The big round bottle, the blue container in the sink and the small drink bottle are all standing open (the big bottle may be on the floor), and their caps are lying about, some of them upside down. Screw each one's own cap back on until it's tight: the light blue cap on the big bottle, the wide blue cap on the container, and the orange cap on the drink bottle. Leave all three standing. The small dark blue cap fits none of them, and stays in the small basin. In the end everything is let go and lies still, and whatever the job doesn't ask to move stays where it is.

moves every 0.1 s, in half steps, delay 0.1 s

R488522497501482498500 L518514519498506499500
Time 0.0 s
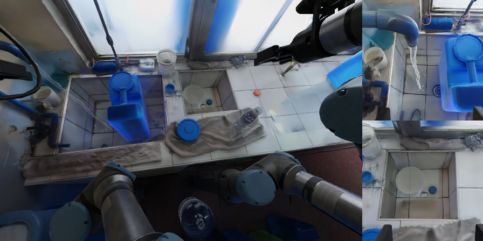C567 R575585341491587548599501516087 L397584312491587549598500518087

R478544495499464497500 L534528536497512501500
R461578490498436495490 L564552569495522502500
R454594487499424493490 L580566587493528501500
R445612485499412493484 L596576602491532501500
R445612485499412493493 L594576601493532501500
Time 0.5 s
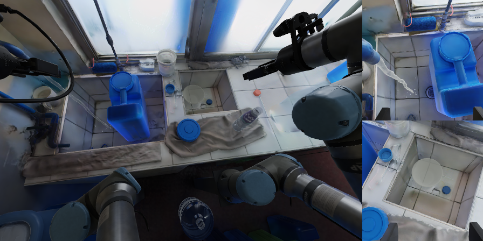C567 R569596339478588542588499548077 L406591322496588548600502506087

R445612485497410492486 L589580601492532503500
R446612484499408491493 L588584600492534503500
R448612484499408493486 L577594600490536502493
R448614484499410493493 L566598600490540502493
R446612484497410492486 L535616591490544504482
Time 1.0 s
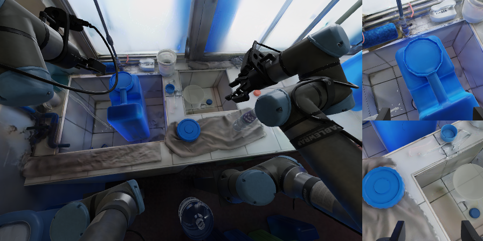C567 R555624335461591516528496596060 L428612347507591541597503476084

R446612484498410490493 L512624583490548504488
R446612484497410492487 L473632563490548504472
R449612482499410493493 L449634548488548502483
R454602485498418495489 L434620533490540502471
R460590487499426493495 L436610527490536502482
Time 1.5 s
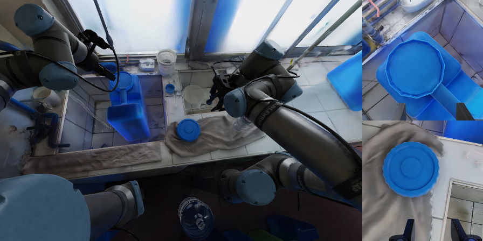C567 R544649332466593487459498591042 L425641362518594528582502443055

R469570491498444495492 L452578521495526502482
R475554493500456496500 L462558517496520500494
R486528496501478498500 L483526508500510500495
R494512499501490498500 L491512505
hold
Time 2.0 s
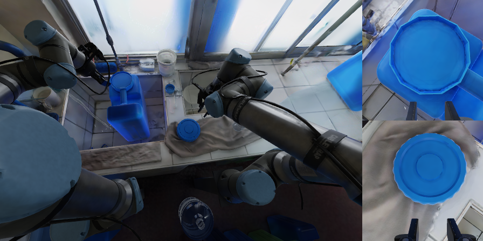C567 R538662330476594476429500570034 L417655366521596521571500430034

hold
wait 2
L528500495497500501500
L557502488
L602504474
L621504467497500501500
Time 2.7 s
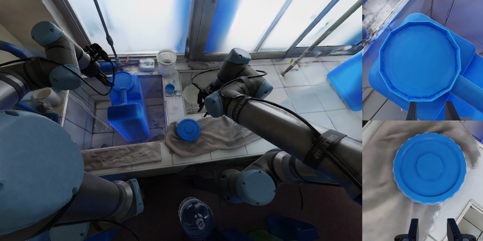C567 R538663330476594476429500570034 L423656364520596520571499430034

L639504455
L639504450497500503500
L639506440
L639506435
L633508424499500502500
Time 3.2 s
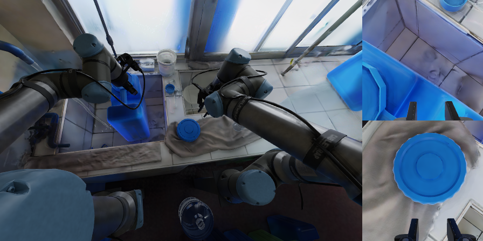C567 R538663330476594476429500570034 L453657353519596518571499430034

L630506419
L623508411
L619508405
L611510397499500502500
L607508391
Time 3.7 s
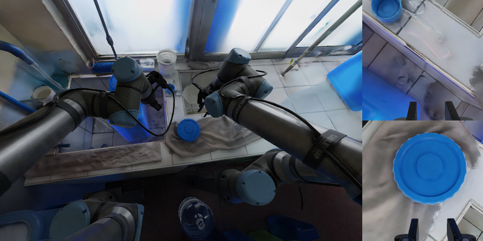C567 R538663330476594476429500570034 L482659334518597518571499430034

L599508386
L592510383
L574510393
L561508402
L543506425503500499500
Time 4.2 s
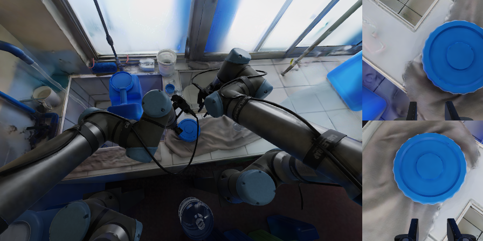C567 R538663330476594476429500570034 L501661311518597517571499430034

L533506438
L516504468
L508500486
hold
hold
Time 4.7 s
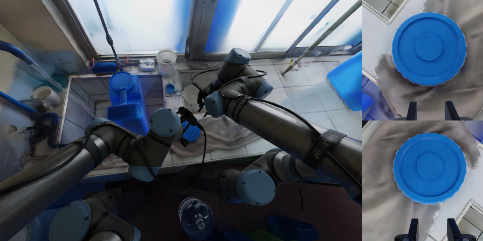C567 R538663330476594476429500570034 L508662299518597518571500429034

R495520496 L504520502
R491540492 L507540503
R490564487 L509564504
R492570488 L507572503
R497562492 L504564502
R497548497 L500548500
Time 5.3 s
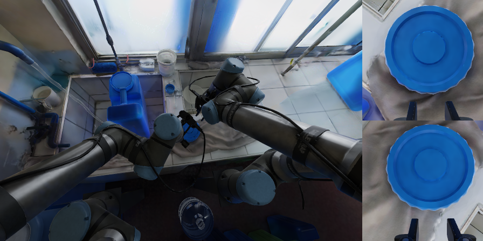C567 R536673328476594476429500570034 L509673300518597519571500430034

R498532499 L501532498
R499530497 L499530497
R501516498 L499520497
R501508498 L498510499
hold
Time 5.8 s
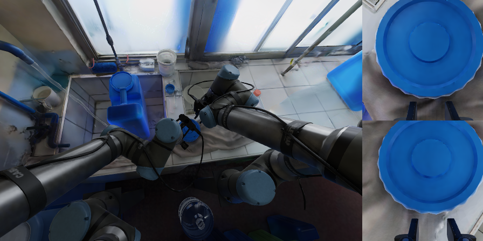C567 R536680328477594476429500570034 L510680300518597518571500430034

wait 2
R495500496 L501502503
R491500492 L504502506
R491500492 L504500506
R496500494 L503498503
R499500497 L502498501
R497500497
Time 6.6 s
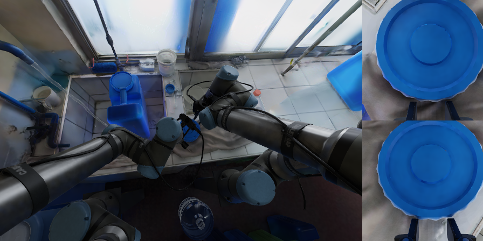C567 R535680327476594476429500570034 L510680301518597518571500430034

R497500497
R497500497 L502500501
R500500496
R497500497 L502500501
R497500497 L503500503
R497500497
R497500497 L503498503
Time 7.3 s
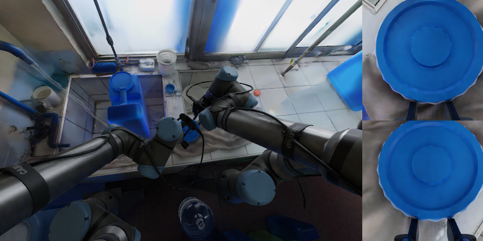C567 R534680326477594476429500570034 L510680301518597518571500430034

R497500497 L504498502
R497480497 L502478501
R497462497 L504458502
R497432497 L503428503
R497418497 L503414503
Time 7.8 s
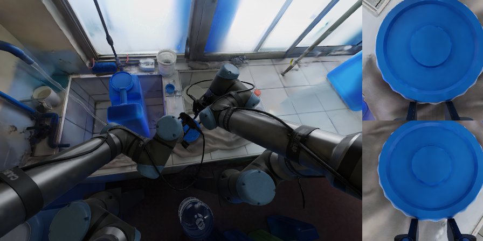C567 R534676326477594476429501570034 L510676301518597518571500430034

R496408498 L503404503
R496410498 L503408503
R487440505 L493438510
R478468510 L484464517
R471490516 L476486520
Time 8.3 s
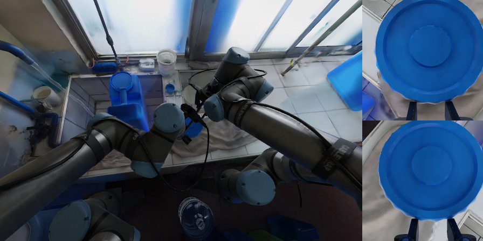C567 R533659327477594476429500570034 L509659301518597518571500430034

R471490516 L476484520
R471490516 L476486520
R470492513 L476486520
R473492512 L481488518
R473496512 L481490518
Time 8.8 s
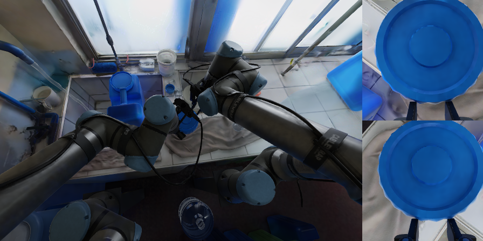C567 R527657331477594476429500570034 L503657305518597518571500430034

R472498514 L481494520
R470500515 L475494522
R470500515 L475496522
R470500515 L474496519
R470500515 L474498519
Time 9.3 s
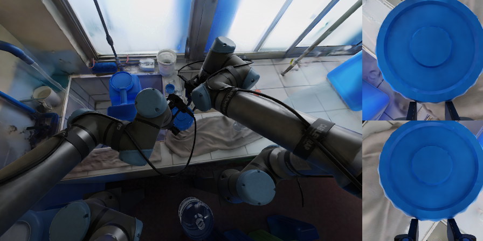C567 R522656334477594476429500570034 L497656309518597518571500430034

R476500511 L481496514
R476500511 L481498514
R473500512 L480498516
R467498516 L474498519
R468500514 L474498519
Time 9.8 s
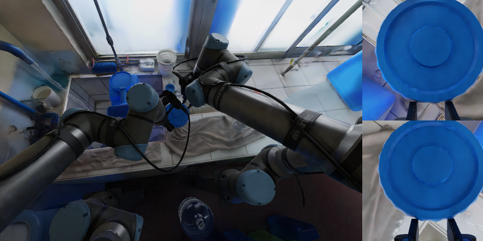C567 R517656338477594476429500570034 L492656313518597518571500430034

R470500515 L474498519
R470500515 L476498520
R476498511 L482498516
R476500511 L482498516
R473500512 L480496517
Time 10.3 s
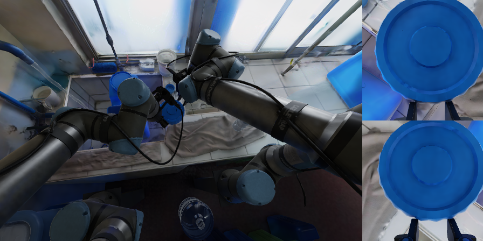C567 R511656342477594476429500570034 L486656317518597518571500430034

R467500516 L475496522
R467500516 L475498522
R470500515 L476498520
R468500514 L476498520
R475500509 L482496516
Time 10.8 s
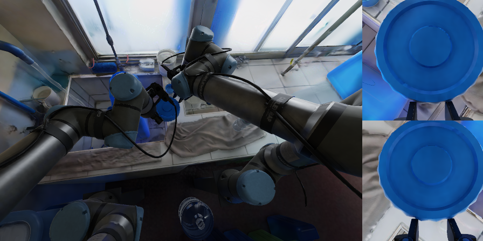C567 R505656346477594476429500570034 L481656321518597518571500430034

R476500511 L482498516
R474500511 L481498518
R467500516 L475498522
R468500514 L475498522
R470500515 L475496522
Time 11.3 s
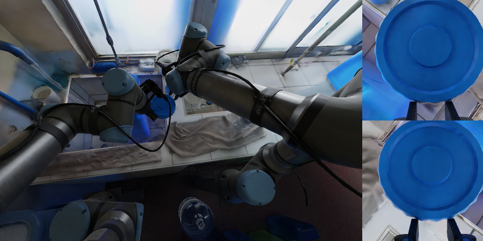C567 R499656349477594476429500570034 L475656324518597518571500430034

R470500515 L476496520
R476500509 L482496516
R474500511 L482498516
R474500511 L481498518
R468500514 L475498522
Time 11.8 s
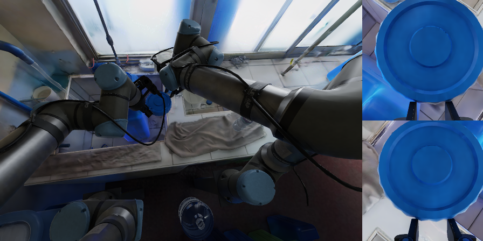C567 R494656353477594476429500570034 L470656328518597518571500430034

R468500514 L475498522
R468500514 L475498522
R468500514 L476498520
R475500509 L485498515
R475500509 L482498516
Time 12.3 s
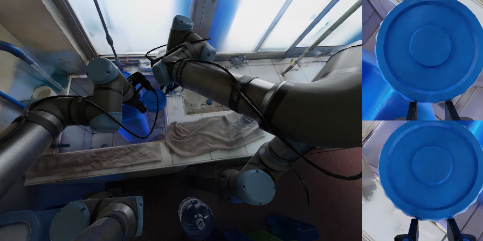C567 R488656357477594476429500570034 L464656332518597518571500430034

R474500511 L481498518
R468500514 L475498522
R468500514 L476498520
R468500514 L476498520
R468500514 L475498522
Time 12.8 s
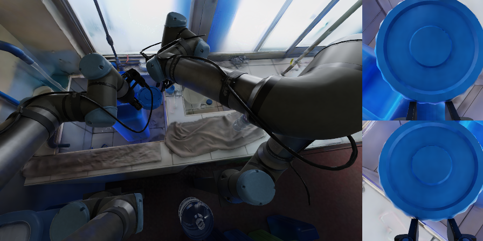C567 R482656361477594476429500570034 L458656336518597518571500430034

R475502509 L482498516
R475500509 L482498516
R472500510 L481498518
R468500514 L475498522
R466502514 L476498520
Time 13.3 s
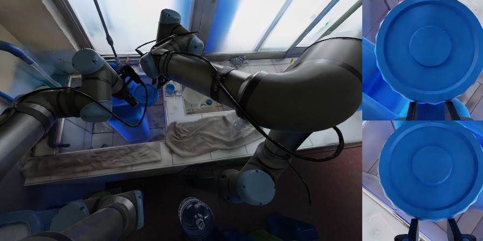C567 R477656364477594476429500570034 L453656339518597518571500430034

R468502514 L476498520
R466500514 L475498522
R475500509 L482498516
R475500509 L482498516
R472500510 L481498518
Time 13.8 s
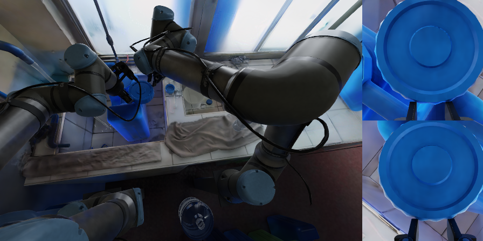C567 R471656368477594476429500570034 L447656343518597518571500430034

R466500514 L475498522
R466500514 L476498520
R469502513 L476498520
R468500514 L476498520
R475500509 L484500517
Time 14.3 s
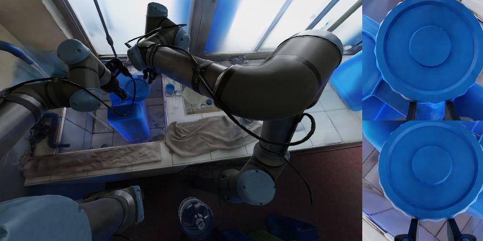C567 R465656372477594476429500570034 L441656347518597518571500430034

R475500509 L482500516
R473502508 L481500518
R466500514 L475498522
R466500514 L475498522
R466500514 L476498520
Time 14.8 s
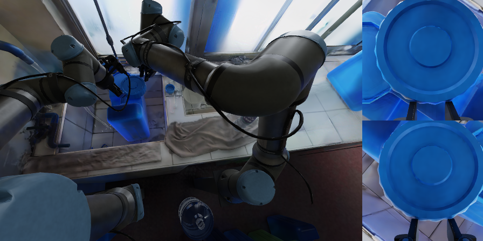C567 R460656376477594476429500570034 L436656351518597518571500430034

R467502512 L476498520
R475502509 L484498517
R475502509 L484498517
R472500510 L481498518
R466500514 L476500520
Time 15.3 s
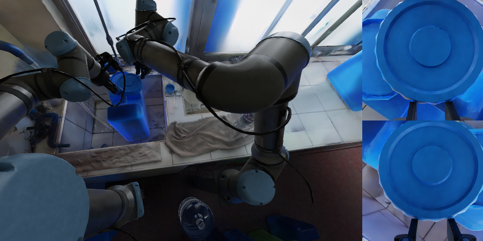C567 R455656379477594476429500570034 L431656354518597518571500430034

R467500512 L476500520
R467502510 L479500519
R470502509 L479498519
R473502508 L482498516
R475500507 L485498515503500497500
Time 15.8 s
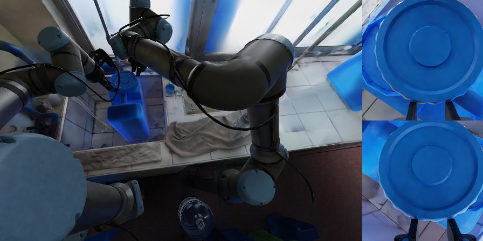C567 R449656383477594476429500570034 L425656358518597518571500430034

R476500505 L487500514
R478502506 L487500514
R479502504 L488500512
R481502503 L491498511
R482500501 L492498509
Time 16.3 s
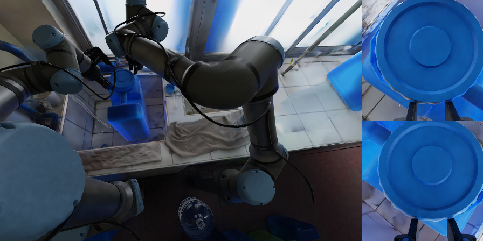C567 R445656386477594476429500570034 L421656361518596519571500430034

R485502500 L494500508502500496500
R485500500500500500500 L494500508
R486502498 L496500509
R486500498 L496498509
R486502498 L497498507
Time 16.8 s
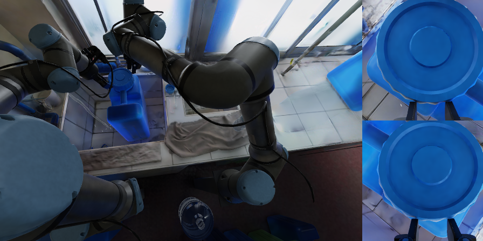C567 R443656387477594477429500571034 L419656362519596519571500430034

R486502498 L497498507
R488502497 L498500506
R488500497 L498500506
R489500495 L498498506
R488502497 L498498506
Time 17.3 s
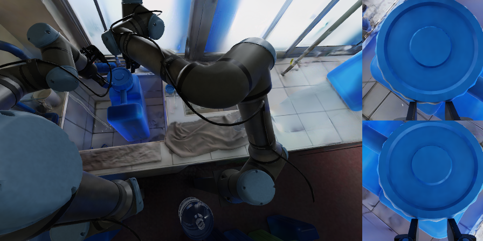C567 R442656388477594477429500571034 L418656363519596519571500430034

R489502495 L499498506
R488502497 L499500506503500497500
R488500497 L499500506
R488502497 L498500506
R489502495501498498500 L498498504
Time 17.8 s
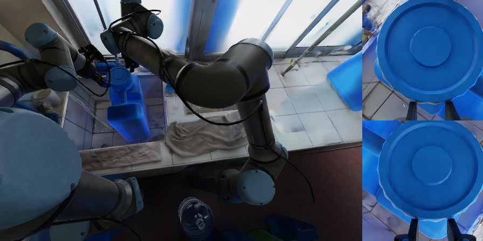C567 R441656389477594477429500571034 L416656364520596520572500430034

R489502495 L498498506
R491502496 L499498506
R493502497 L502500505
R493502495 L503500503
R493500495 L503498503
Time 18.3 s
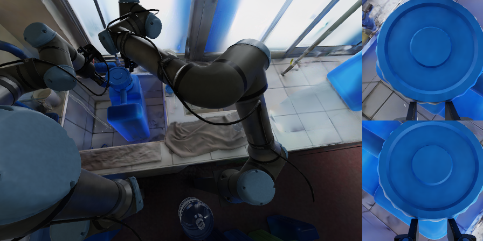C567 R440656389478595477429500570034 L416656364520596520572500430034

R493500495
R494502493 L503498503
R494502493
R494502493 L504498502
R493500495 L504498502
R493500495 L504498502
R493500495 L504498502
R494500493 L504498502
R494500493 L504498502
R497504497 L507502505
R499506497 L508504506
R502506501499500502500 L509504508
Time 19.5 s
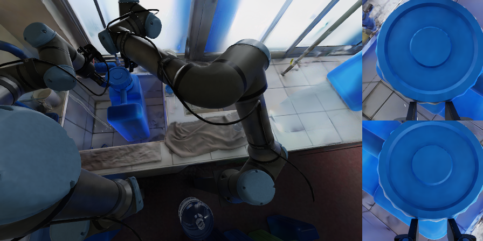C567 R440656389478595477429500570034 L416656364520596520572500430034

R502506501 L509504508502502501500
R500506500 L509504508
R498504499501500503500 L508504508
R499504497 L508502506
R498504495 L507504503
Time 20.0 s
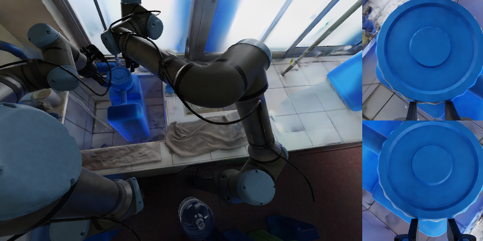C567 R441658390477595478429499570034 L417658365520596521571501430034

R495500496 L506504502
R493502495 L504506502
R493502495 L504506502
R493504495 L504506502
R496506494 L504506502
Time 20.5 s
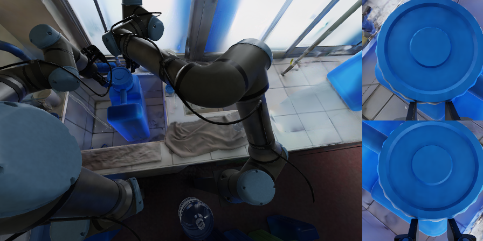C567 R441658390476595478429499571034 L417658366519596521571501430034

R496508494 L504506502
R496508494 L504506502
R493506495 L504506502
R493508495 L504508500
R494508493 L504506500
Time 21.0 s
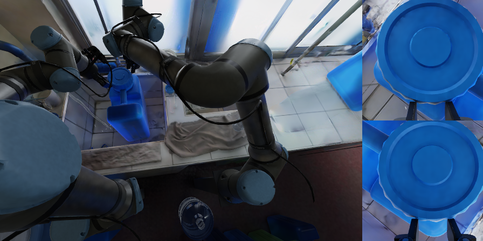C567 R441659390476595478429499571034 L417659366519596521571501430034

R494504493 L504504500
R494502493
R494500493
R494500493
R494500493
R493500495
R493500495
R493500495
R494500493
R494500493
R494500493
R494500493
R493502495 L504504502503500499500
R495504496501498498500 L504508502
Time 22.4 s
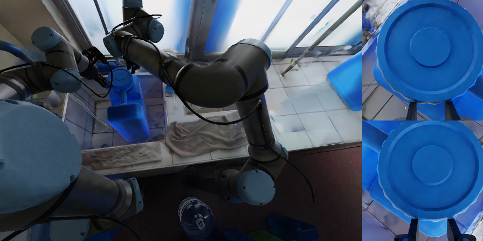C567 R441660390476595478429499571034 L417660365519596521571501430034

R495506496 L504510502503500497500
R495506496 L506508502
R495506496 L506508502
R495506496 L506506502
R496506494 L506506502
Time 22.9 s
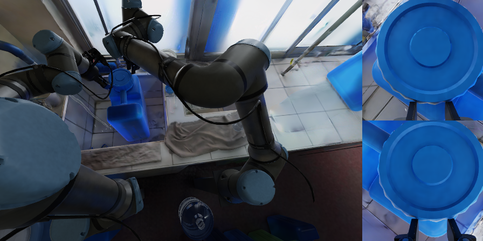C567 R441661390477595479429499570034 L417662366520595522571501430034

R494508493 L504504502
R494508493 L504506502
R494508493 L504506502
R494508493 L504508502
R494510493 L504506502
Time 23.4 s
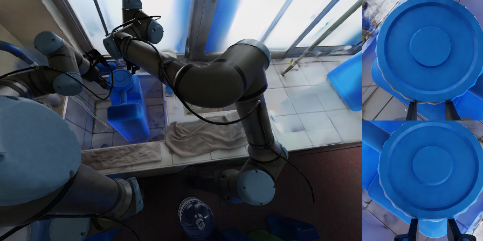C567 R441662390477595479429499570034 L417663366520595522571501430034

R494508493 L504506502
R494510493 L504506502
R494510493 L504506502
R494510493 L504506502
R494506493 L504504502
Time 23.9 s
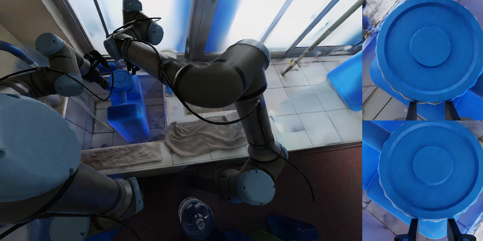C567 R441663390477595479429499570034 L417664366520595522571501430034

R494504493 L504502502
R494504493
R494504493
R494504493
R494504493
R494502493
R494502493
R494502493
R494502493
R494502493
R494502493
R498488495507490499500 L495498491502490496500
R501472494512480497500 L488496482502478496500
R495460481525448498507 L483492478505452493500
R490458472531426498507 L484488480507434494500
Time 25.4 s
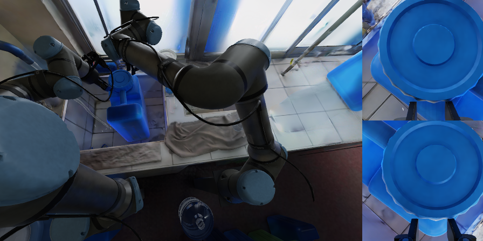C567 R441661390480596482423496563034 L416664364520595525577500437034

R483472464534402497518 L481484464525446482500
R481484468530396496511 L476480444541474474500
R479496472523390497519 L476484435551512472500
R481498472520390498509 L482486445548530475500
R481500479516390498516 L489492460535532484500
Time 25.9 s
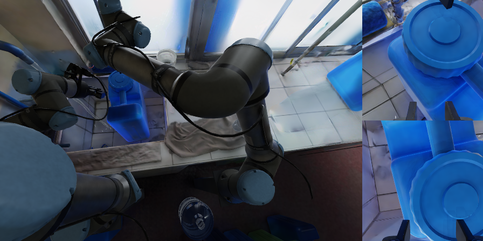C567 R437657383491599493401491490057 L411661354527582551589498455034

R482502481516390498508 L492492468527524488500
R480504487512390498513 L496496483513512495500
R480508487508390497506 L497498492505504498500
R480508491505388498510
R482512492503388497505
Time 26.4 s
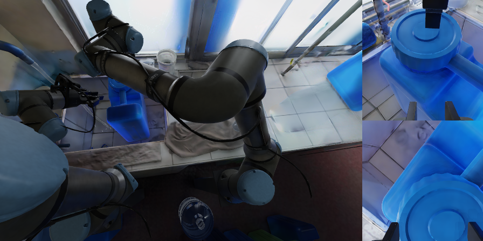C567 R432657379496600498444496417075 L410660349540571558582500443034

R482514492505388498509
R480512491505388498505
R483514493505388498508
R486516496503390497500
R493518497502402496500
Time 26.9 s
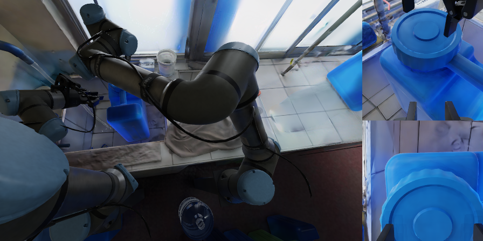C567 R428660377499600500529500404086 L410660349540571558582500443034

R496518498501412498500
R500516500501436498500
R500512500500452500500
R500508500500478500500
R501504498500490500500
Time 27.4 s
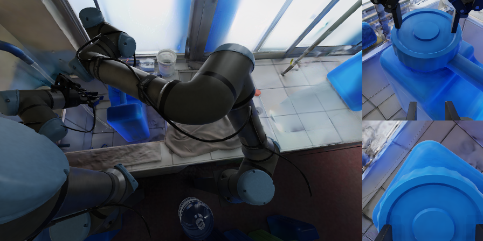C567 R428662377500600500576500435088 L410660349540571558582500443034

hold
hold
hold
hold
hold
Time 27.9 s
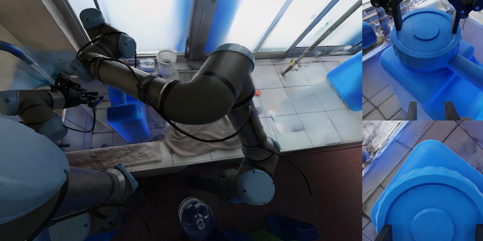C567 R428663377500600500577500436088 L410660349540571558582500443034

hold
hold
hold
hold
hold
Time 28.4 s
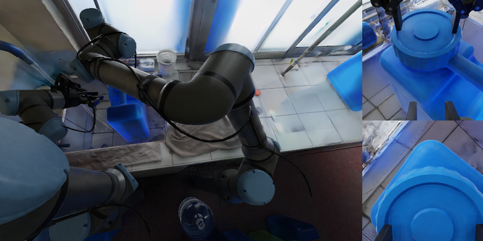C567 R428663377500600500577500437088 L410660349540571558582500443034

hold
hold
hold
hold
hold
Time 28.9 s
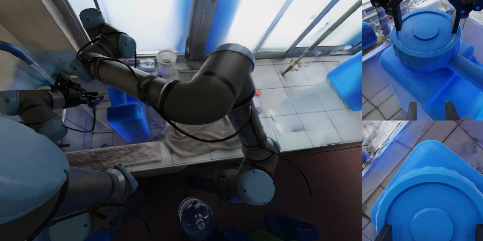C567 R428663377500600500577500437088 L410660349540571558582500443034

hold
hold
hold
hold
hold
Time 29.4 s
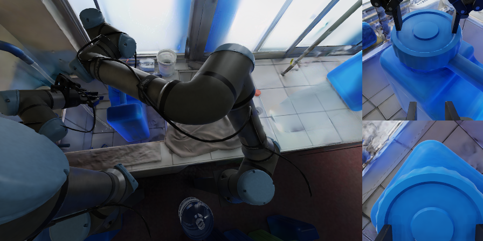C567 R428663377500600500577500437088 L410660349540571558582500443034

hold
hold
hold
hold
hold
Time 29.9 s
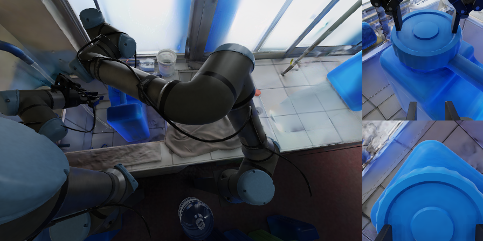C567 R428663377500600500577500437088 L410660349540571558582500443034

hold
hold
hold
hold
hold
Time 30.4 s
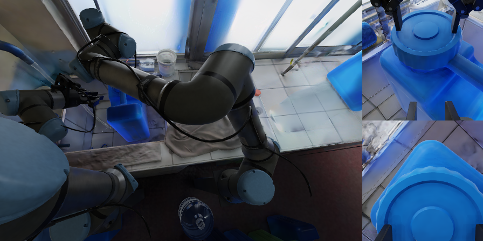C567 R428663377500600500577500437088 L410660349540571558582500443034

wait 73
R501502503
R503502503
R502504505
R503504503
R501504503
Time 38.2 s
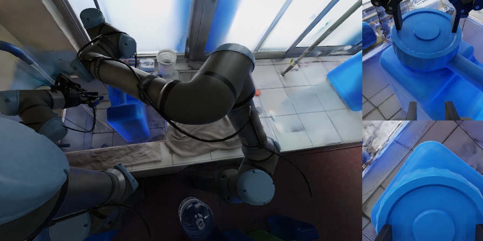C567 R428663377500600500577500437088 L410660349540571558582500443034

R502504501
R501504503
R501504503
R499504502
R499504502
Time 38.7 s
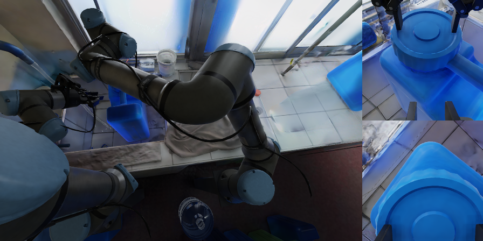C567 R428663378500600500577500437088 L410660349540571558582500443034

R500504500
hold
R500504500
hold
hold
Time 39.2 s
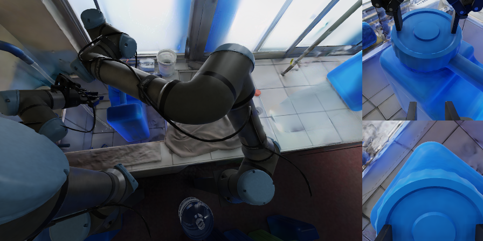C567 R428664378500600500577500437088 L410660349540571558582500443034

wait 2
R502502501
R502502501
R503502503
R503504503
R505504504
R505504504
R506504502
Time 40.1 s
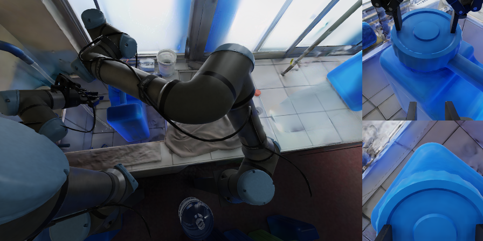C567 R428664378500600501577500437088 L410660349540571558582500443034

R504504502
R502504501
R503504499
R502504496
R502504496
R502504496
R502502496
R502502496
R502502496
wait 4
R503500499
hold
hold
R504502502
R504502502
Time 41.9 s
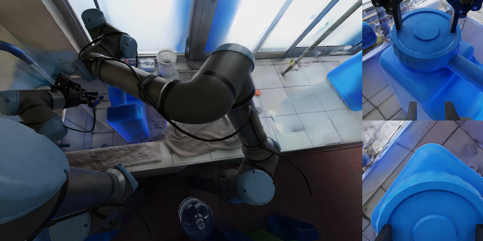C567 R428664378500600500577500437088 L410660349540571558582500443034

R506502502
R506502502
R506502502
R506500502
R506500502
R504500502
R504500500
hold
hold
hold
hold
hold
R502500501
R502498501
hold
R502500501
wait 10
R500506500
R500506500
R502506501500518500500
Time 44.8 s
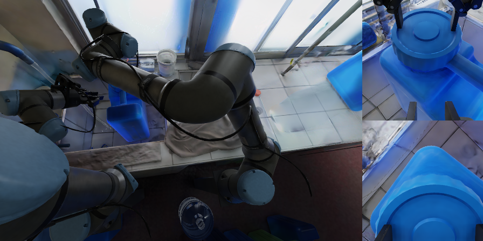C567 R429664379500600500577500437088 L410660349540571558582500443034

R504506500498534499500
R506506501498546499500
R506504501498546499500
R507504499501546498500
R506504501501546498500
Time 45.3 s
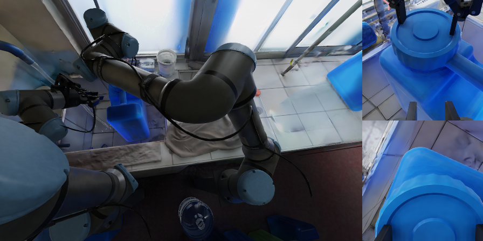C567 R429664379500600500557500418088 L410660349540571558582500443034

R507504499501546498500
R505504498498546499500
R505504498498546499500
R503504497498546499500
R503504497501546498500
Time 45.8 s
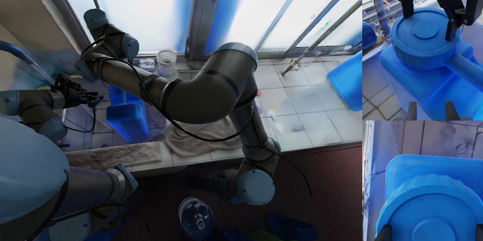C567 R430664379500600500524500403088 L410660349540571558582500443034

R503504497501546498500
R503502497501544498500
R503502497498546499500
R503502497500530500500
R503502499500512500500
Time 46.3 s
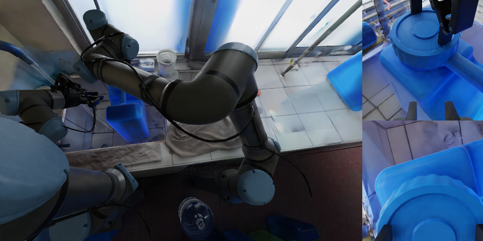C567 R430664378500600500489500401088 L410660349540571558582500443034

hold
hold
R503504499
R503504499
R503504499
R503504499
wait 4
R503496499
R503490499
R519480497499500497467
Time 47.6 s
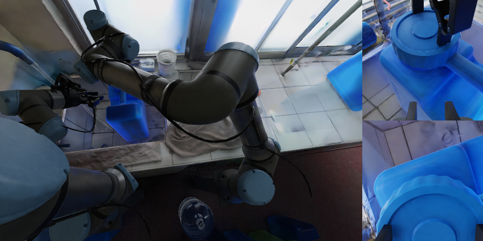C567 R431664378500600500487500401088 L410660349540571558582500443034

R530470496500500500468
R543474492500500500460
R544486493500500500472
R528494495500500500486
R512496498499500502495
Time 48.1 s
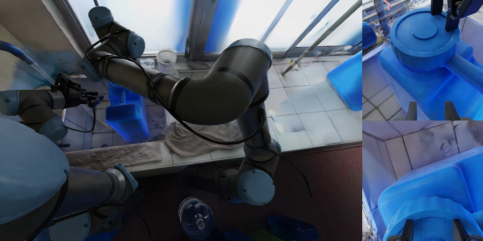C567 R438660377501600500487500401043 L410660349540571558582500443034

R498496499
hold
hold
hold
hold
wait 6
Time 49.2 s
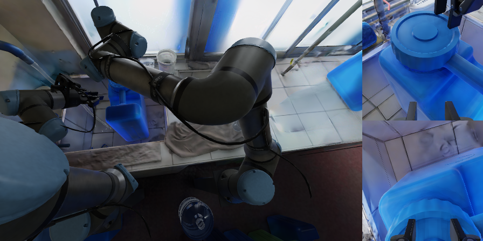C567 R439660377500600499487499401041 L410660349540571558582500443034

hold
hold
hold
R500502500
hold
hold
hold
R502502501
R503502499
R504502500
R504502500
hold
hold
hold
R499500502
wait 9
R500502500
R488502502503478499540
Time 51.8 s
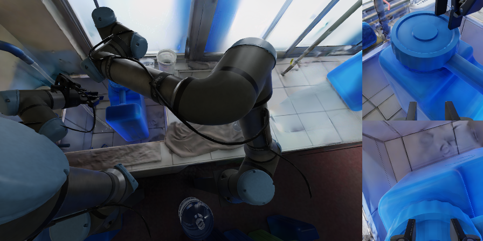C567 R439660377500600499487499401041 L410660349540571558582500443034

R478502501502454501540
R462502503502416501540
R455502503500398500532
R457510503501394498519
R464518502500404500506
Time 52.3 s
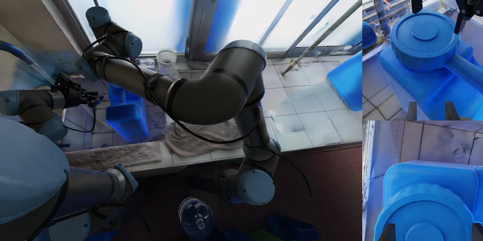C567 R433661378500600500538500407085 L410660349540571558582500443034

R478520501500426500500
R482516501500444500500
R491508501500472500500
R496504500500490500500
hold
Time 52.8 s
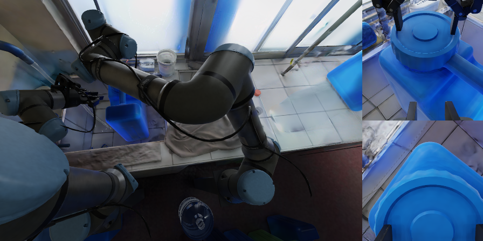C567 R428664378500600500576500435088 L410660349540571558582500443034

hold
hold
R500502500
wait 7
R500510500
R500512500
R500510500500522500500
R503510499499546497500
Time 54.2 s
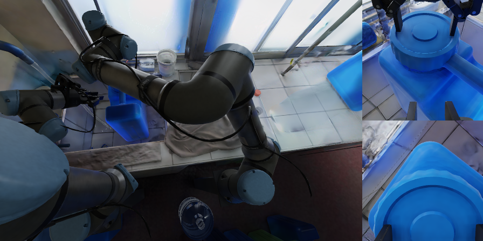C567 R428665378500600501575500433088 L410660349540571558582500443034

R500512500500564500500
R502512496498566499500
R499512497498596499500
R501514494498578499500
R500514496498626499500
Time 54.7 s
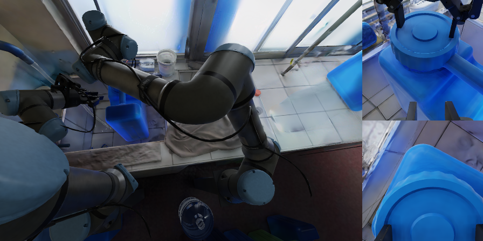C567 R428665378500600501554501416088 L410660349540571558582500443034

R502514496498594499500
R501520494498620499500
R500518496498648499500
R501516494498616499500
R499520493498642499500
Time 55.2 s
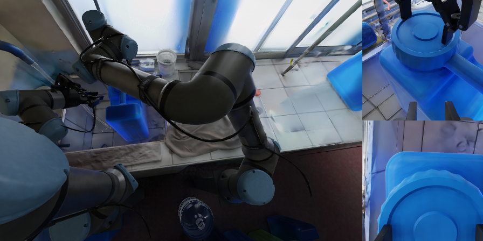C567 R428664379500600501516501401088 L410660349540571558582500443034

R501518494498624499500
R498520495500670500500
R500518496500642500500
R502518494499612497500
R499522493498664499500
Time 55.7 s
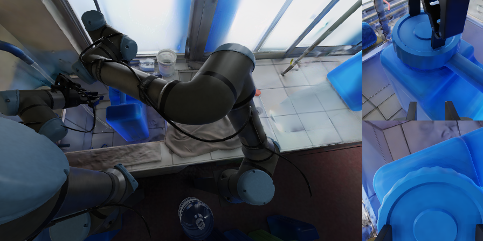C567 R428664379500600501472501404088 L410660349540571558582500443034

R500518496499634497500
R502518496498604499500
R502520494498620499500
R502520496498654499500
R502518494499620497500
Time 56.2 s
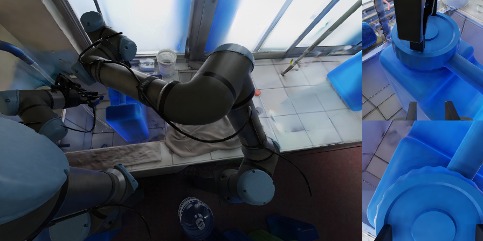C567 R428665379499600501426500433088 L410660349540571558582500443034

R500520496498658499500
R502520494498632499500
R503522493498634499500
R501520494498642499500
R501520492496612498500
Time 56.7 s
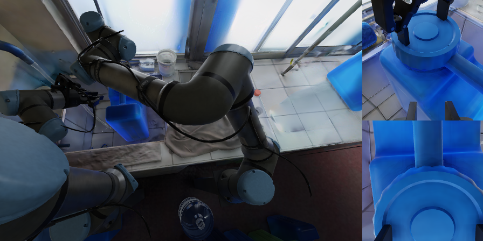C567 R428665379499600502403499477088 L410660349540571558582500443034

R501524492496670498500
R502522490496638498500
R502526490496638498500
R502524490496648498500
R502524490496616498500
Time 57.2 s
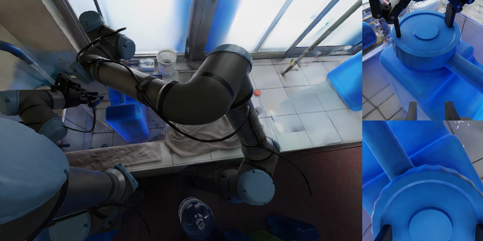C567 R428665379499600502406498533088 L410660349540571558582500443034

R502530490496640498500
R500526489496636498500
R503532488496642498500
R501532487496684500500
R501532487496658498500
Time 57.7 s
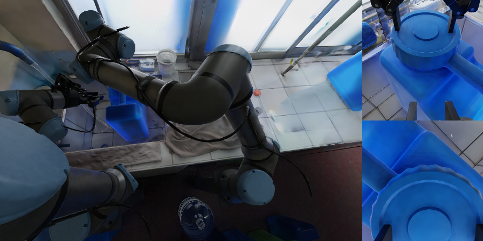C567 R428664379499600502417498555088 L410660349540571558582500443034

R499534487496716500500
R500532489496686500500
R498536488496714500500
R498534488496692500500
R499538487496730500500
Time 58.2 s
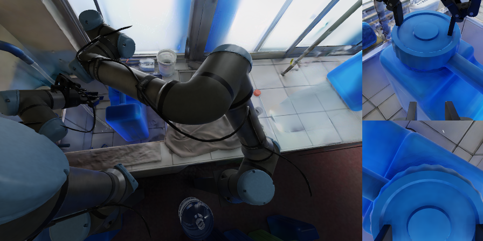C567 R428664380499600503443497582088 L410660349540571558582500443034

R499536487496682500500
R497540486495714502500
R497540486496660500500
R500500500500500500500
R500500500500500500500
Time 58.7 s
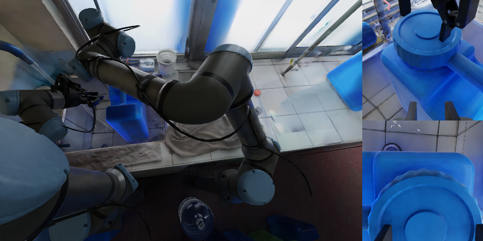C567 R428663380499600503480496598088 L410660349540571558582500443034

R500500500500492500500
R500496500500490500500
R500496500
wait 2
R500496500
R500496500
hold
R500496500
R504478502 L509500495495496502500
R507462503499496502500 L515500489489492506500
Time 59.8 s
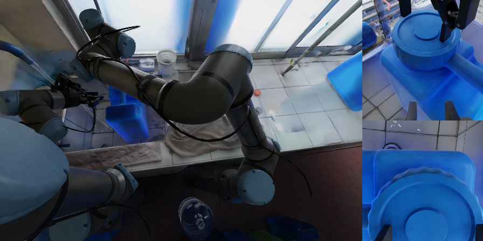C567 R429663380499600503478497597088 L410660349540572558583500444034

R516458518496470509481 L531500483477486512500
R525466533490446518481 L537500479471482518500
R529480543488428523467 L540502498465482522500
R529488545487428525483 L534502517461486525500
R523498547486430529474 L524504541463494521500
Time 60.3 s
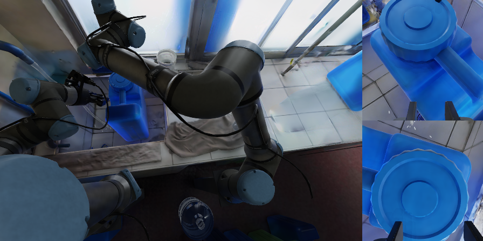C567 R433656385488599495448498585061 L417660346524586545589499453034

R523508549483432530489 L514506548466500518500
R518516545483438530483 L506508553470502513500
R515518541484444528494 L507506551473502512500
R508526527488464519492 L506506542481502509500
R504534515493478512500 L505508535486502507500
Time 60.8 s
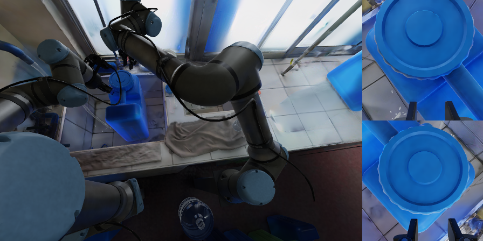C567 R437658395474593474415490552036 L420661357512597522589499454034

R500536500497492503500 L506512522492500503500
R500534500 L506512518
R499522497 L504508506
R498512499 L500502504
R500506500
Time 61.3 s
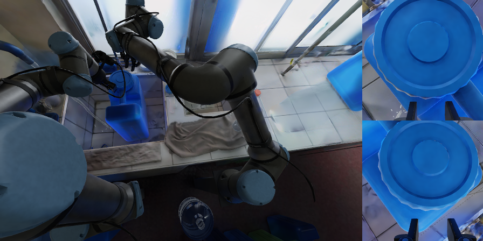C567 R438663396472591470412488546034 L421663361510598517589499454034

R500504500
R500504500
R500504500
R500504500
R500504500
R499508493 L500500504
R493512486 L501500507
R493512482 L501502509
R494500489 L502502505
R498496495
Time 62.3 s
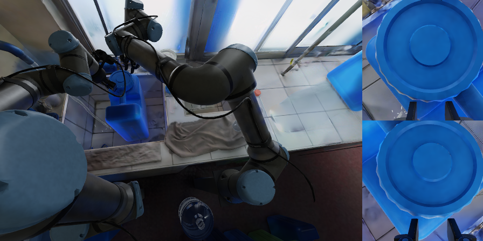C567 R437665394473591470412489546034 L421663362510598518589499454034

R497496497
R497496497
R497498497 L500502500
R497498497 L501502503
R504500491499512497500 L493502506501514503500
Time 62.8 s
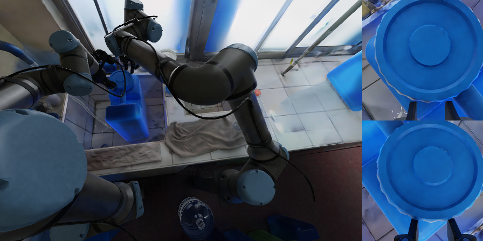C567 R436665394473591470412489546034 L421663362510598517589499454034

R512500488496524494500 L487504510501526503500
R511500485496526494500 L487504510501526503500
R511502485494526493500 L487504510503526503500
R512502483494528493500 L486502512508528508500
R510502482493526495500 L486502512508528508500
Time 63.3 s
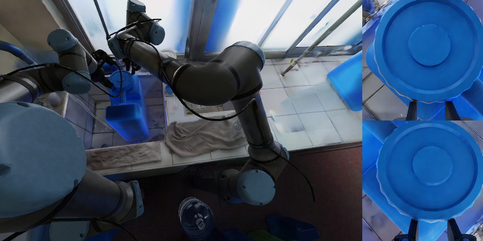C567 R439665392472592473421493561035 L418664364510598517580502440034

R508502482493526495500 L489504511508526508500
R509502480493528495500 L489506511508528508500
R509504480493526495500 L491504511508526506500
R506504481496526498500 L491504511508526506500
R506504481498526499500 L492504514508528506500
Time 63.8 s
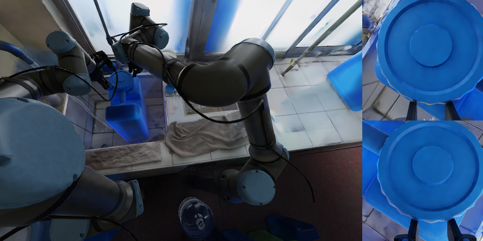C567 R442666389470592476436499577035 L415664367508597521564511424034

R504504480498526499500 L492504514508526506500
R503500482498524499500 L494506513507526505500
R502498481499526502500 L494504513509526504500
R502498479499526502500 L496506514509528504500
R502500481499524502500 L497504512510524502500
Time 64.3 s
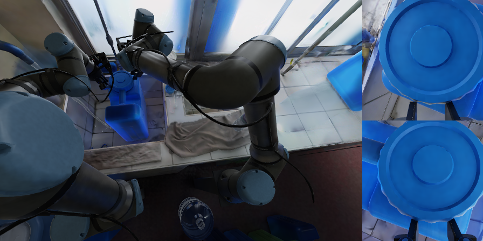C567 R444667386466592482453500588035 L413665370508596526547519414034

R499500482500520500500 L499506513507522503500
R499500482500520500500 L500504511507522503500
R498498484500518500500 L500504511506520502500
R497498486499516502500 L501502509506518501500
R496498485499514502500 L501504509504516500500
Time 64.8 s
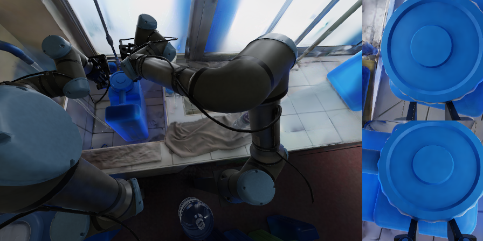C567 R445667383463592488469500595035 L412665373510595530531525408034

R495498487499514502500 L502502510506514501500
R495498487500512500500 L503504508504514500500
R497498488500510500500 L504502506504512500500
R495498487500508500500 L504504506504512500500
R496498490499508502500 L503502503503508499500
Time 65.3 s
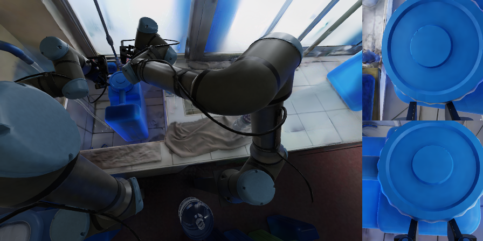C567 R445667381462592492479500598035 L411665374512594532521529407034

R493498491499506502500 L503504503503508499500
R494498489499506502500 L506504502503508499500
R494500489500508500500 L505504504503510499500
R494500489500508500500 L505504504503510499500
R494500489499508502500 L505504504503510499500
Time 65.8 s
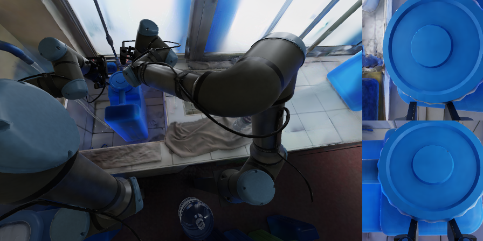C567 R445668380462592495486500599035 L411665376514593534515532406034

R495500487499506502500 L505504504503510499500
R495500487499508502500 L505504504503510497500
R494500489500506500500 L505504504503508497500
R494500489500508500500 L505504504503508499500
R496500490 L506504502503508499500
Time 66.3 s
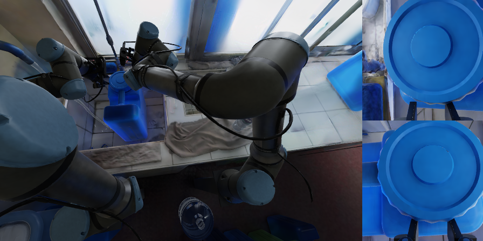C567 R445668379461592497492500600035 L411666377516592535508534406034

R496500490 L506506501
R494500493 L506504501
R494500493 L505504498
R494500493 L505504498
R494500493 L505504498
R494500493 L505504498
R493500495 L505504498
R493500495 L505504498
R494500493 L505504498
R494500493 L507504499
R493500495 L507504499
R493500495 L507504499
R503500497497500501500 L500504496
R512500498 L492504492496500498500
R512500498 L492504492
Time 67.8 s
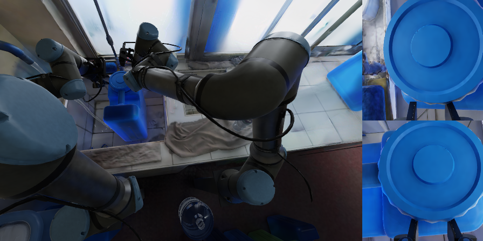C567 R445668378461592498494500600035 L411666377518592536506535407034

R508500501 L493502495
R500498515499478502500 L498500484492480499500
R498496530499458502500 L500500470484458497500
R489496552501424503500 L512498446473426493500
R479498559502408501500 L523496436466408488500
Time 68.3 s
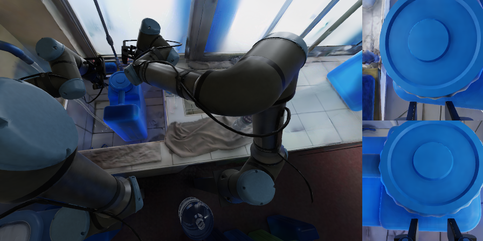C567 R446667382461592490477500597035 L410666373513594531522528407034

R469496558505402504500 L535496439466402483500
R462498549508410506500 L539496449471408481500
R467500532509432508500 L536494467481432483500
R472500521508450508500 L529494478487450486500
R486502507502478505500 L517496492494478493500
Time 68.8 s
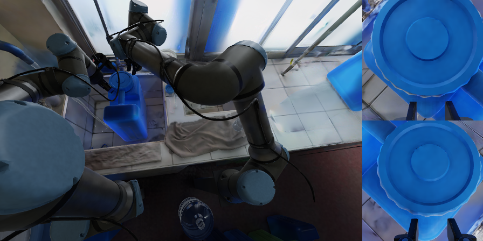C567 R439666393471592473422494562035 L417666362510598516578503438034

R492502503501490503500 L508498497499492497500
hold
hold
hold
hold
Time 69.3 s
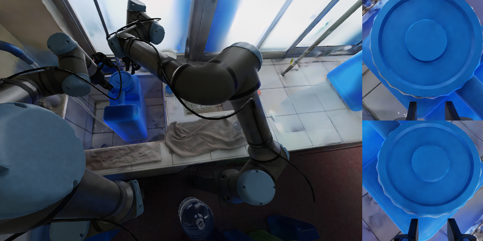C567 R438666393471591471418492557035 L418665361511598516582500443034

R501502498 L499496506
R501502494 L499494513
R501502494 L499494513
R498498495 L501500507
R498496499 L503502503
R497496497 L503502503
R499496497
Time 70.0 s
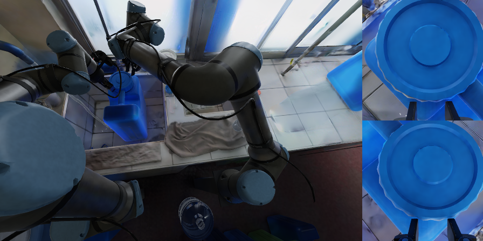C567 R438667392472591471418492556035 L418665363511598516582500443034

R497496497
R503496493497514497500 L495504507501512503500
R508498486496526494500 L491506511506524507500
R509500484494526493500 L490506513506526507500
R507500483493526495500 L490504513508526508500
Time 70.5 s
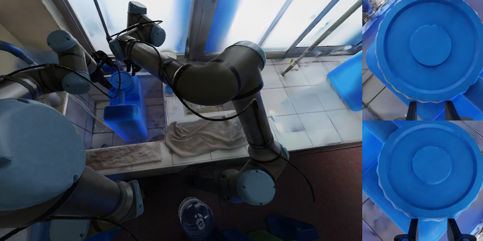C567 R439667391471592473424495564034 L417665364510598517577503436034

R506502481493528495500 L488506512508528508500
R506500481493528495500 L488508519509534508500
R505502478496526498500 L493506512508526506500
R504502480497526501500 L489508521511538509500
R502502479499526502500 L494506513508528506500
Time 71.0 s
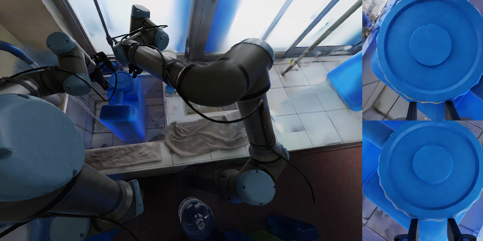C567 R442667388469592476439500579034 L415666366508598520564510424034

R502502479498526499500 L491508522514540508500
R501502477500526500500 L496506514510528502500
R501502477500526500500 L496508514507526503500
R498504473499530502500 L497506512507524503500
R500504465497538501500 L497506512507522503500
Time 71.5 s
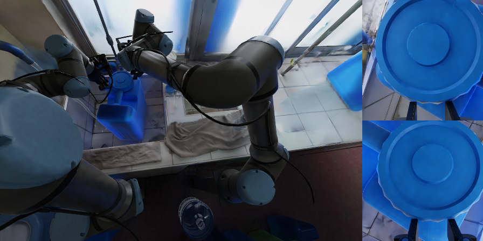C567 R444668386465592482454499589035 L412667370509596525543519412034

R494500482499520502500 L500504515508524501500
R494498482500518500500 L502506512506520501500
R494500482500516500500 L502506510506518501500
R494500482497514501500 L503506508506516501500
R494500482499514502500 L505506509504516500500
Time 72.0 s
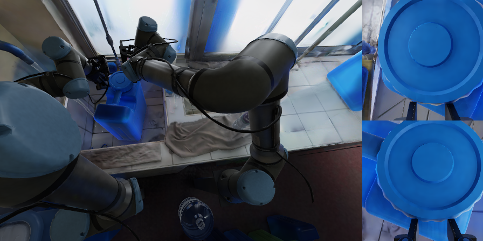C567 R444669383462592489471499596034 L411667373510595529529526408034

R496500485499512502500 L506506507504514500500
R494500484500510500500 L506506507503512497500
R493500486497508501500 L506506507505512498500
R496500490500508500500 L509506510505516498500
R500500500500500500500 L500500500500500500500
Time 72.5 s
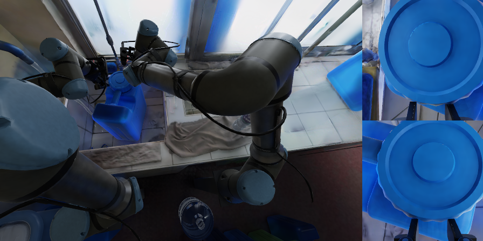C567 R445669381461592493480499598034 L410667375513594532519529406034

R500500500500500500500 L500500500500500500500
hold
hold
hold
hold
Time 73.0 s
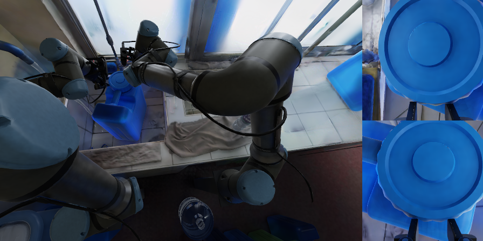C567 R445669381461592493481499598035 L410667375513594532519530406034

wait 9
R498498495500494500500 L509500489498494499500
R502500490500488500500 L516500478496488498500
R504498486500484500500 L521500470494484498500
R502498490499488502500 L518500477496490498500
R504498486499490502500 L518500477496492498500
R504498485499490502500 L519500476496492498500
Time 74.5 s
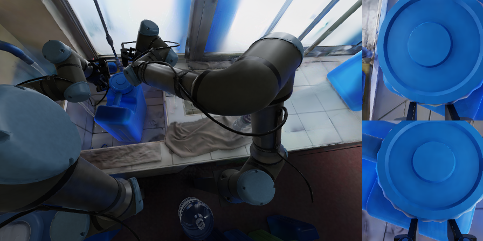C567 R446669380462592490474499596035 L412667371511595531527527408034

R508498482500488500500 L523500471494488498500
R508498482500486500500 L523500471494488498500
R508498482500486500500 L524500469494490498500
R506498481499488502500 L521500470497490497500
R506498481499490502500 L521500472497492497500
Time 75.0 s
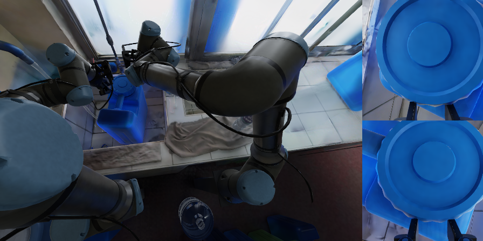C567 R448669376463592487465499594035 L416667365509596528535523409034

R507498479499490502500 L520500474497492497500
R508498482500492500500 L522500475496494498500
R506498481500492500500 L519500476496494498500
R504496485500494500500 L518500479498494499500
R503496484500492500500 L515500480498494499500
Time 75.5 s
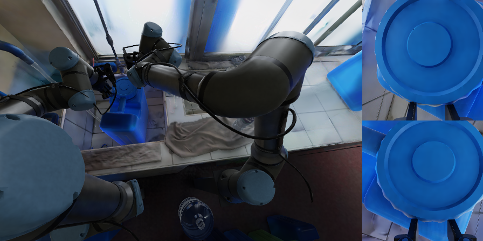C567 R451669373464592485459499591035 L419667359508596526541521411034

R502496486499494502500 L514500482
R501496487499494502500 L513498486498496499500
R499496491 L511498489
R499496491 L510498491
R501496487 L511500489
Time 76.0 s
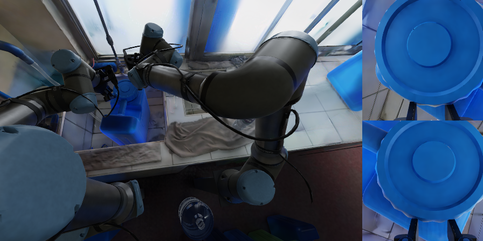C567 R452669371465592483456500590035 L421667356508596526544520412034

R501496487 L511500489
R501496487 L510498491
R498496488 L509498493
R498496488 L509498493
R498496490 L509498493
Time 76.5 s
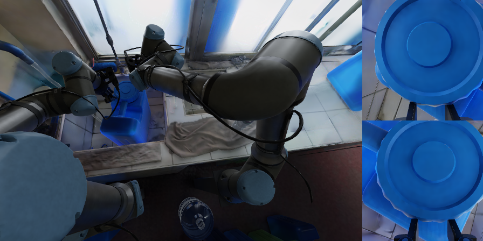C567 R453669369465592483456500590035 L422667354508596525544520412034

R497496492 L509498495
R497496492 L507498494
R497496492 L507498494
R497496492 L507498494
R499496493 L508498497
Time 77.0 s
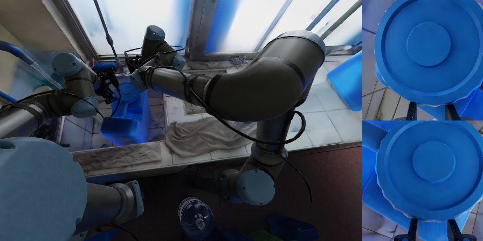C567 R454669368465592483456500590035 L423667352508596525544520412034

R499496493 L508498497
R499496493 L509498495
R497496492 L507498494
R497496492 L507500494
R497496492 L506500496
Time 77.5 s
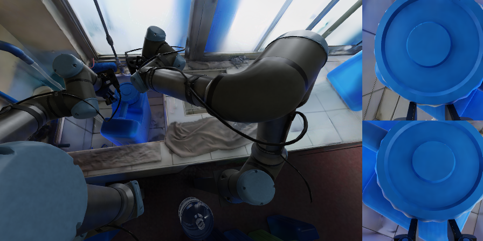C567 R455669367465592483456500590035 L423667351508596525544520412034

R497496492 L506498496
R496496494 L505498498
R495496496 L505498498
R494496498 L504498500
R494496498 L504498500
R494496498 L504498500
R494496498 L504498500
R494496498 L504498500
R494496498 L504498500
R494496498 L504498500
R494496498 L504498500
R494496498 L504498500
R494496498 L504500500
R494496498 L504500500
R493496497
R490496498500496500500 L503498499499498497500
R490496498 L501498498
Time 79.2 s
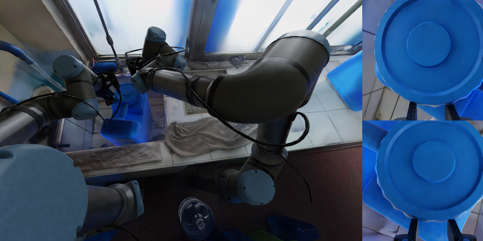C567 R455669366465592483456500590035 L424667350508596525544520412034

R487496499 L499498497
R487498499501496503500 L500498500501498498500
R487498499 L498498499
R488498497 L501498498501496498500
R488498497500496500500 L499498497
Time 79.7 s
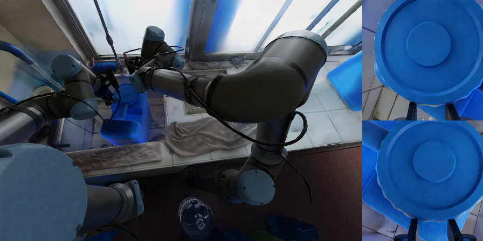C567 R454669366465592482454499589035 L423667350508597525546519413034

R487498499 L499498497498496499500
R487498499 L498498499
R487498499499496502500 L498498499
R488498497 L500498500501498498500
R488498497 L498498499
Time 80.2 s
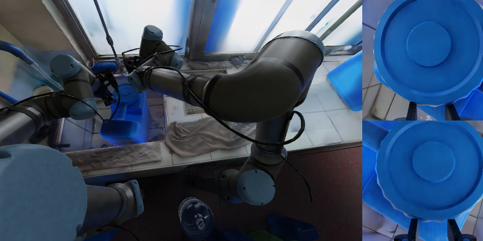C567 R452669366466592482452500588035 L422667349508597524548518414034

R488498497499496502500 L501498498
R487498499 L499498497500498500500
R488498497 L499498497
R488498497500496500500 L499500497498496499500
R488498497 L499498497
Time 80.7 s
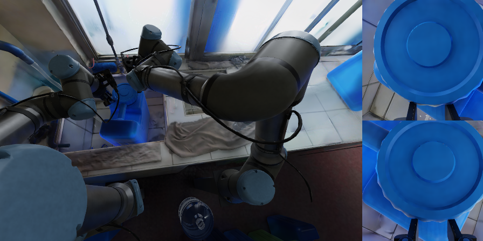C567 R451669366466592481450500587035 L421667349507597524550517415034

R487498499
R487498499499496502500 L498498499501498498500
R490500498
R488498497 L500498500
R490498498 L500498500498498499500
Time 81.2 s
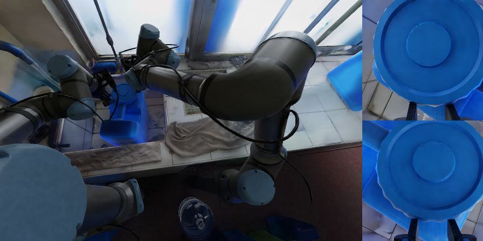C567 R450669366466592480448500585035 L420667348507597524552516416034

R488498497500496500500 L498498499
R488498497 L498498499498496499500
R488500497 L500500500
R488500497499496502500 L498498499
R488498497 L498498499501498498500
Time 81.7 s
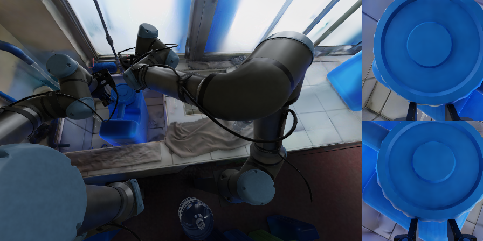C567 R449669367467592479447500585035 L419667348507597523554515417034

R488498497 L499498497
R488498497500496500500 L501500498499496497500
R488498497 L499500497
R488498497
R488500497499496502500 L498498499501498498500
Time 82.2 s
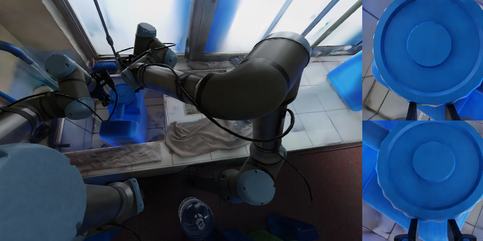C567 R448669367467592479445500583035 L419667347507597522556514418034

R487500499 L498498499
R488498497 L499498497501496498500
R488498497500496500500 L501500498
R488498497 L499500497498498499500
R488498497
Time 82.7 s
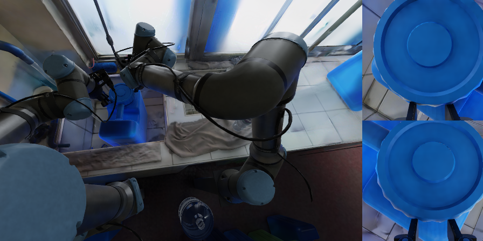C567 R446669367468592478443500582035 L418667347507597522557514419034

R488500497499496502500 L498498499498498499500
R488500497 L498500499
R486498496 L498498499499496497500
R488498497500496500500 L498498499
R488498497
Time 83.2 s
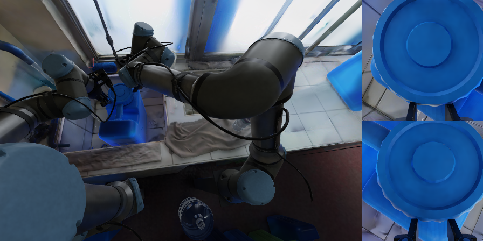C567 R445669367468592477442500581035 L417667346507597521559513420034

R488500497 L498498499500498500500
R489500495499498502500
R489500495 L499498497500496500500
R488498497499496502500 L499498497
R486498496 L499498497
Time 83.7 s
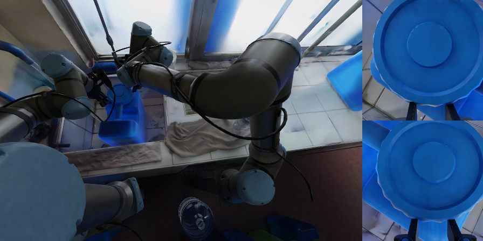C567 R444669367468592477440500580035 L416667346507598521560512421034

R486498496500494500500 L497498497501498498500
R489500495
R489500495 L499500497499498497500
R489500495499498502500 L501500498
R489498495 L499500497499496497500
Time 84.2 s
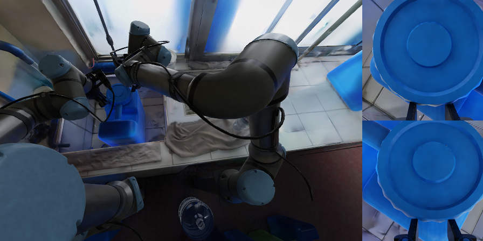C567 R443669367469592476438500579035 L415667345507598521562512422034

R489498495499496502500 L498498499
R488498497 L499498497
R500500500500500500500 L500500500
R500500500 L500500500
R502500501 L498500499
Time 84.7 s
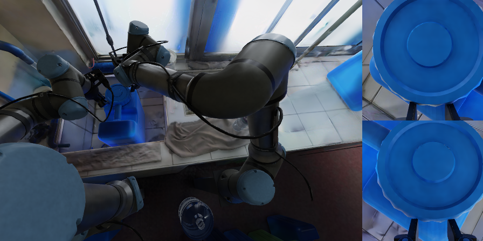C567 R442669367469592475438500578035 L414667345508598520563511423034

hold
hold
hold
hold
hold
L500500500
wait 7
R492500488 L507500499
R493500482 L507500494
R492500477 L506500492
R494496478 L507500490
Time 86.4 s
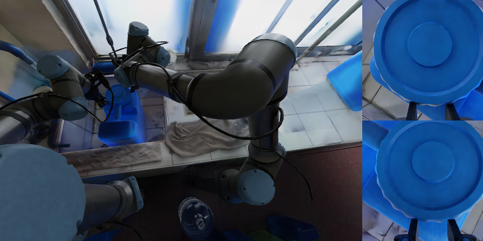C567 R442669366469592476438500579035 L414667344507598520563511423034

R497496477499508502500 L503500499504512502500
R502496475499520502500 L498500506507522505500
R501496477499518502500 L498500510507522503500
R501498477497520501500 L497502512507522503500
R501498477497522501500 L499502513507526503500
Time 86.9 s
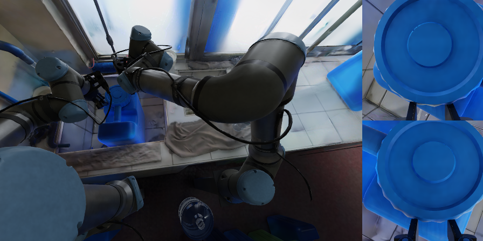C567 R443669363467592480447499585035 L413667344507597523555515418034

R501498478498520499500 L499502513506522502500
R500496480500518500500 L500502511506520501500
R500496480500518500500 L500502511506520501500
R501496478499520502500 L499500513508522501500
R500496480499518502500 L502502512506520501500
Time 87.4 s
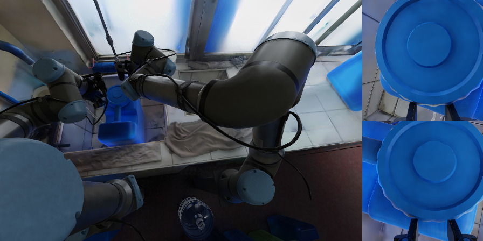C567 R444669360464592486462499592035 L412667347508596526539521411034

R497498481499516502500 L502502512506518501500
R497496481499518502500 L502502512506520501500
R496496483497514501500 L502502510506516501500
R496496483497512501500 L502502510506516501500
R496496483499510502500 L503502508504514500500
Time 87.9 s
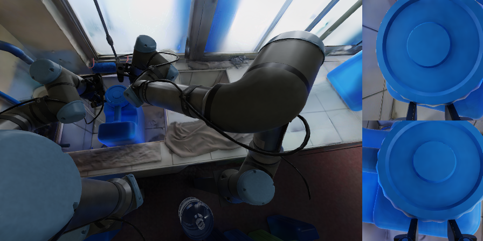C567 R445669358462592490475500597035 L411667349510595530526526407034

R496496483500510500500 L503502508504514500500
R496496485500510500500 L504502506505510498500
R495496487500508500500 L504502506505510498500
R497496488499508502500 L504502506503510499500
R497496488499506502500 L505502504503508499500
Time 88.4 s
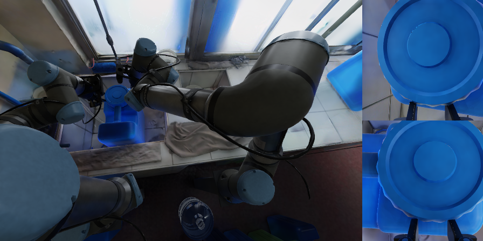C567 R445669356462592494483499598035 L410667351513594532518530406034

R494496489499506502500 L505500504503508499500
R494496489499506502500 L505502504503508499500
R494496489499508502500 L505502504503510499500
R495496487499508502500 L506502507503508499500
R495496487499508502500 L506500507503508497500
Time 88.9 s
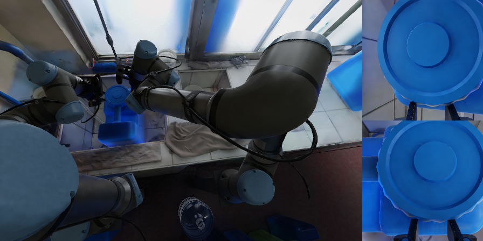C567 R445669355461592496489499599035 L410667352514593533512532406034

R495496487499506502500 L506500507503510499500
R495496487499506502500 L504500506503510497500
R495496487500506500500 L504500506503510499500
R494496489 L505502504503506499500
R495496491 L506502502
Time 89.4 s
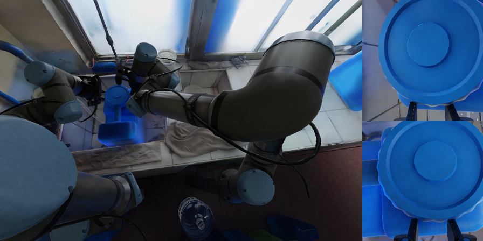C567 R445669354461592499495499600035 L410667353516593534506533406034

R494496493 L506500501
R494496493 L506500501
R494496493 L506502501
R494496493 L506500501
R494496493 L506500501
R494496493 L506500501
R494496493 L506500501
R494496493 L506500501
R494496493 L506500501
R496496494 L506500501
R503496499498498504500 L499500497
R511496505497496503500 L493502495502502496500
R509496504 L493502495
R507496505 L496500498
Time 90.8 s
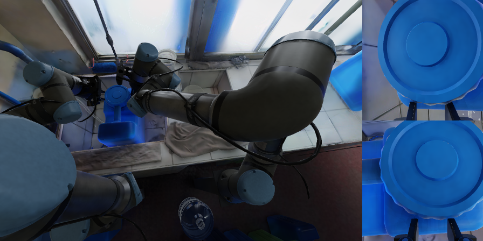C567 R446669354460592497494500600035 L409667353517592535505534406034

R498496514502480501500 L502498486492480499500
R497496527502460501500 L501498472485460496500
R488494547502428501500 L510496452473428491500
R481494555500412500500 L519496441468412488500
R470492555503408503500 L531496442468408484500
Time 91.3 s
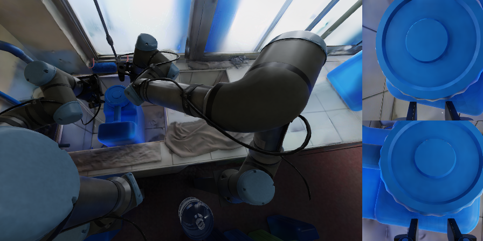C567 R445668360463592486465500594035 L410667347512595528534523409034

R465494546506416507500 L536496452472416484500
R470498530508438508500 L530496471482438486500
R475498522508454508500 L524494480487454490500
R490500509503478503500 L510496491494478493500
R496498505501490503500 L505496498499490497500
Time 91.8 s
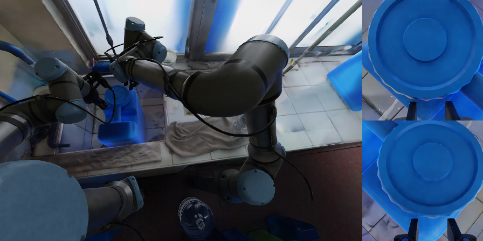C567 R438667368470592473422494562035 L417667338510598516578502437034

hold
hold
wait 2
R499500497 L498500504
R498502495 L498500510
R496502494 L498502510
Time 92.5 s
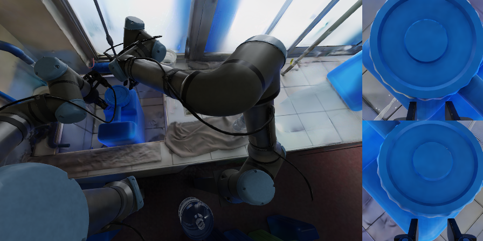C567 R438667369471591472421493560035 L417667338510598517579502439034

R496500494 L499500508
R497498497
R497498497
R497496497
R495496496
R500498489499510497500 L497500503501510503500
R505498483496520494500 L493500506505520504500
R508498482496522494500 L491500507506524507500
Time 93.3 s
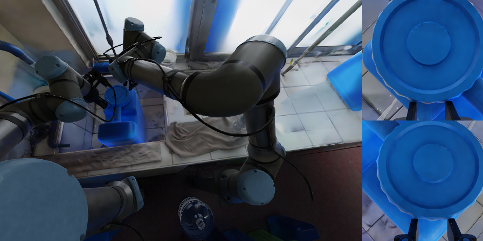C567 R438668367470592473423494563035 L416667339510598517577503437034

R509498480493524495500 L490502509508526506500
R509500478492526494500 L491502511508528508500
R510500476493532495500 L489502515510534507500
R510500476496532498500 L491502516510534507500
R508500475500534500500 L490500518511534505500
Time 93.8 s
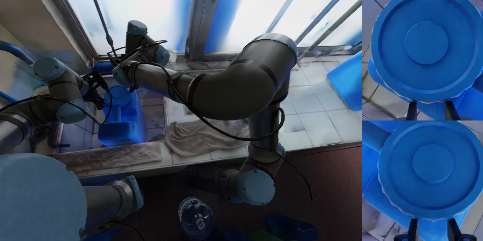C567 R441667365469592475436500577035 L414667341508598520563511423034

R508500475497532501500 L493500517510532507500
R503502482498520499500 L495500511507522503500
R503502482497518501500 L497502512507520503500
R501500483498518499500 L497502512508520501500
R502500479498522499500 L496502514509522504500
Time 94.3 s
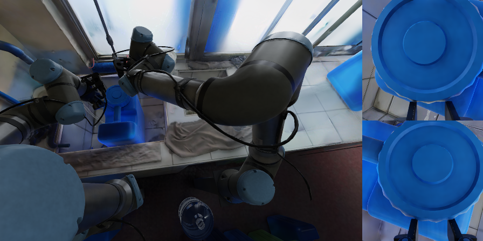C567 R443667361464592483456500590035 L412667345509596526543519412034

R499500482500518500500 L497500512508520501500
R499500482500518500500 L500500511506518501500
R499500482499516502500 L500502511506518501500
R499500482498514499500 L500500511506516501500
R498500484497512501500 L500500511506514501500
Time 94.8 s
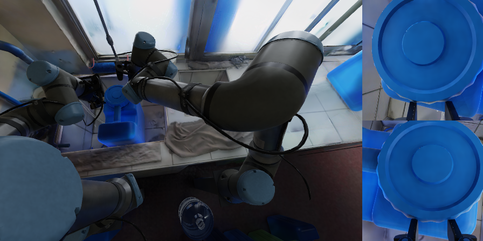C567 R444668359462592489471499596035 L411667347511595529529525408034

R498500484498512499500 L501500509504514500500
R497500486499510502500 L501502507504514500500
R497498486500510500500 L501502507504512500500
R497498488498508499500 L501500507504510500500
R497498488498508499500 L501500507504508500500
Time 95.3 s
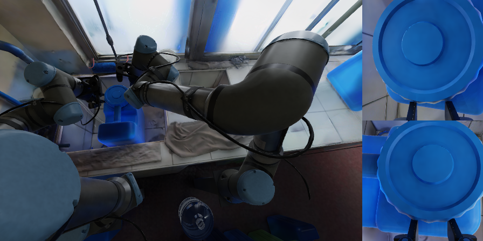C567 R444668357461592492480500598035 L410667349514594532520529406034

R496500490 L503502503503508499500
R495500487499506502500 L502502505503508499500
R495500487500506500500 L503502503503508499500
R495500487500508500500 L502502505504508500500
R495498487498508499500 L502500505504508500500
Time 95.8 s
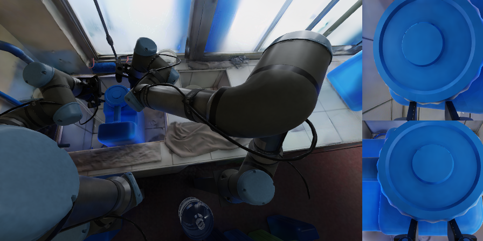C567 R444668356461592495486500599035 L410667350515593533514531406034

R495498487497508501500 L504502506504510500500
R495498487497508501500 L504502506503510499500
R495498487499506502500 L504500506503510499500
R495498487499506502500 L504500506503508499500
R494498489 L502500505503506499500
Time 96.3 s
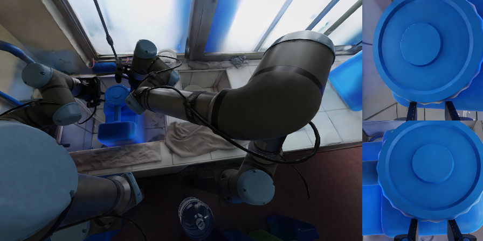C567 R445668355461592497493500600035 L410667351517593534507533406034

R493498491 L503500503
R493498491
R493498491
R493498491
R493498491
R493498491
R493498491
R493498491
R493498491
R493498491
R493498491 L504500502
R493498501500488500500 L503500499496490498500
R493498510499478502500 L503500497493480497500
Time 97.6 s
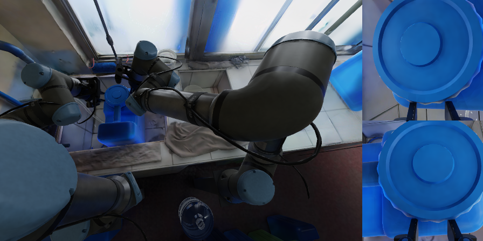C567 R445668355460592498494500600035 L410667351517592534506534406034

R493498521499480502500 L505500509494482499500
R496496531499490502500 L507498520498492499500
R497496533 L506500531
R495498533 L506500531
R497498532 L508500532498500499500
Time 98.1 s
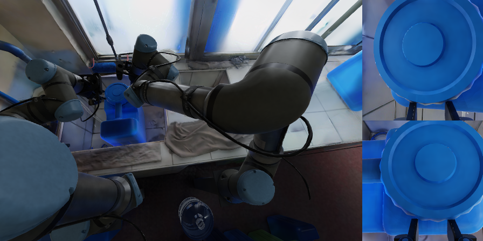C567 R444668360461592493484500599035 L410667354514593533515531406034

R495498528 L505500528
R497498527 L507500529
R496498529 L507502529
R497496532 L507500534
R495498528 L506502531
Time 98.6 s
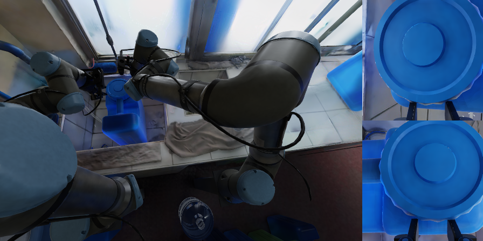C567 R445668367461592493484500599035 L410667361514593533515530406034

R495498526 L505500528
R495498522 L507500525
R496498520 L506500522
R496498515 L506502516
R494498513 L506502516
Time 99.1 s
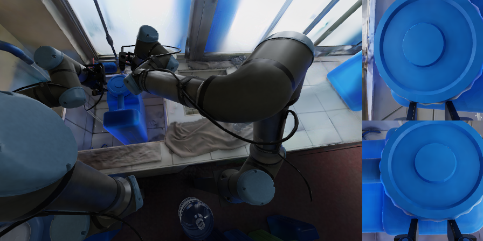C567 R445668372461592493484500599035 L411667366514593533515530406034

R494498513 L506500516
R494498513 L506500516
R494498513 L507500514
R495498511 L507500514
R495496511 L505500513
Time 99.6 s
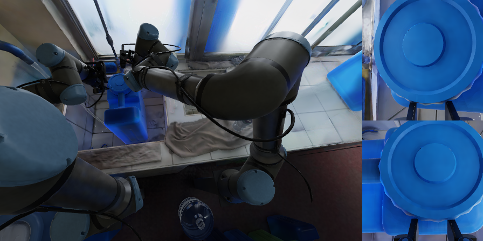C567 R445668376461592493484500599035 L411667369514593533515530406034

R494496508 L506502511
R494498508 L505502509
R495498507 L505502509
R495498507 L505500509
R495498507 L506500507
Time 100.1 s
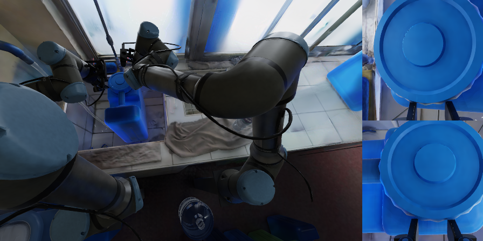C567 R445668378461592493484500599035 L411667372514593533515530406034

R495498507 L506500507
R494498504 L506500507
R494498504 L506502507
R494498504 L506502507
R496498505 L506500507
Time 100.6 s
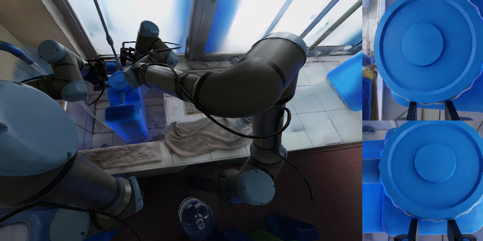C567 R445668379461592493484500599035 L411667373514594533515530406034

R494496504 L506500507
R494498504 L506500507
R494498504 L506502507
R496498505 L506500507
R494498504 L506500507
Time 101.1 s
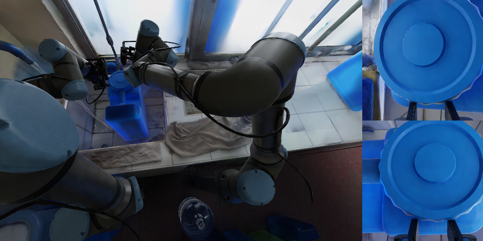C567 R445668380461592493484500599035 L411667374514594533515530406034

R495498502 L507500505
R494498499 L506502502
R494498498 L506502501
R494498498 L506502501
R494498498 L506502501
R494498498 L506502501
R494498498 L506502501
R494498498 L506502501
R494498498 L506502501
R494498498 L506502501
R494498498 L506502501
R494498498 L506502501
R505498504500496500500 L496502505
R513498510 L486502507
R513498510 L487500505
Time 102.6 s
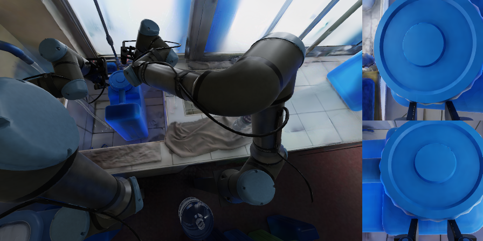C567 R446668381461592493483500599035 L411667375514593533515530406034

R508502506 L493500501
hold
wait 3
R507474505 L502476494
R512448512 L506450487
R562446513502502496500 L544422478499504493500
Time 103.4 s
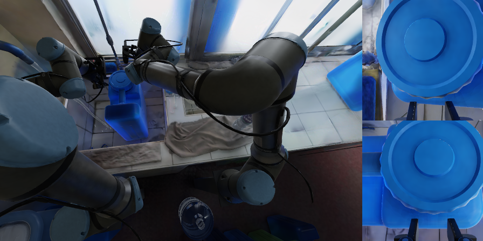C567 R448666382461592492483501598035 L410665375515594532515530406034

R608464511502504494500 L581414469497508488500
R650492505501506492500 L616416467494512482500
R651500504501506492500 L623422468493514482500
R654508501501506492506 L627428467492514479500
R652508500501506492506 L627426467492514479500
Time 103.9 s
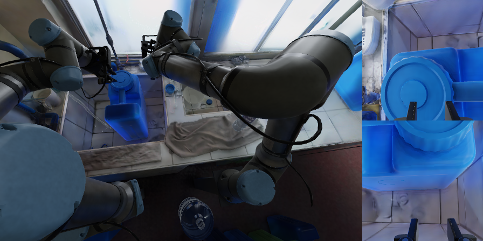C567 R474661384466594494486501599035 L430648368527592527511524404034

R654508501501506492507 L628428465492514479500
R654508501502504490500 L627426467493516482500
R654508501502504490500 L628432465492516479500
R652508500501504492500 L630434466492516479500
R654508501501506492500 L635444464492516479500
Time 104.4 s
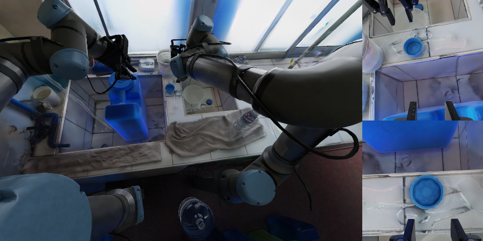C567 R509664384472596496490501599042 L459632360545588516503516401034

R654508501501506492500 L638448463492516479500
R654508501502506490506 L640458462492516479506
R654510501500506489506 L640464462491516476506
R654510501500506489508 L642478463490516478509
R654510501501506492500 L642484463490516478500
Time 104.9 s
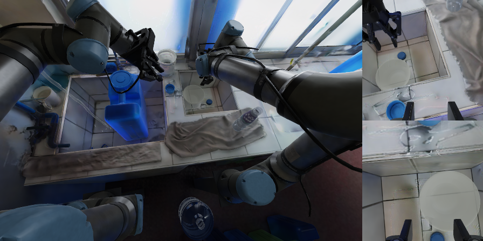C567 R544666384479598497495501600048 L491622352561579503492510401040

R654508501501504492500 L645496462490516478509
R654508501501504492500 L645502462491516476506
R654508501500506489500 L644512464491516476511
R654510501502506490500 L644516464491516476506
R654512501500506489506 L642526463490516478512
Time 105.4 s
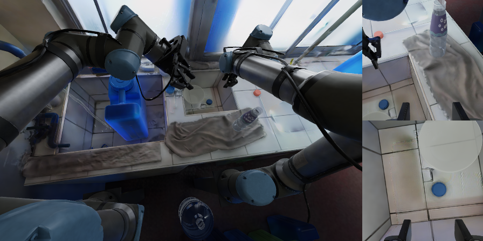C567 R579669383486599499499501600050 L524622343573567489481504402052

R654510501501504492506 L640530462490516478507
R654510501499506491508 L639536464490518478514
R654510501501506492500 L639536464491518476507
R652512502499506491500 L639538464490516478514
R650510501501504492500 L638536463490516478507
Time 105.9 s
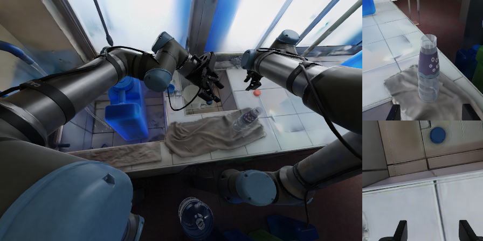C567 R614671383493600499503501600059 L556629334581552473468501405069

R627510502501504492500 L623532468491514481511
R608508503501504492500 L610528471493512482505
R586506502501504494500 L578522479495508487507
R580504501 L561516485496508490500
R548502501 L529508493498504495500
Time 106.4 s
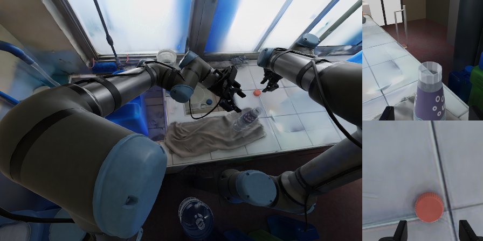C567 R640673383498600500507500600059 L580635328585538463460500409082

R521500502 L512504497
hold
hold
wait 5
L509522493
L519546486501500503500
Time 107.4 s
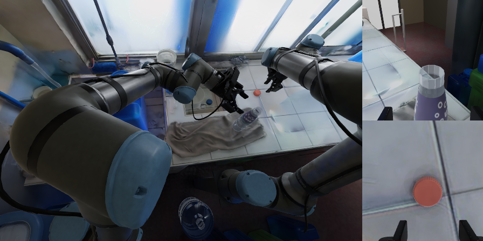C567 R644673383499600500507500600059 L583636327585536462459501409083

R479516498499502497500 L535568478
R456530496 L546570474
R454552496 L554556471
R468560497501502498500 L556542470
R487556499 L547526477
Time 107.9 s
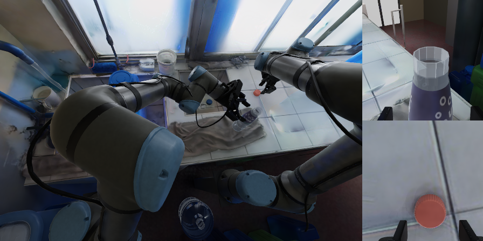C567 R638679383500600500508500600059 L591648322584538462459501409083

R492544499 L539520484
R500522500500500500460 L520510493499500502460
R501510498500500500460 L510506496499500502460
R501500498500500500460 L503502499500500500460
R501500498500500500460 L503500499500500500460
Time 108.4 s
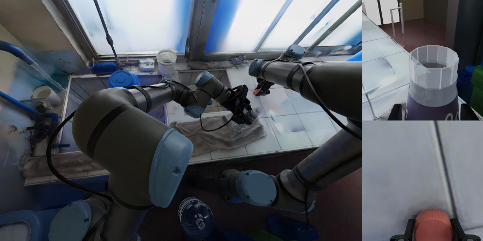C567 R637686383501600500508500600041 L597651319584538462459500409059

R501500498500500500460 L503500499500500500460
R501500498500500500460 L501502498500500500460
L503500499500500500460
hold
hold
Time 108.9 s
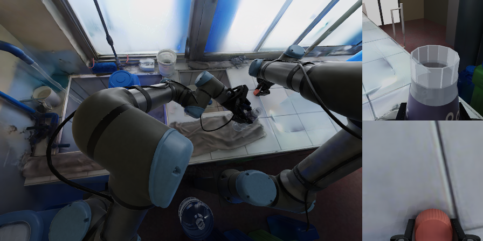C567 R637687383501600500508500600041 L597651319584538462459500409052

hold
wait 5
R500474500
R500450500
R487410479500496500490
R477392457500494500490
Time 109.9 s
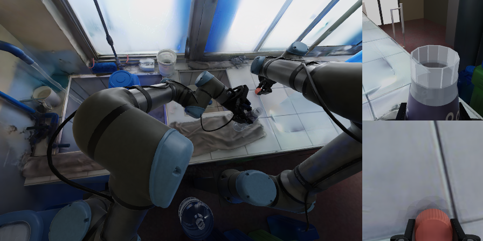C567 R637681382501600500508500600041 L598651319584538462459500409052

R462388427500490500490
R454400413500490500490
R448408402500488500490
R448406402500488500490
R449408400500486500490
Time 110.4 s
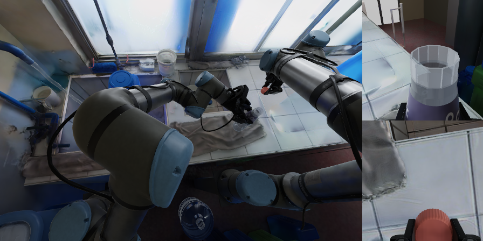C567 R628657365501600500501500600041 L598651319584538462459500409052

R449410400500486500490
R449410400500486500490
R449410400500488500490
R451408401500488500490
R450410403500488500490
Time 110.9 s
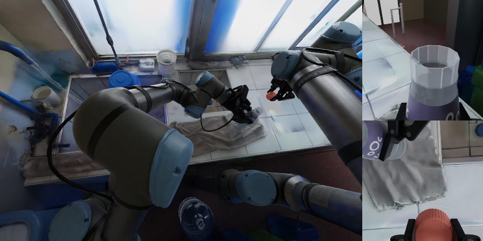C567 R616636342501600500490500600041 L598651319584538462459500409052

R456420414500488500490
R459430422500490500490
R472448444500494500490
R477460457500496500490
R488480482
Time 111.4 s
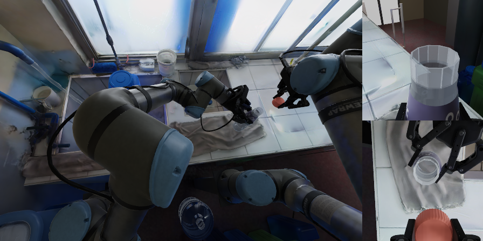C567 R608620325501600500483500599041 L598651319584538462459500409052

R494490493
hold
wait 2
R486506498
R471512496
R453522493
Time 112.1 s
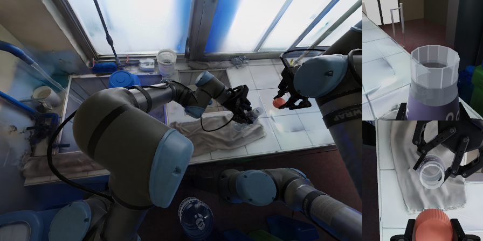C567 R605619323501600500482500598041 L598651319584538462459500409052

R446526494
R449530493
R457530495
R476530496
R487530499
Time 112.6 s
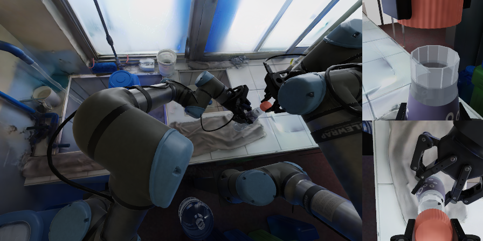C567 R595625322501600500482500598041 L598651319584538462459500409052

R498518499
R498508499
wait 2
R498502499
R499504497
R499506497
R498506499
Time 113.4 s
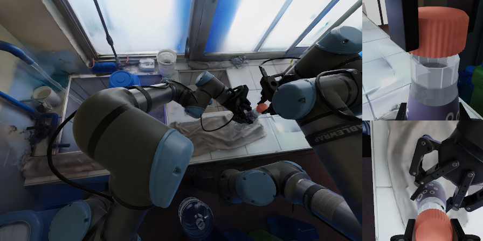C567 R594628321501600500482500598041 L598651319584538462459500409052

R500506500
R500504500
R500506500
R500506500
R500508500
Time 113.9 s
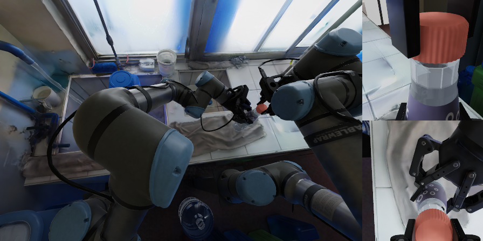C567 R594629321501600500482500598041 L598651319584538462459500409052

R500506500
R500506500
R500506500
R500506500
R500506500
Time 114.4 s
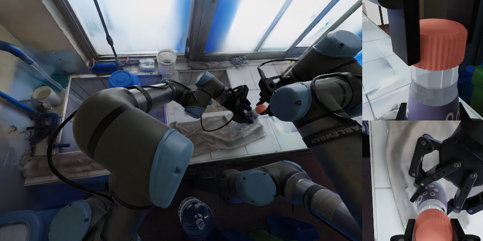C567 R594630321501600500482500598041 L598651319584538462459500409052

R500506500
R500506500
R500506500
R500506500
R500508500
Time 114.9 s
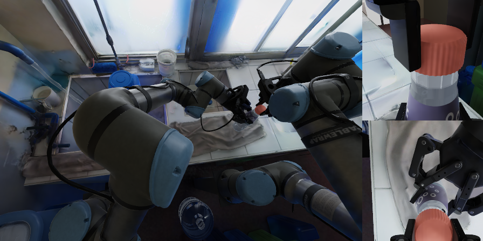C567 R594631321501600500482500598041 L598651319584538462459500409052

R500508500
R500506500
R500506500
R500506500
R500506500
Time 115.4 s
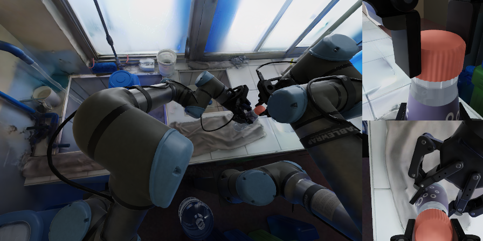C567 R594633321501600500482500598041 L598651319584538462459500409052

R500506500
R500506500
R500506500
R500506500
R500508500
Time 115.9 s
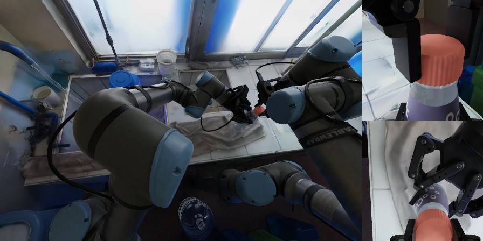C567 R594633321501600500482500598041 L598651319584538462459500409052

R500508500
R500500500
R500500500
R500498500 L500496500
hold
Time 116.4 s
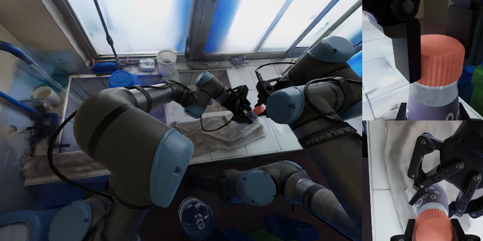C567 R594634321501600500482500598041 L598651319584538462459500409052

hold
hold
R500502500
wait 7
R500508500500514500490
R500508500500528500490
R501508498500538500490
R502504496500538500490
R502504496500536500490
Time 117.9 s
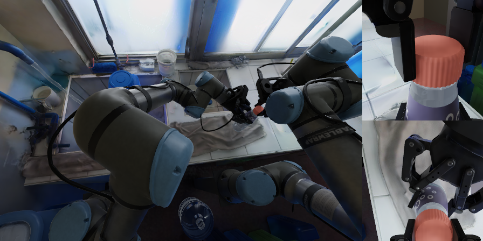C567 R594634322500600501499499600041 L597652319584538462459499409052

R502504496498538499490
R501504498498538499490
R501504498498538499490
R501504498500536500490
R502502496499536502490
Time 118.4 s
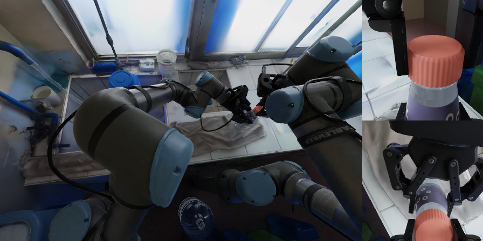C567 R594634322501600501528499596041 L597652319584538462459499409052

R502502496497538501490
R502502496497538501490
R501504498498538499490
R501504498500538500490
R501504498500538500490
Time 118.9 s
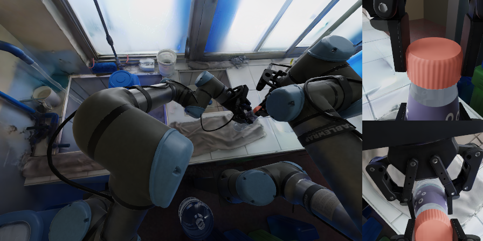C567 R594634322500600500555500584041 L598651319584538462459500409052

R501504498500538500490
R501502498500538500490
R500504500500538500490 L497504501
R498504499500538500490 L498504499
R498506499500536500490
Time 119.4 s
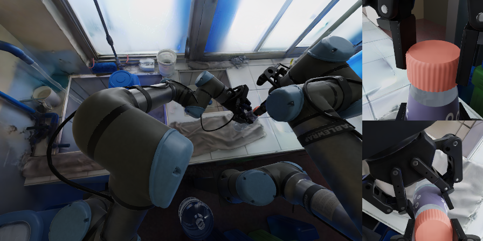C567 R594634321501600500577499564041 L598651319584538462459500409052

R499506497500536500490
R501504498499536502490
R501504498499538502490
R501504498497538501490
R501504498498538499490
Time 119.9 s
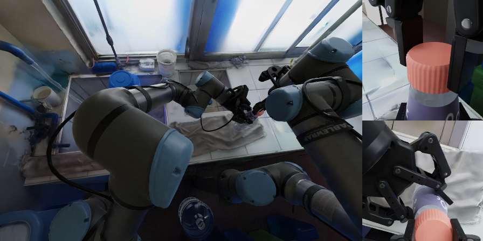C567 R594635321500600500592500539041 L597651319584538462459500409052

R501502498500538500490
R501502498500538500490
R501502498500538500490
R501502498500538500490
R501504498500538500490
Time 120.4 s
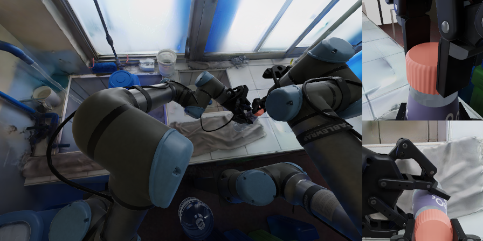C567 R594635321500600500599500510041 L597651319584538462459500409052

R501504498500538500490
R501504498497538501490
R501502498497538501490
R501502498500538500490
R501502498500536500490
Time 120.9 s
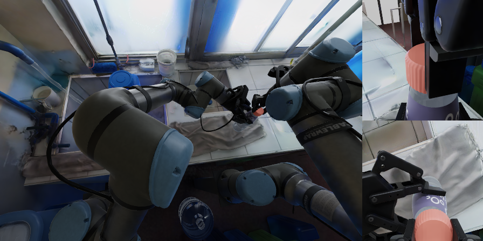C567 R594635321500600500598500480041 L597651319584538462459500409052

R501504498500536500490
R501504498498538499490
R499502497500538500490
R499502497500538500490
R501502498500536500490
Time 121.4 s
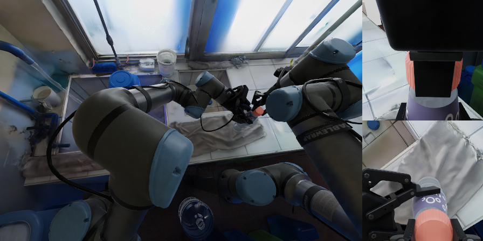C567 R594635321500600500588500453041 L597651319584538462459500409052

R501504498498538499490
R501504498500538500490
R501506498499538502490
R501506498499538502490
R500500500500500500490
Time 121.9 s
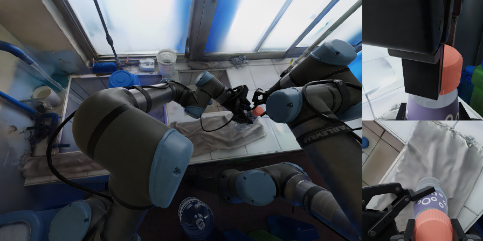C567 R594636321500600500571500429041 L597651319584538462459500409052

R500500500500500500490
R500498500
R500498500499510502490
R500498500500522500490
R500500500500544500490
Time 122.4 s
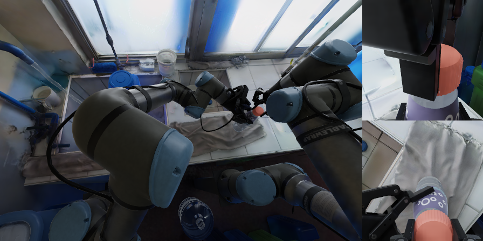C567 R594636321499600500568500427041 L597651319584538462459500409052

R500500500500560500490
R500500500500560500490
R500500500500558500490
R500500500500560500490
R500500500500558500490
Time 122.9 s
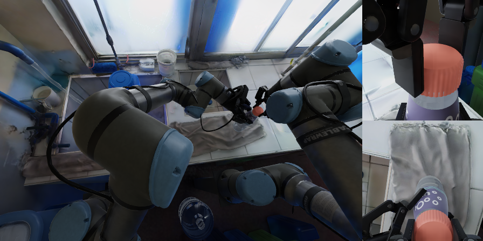C567 R594636322499600500530500405041 L597651319584538462459500409052

R500500500500560500490
R500500500502560501490
R500500500502560501490
R500498500500538500490
R500498500500516500490
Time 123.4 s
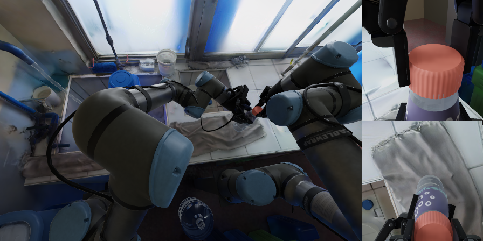C567 R594636322499600501485501401041 L597651319584538462459500409052

R500496500
R500494500
R500496500
R500496500
hold
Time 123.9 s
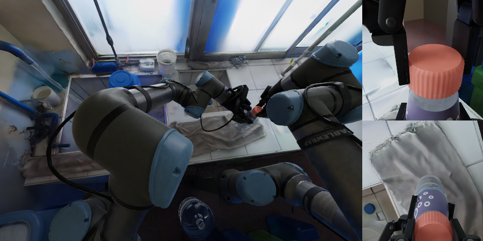C567 R594635321499600500481500402041 L597651319584538462459500409052

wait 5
R500500500500500500514
R499502502500500500512 L499504502
R499502502500500500513 L499504502
R500500500500500500506
L500502500500500500531
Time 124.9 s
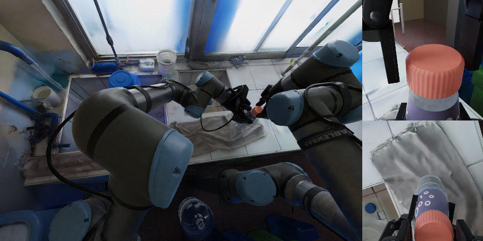C567 R594635322499600501481501402053 L597651319584538462459500409052

L500502500500500500531
L500502500500500500531
L499502502500500500523
L478492510500500500511
L456482521
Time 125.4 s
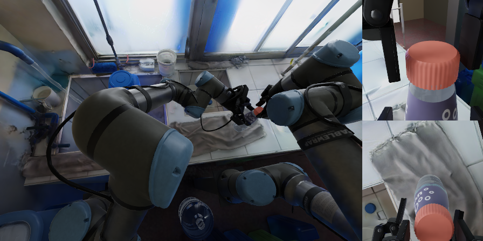C567 R594635321499600501481501402053 L597651319584538462459500409083

L417464532506494501500
L396454536514490502500
R499474502 L389456526535474509500
R498446504501498498500 L399464513553462514500
R471446553500484489500 L405472499566450518500
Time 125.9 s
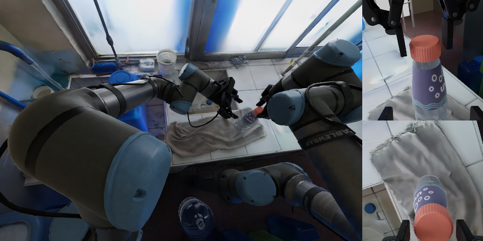C567 R594633321499600500481500402053 L578644326586545476468512406083

R446470596500472480500 L406474497568448518500
R417494628498464475500 L407474493570446519500
R411500623499464476500 L410472492570446519500
R394512611501464477500 L408472491572446520500
R386518604503464477500 L408472491572446520500
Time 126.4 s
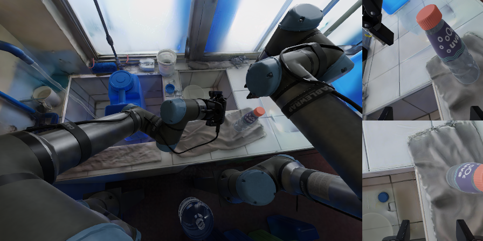C567 R580628343514599501504501400053 L557638325575554540500559419083

R377526589504468480500 L406472490572446520500
R374530585506468481500 L407472489573448518500
R371540573506470481500 L411478488566450518500
R370548571506468481500 L416480488562454518500
R370556560505470483507 L436484492546464513500
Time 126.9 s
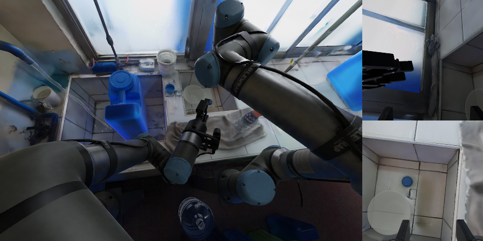C567 R552635362529595510529502404053 L536632324541525588513594467083

R370562555507470483507 L452486495537472511500
R370570545507472483511 L477494497517486505500
R370576540507472483505 L493498497507494503500
R373584528506472485509
R374586520508474486505
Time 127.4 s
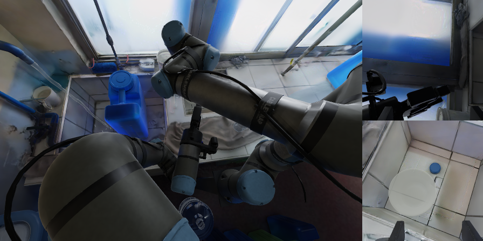C567 R522650373537590522550501413065 L528630323525508597511599489083

R378592506510474487510
R379594498510474487505
R392590489509476489509
R403582487507478490500
R429560487506484492506
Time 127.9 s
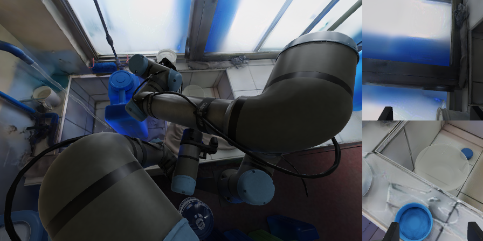C567 R496671374540584536566500425077 L528630323525508596510599489083

R447544491504488495500
R476520494503494497500
R487508499
hold
hold
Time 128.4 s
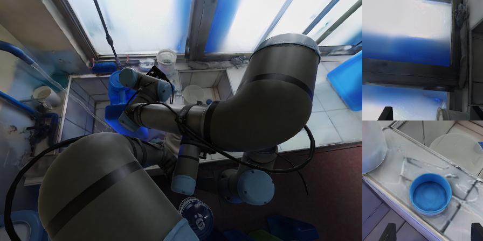C567 R488678372540582541571500430081 L528630323525508596510599489083

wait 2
R509494510
R518490519
R533502536
R540516543
R539534541
R529538528
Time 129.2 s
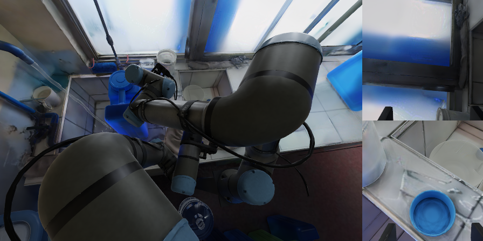C567 R493679378540582541571500430081 L528630323525508596511599489083

R519534517
R514526513
R508514506500500500460
R506506502500500500460
R503500499500500500460
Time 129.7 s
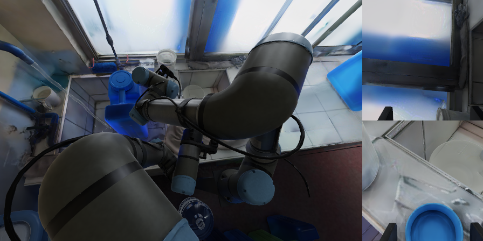C567 R497685382540582541571500430070 L528630323525508596511599489083

R502500501500500500460
R502500501500500500460
R502500501500500500460
R502500501500500500460
hold
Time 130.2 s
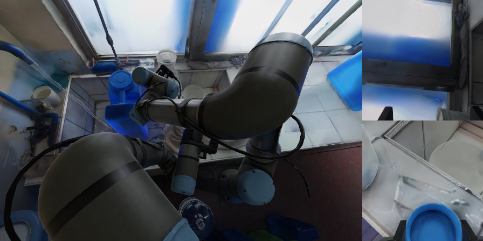C567 R497685382540582541571500430058 L528630323525508596511599489083

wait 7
R500474500
R500448500
R517410477480498511490
R534394456461494520490
R560394426436488532490
R569410414426484536490
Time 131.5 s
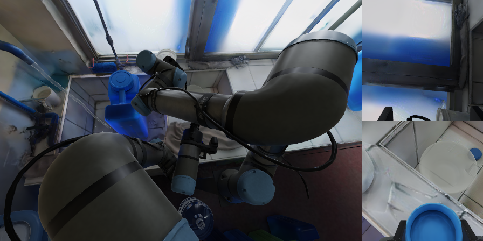C567 R501670377533590528573494432058 L528630323525508596511599489083

R578418403419484542490
R576418404419484542490
R578416403417484541490
R578416405417484541490
R578414405417486541490
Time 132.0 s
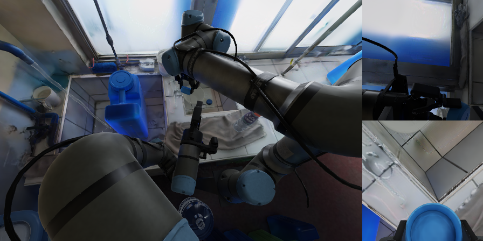C567 R519651355504595469585481451058 L528630323525508596511599489083

R578418405419486542490
R570426417428486537490
R564434427436486533490
R544450447453490523490
R532464461464494517490
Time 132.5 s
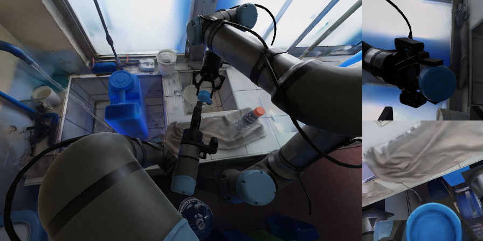C567 R536634335487560421595484472058 L528630323525508596511599489083

R514484482483498508490
R507494494494498504490
hold
hold
hold
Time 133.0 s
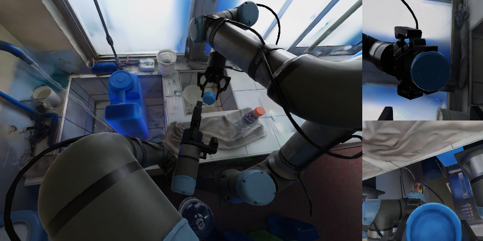C567 R539631332486550415596487476058 L528630323525508596511599489083

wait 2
L527500509
L553498518
L565502541
L555506554
L534508554
L519508543
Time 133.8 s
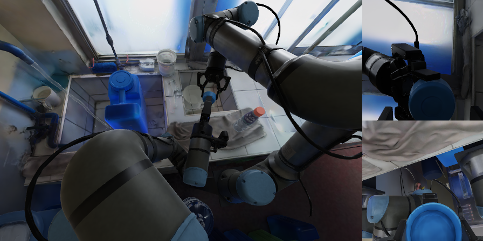C567 R539631332486550415596487476058 L538629330525508596511599489083

L503506523500500500460
L502506512500500500460
L499504502500500500460
L499504502499500502460
L499502502500500500460
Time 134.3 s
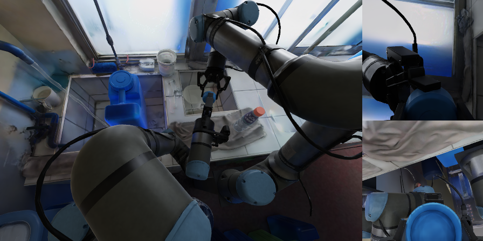C567 R539631332486551415596487476058 L540630334525508596511599489058

L499502502500500500460
L499502502500500500460
hold
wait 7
R498500499498502499523
R498500499498502499523
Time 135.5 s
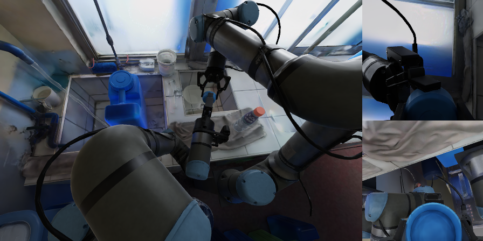C567 R539631332486551415596487476058 L540630334525508596511599489058

R500500500498500499523
R502500501500500500515
R505490519 L491502475
R506478537 L485502448497502503490
R510464563 L476528403477506512490
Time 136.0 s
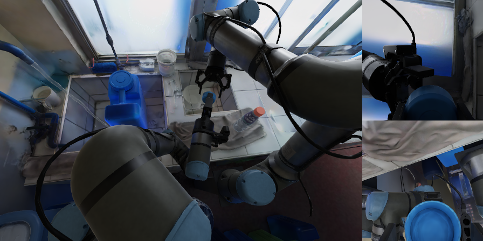C567 R539629334485551415596487475080 L539630332525508596511599489058

R513460571 L470552381460512522490
R513468562 L464572361449516528490
R509476545 L462576360448518530490
R504490521 L465578359446516529490
R502496510 L465578359446516529490
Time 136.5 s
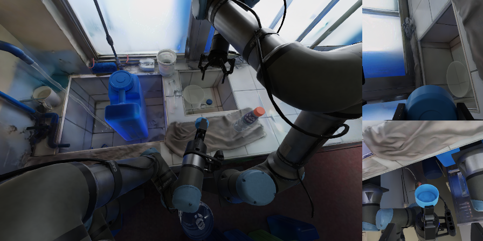C567 R541622346485551415596487475080 L532644304530543585490590458058

L469578358446516529490
L469580358449516528490
L478584358451516527490
L481586357452514525490
L489588358454514526490
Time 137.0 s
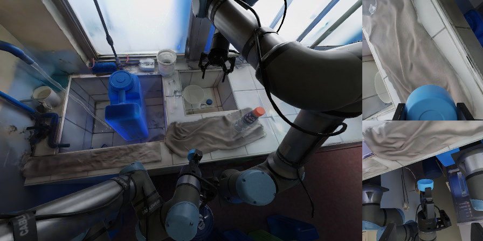C567 R541622347485551415596487475080 L526662272525579556465561429058

L492586360457514525490
L502588364460514522490
L504590364460512522490
L508596369463510521490
L511598372468510519490
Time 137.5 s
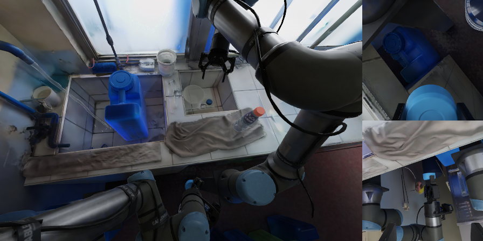C567 R541622347485551415596487475080 L525683241512596524449527418058

L516606381473508517490
L520610387477508514490
L525616400480506511490
L527620405483506508490
L533624418489502506490
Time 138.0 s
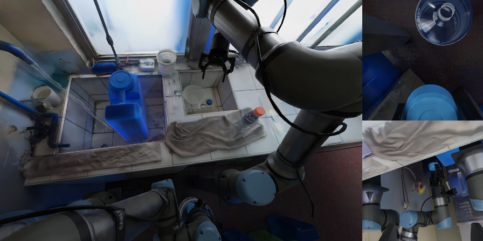C567 R541622347485551415596487475080 L529707215502600504442504419058

L535626424494502504490
L540630432
L539632434
L540632437
L540630437
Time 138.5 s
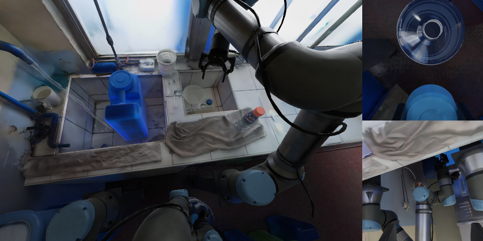C567 R541622347485551415596487475080 L538736199500600500441500419058

L535628443
L529626452
L517618470
L510610481
L501584494
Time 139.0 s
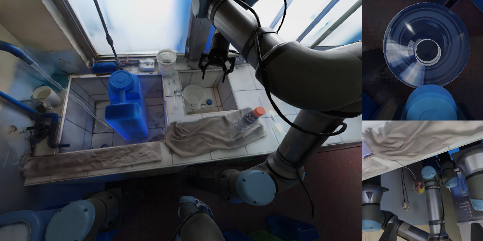C567 R541622347485551415596487475080 L545764188500600500441500419058

L500564496
L498530499
L498514499
hold
hold
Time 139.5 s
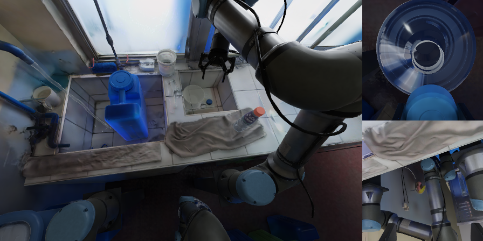C567 R541622347485551415596487475080 L545774188500600500441500419058

L511510489
L525520478
L539532469
L542536468
L539538471
L530538476
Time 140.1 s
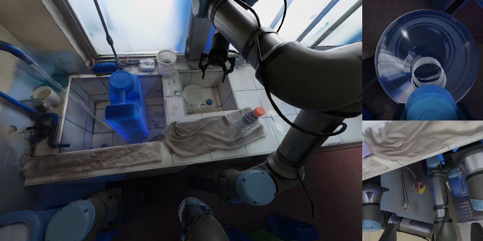C567 R541622347485551415596487475080 L552780183500600500441500419058

L514536487
L507532494
L499520497
L501508498
hold
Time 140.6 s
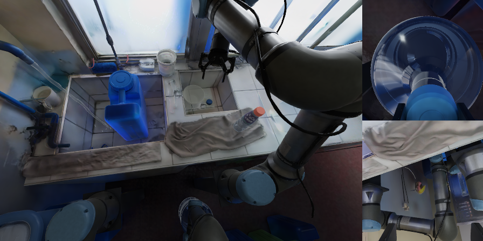C567 R541622347485551415596487475080 L555786180499600500441500419058

hold
L500502500
L501504498
L501506498
L500506500
L498506499
L500506500
L500506500
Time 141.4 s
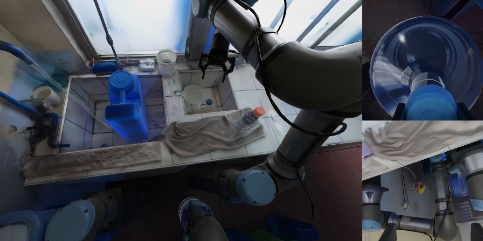C567 R541622347485551415596487475080 L556787180499600500441500419058

L500506500
L500506500
L500506500
L498506499
L500506500
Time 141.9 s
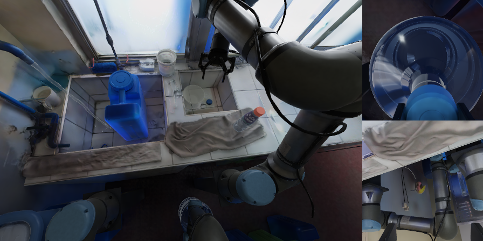C567 R541622347485551415596487475080 L556788180499600500441500419058

L500506500
L500506500
L498506499
L500506500
L500506500
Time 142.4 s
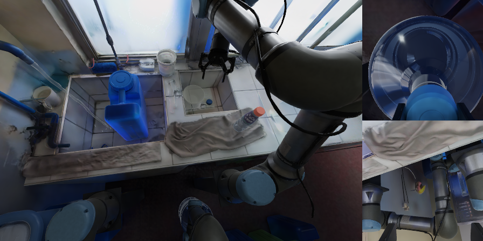C567 R541622347485551415596487475080 L556789180499600500441500419058

L500506500
L498506499
L500506500
L500506500
L500508500
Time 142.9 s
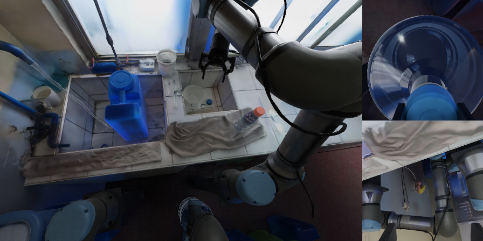C567 R541622347485551415596487475080 L556790180499600500441500419058

L498506499
L500506500
L500506500
L500508500
L498506499
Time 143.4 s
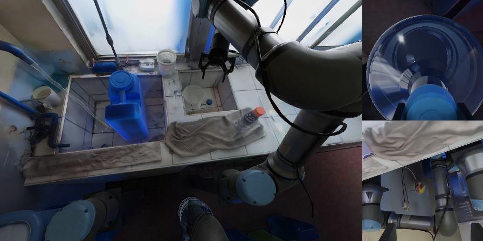C567 R541622347485551415596487475080 L556792180499600500441500419058

L498506499
L500500500
hold
L500498500
L500496500
L499494502
L499494502
hold
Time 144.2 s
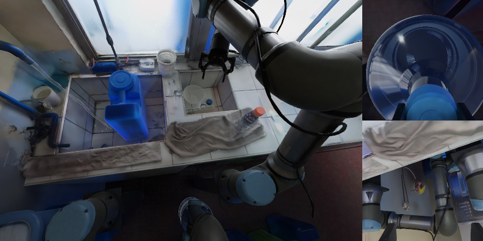C567 R541622347485551415596487475080 L556792180499600500441500419058

hold
L500498500
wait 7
L503502499500514500490
L501504498500528500490
L500504500500538500490
L498504499500536500490
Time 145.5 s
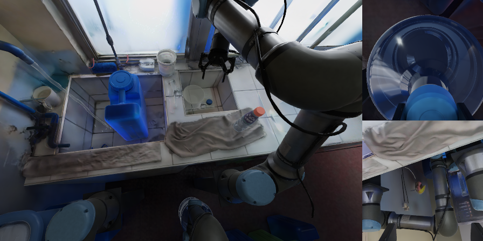C567 R541622347485551415596487475080 L556792180499600500433500426058

L497504501500536500490
L497504501500538500490
L497506501500538500490
L497506501500538500490
L497506501500536500490
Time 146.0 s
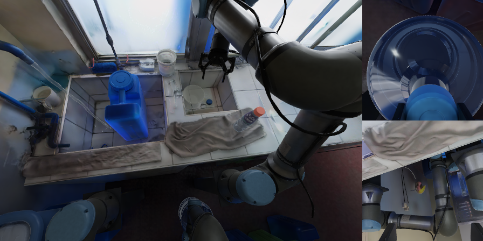C567 R541622347485551415596487475080 L556792180500600500414500449058

L497504501500538500490
L497504501502536501490
L497504501502538501490
L497504501500536500490
L498506499500538500490
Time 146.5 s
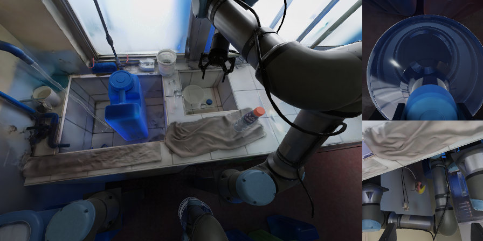C567 R541622347485551415596487475080 L556792180500600500403500476058

L498506499500538500490
L497506501500538500490
L497506501500538500490
L497508501500536500490
L496508500502536501490
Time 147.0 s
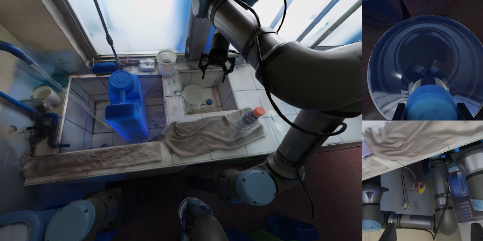C567 R541622347485551415596487475080 L556792180500600500400500505058

L496506500500538500490
L496506500500538500490
L497506501499538502490
L497508501501536503490
L498508499501536503490
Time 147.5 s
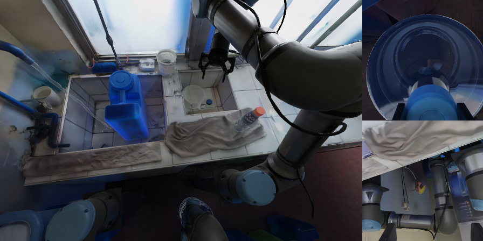C567 R541622347485551415596487475080 L556793180500600500406500534058

L498508499500538500490
L498508499500538500490
L498508499500538500490
L496508500500536500490
L497506501500538500490
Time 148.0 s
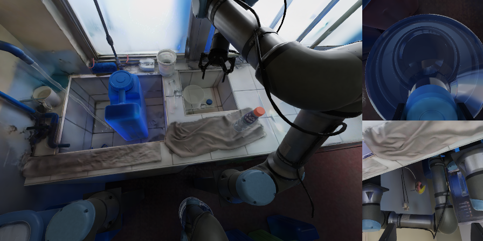C567 R541622347485551415596487475080 L556794180500600501420500560058

L497508501500538500490
L496510500499538502490
L496508500500536500490
L496508500499536502490
L493506501502538501490
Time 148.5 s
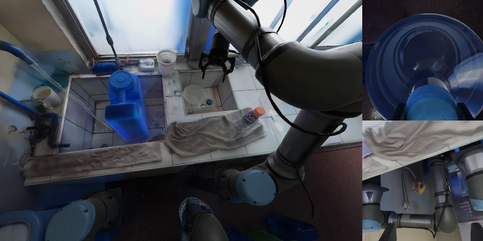C567 R541622347485551415596487475080 L556794180501600500441501581058

L493506501501538503490
L493506501502538501490
L495510502502554501490
L496508500499538502490
L493508501499538502490
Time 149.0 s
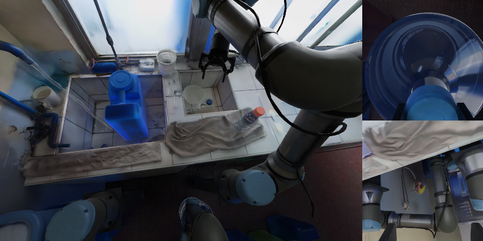C567 R541622347485551415596487475080 L556794180501600500467500595058

L494506499499538502490
L493508501502536501490
L496512500502550501490
L493510501501538503490
L497514501500560500490
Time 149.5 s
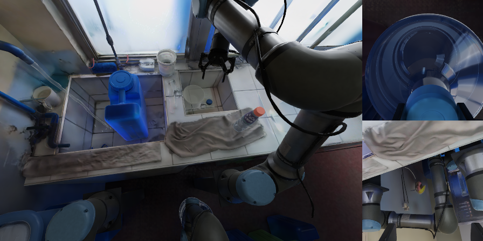C567 R541622347485551415596487475080 L556794180501600500491500600058

L500500500500500500490
L500500500500500500490
hold
L496498500
L500498500
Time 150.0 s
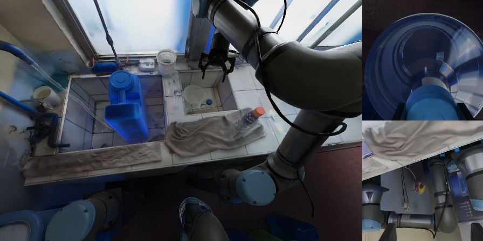C567 R541622347485551415596487475080 L556794180501600500496500600058

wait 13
L500512500
L500514500
L500514500500514500490
L493510501499526502490
L491510501501536503490
L489516500501548503490
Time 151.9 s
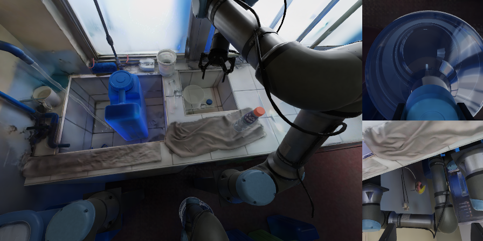C567 R541622347485551415596487475080 L557794180502600500499500600058

L489518500501558503490
L489512500499536502490
L487510501498536504490
L485516500498548504490
L485512500500536504490
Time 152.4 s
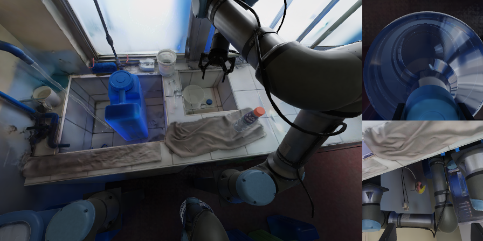C567 R541622347485551415596487475080 L558795180503600500534499594058

L487510501501536503490
L484512502501540503490
L484516502501554503490
L487512501500536504490
L484512502500536504490
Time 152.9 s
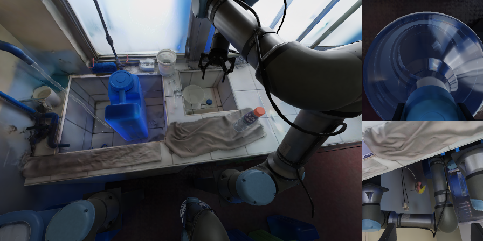C567 R541622347485551415596487475080 L558795180503600499560499580058

L488512503500536504490
L488516502501548503490
L500500500500500500490
L500500500500500500490
hold
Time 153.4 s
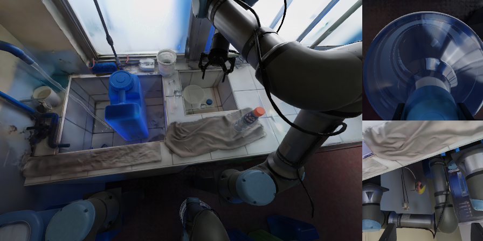C567 R541622347485551415596487475080 L558794180503600499570499572058

L496498500500494500490
hold
hold
hold
hold
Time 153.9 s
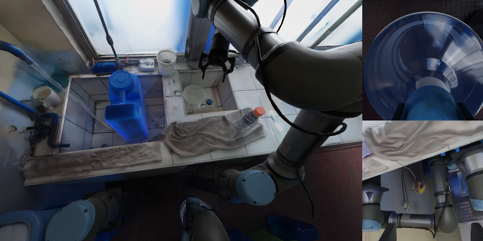C567 R541622347485551415596487475080 L558794180503600499568499573058

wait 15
L500500500500500504490
L500502500501500507490
L502502501502500505490
L504502500
L502502501500514500490
L500504500500528500490
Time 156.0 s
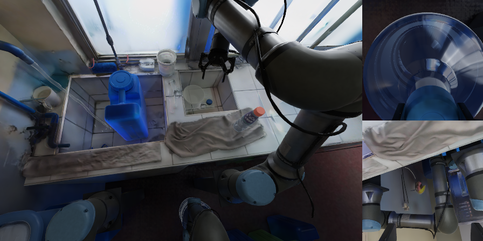C567 R541622347485551415596487475080 L558794180500600500569500573058

L498504499499538502490
L500504500500538500490
L497506501499538502490
L499506502500538500490
L497504501499524502490
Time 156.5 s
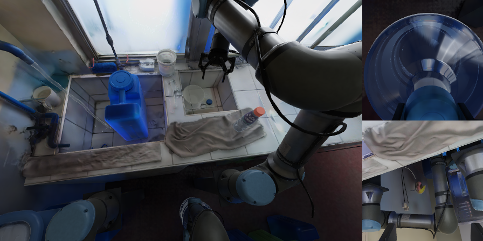C567 R541622347485551415596487475080 L558794180500600500586500551058

L497506501500510500490
L496506500
L497506501
L500500500
hold
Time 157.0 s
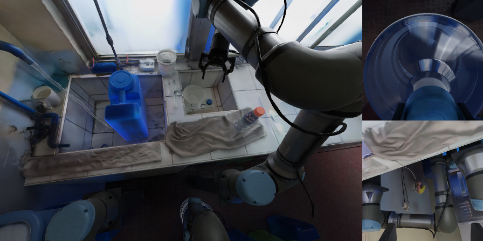C567 R541622347485551415596487475080 L558795180501600500590499544058

L500498500
L500496500
L499494502
L499496502
hold
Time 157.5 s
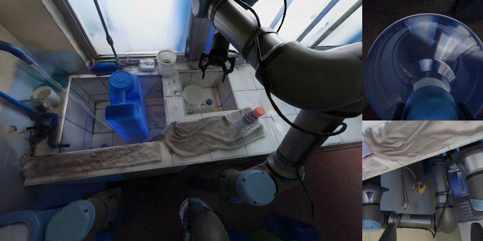C567 R541622347485551415596487475080 L558794180500600500590500544058

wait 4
L503496499
L503494499
L501492498
L498490499
L498494499
hold
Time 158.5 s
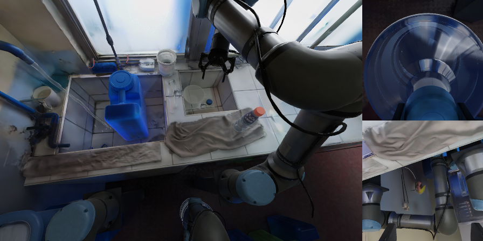C567 R541622347485551415596487475080 L558793180500600500590500544058

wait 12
L493502501
L487502501
L485506500
L489508500
L494510499
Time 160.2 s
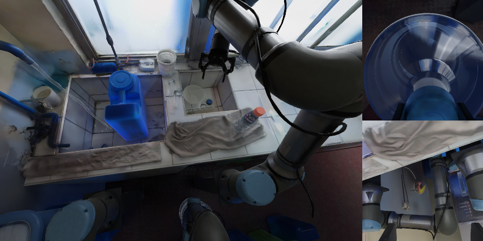C567 R541622347485551415596487475080 L557793180500600500590500544058

L498506499
hold
hold
hold
hold
hold
L500502500
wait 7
L500512500
L500512500
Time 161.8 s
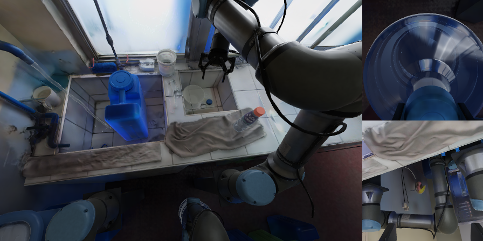C567 R541622347485551415596487475080 L556794180500600500590500544058

L499512502
L493506501
L493504501500510500490
L493504501500520500490
L493502501500528500490
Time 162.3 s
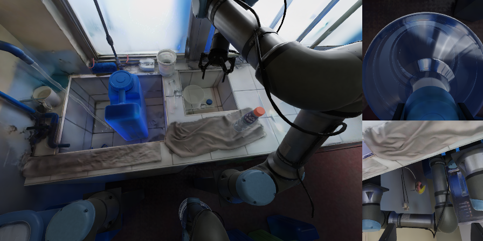C567 R541622347485551415596487475080 L557795180501600500590499543058

L493504501501528503490
L491504501501528503490
L493504501501528503490
L495504502499528502490
L493504501499528502490
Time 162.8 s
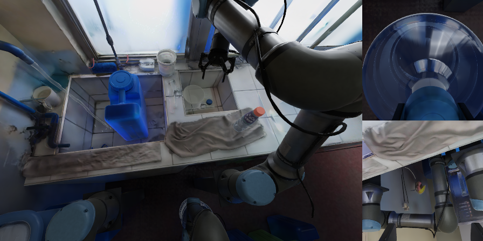C567 R541622347485551415596487475080 L557795180502600500598498520058

L495506502499528502490
L494504499501528503490
L493506501501528503490
L491506501501528503490
L493504501502528501490
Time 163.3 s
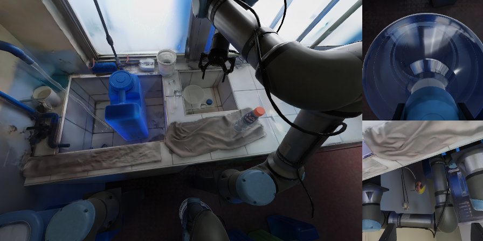C567 R541622347485551415596487475080 L557795180501600500600499501058

L493508501501540503490
L493504501501528503490
L491508501501538503490
L493508501501534503490
L491506501499508502490
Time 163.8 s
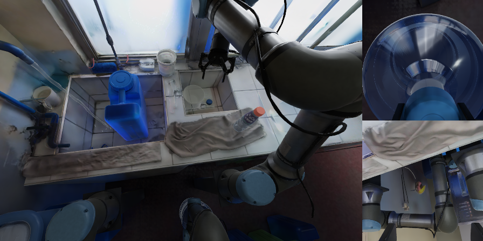C567 R541622347485551415596487475080 L557796180501600500597499478058

L493506501
L493504501
L491504501
L491504501
L491504501
L491504501
L493504501
L491504501
L491504501
L491504501
L493504501
L493504501
L491504501
L491504501
L491504501
L491504501
L491504501
L491504501
L491504501
L491500501501508503490
L491500501501516503490
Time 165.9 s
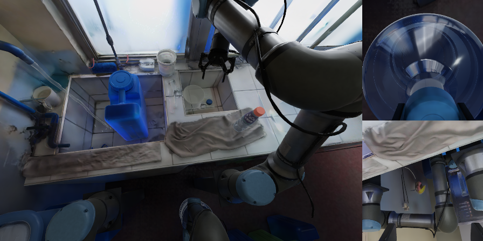C567 R541622347485551415596487475080 L557796180501600499597498475058

L491500501501522503490
L495500502499522502490
L495500502499522502490
L495500502500522500490
L496500500500522500490
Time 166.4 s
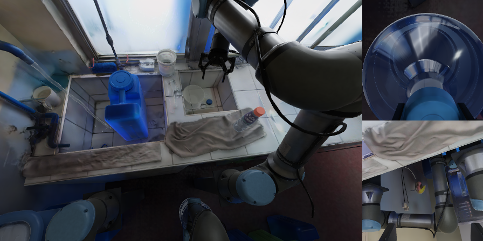C567 R541622347485551415596487475080 L557796180501600499592499460058

L497500501500522500490
L496502500499522502490
L497502501499522502490
L497502501499514502490
L497502501502506501490
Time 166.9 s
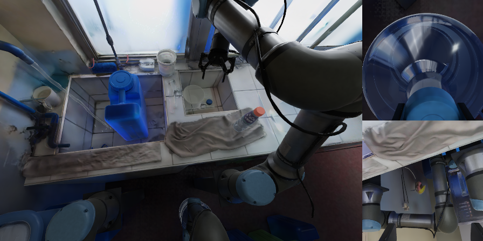C567 R541622347485551415596487475080 L557796180501600499584499445058

hold
hold
L500500500
hold
L500498500
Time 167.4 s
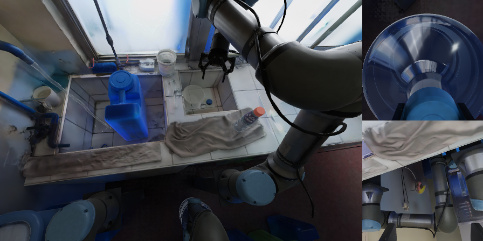C567 R541622347485551415596487475080 L557796180501600500583499444058

L497496501
L497494501
L497494501
L500494500
L500494500
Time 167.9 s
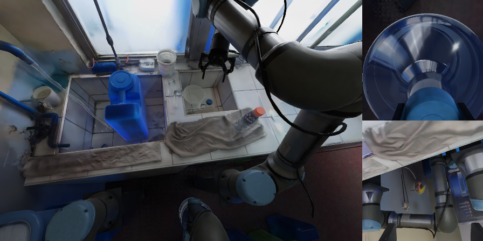C567 R541622347485551415596487475080 L556795180501600500583499444058

L502496501
hold
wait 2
R522494499500504500506
R547488496500508500506
R592478489502514501505
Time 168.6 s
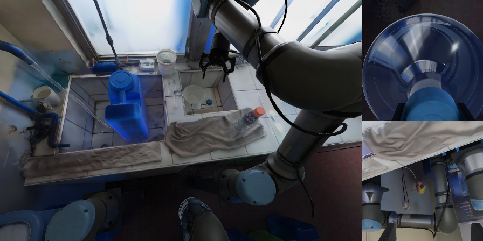C567 R543621347484550415596487474083 L556795180500600500583499444058

R616472482504518500500
R640468473504524500500
R643470465504526500500
R650474453503528499500
R650478444503528499500
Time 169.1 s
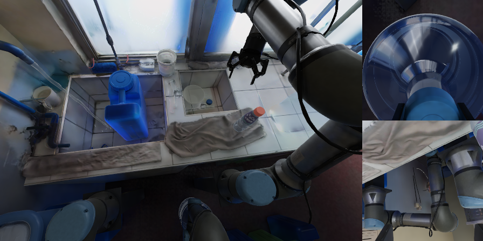C567 R571616342470553420590488458086 L556795180500600500583499444058

R646486434503530499500
R641492430504530500500
R634502420504532500500
R631508417502532501500
R627520406502534501500
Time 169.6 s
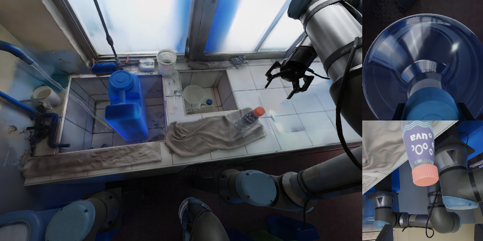C567 R603614326453555431577488438086 L557795180500600500583499444058

R627526402502534501500
R618540396502536501500
R611548397501536503500
R600564397501534503500
R597572400501534503500
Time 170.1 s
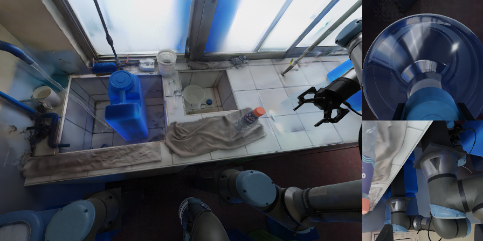C567 R630622304435555447557490419086 L557795180500600500583499444058

R588590401500532504500
R584598399502532505500
R573610401501528507500
R566612402502526505500
R555622406499524506500
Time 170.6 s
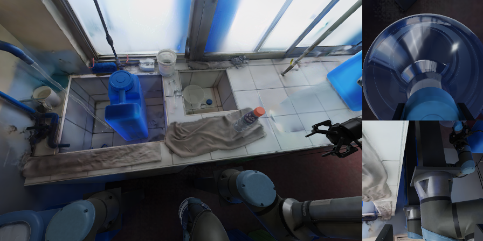C567 R650643281422552466536493407086 L557795180500600500583499444058

R549624406499522506500
R537630409499520506500
R530632410501518507500
R518634412501516507500
R512636411501514507500
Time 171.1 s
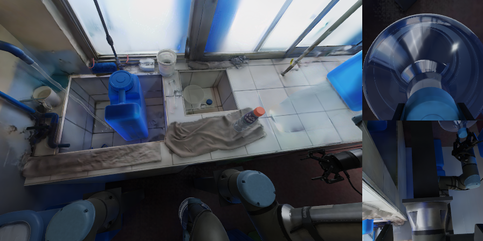C567 R659672261415549480520494402086 L557795180500600500583499444058

R500636413501512507500
R494636417501512507500
R483636419501510507500
R475638415499508506500
R464636417499506506500
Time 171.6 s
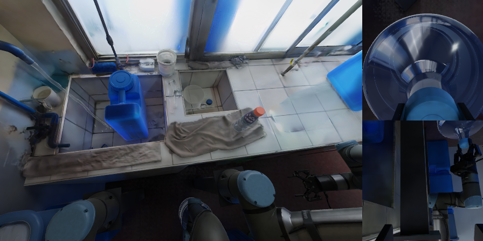C567 R658702242411544488511496401086 L557795180500600500583499444058

R458634419501506507500
R448632423501504507500
R442632423501502507500
R431630423499500506500
R424628424501502507500
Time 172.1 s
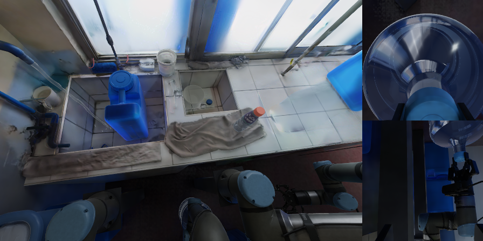C567 R648733224409540491508497400086 L557795180500600500583499444058

R416624427501500507500
R412618430501500507500
R406612434499496506500
R399610435501496507500
R391606438501494507500
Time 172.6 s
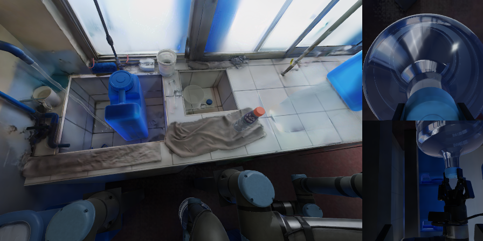C567 R629760208407535491509498400086 L557795180500600500583499444058

R387602439501494507500
R382596441499494506500
R379592442501492507500
R383580448501492507500
R391570455499492506500
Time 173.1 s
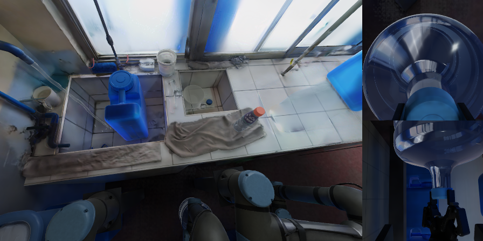C567 R603782194406531487514499401086 L557795180500600500583499444058

R405556464499492506500
R414550468500492504500
R430538475500494504500
R439530480501494503500
R456520486
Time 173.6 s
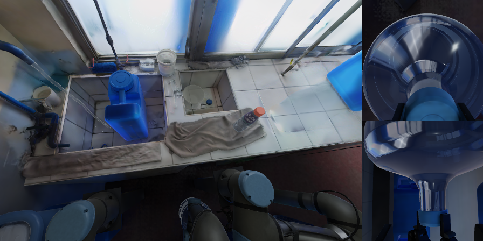C567 R583794186406527481519500402086 L557795180500600500583499444058

R465516490501496503500
R481508494
R492504499
hold
hold
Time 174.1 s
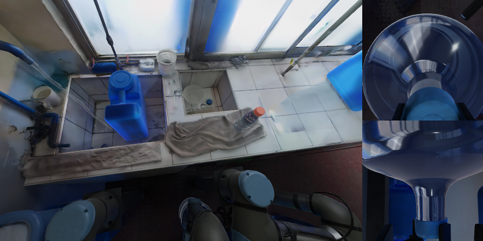C567 R577797185406526479521500402086 L557795180500600500583499444058

R478504495
R459506489
R435510483
R429512483
R428514485
R436514488
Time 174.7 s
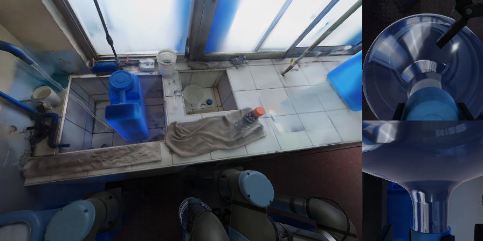C567 R567799182406526479521500402086 L557795180500600500583499444058

R444514489
R450514490
R460510492
R468508493
R484504497500500500460
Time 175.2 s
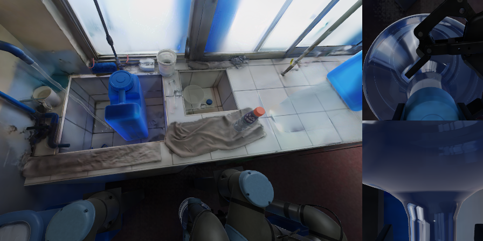C567 R555801180406526479521500402086 L557795180500600500583499444058

R492502499500500500460
R500500500500500500460
R498500499500500500460
R498500499500500500460
R498500499500500500460
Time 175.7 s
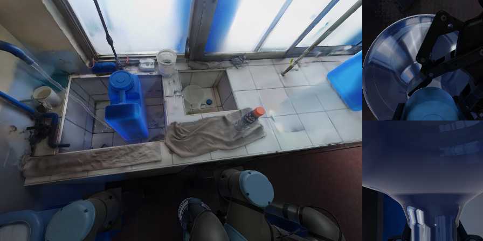C567 R554802179406526480521500402044 L556795180500600500583499444058

R500500500500500500460
R500500500500500500460
R500500500500500500460
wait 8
L500498500501512498490
L500498500501524498490
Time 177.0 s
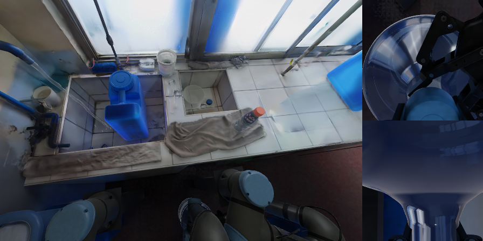C567 R554802179406526480521500402043 L556795180500600500583500444058

L500498500501534498490
L503500499500534500490
L503500499500534500490
L503500499500534500490
L500500500500500500490
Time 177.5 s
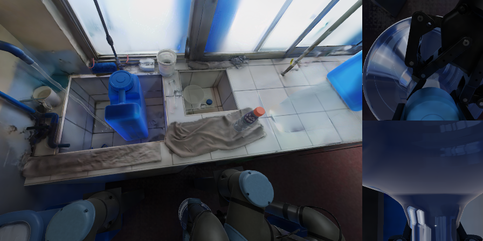C567 R554802179406526480521500402044 L556795180501600500567499426058

L500500500500500500490
hold
L500500500500510500490
hold
hold
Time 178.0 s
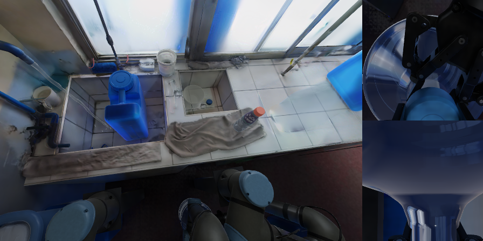C567 R554802179406526480521500402044 L556795180501600500565499424058

L500500500500512500490
L500500500500526500490
L500500500500536500490
L500500500500538500490
L500500500500538500490
L500500500500538500490
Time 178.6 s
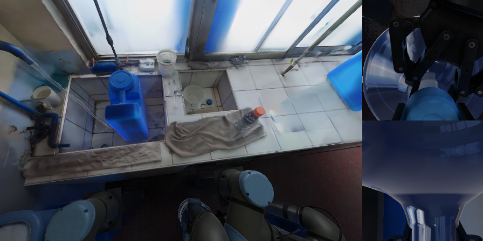C567 R554802179406526480521500402043 L556795180501600499547499412058

L500500500500524500490
L500500500500510500490
hold
hold
L502500501500500500518
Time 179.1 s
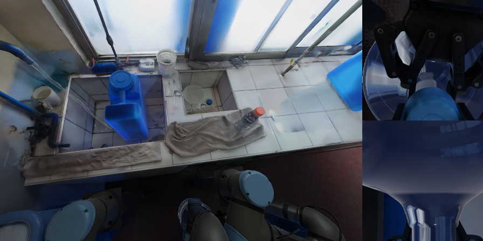C567 R554802179406526480521500402044 L556795180501600499535499406058

L502500501500500500518
L502498501500500500518
L500498500500500500513
L498470499
L496444500
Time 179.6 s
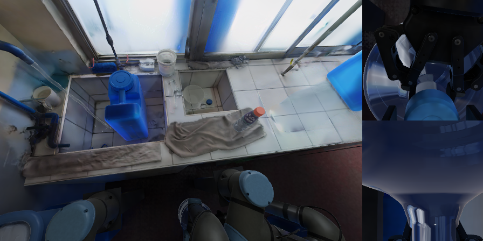C567 R554802179406526480521500402044 L557794180501600499535498406076

L496410500
L496398500
L496410498
L496432498
L494470499
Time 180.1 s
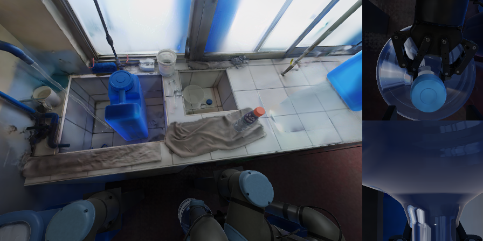C567 R554802179406526480521500402043 L557775180501600499535498406076

L494488499
L494504499
L494504499
L494504499
L494504499
L496504498
L496502498
hold
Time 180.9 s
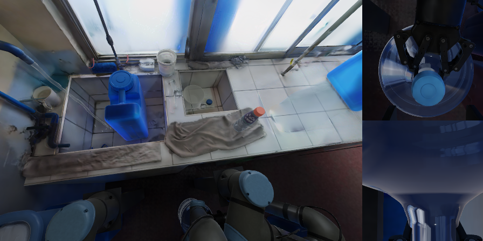C567 R554802179406526480521500402043 L557772180501600499535499406076

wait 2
R500502500
R500504500
R500504500
R500506500
R500500500
hold
R500498500
hold
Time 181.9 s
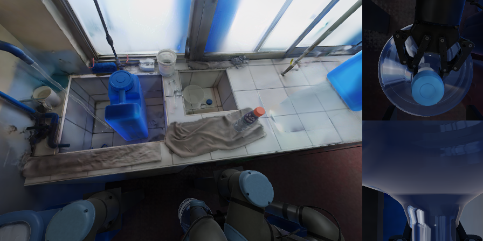C567 R553802179405526480521500402043 L556772180501600499535499406076

hold
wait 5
R501500498500500500540
R501502498500500500540
R500502500500500500540
R502504501500500500534
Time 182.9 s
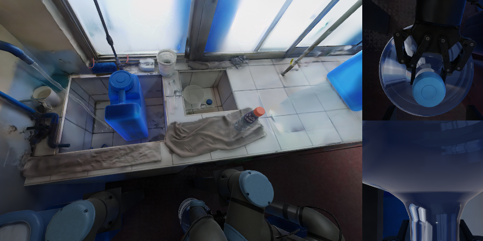C567 R553802179406526480521500402059 L556772180501600499535499406076

R502504501500500500522
R502502501500500500509
R524496506
R545490513
R575482517
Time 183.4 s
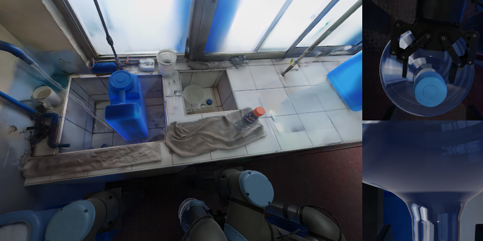C567 R556802180405525479521500402087 L556772180501600499535499406076

R588480518
R596478519
R592478520
R572484515
R556488511
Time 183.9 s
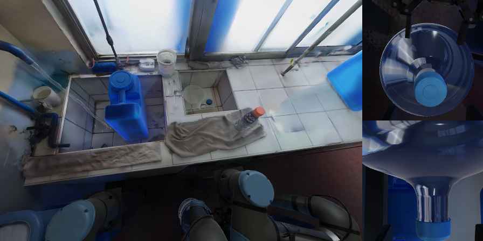C567 R574796184405525479521500402087 L556772180501600499535499406076

R528496505
R514498504
hold
hold
hold
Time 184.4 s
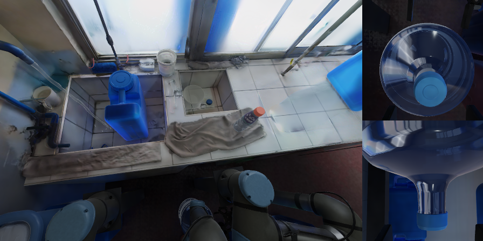C567 R579795185406525479521500402087 L556772180501600499535499406076

hold
hold
hold
hold
hold
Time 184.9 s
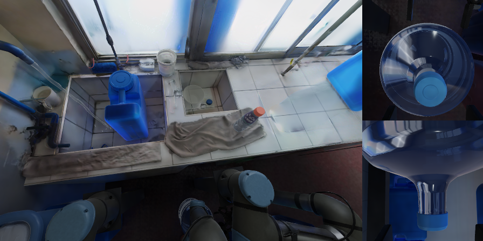C567 R579795185406526480521500402087 L556772180501600499535499406076

hold
hold
hold
hold
hold
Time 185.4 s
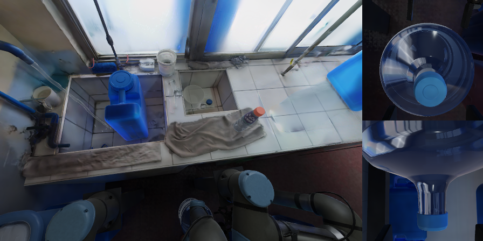C567 R580795185406526480521500402087 L556772180501600499535499406076

done
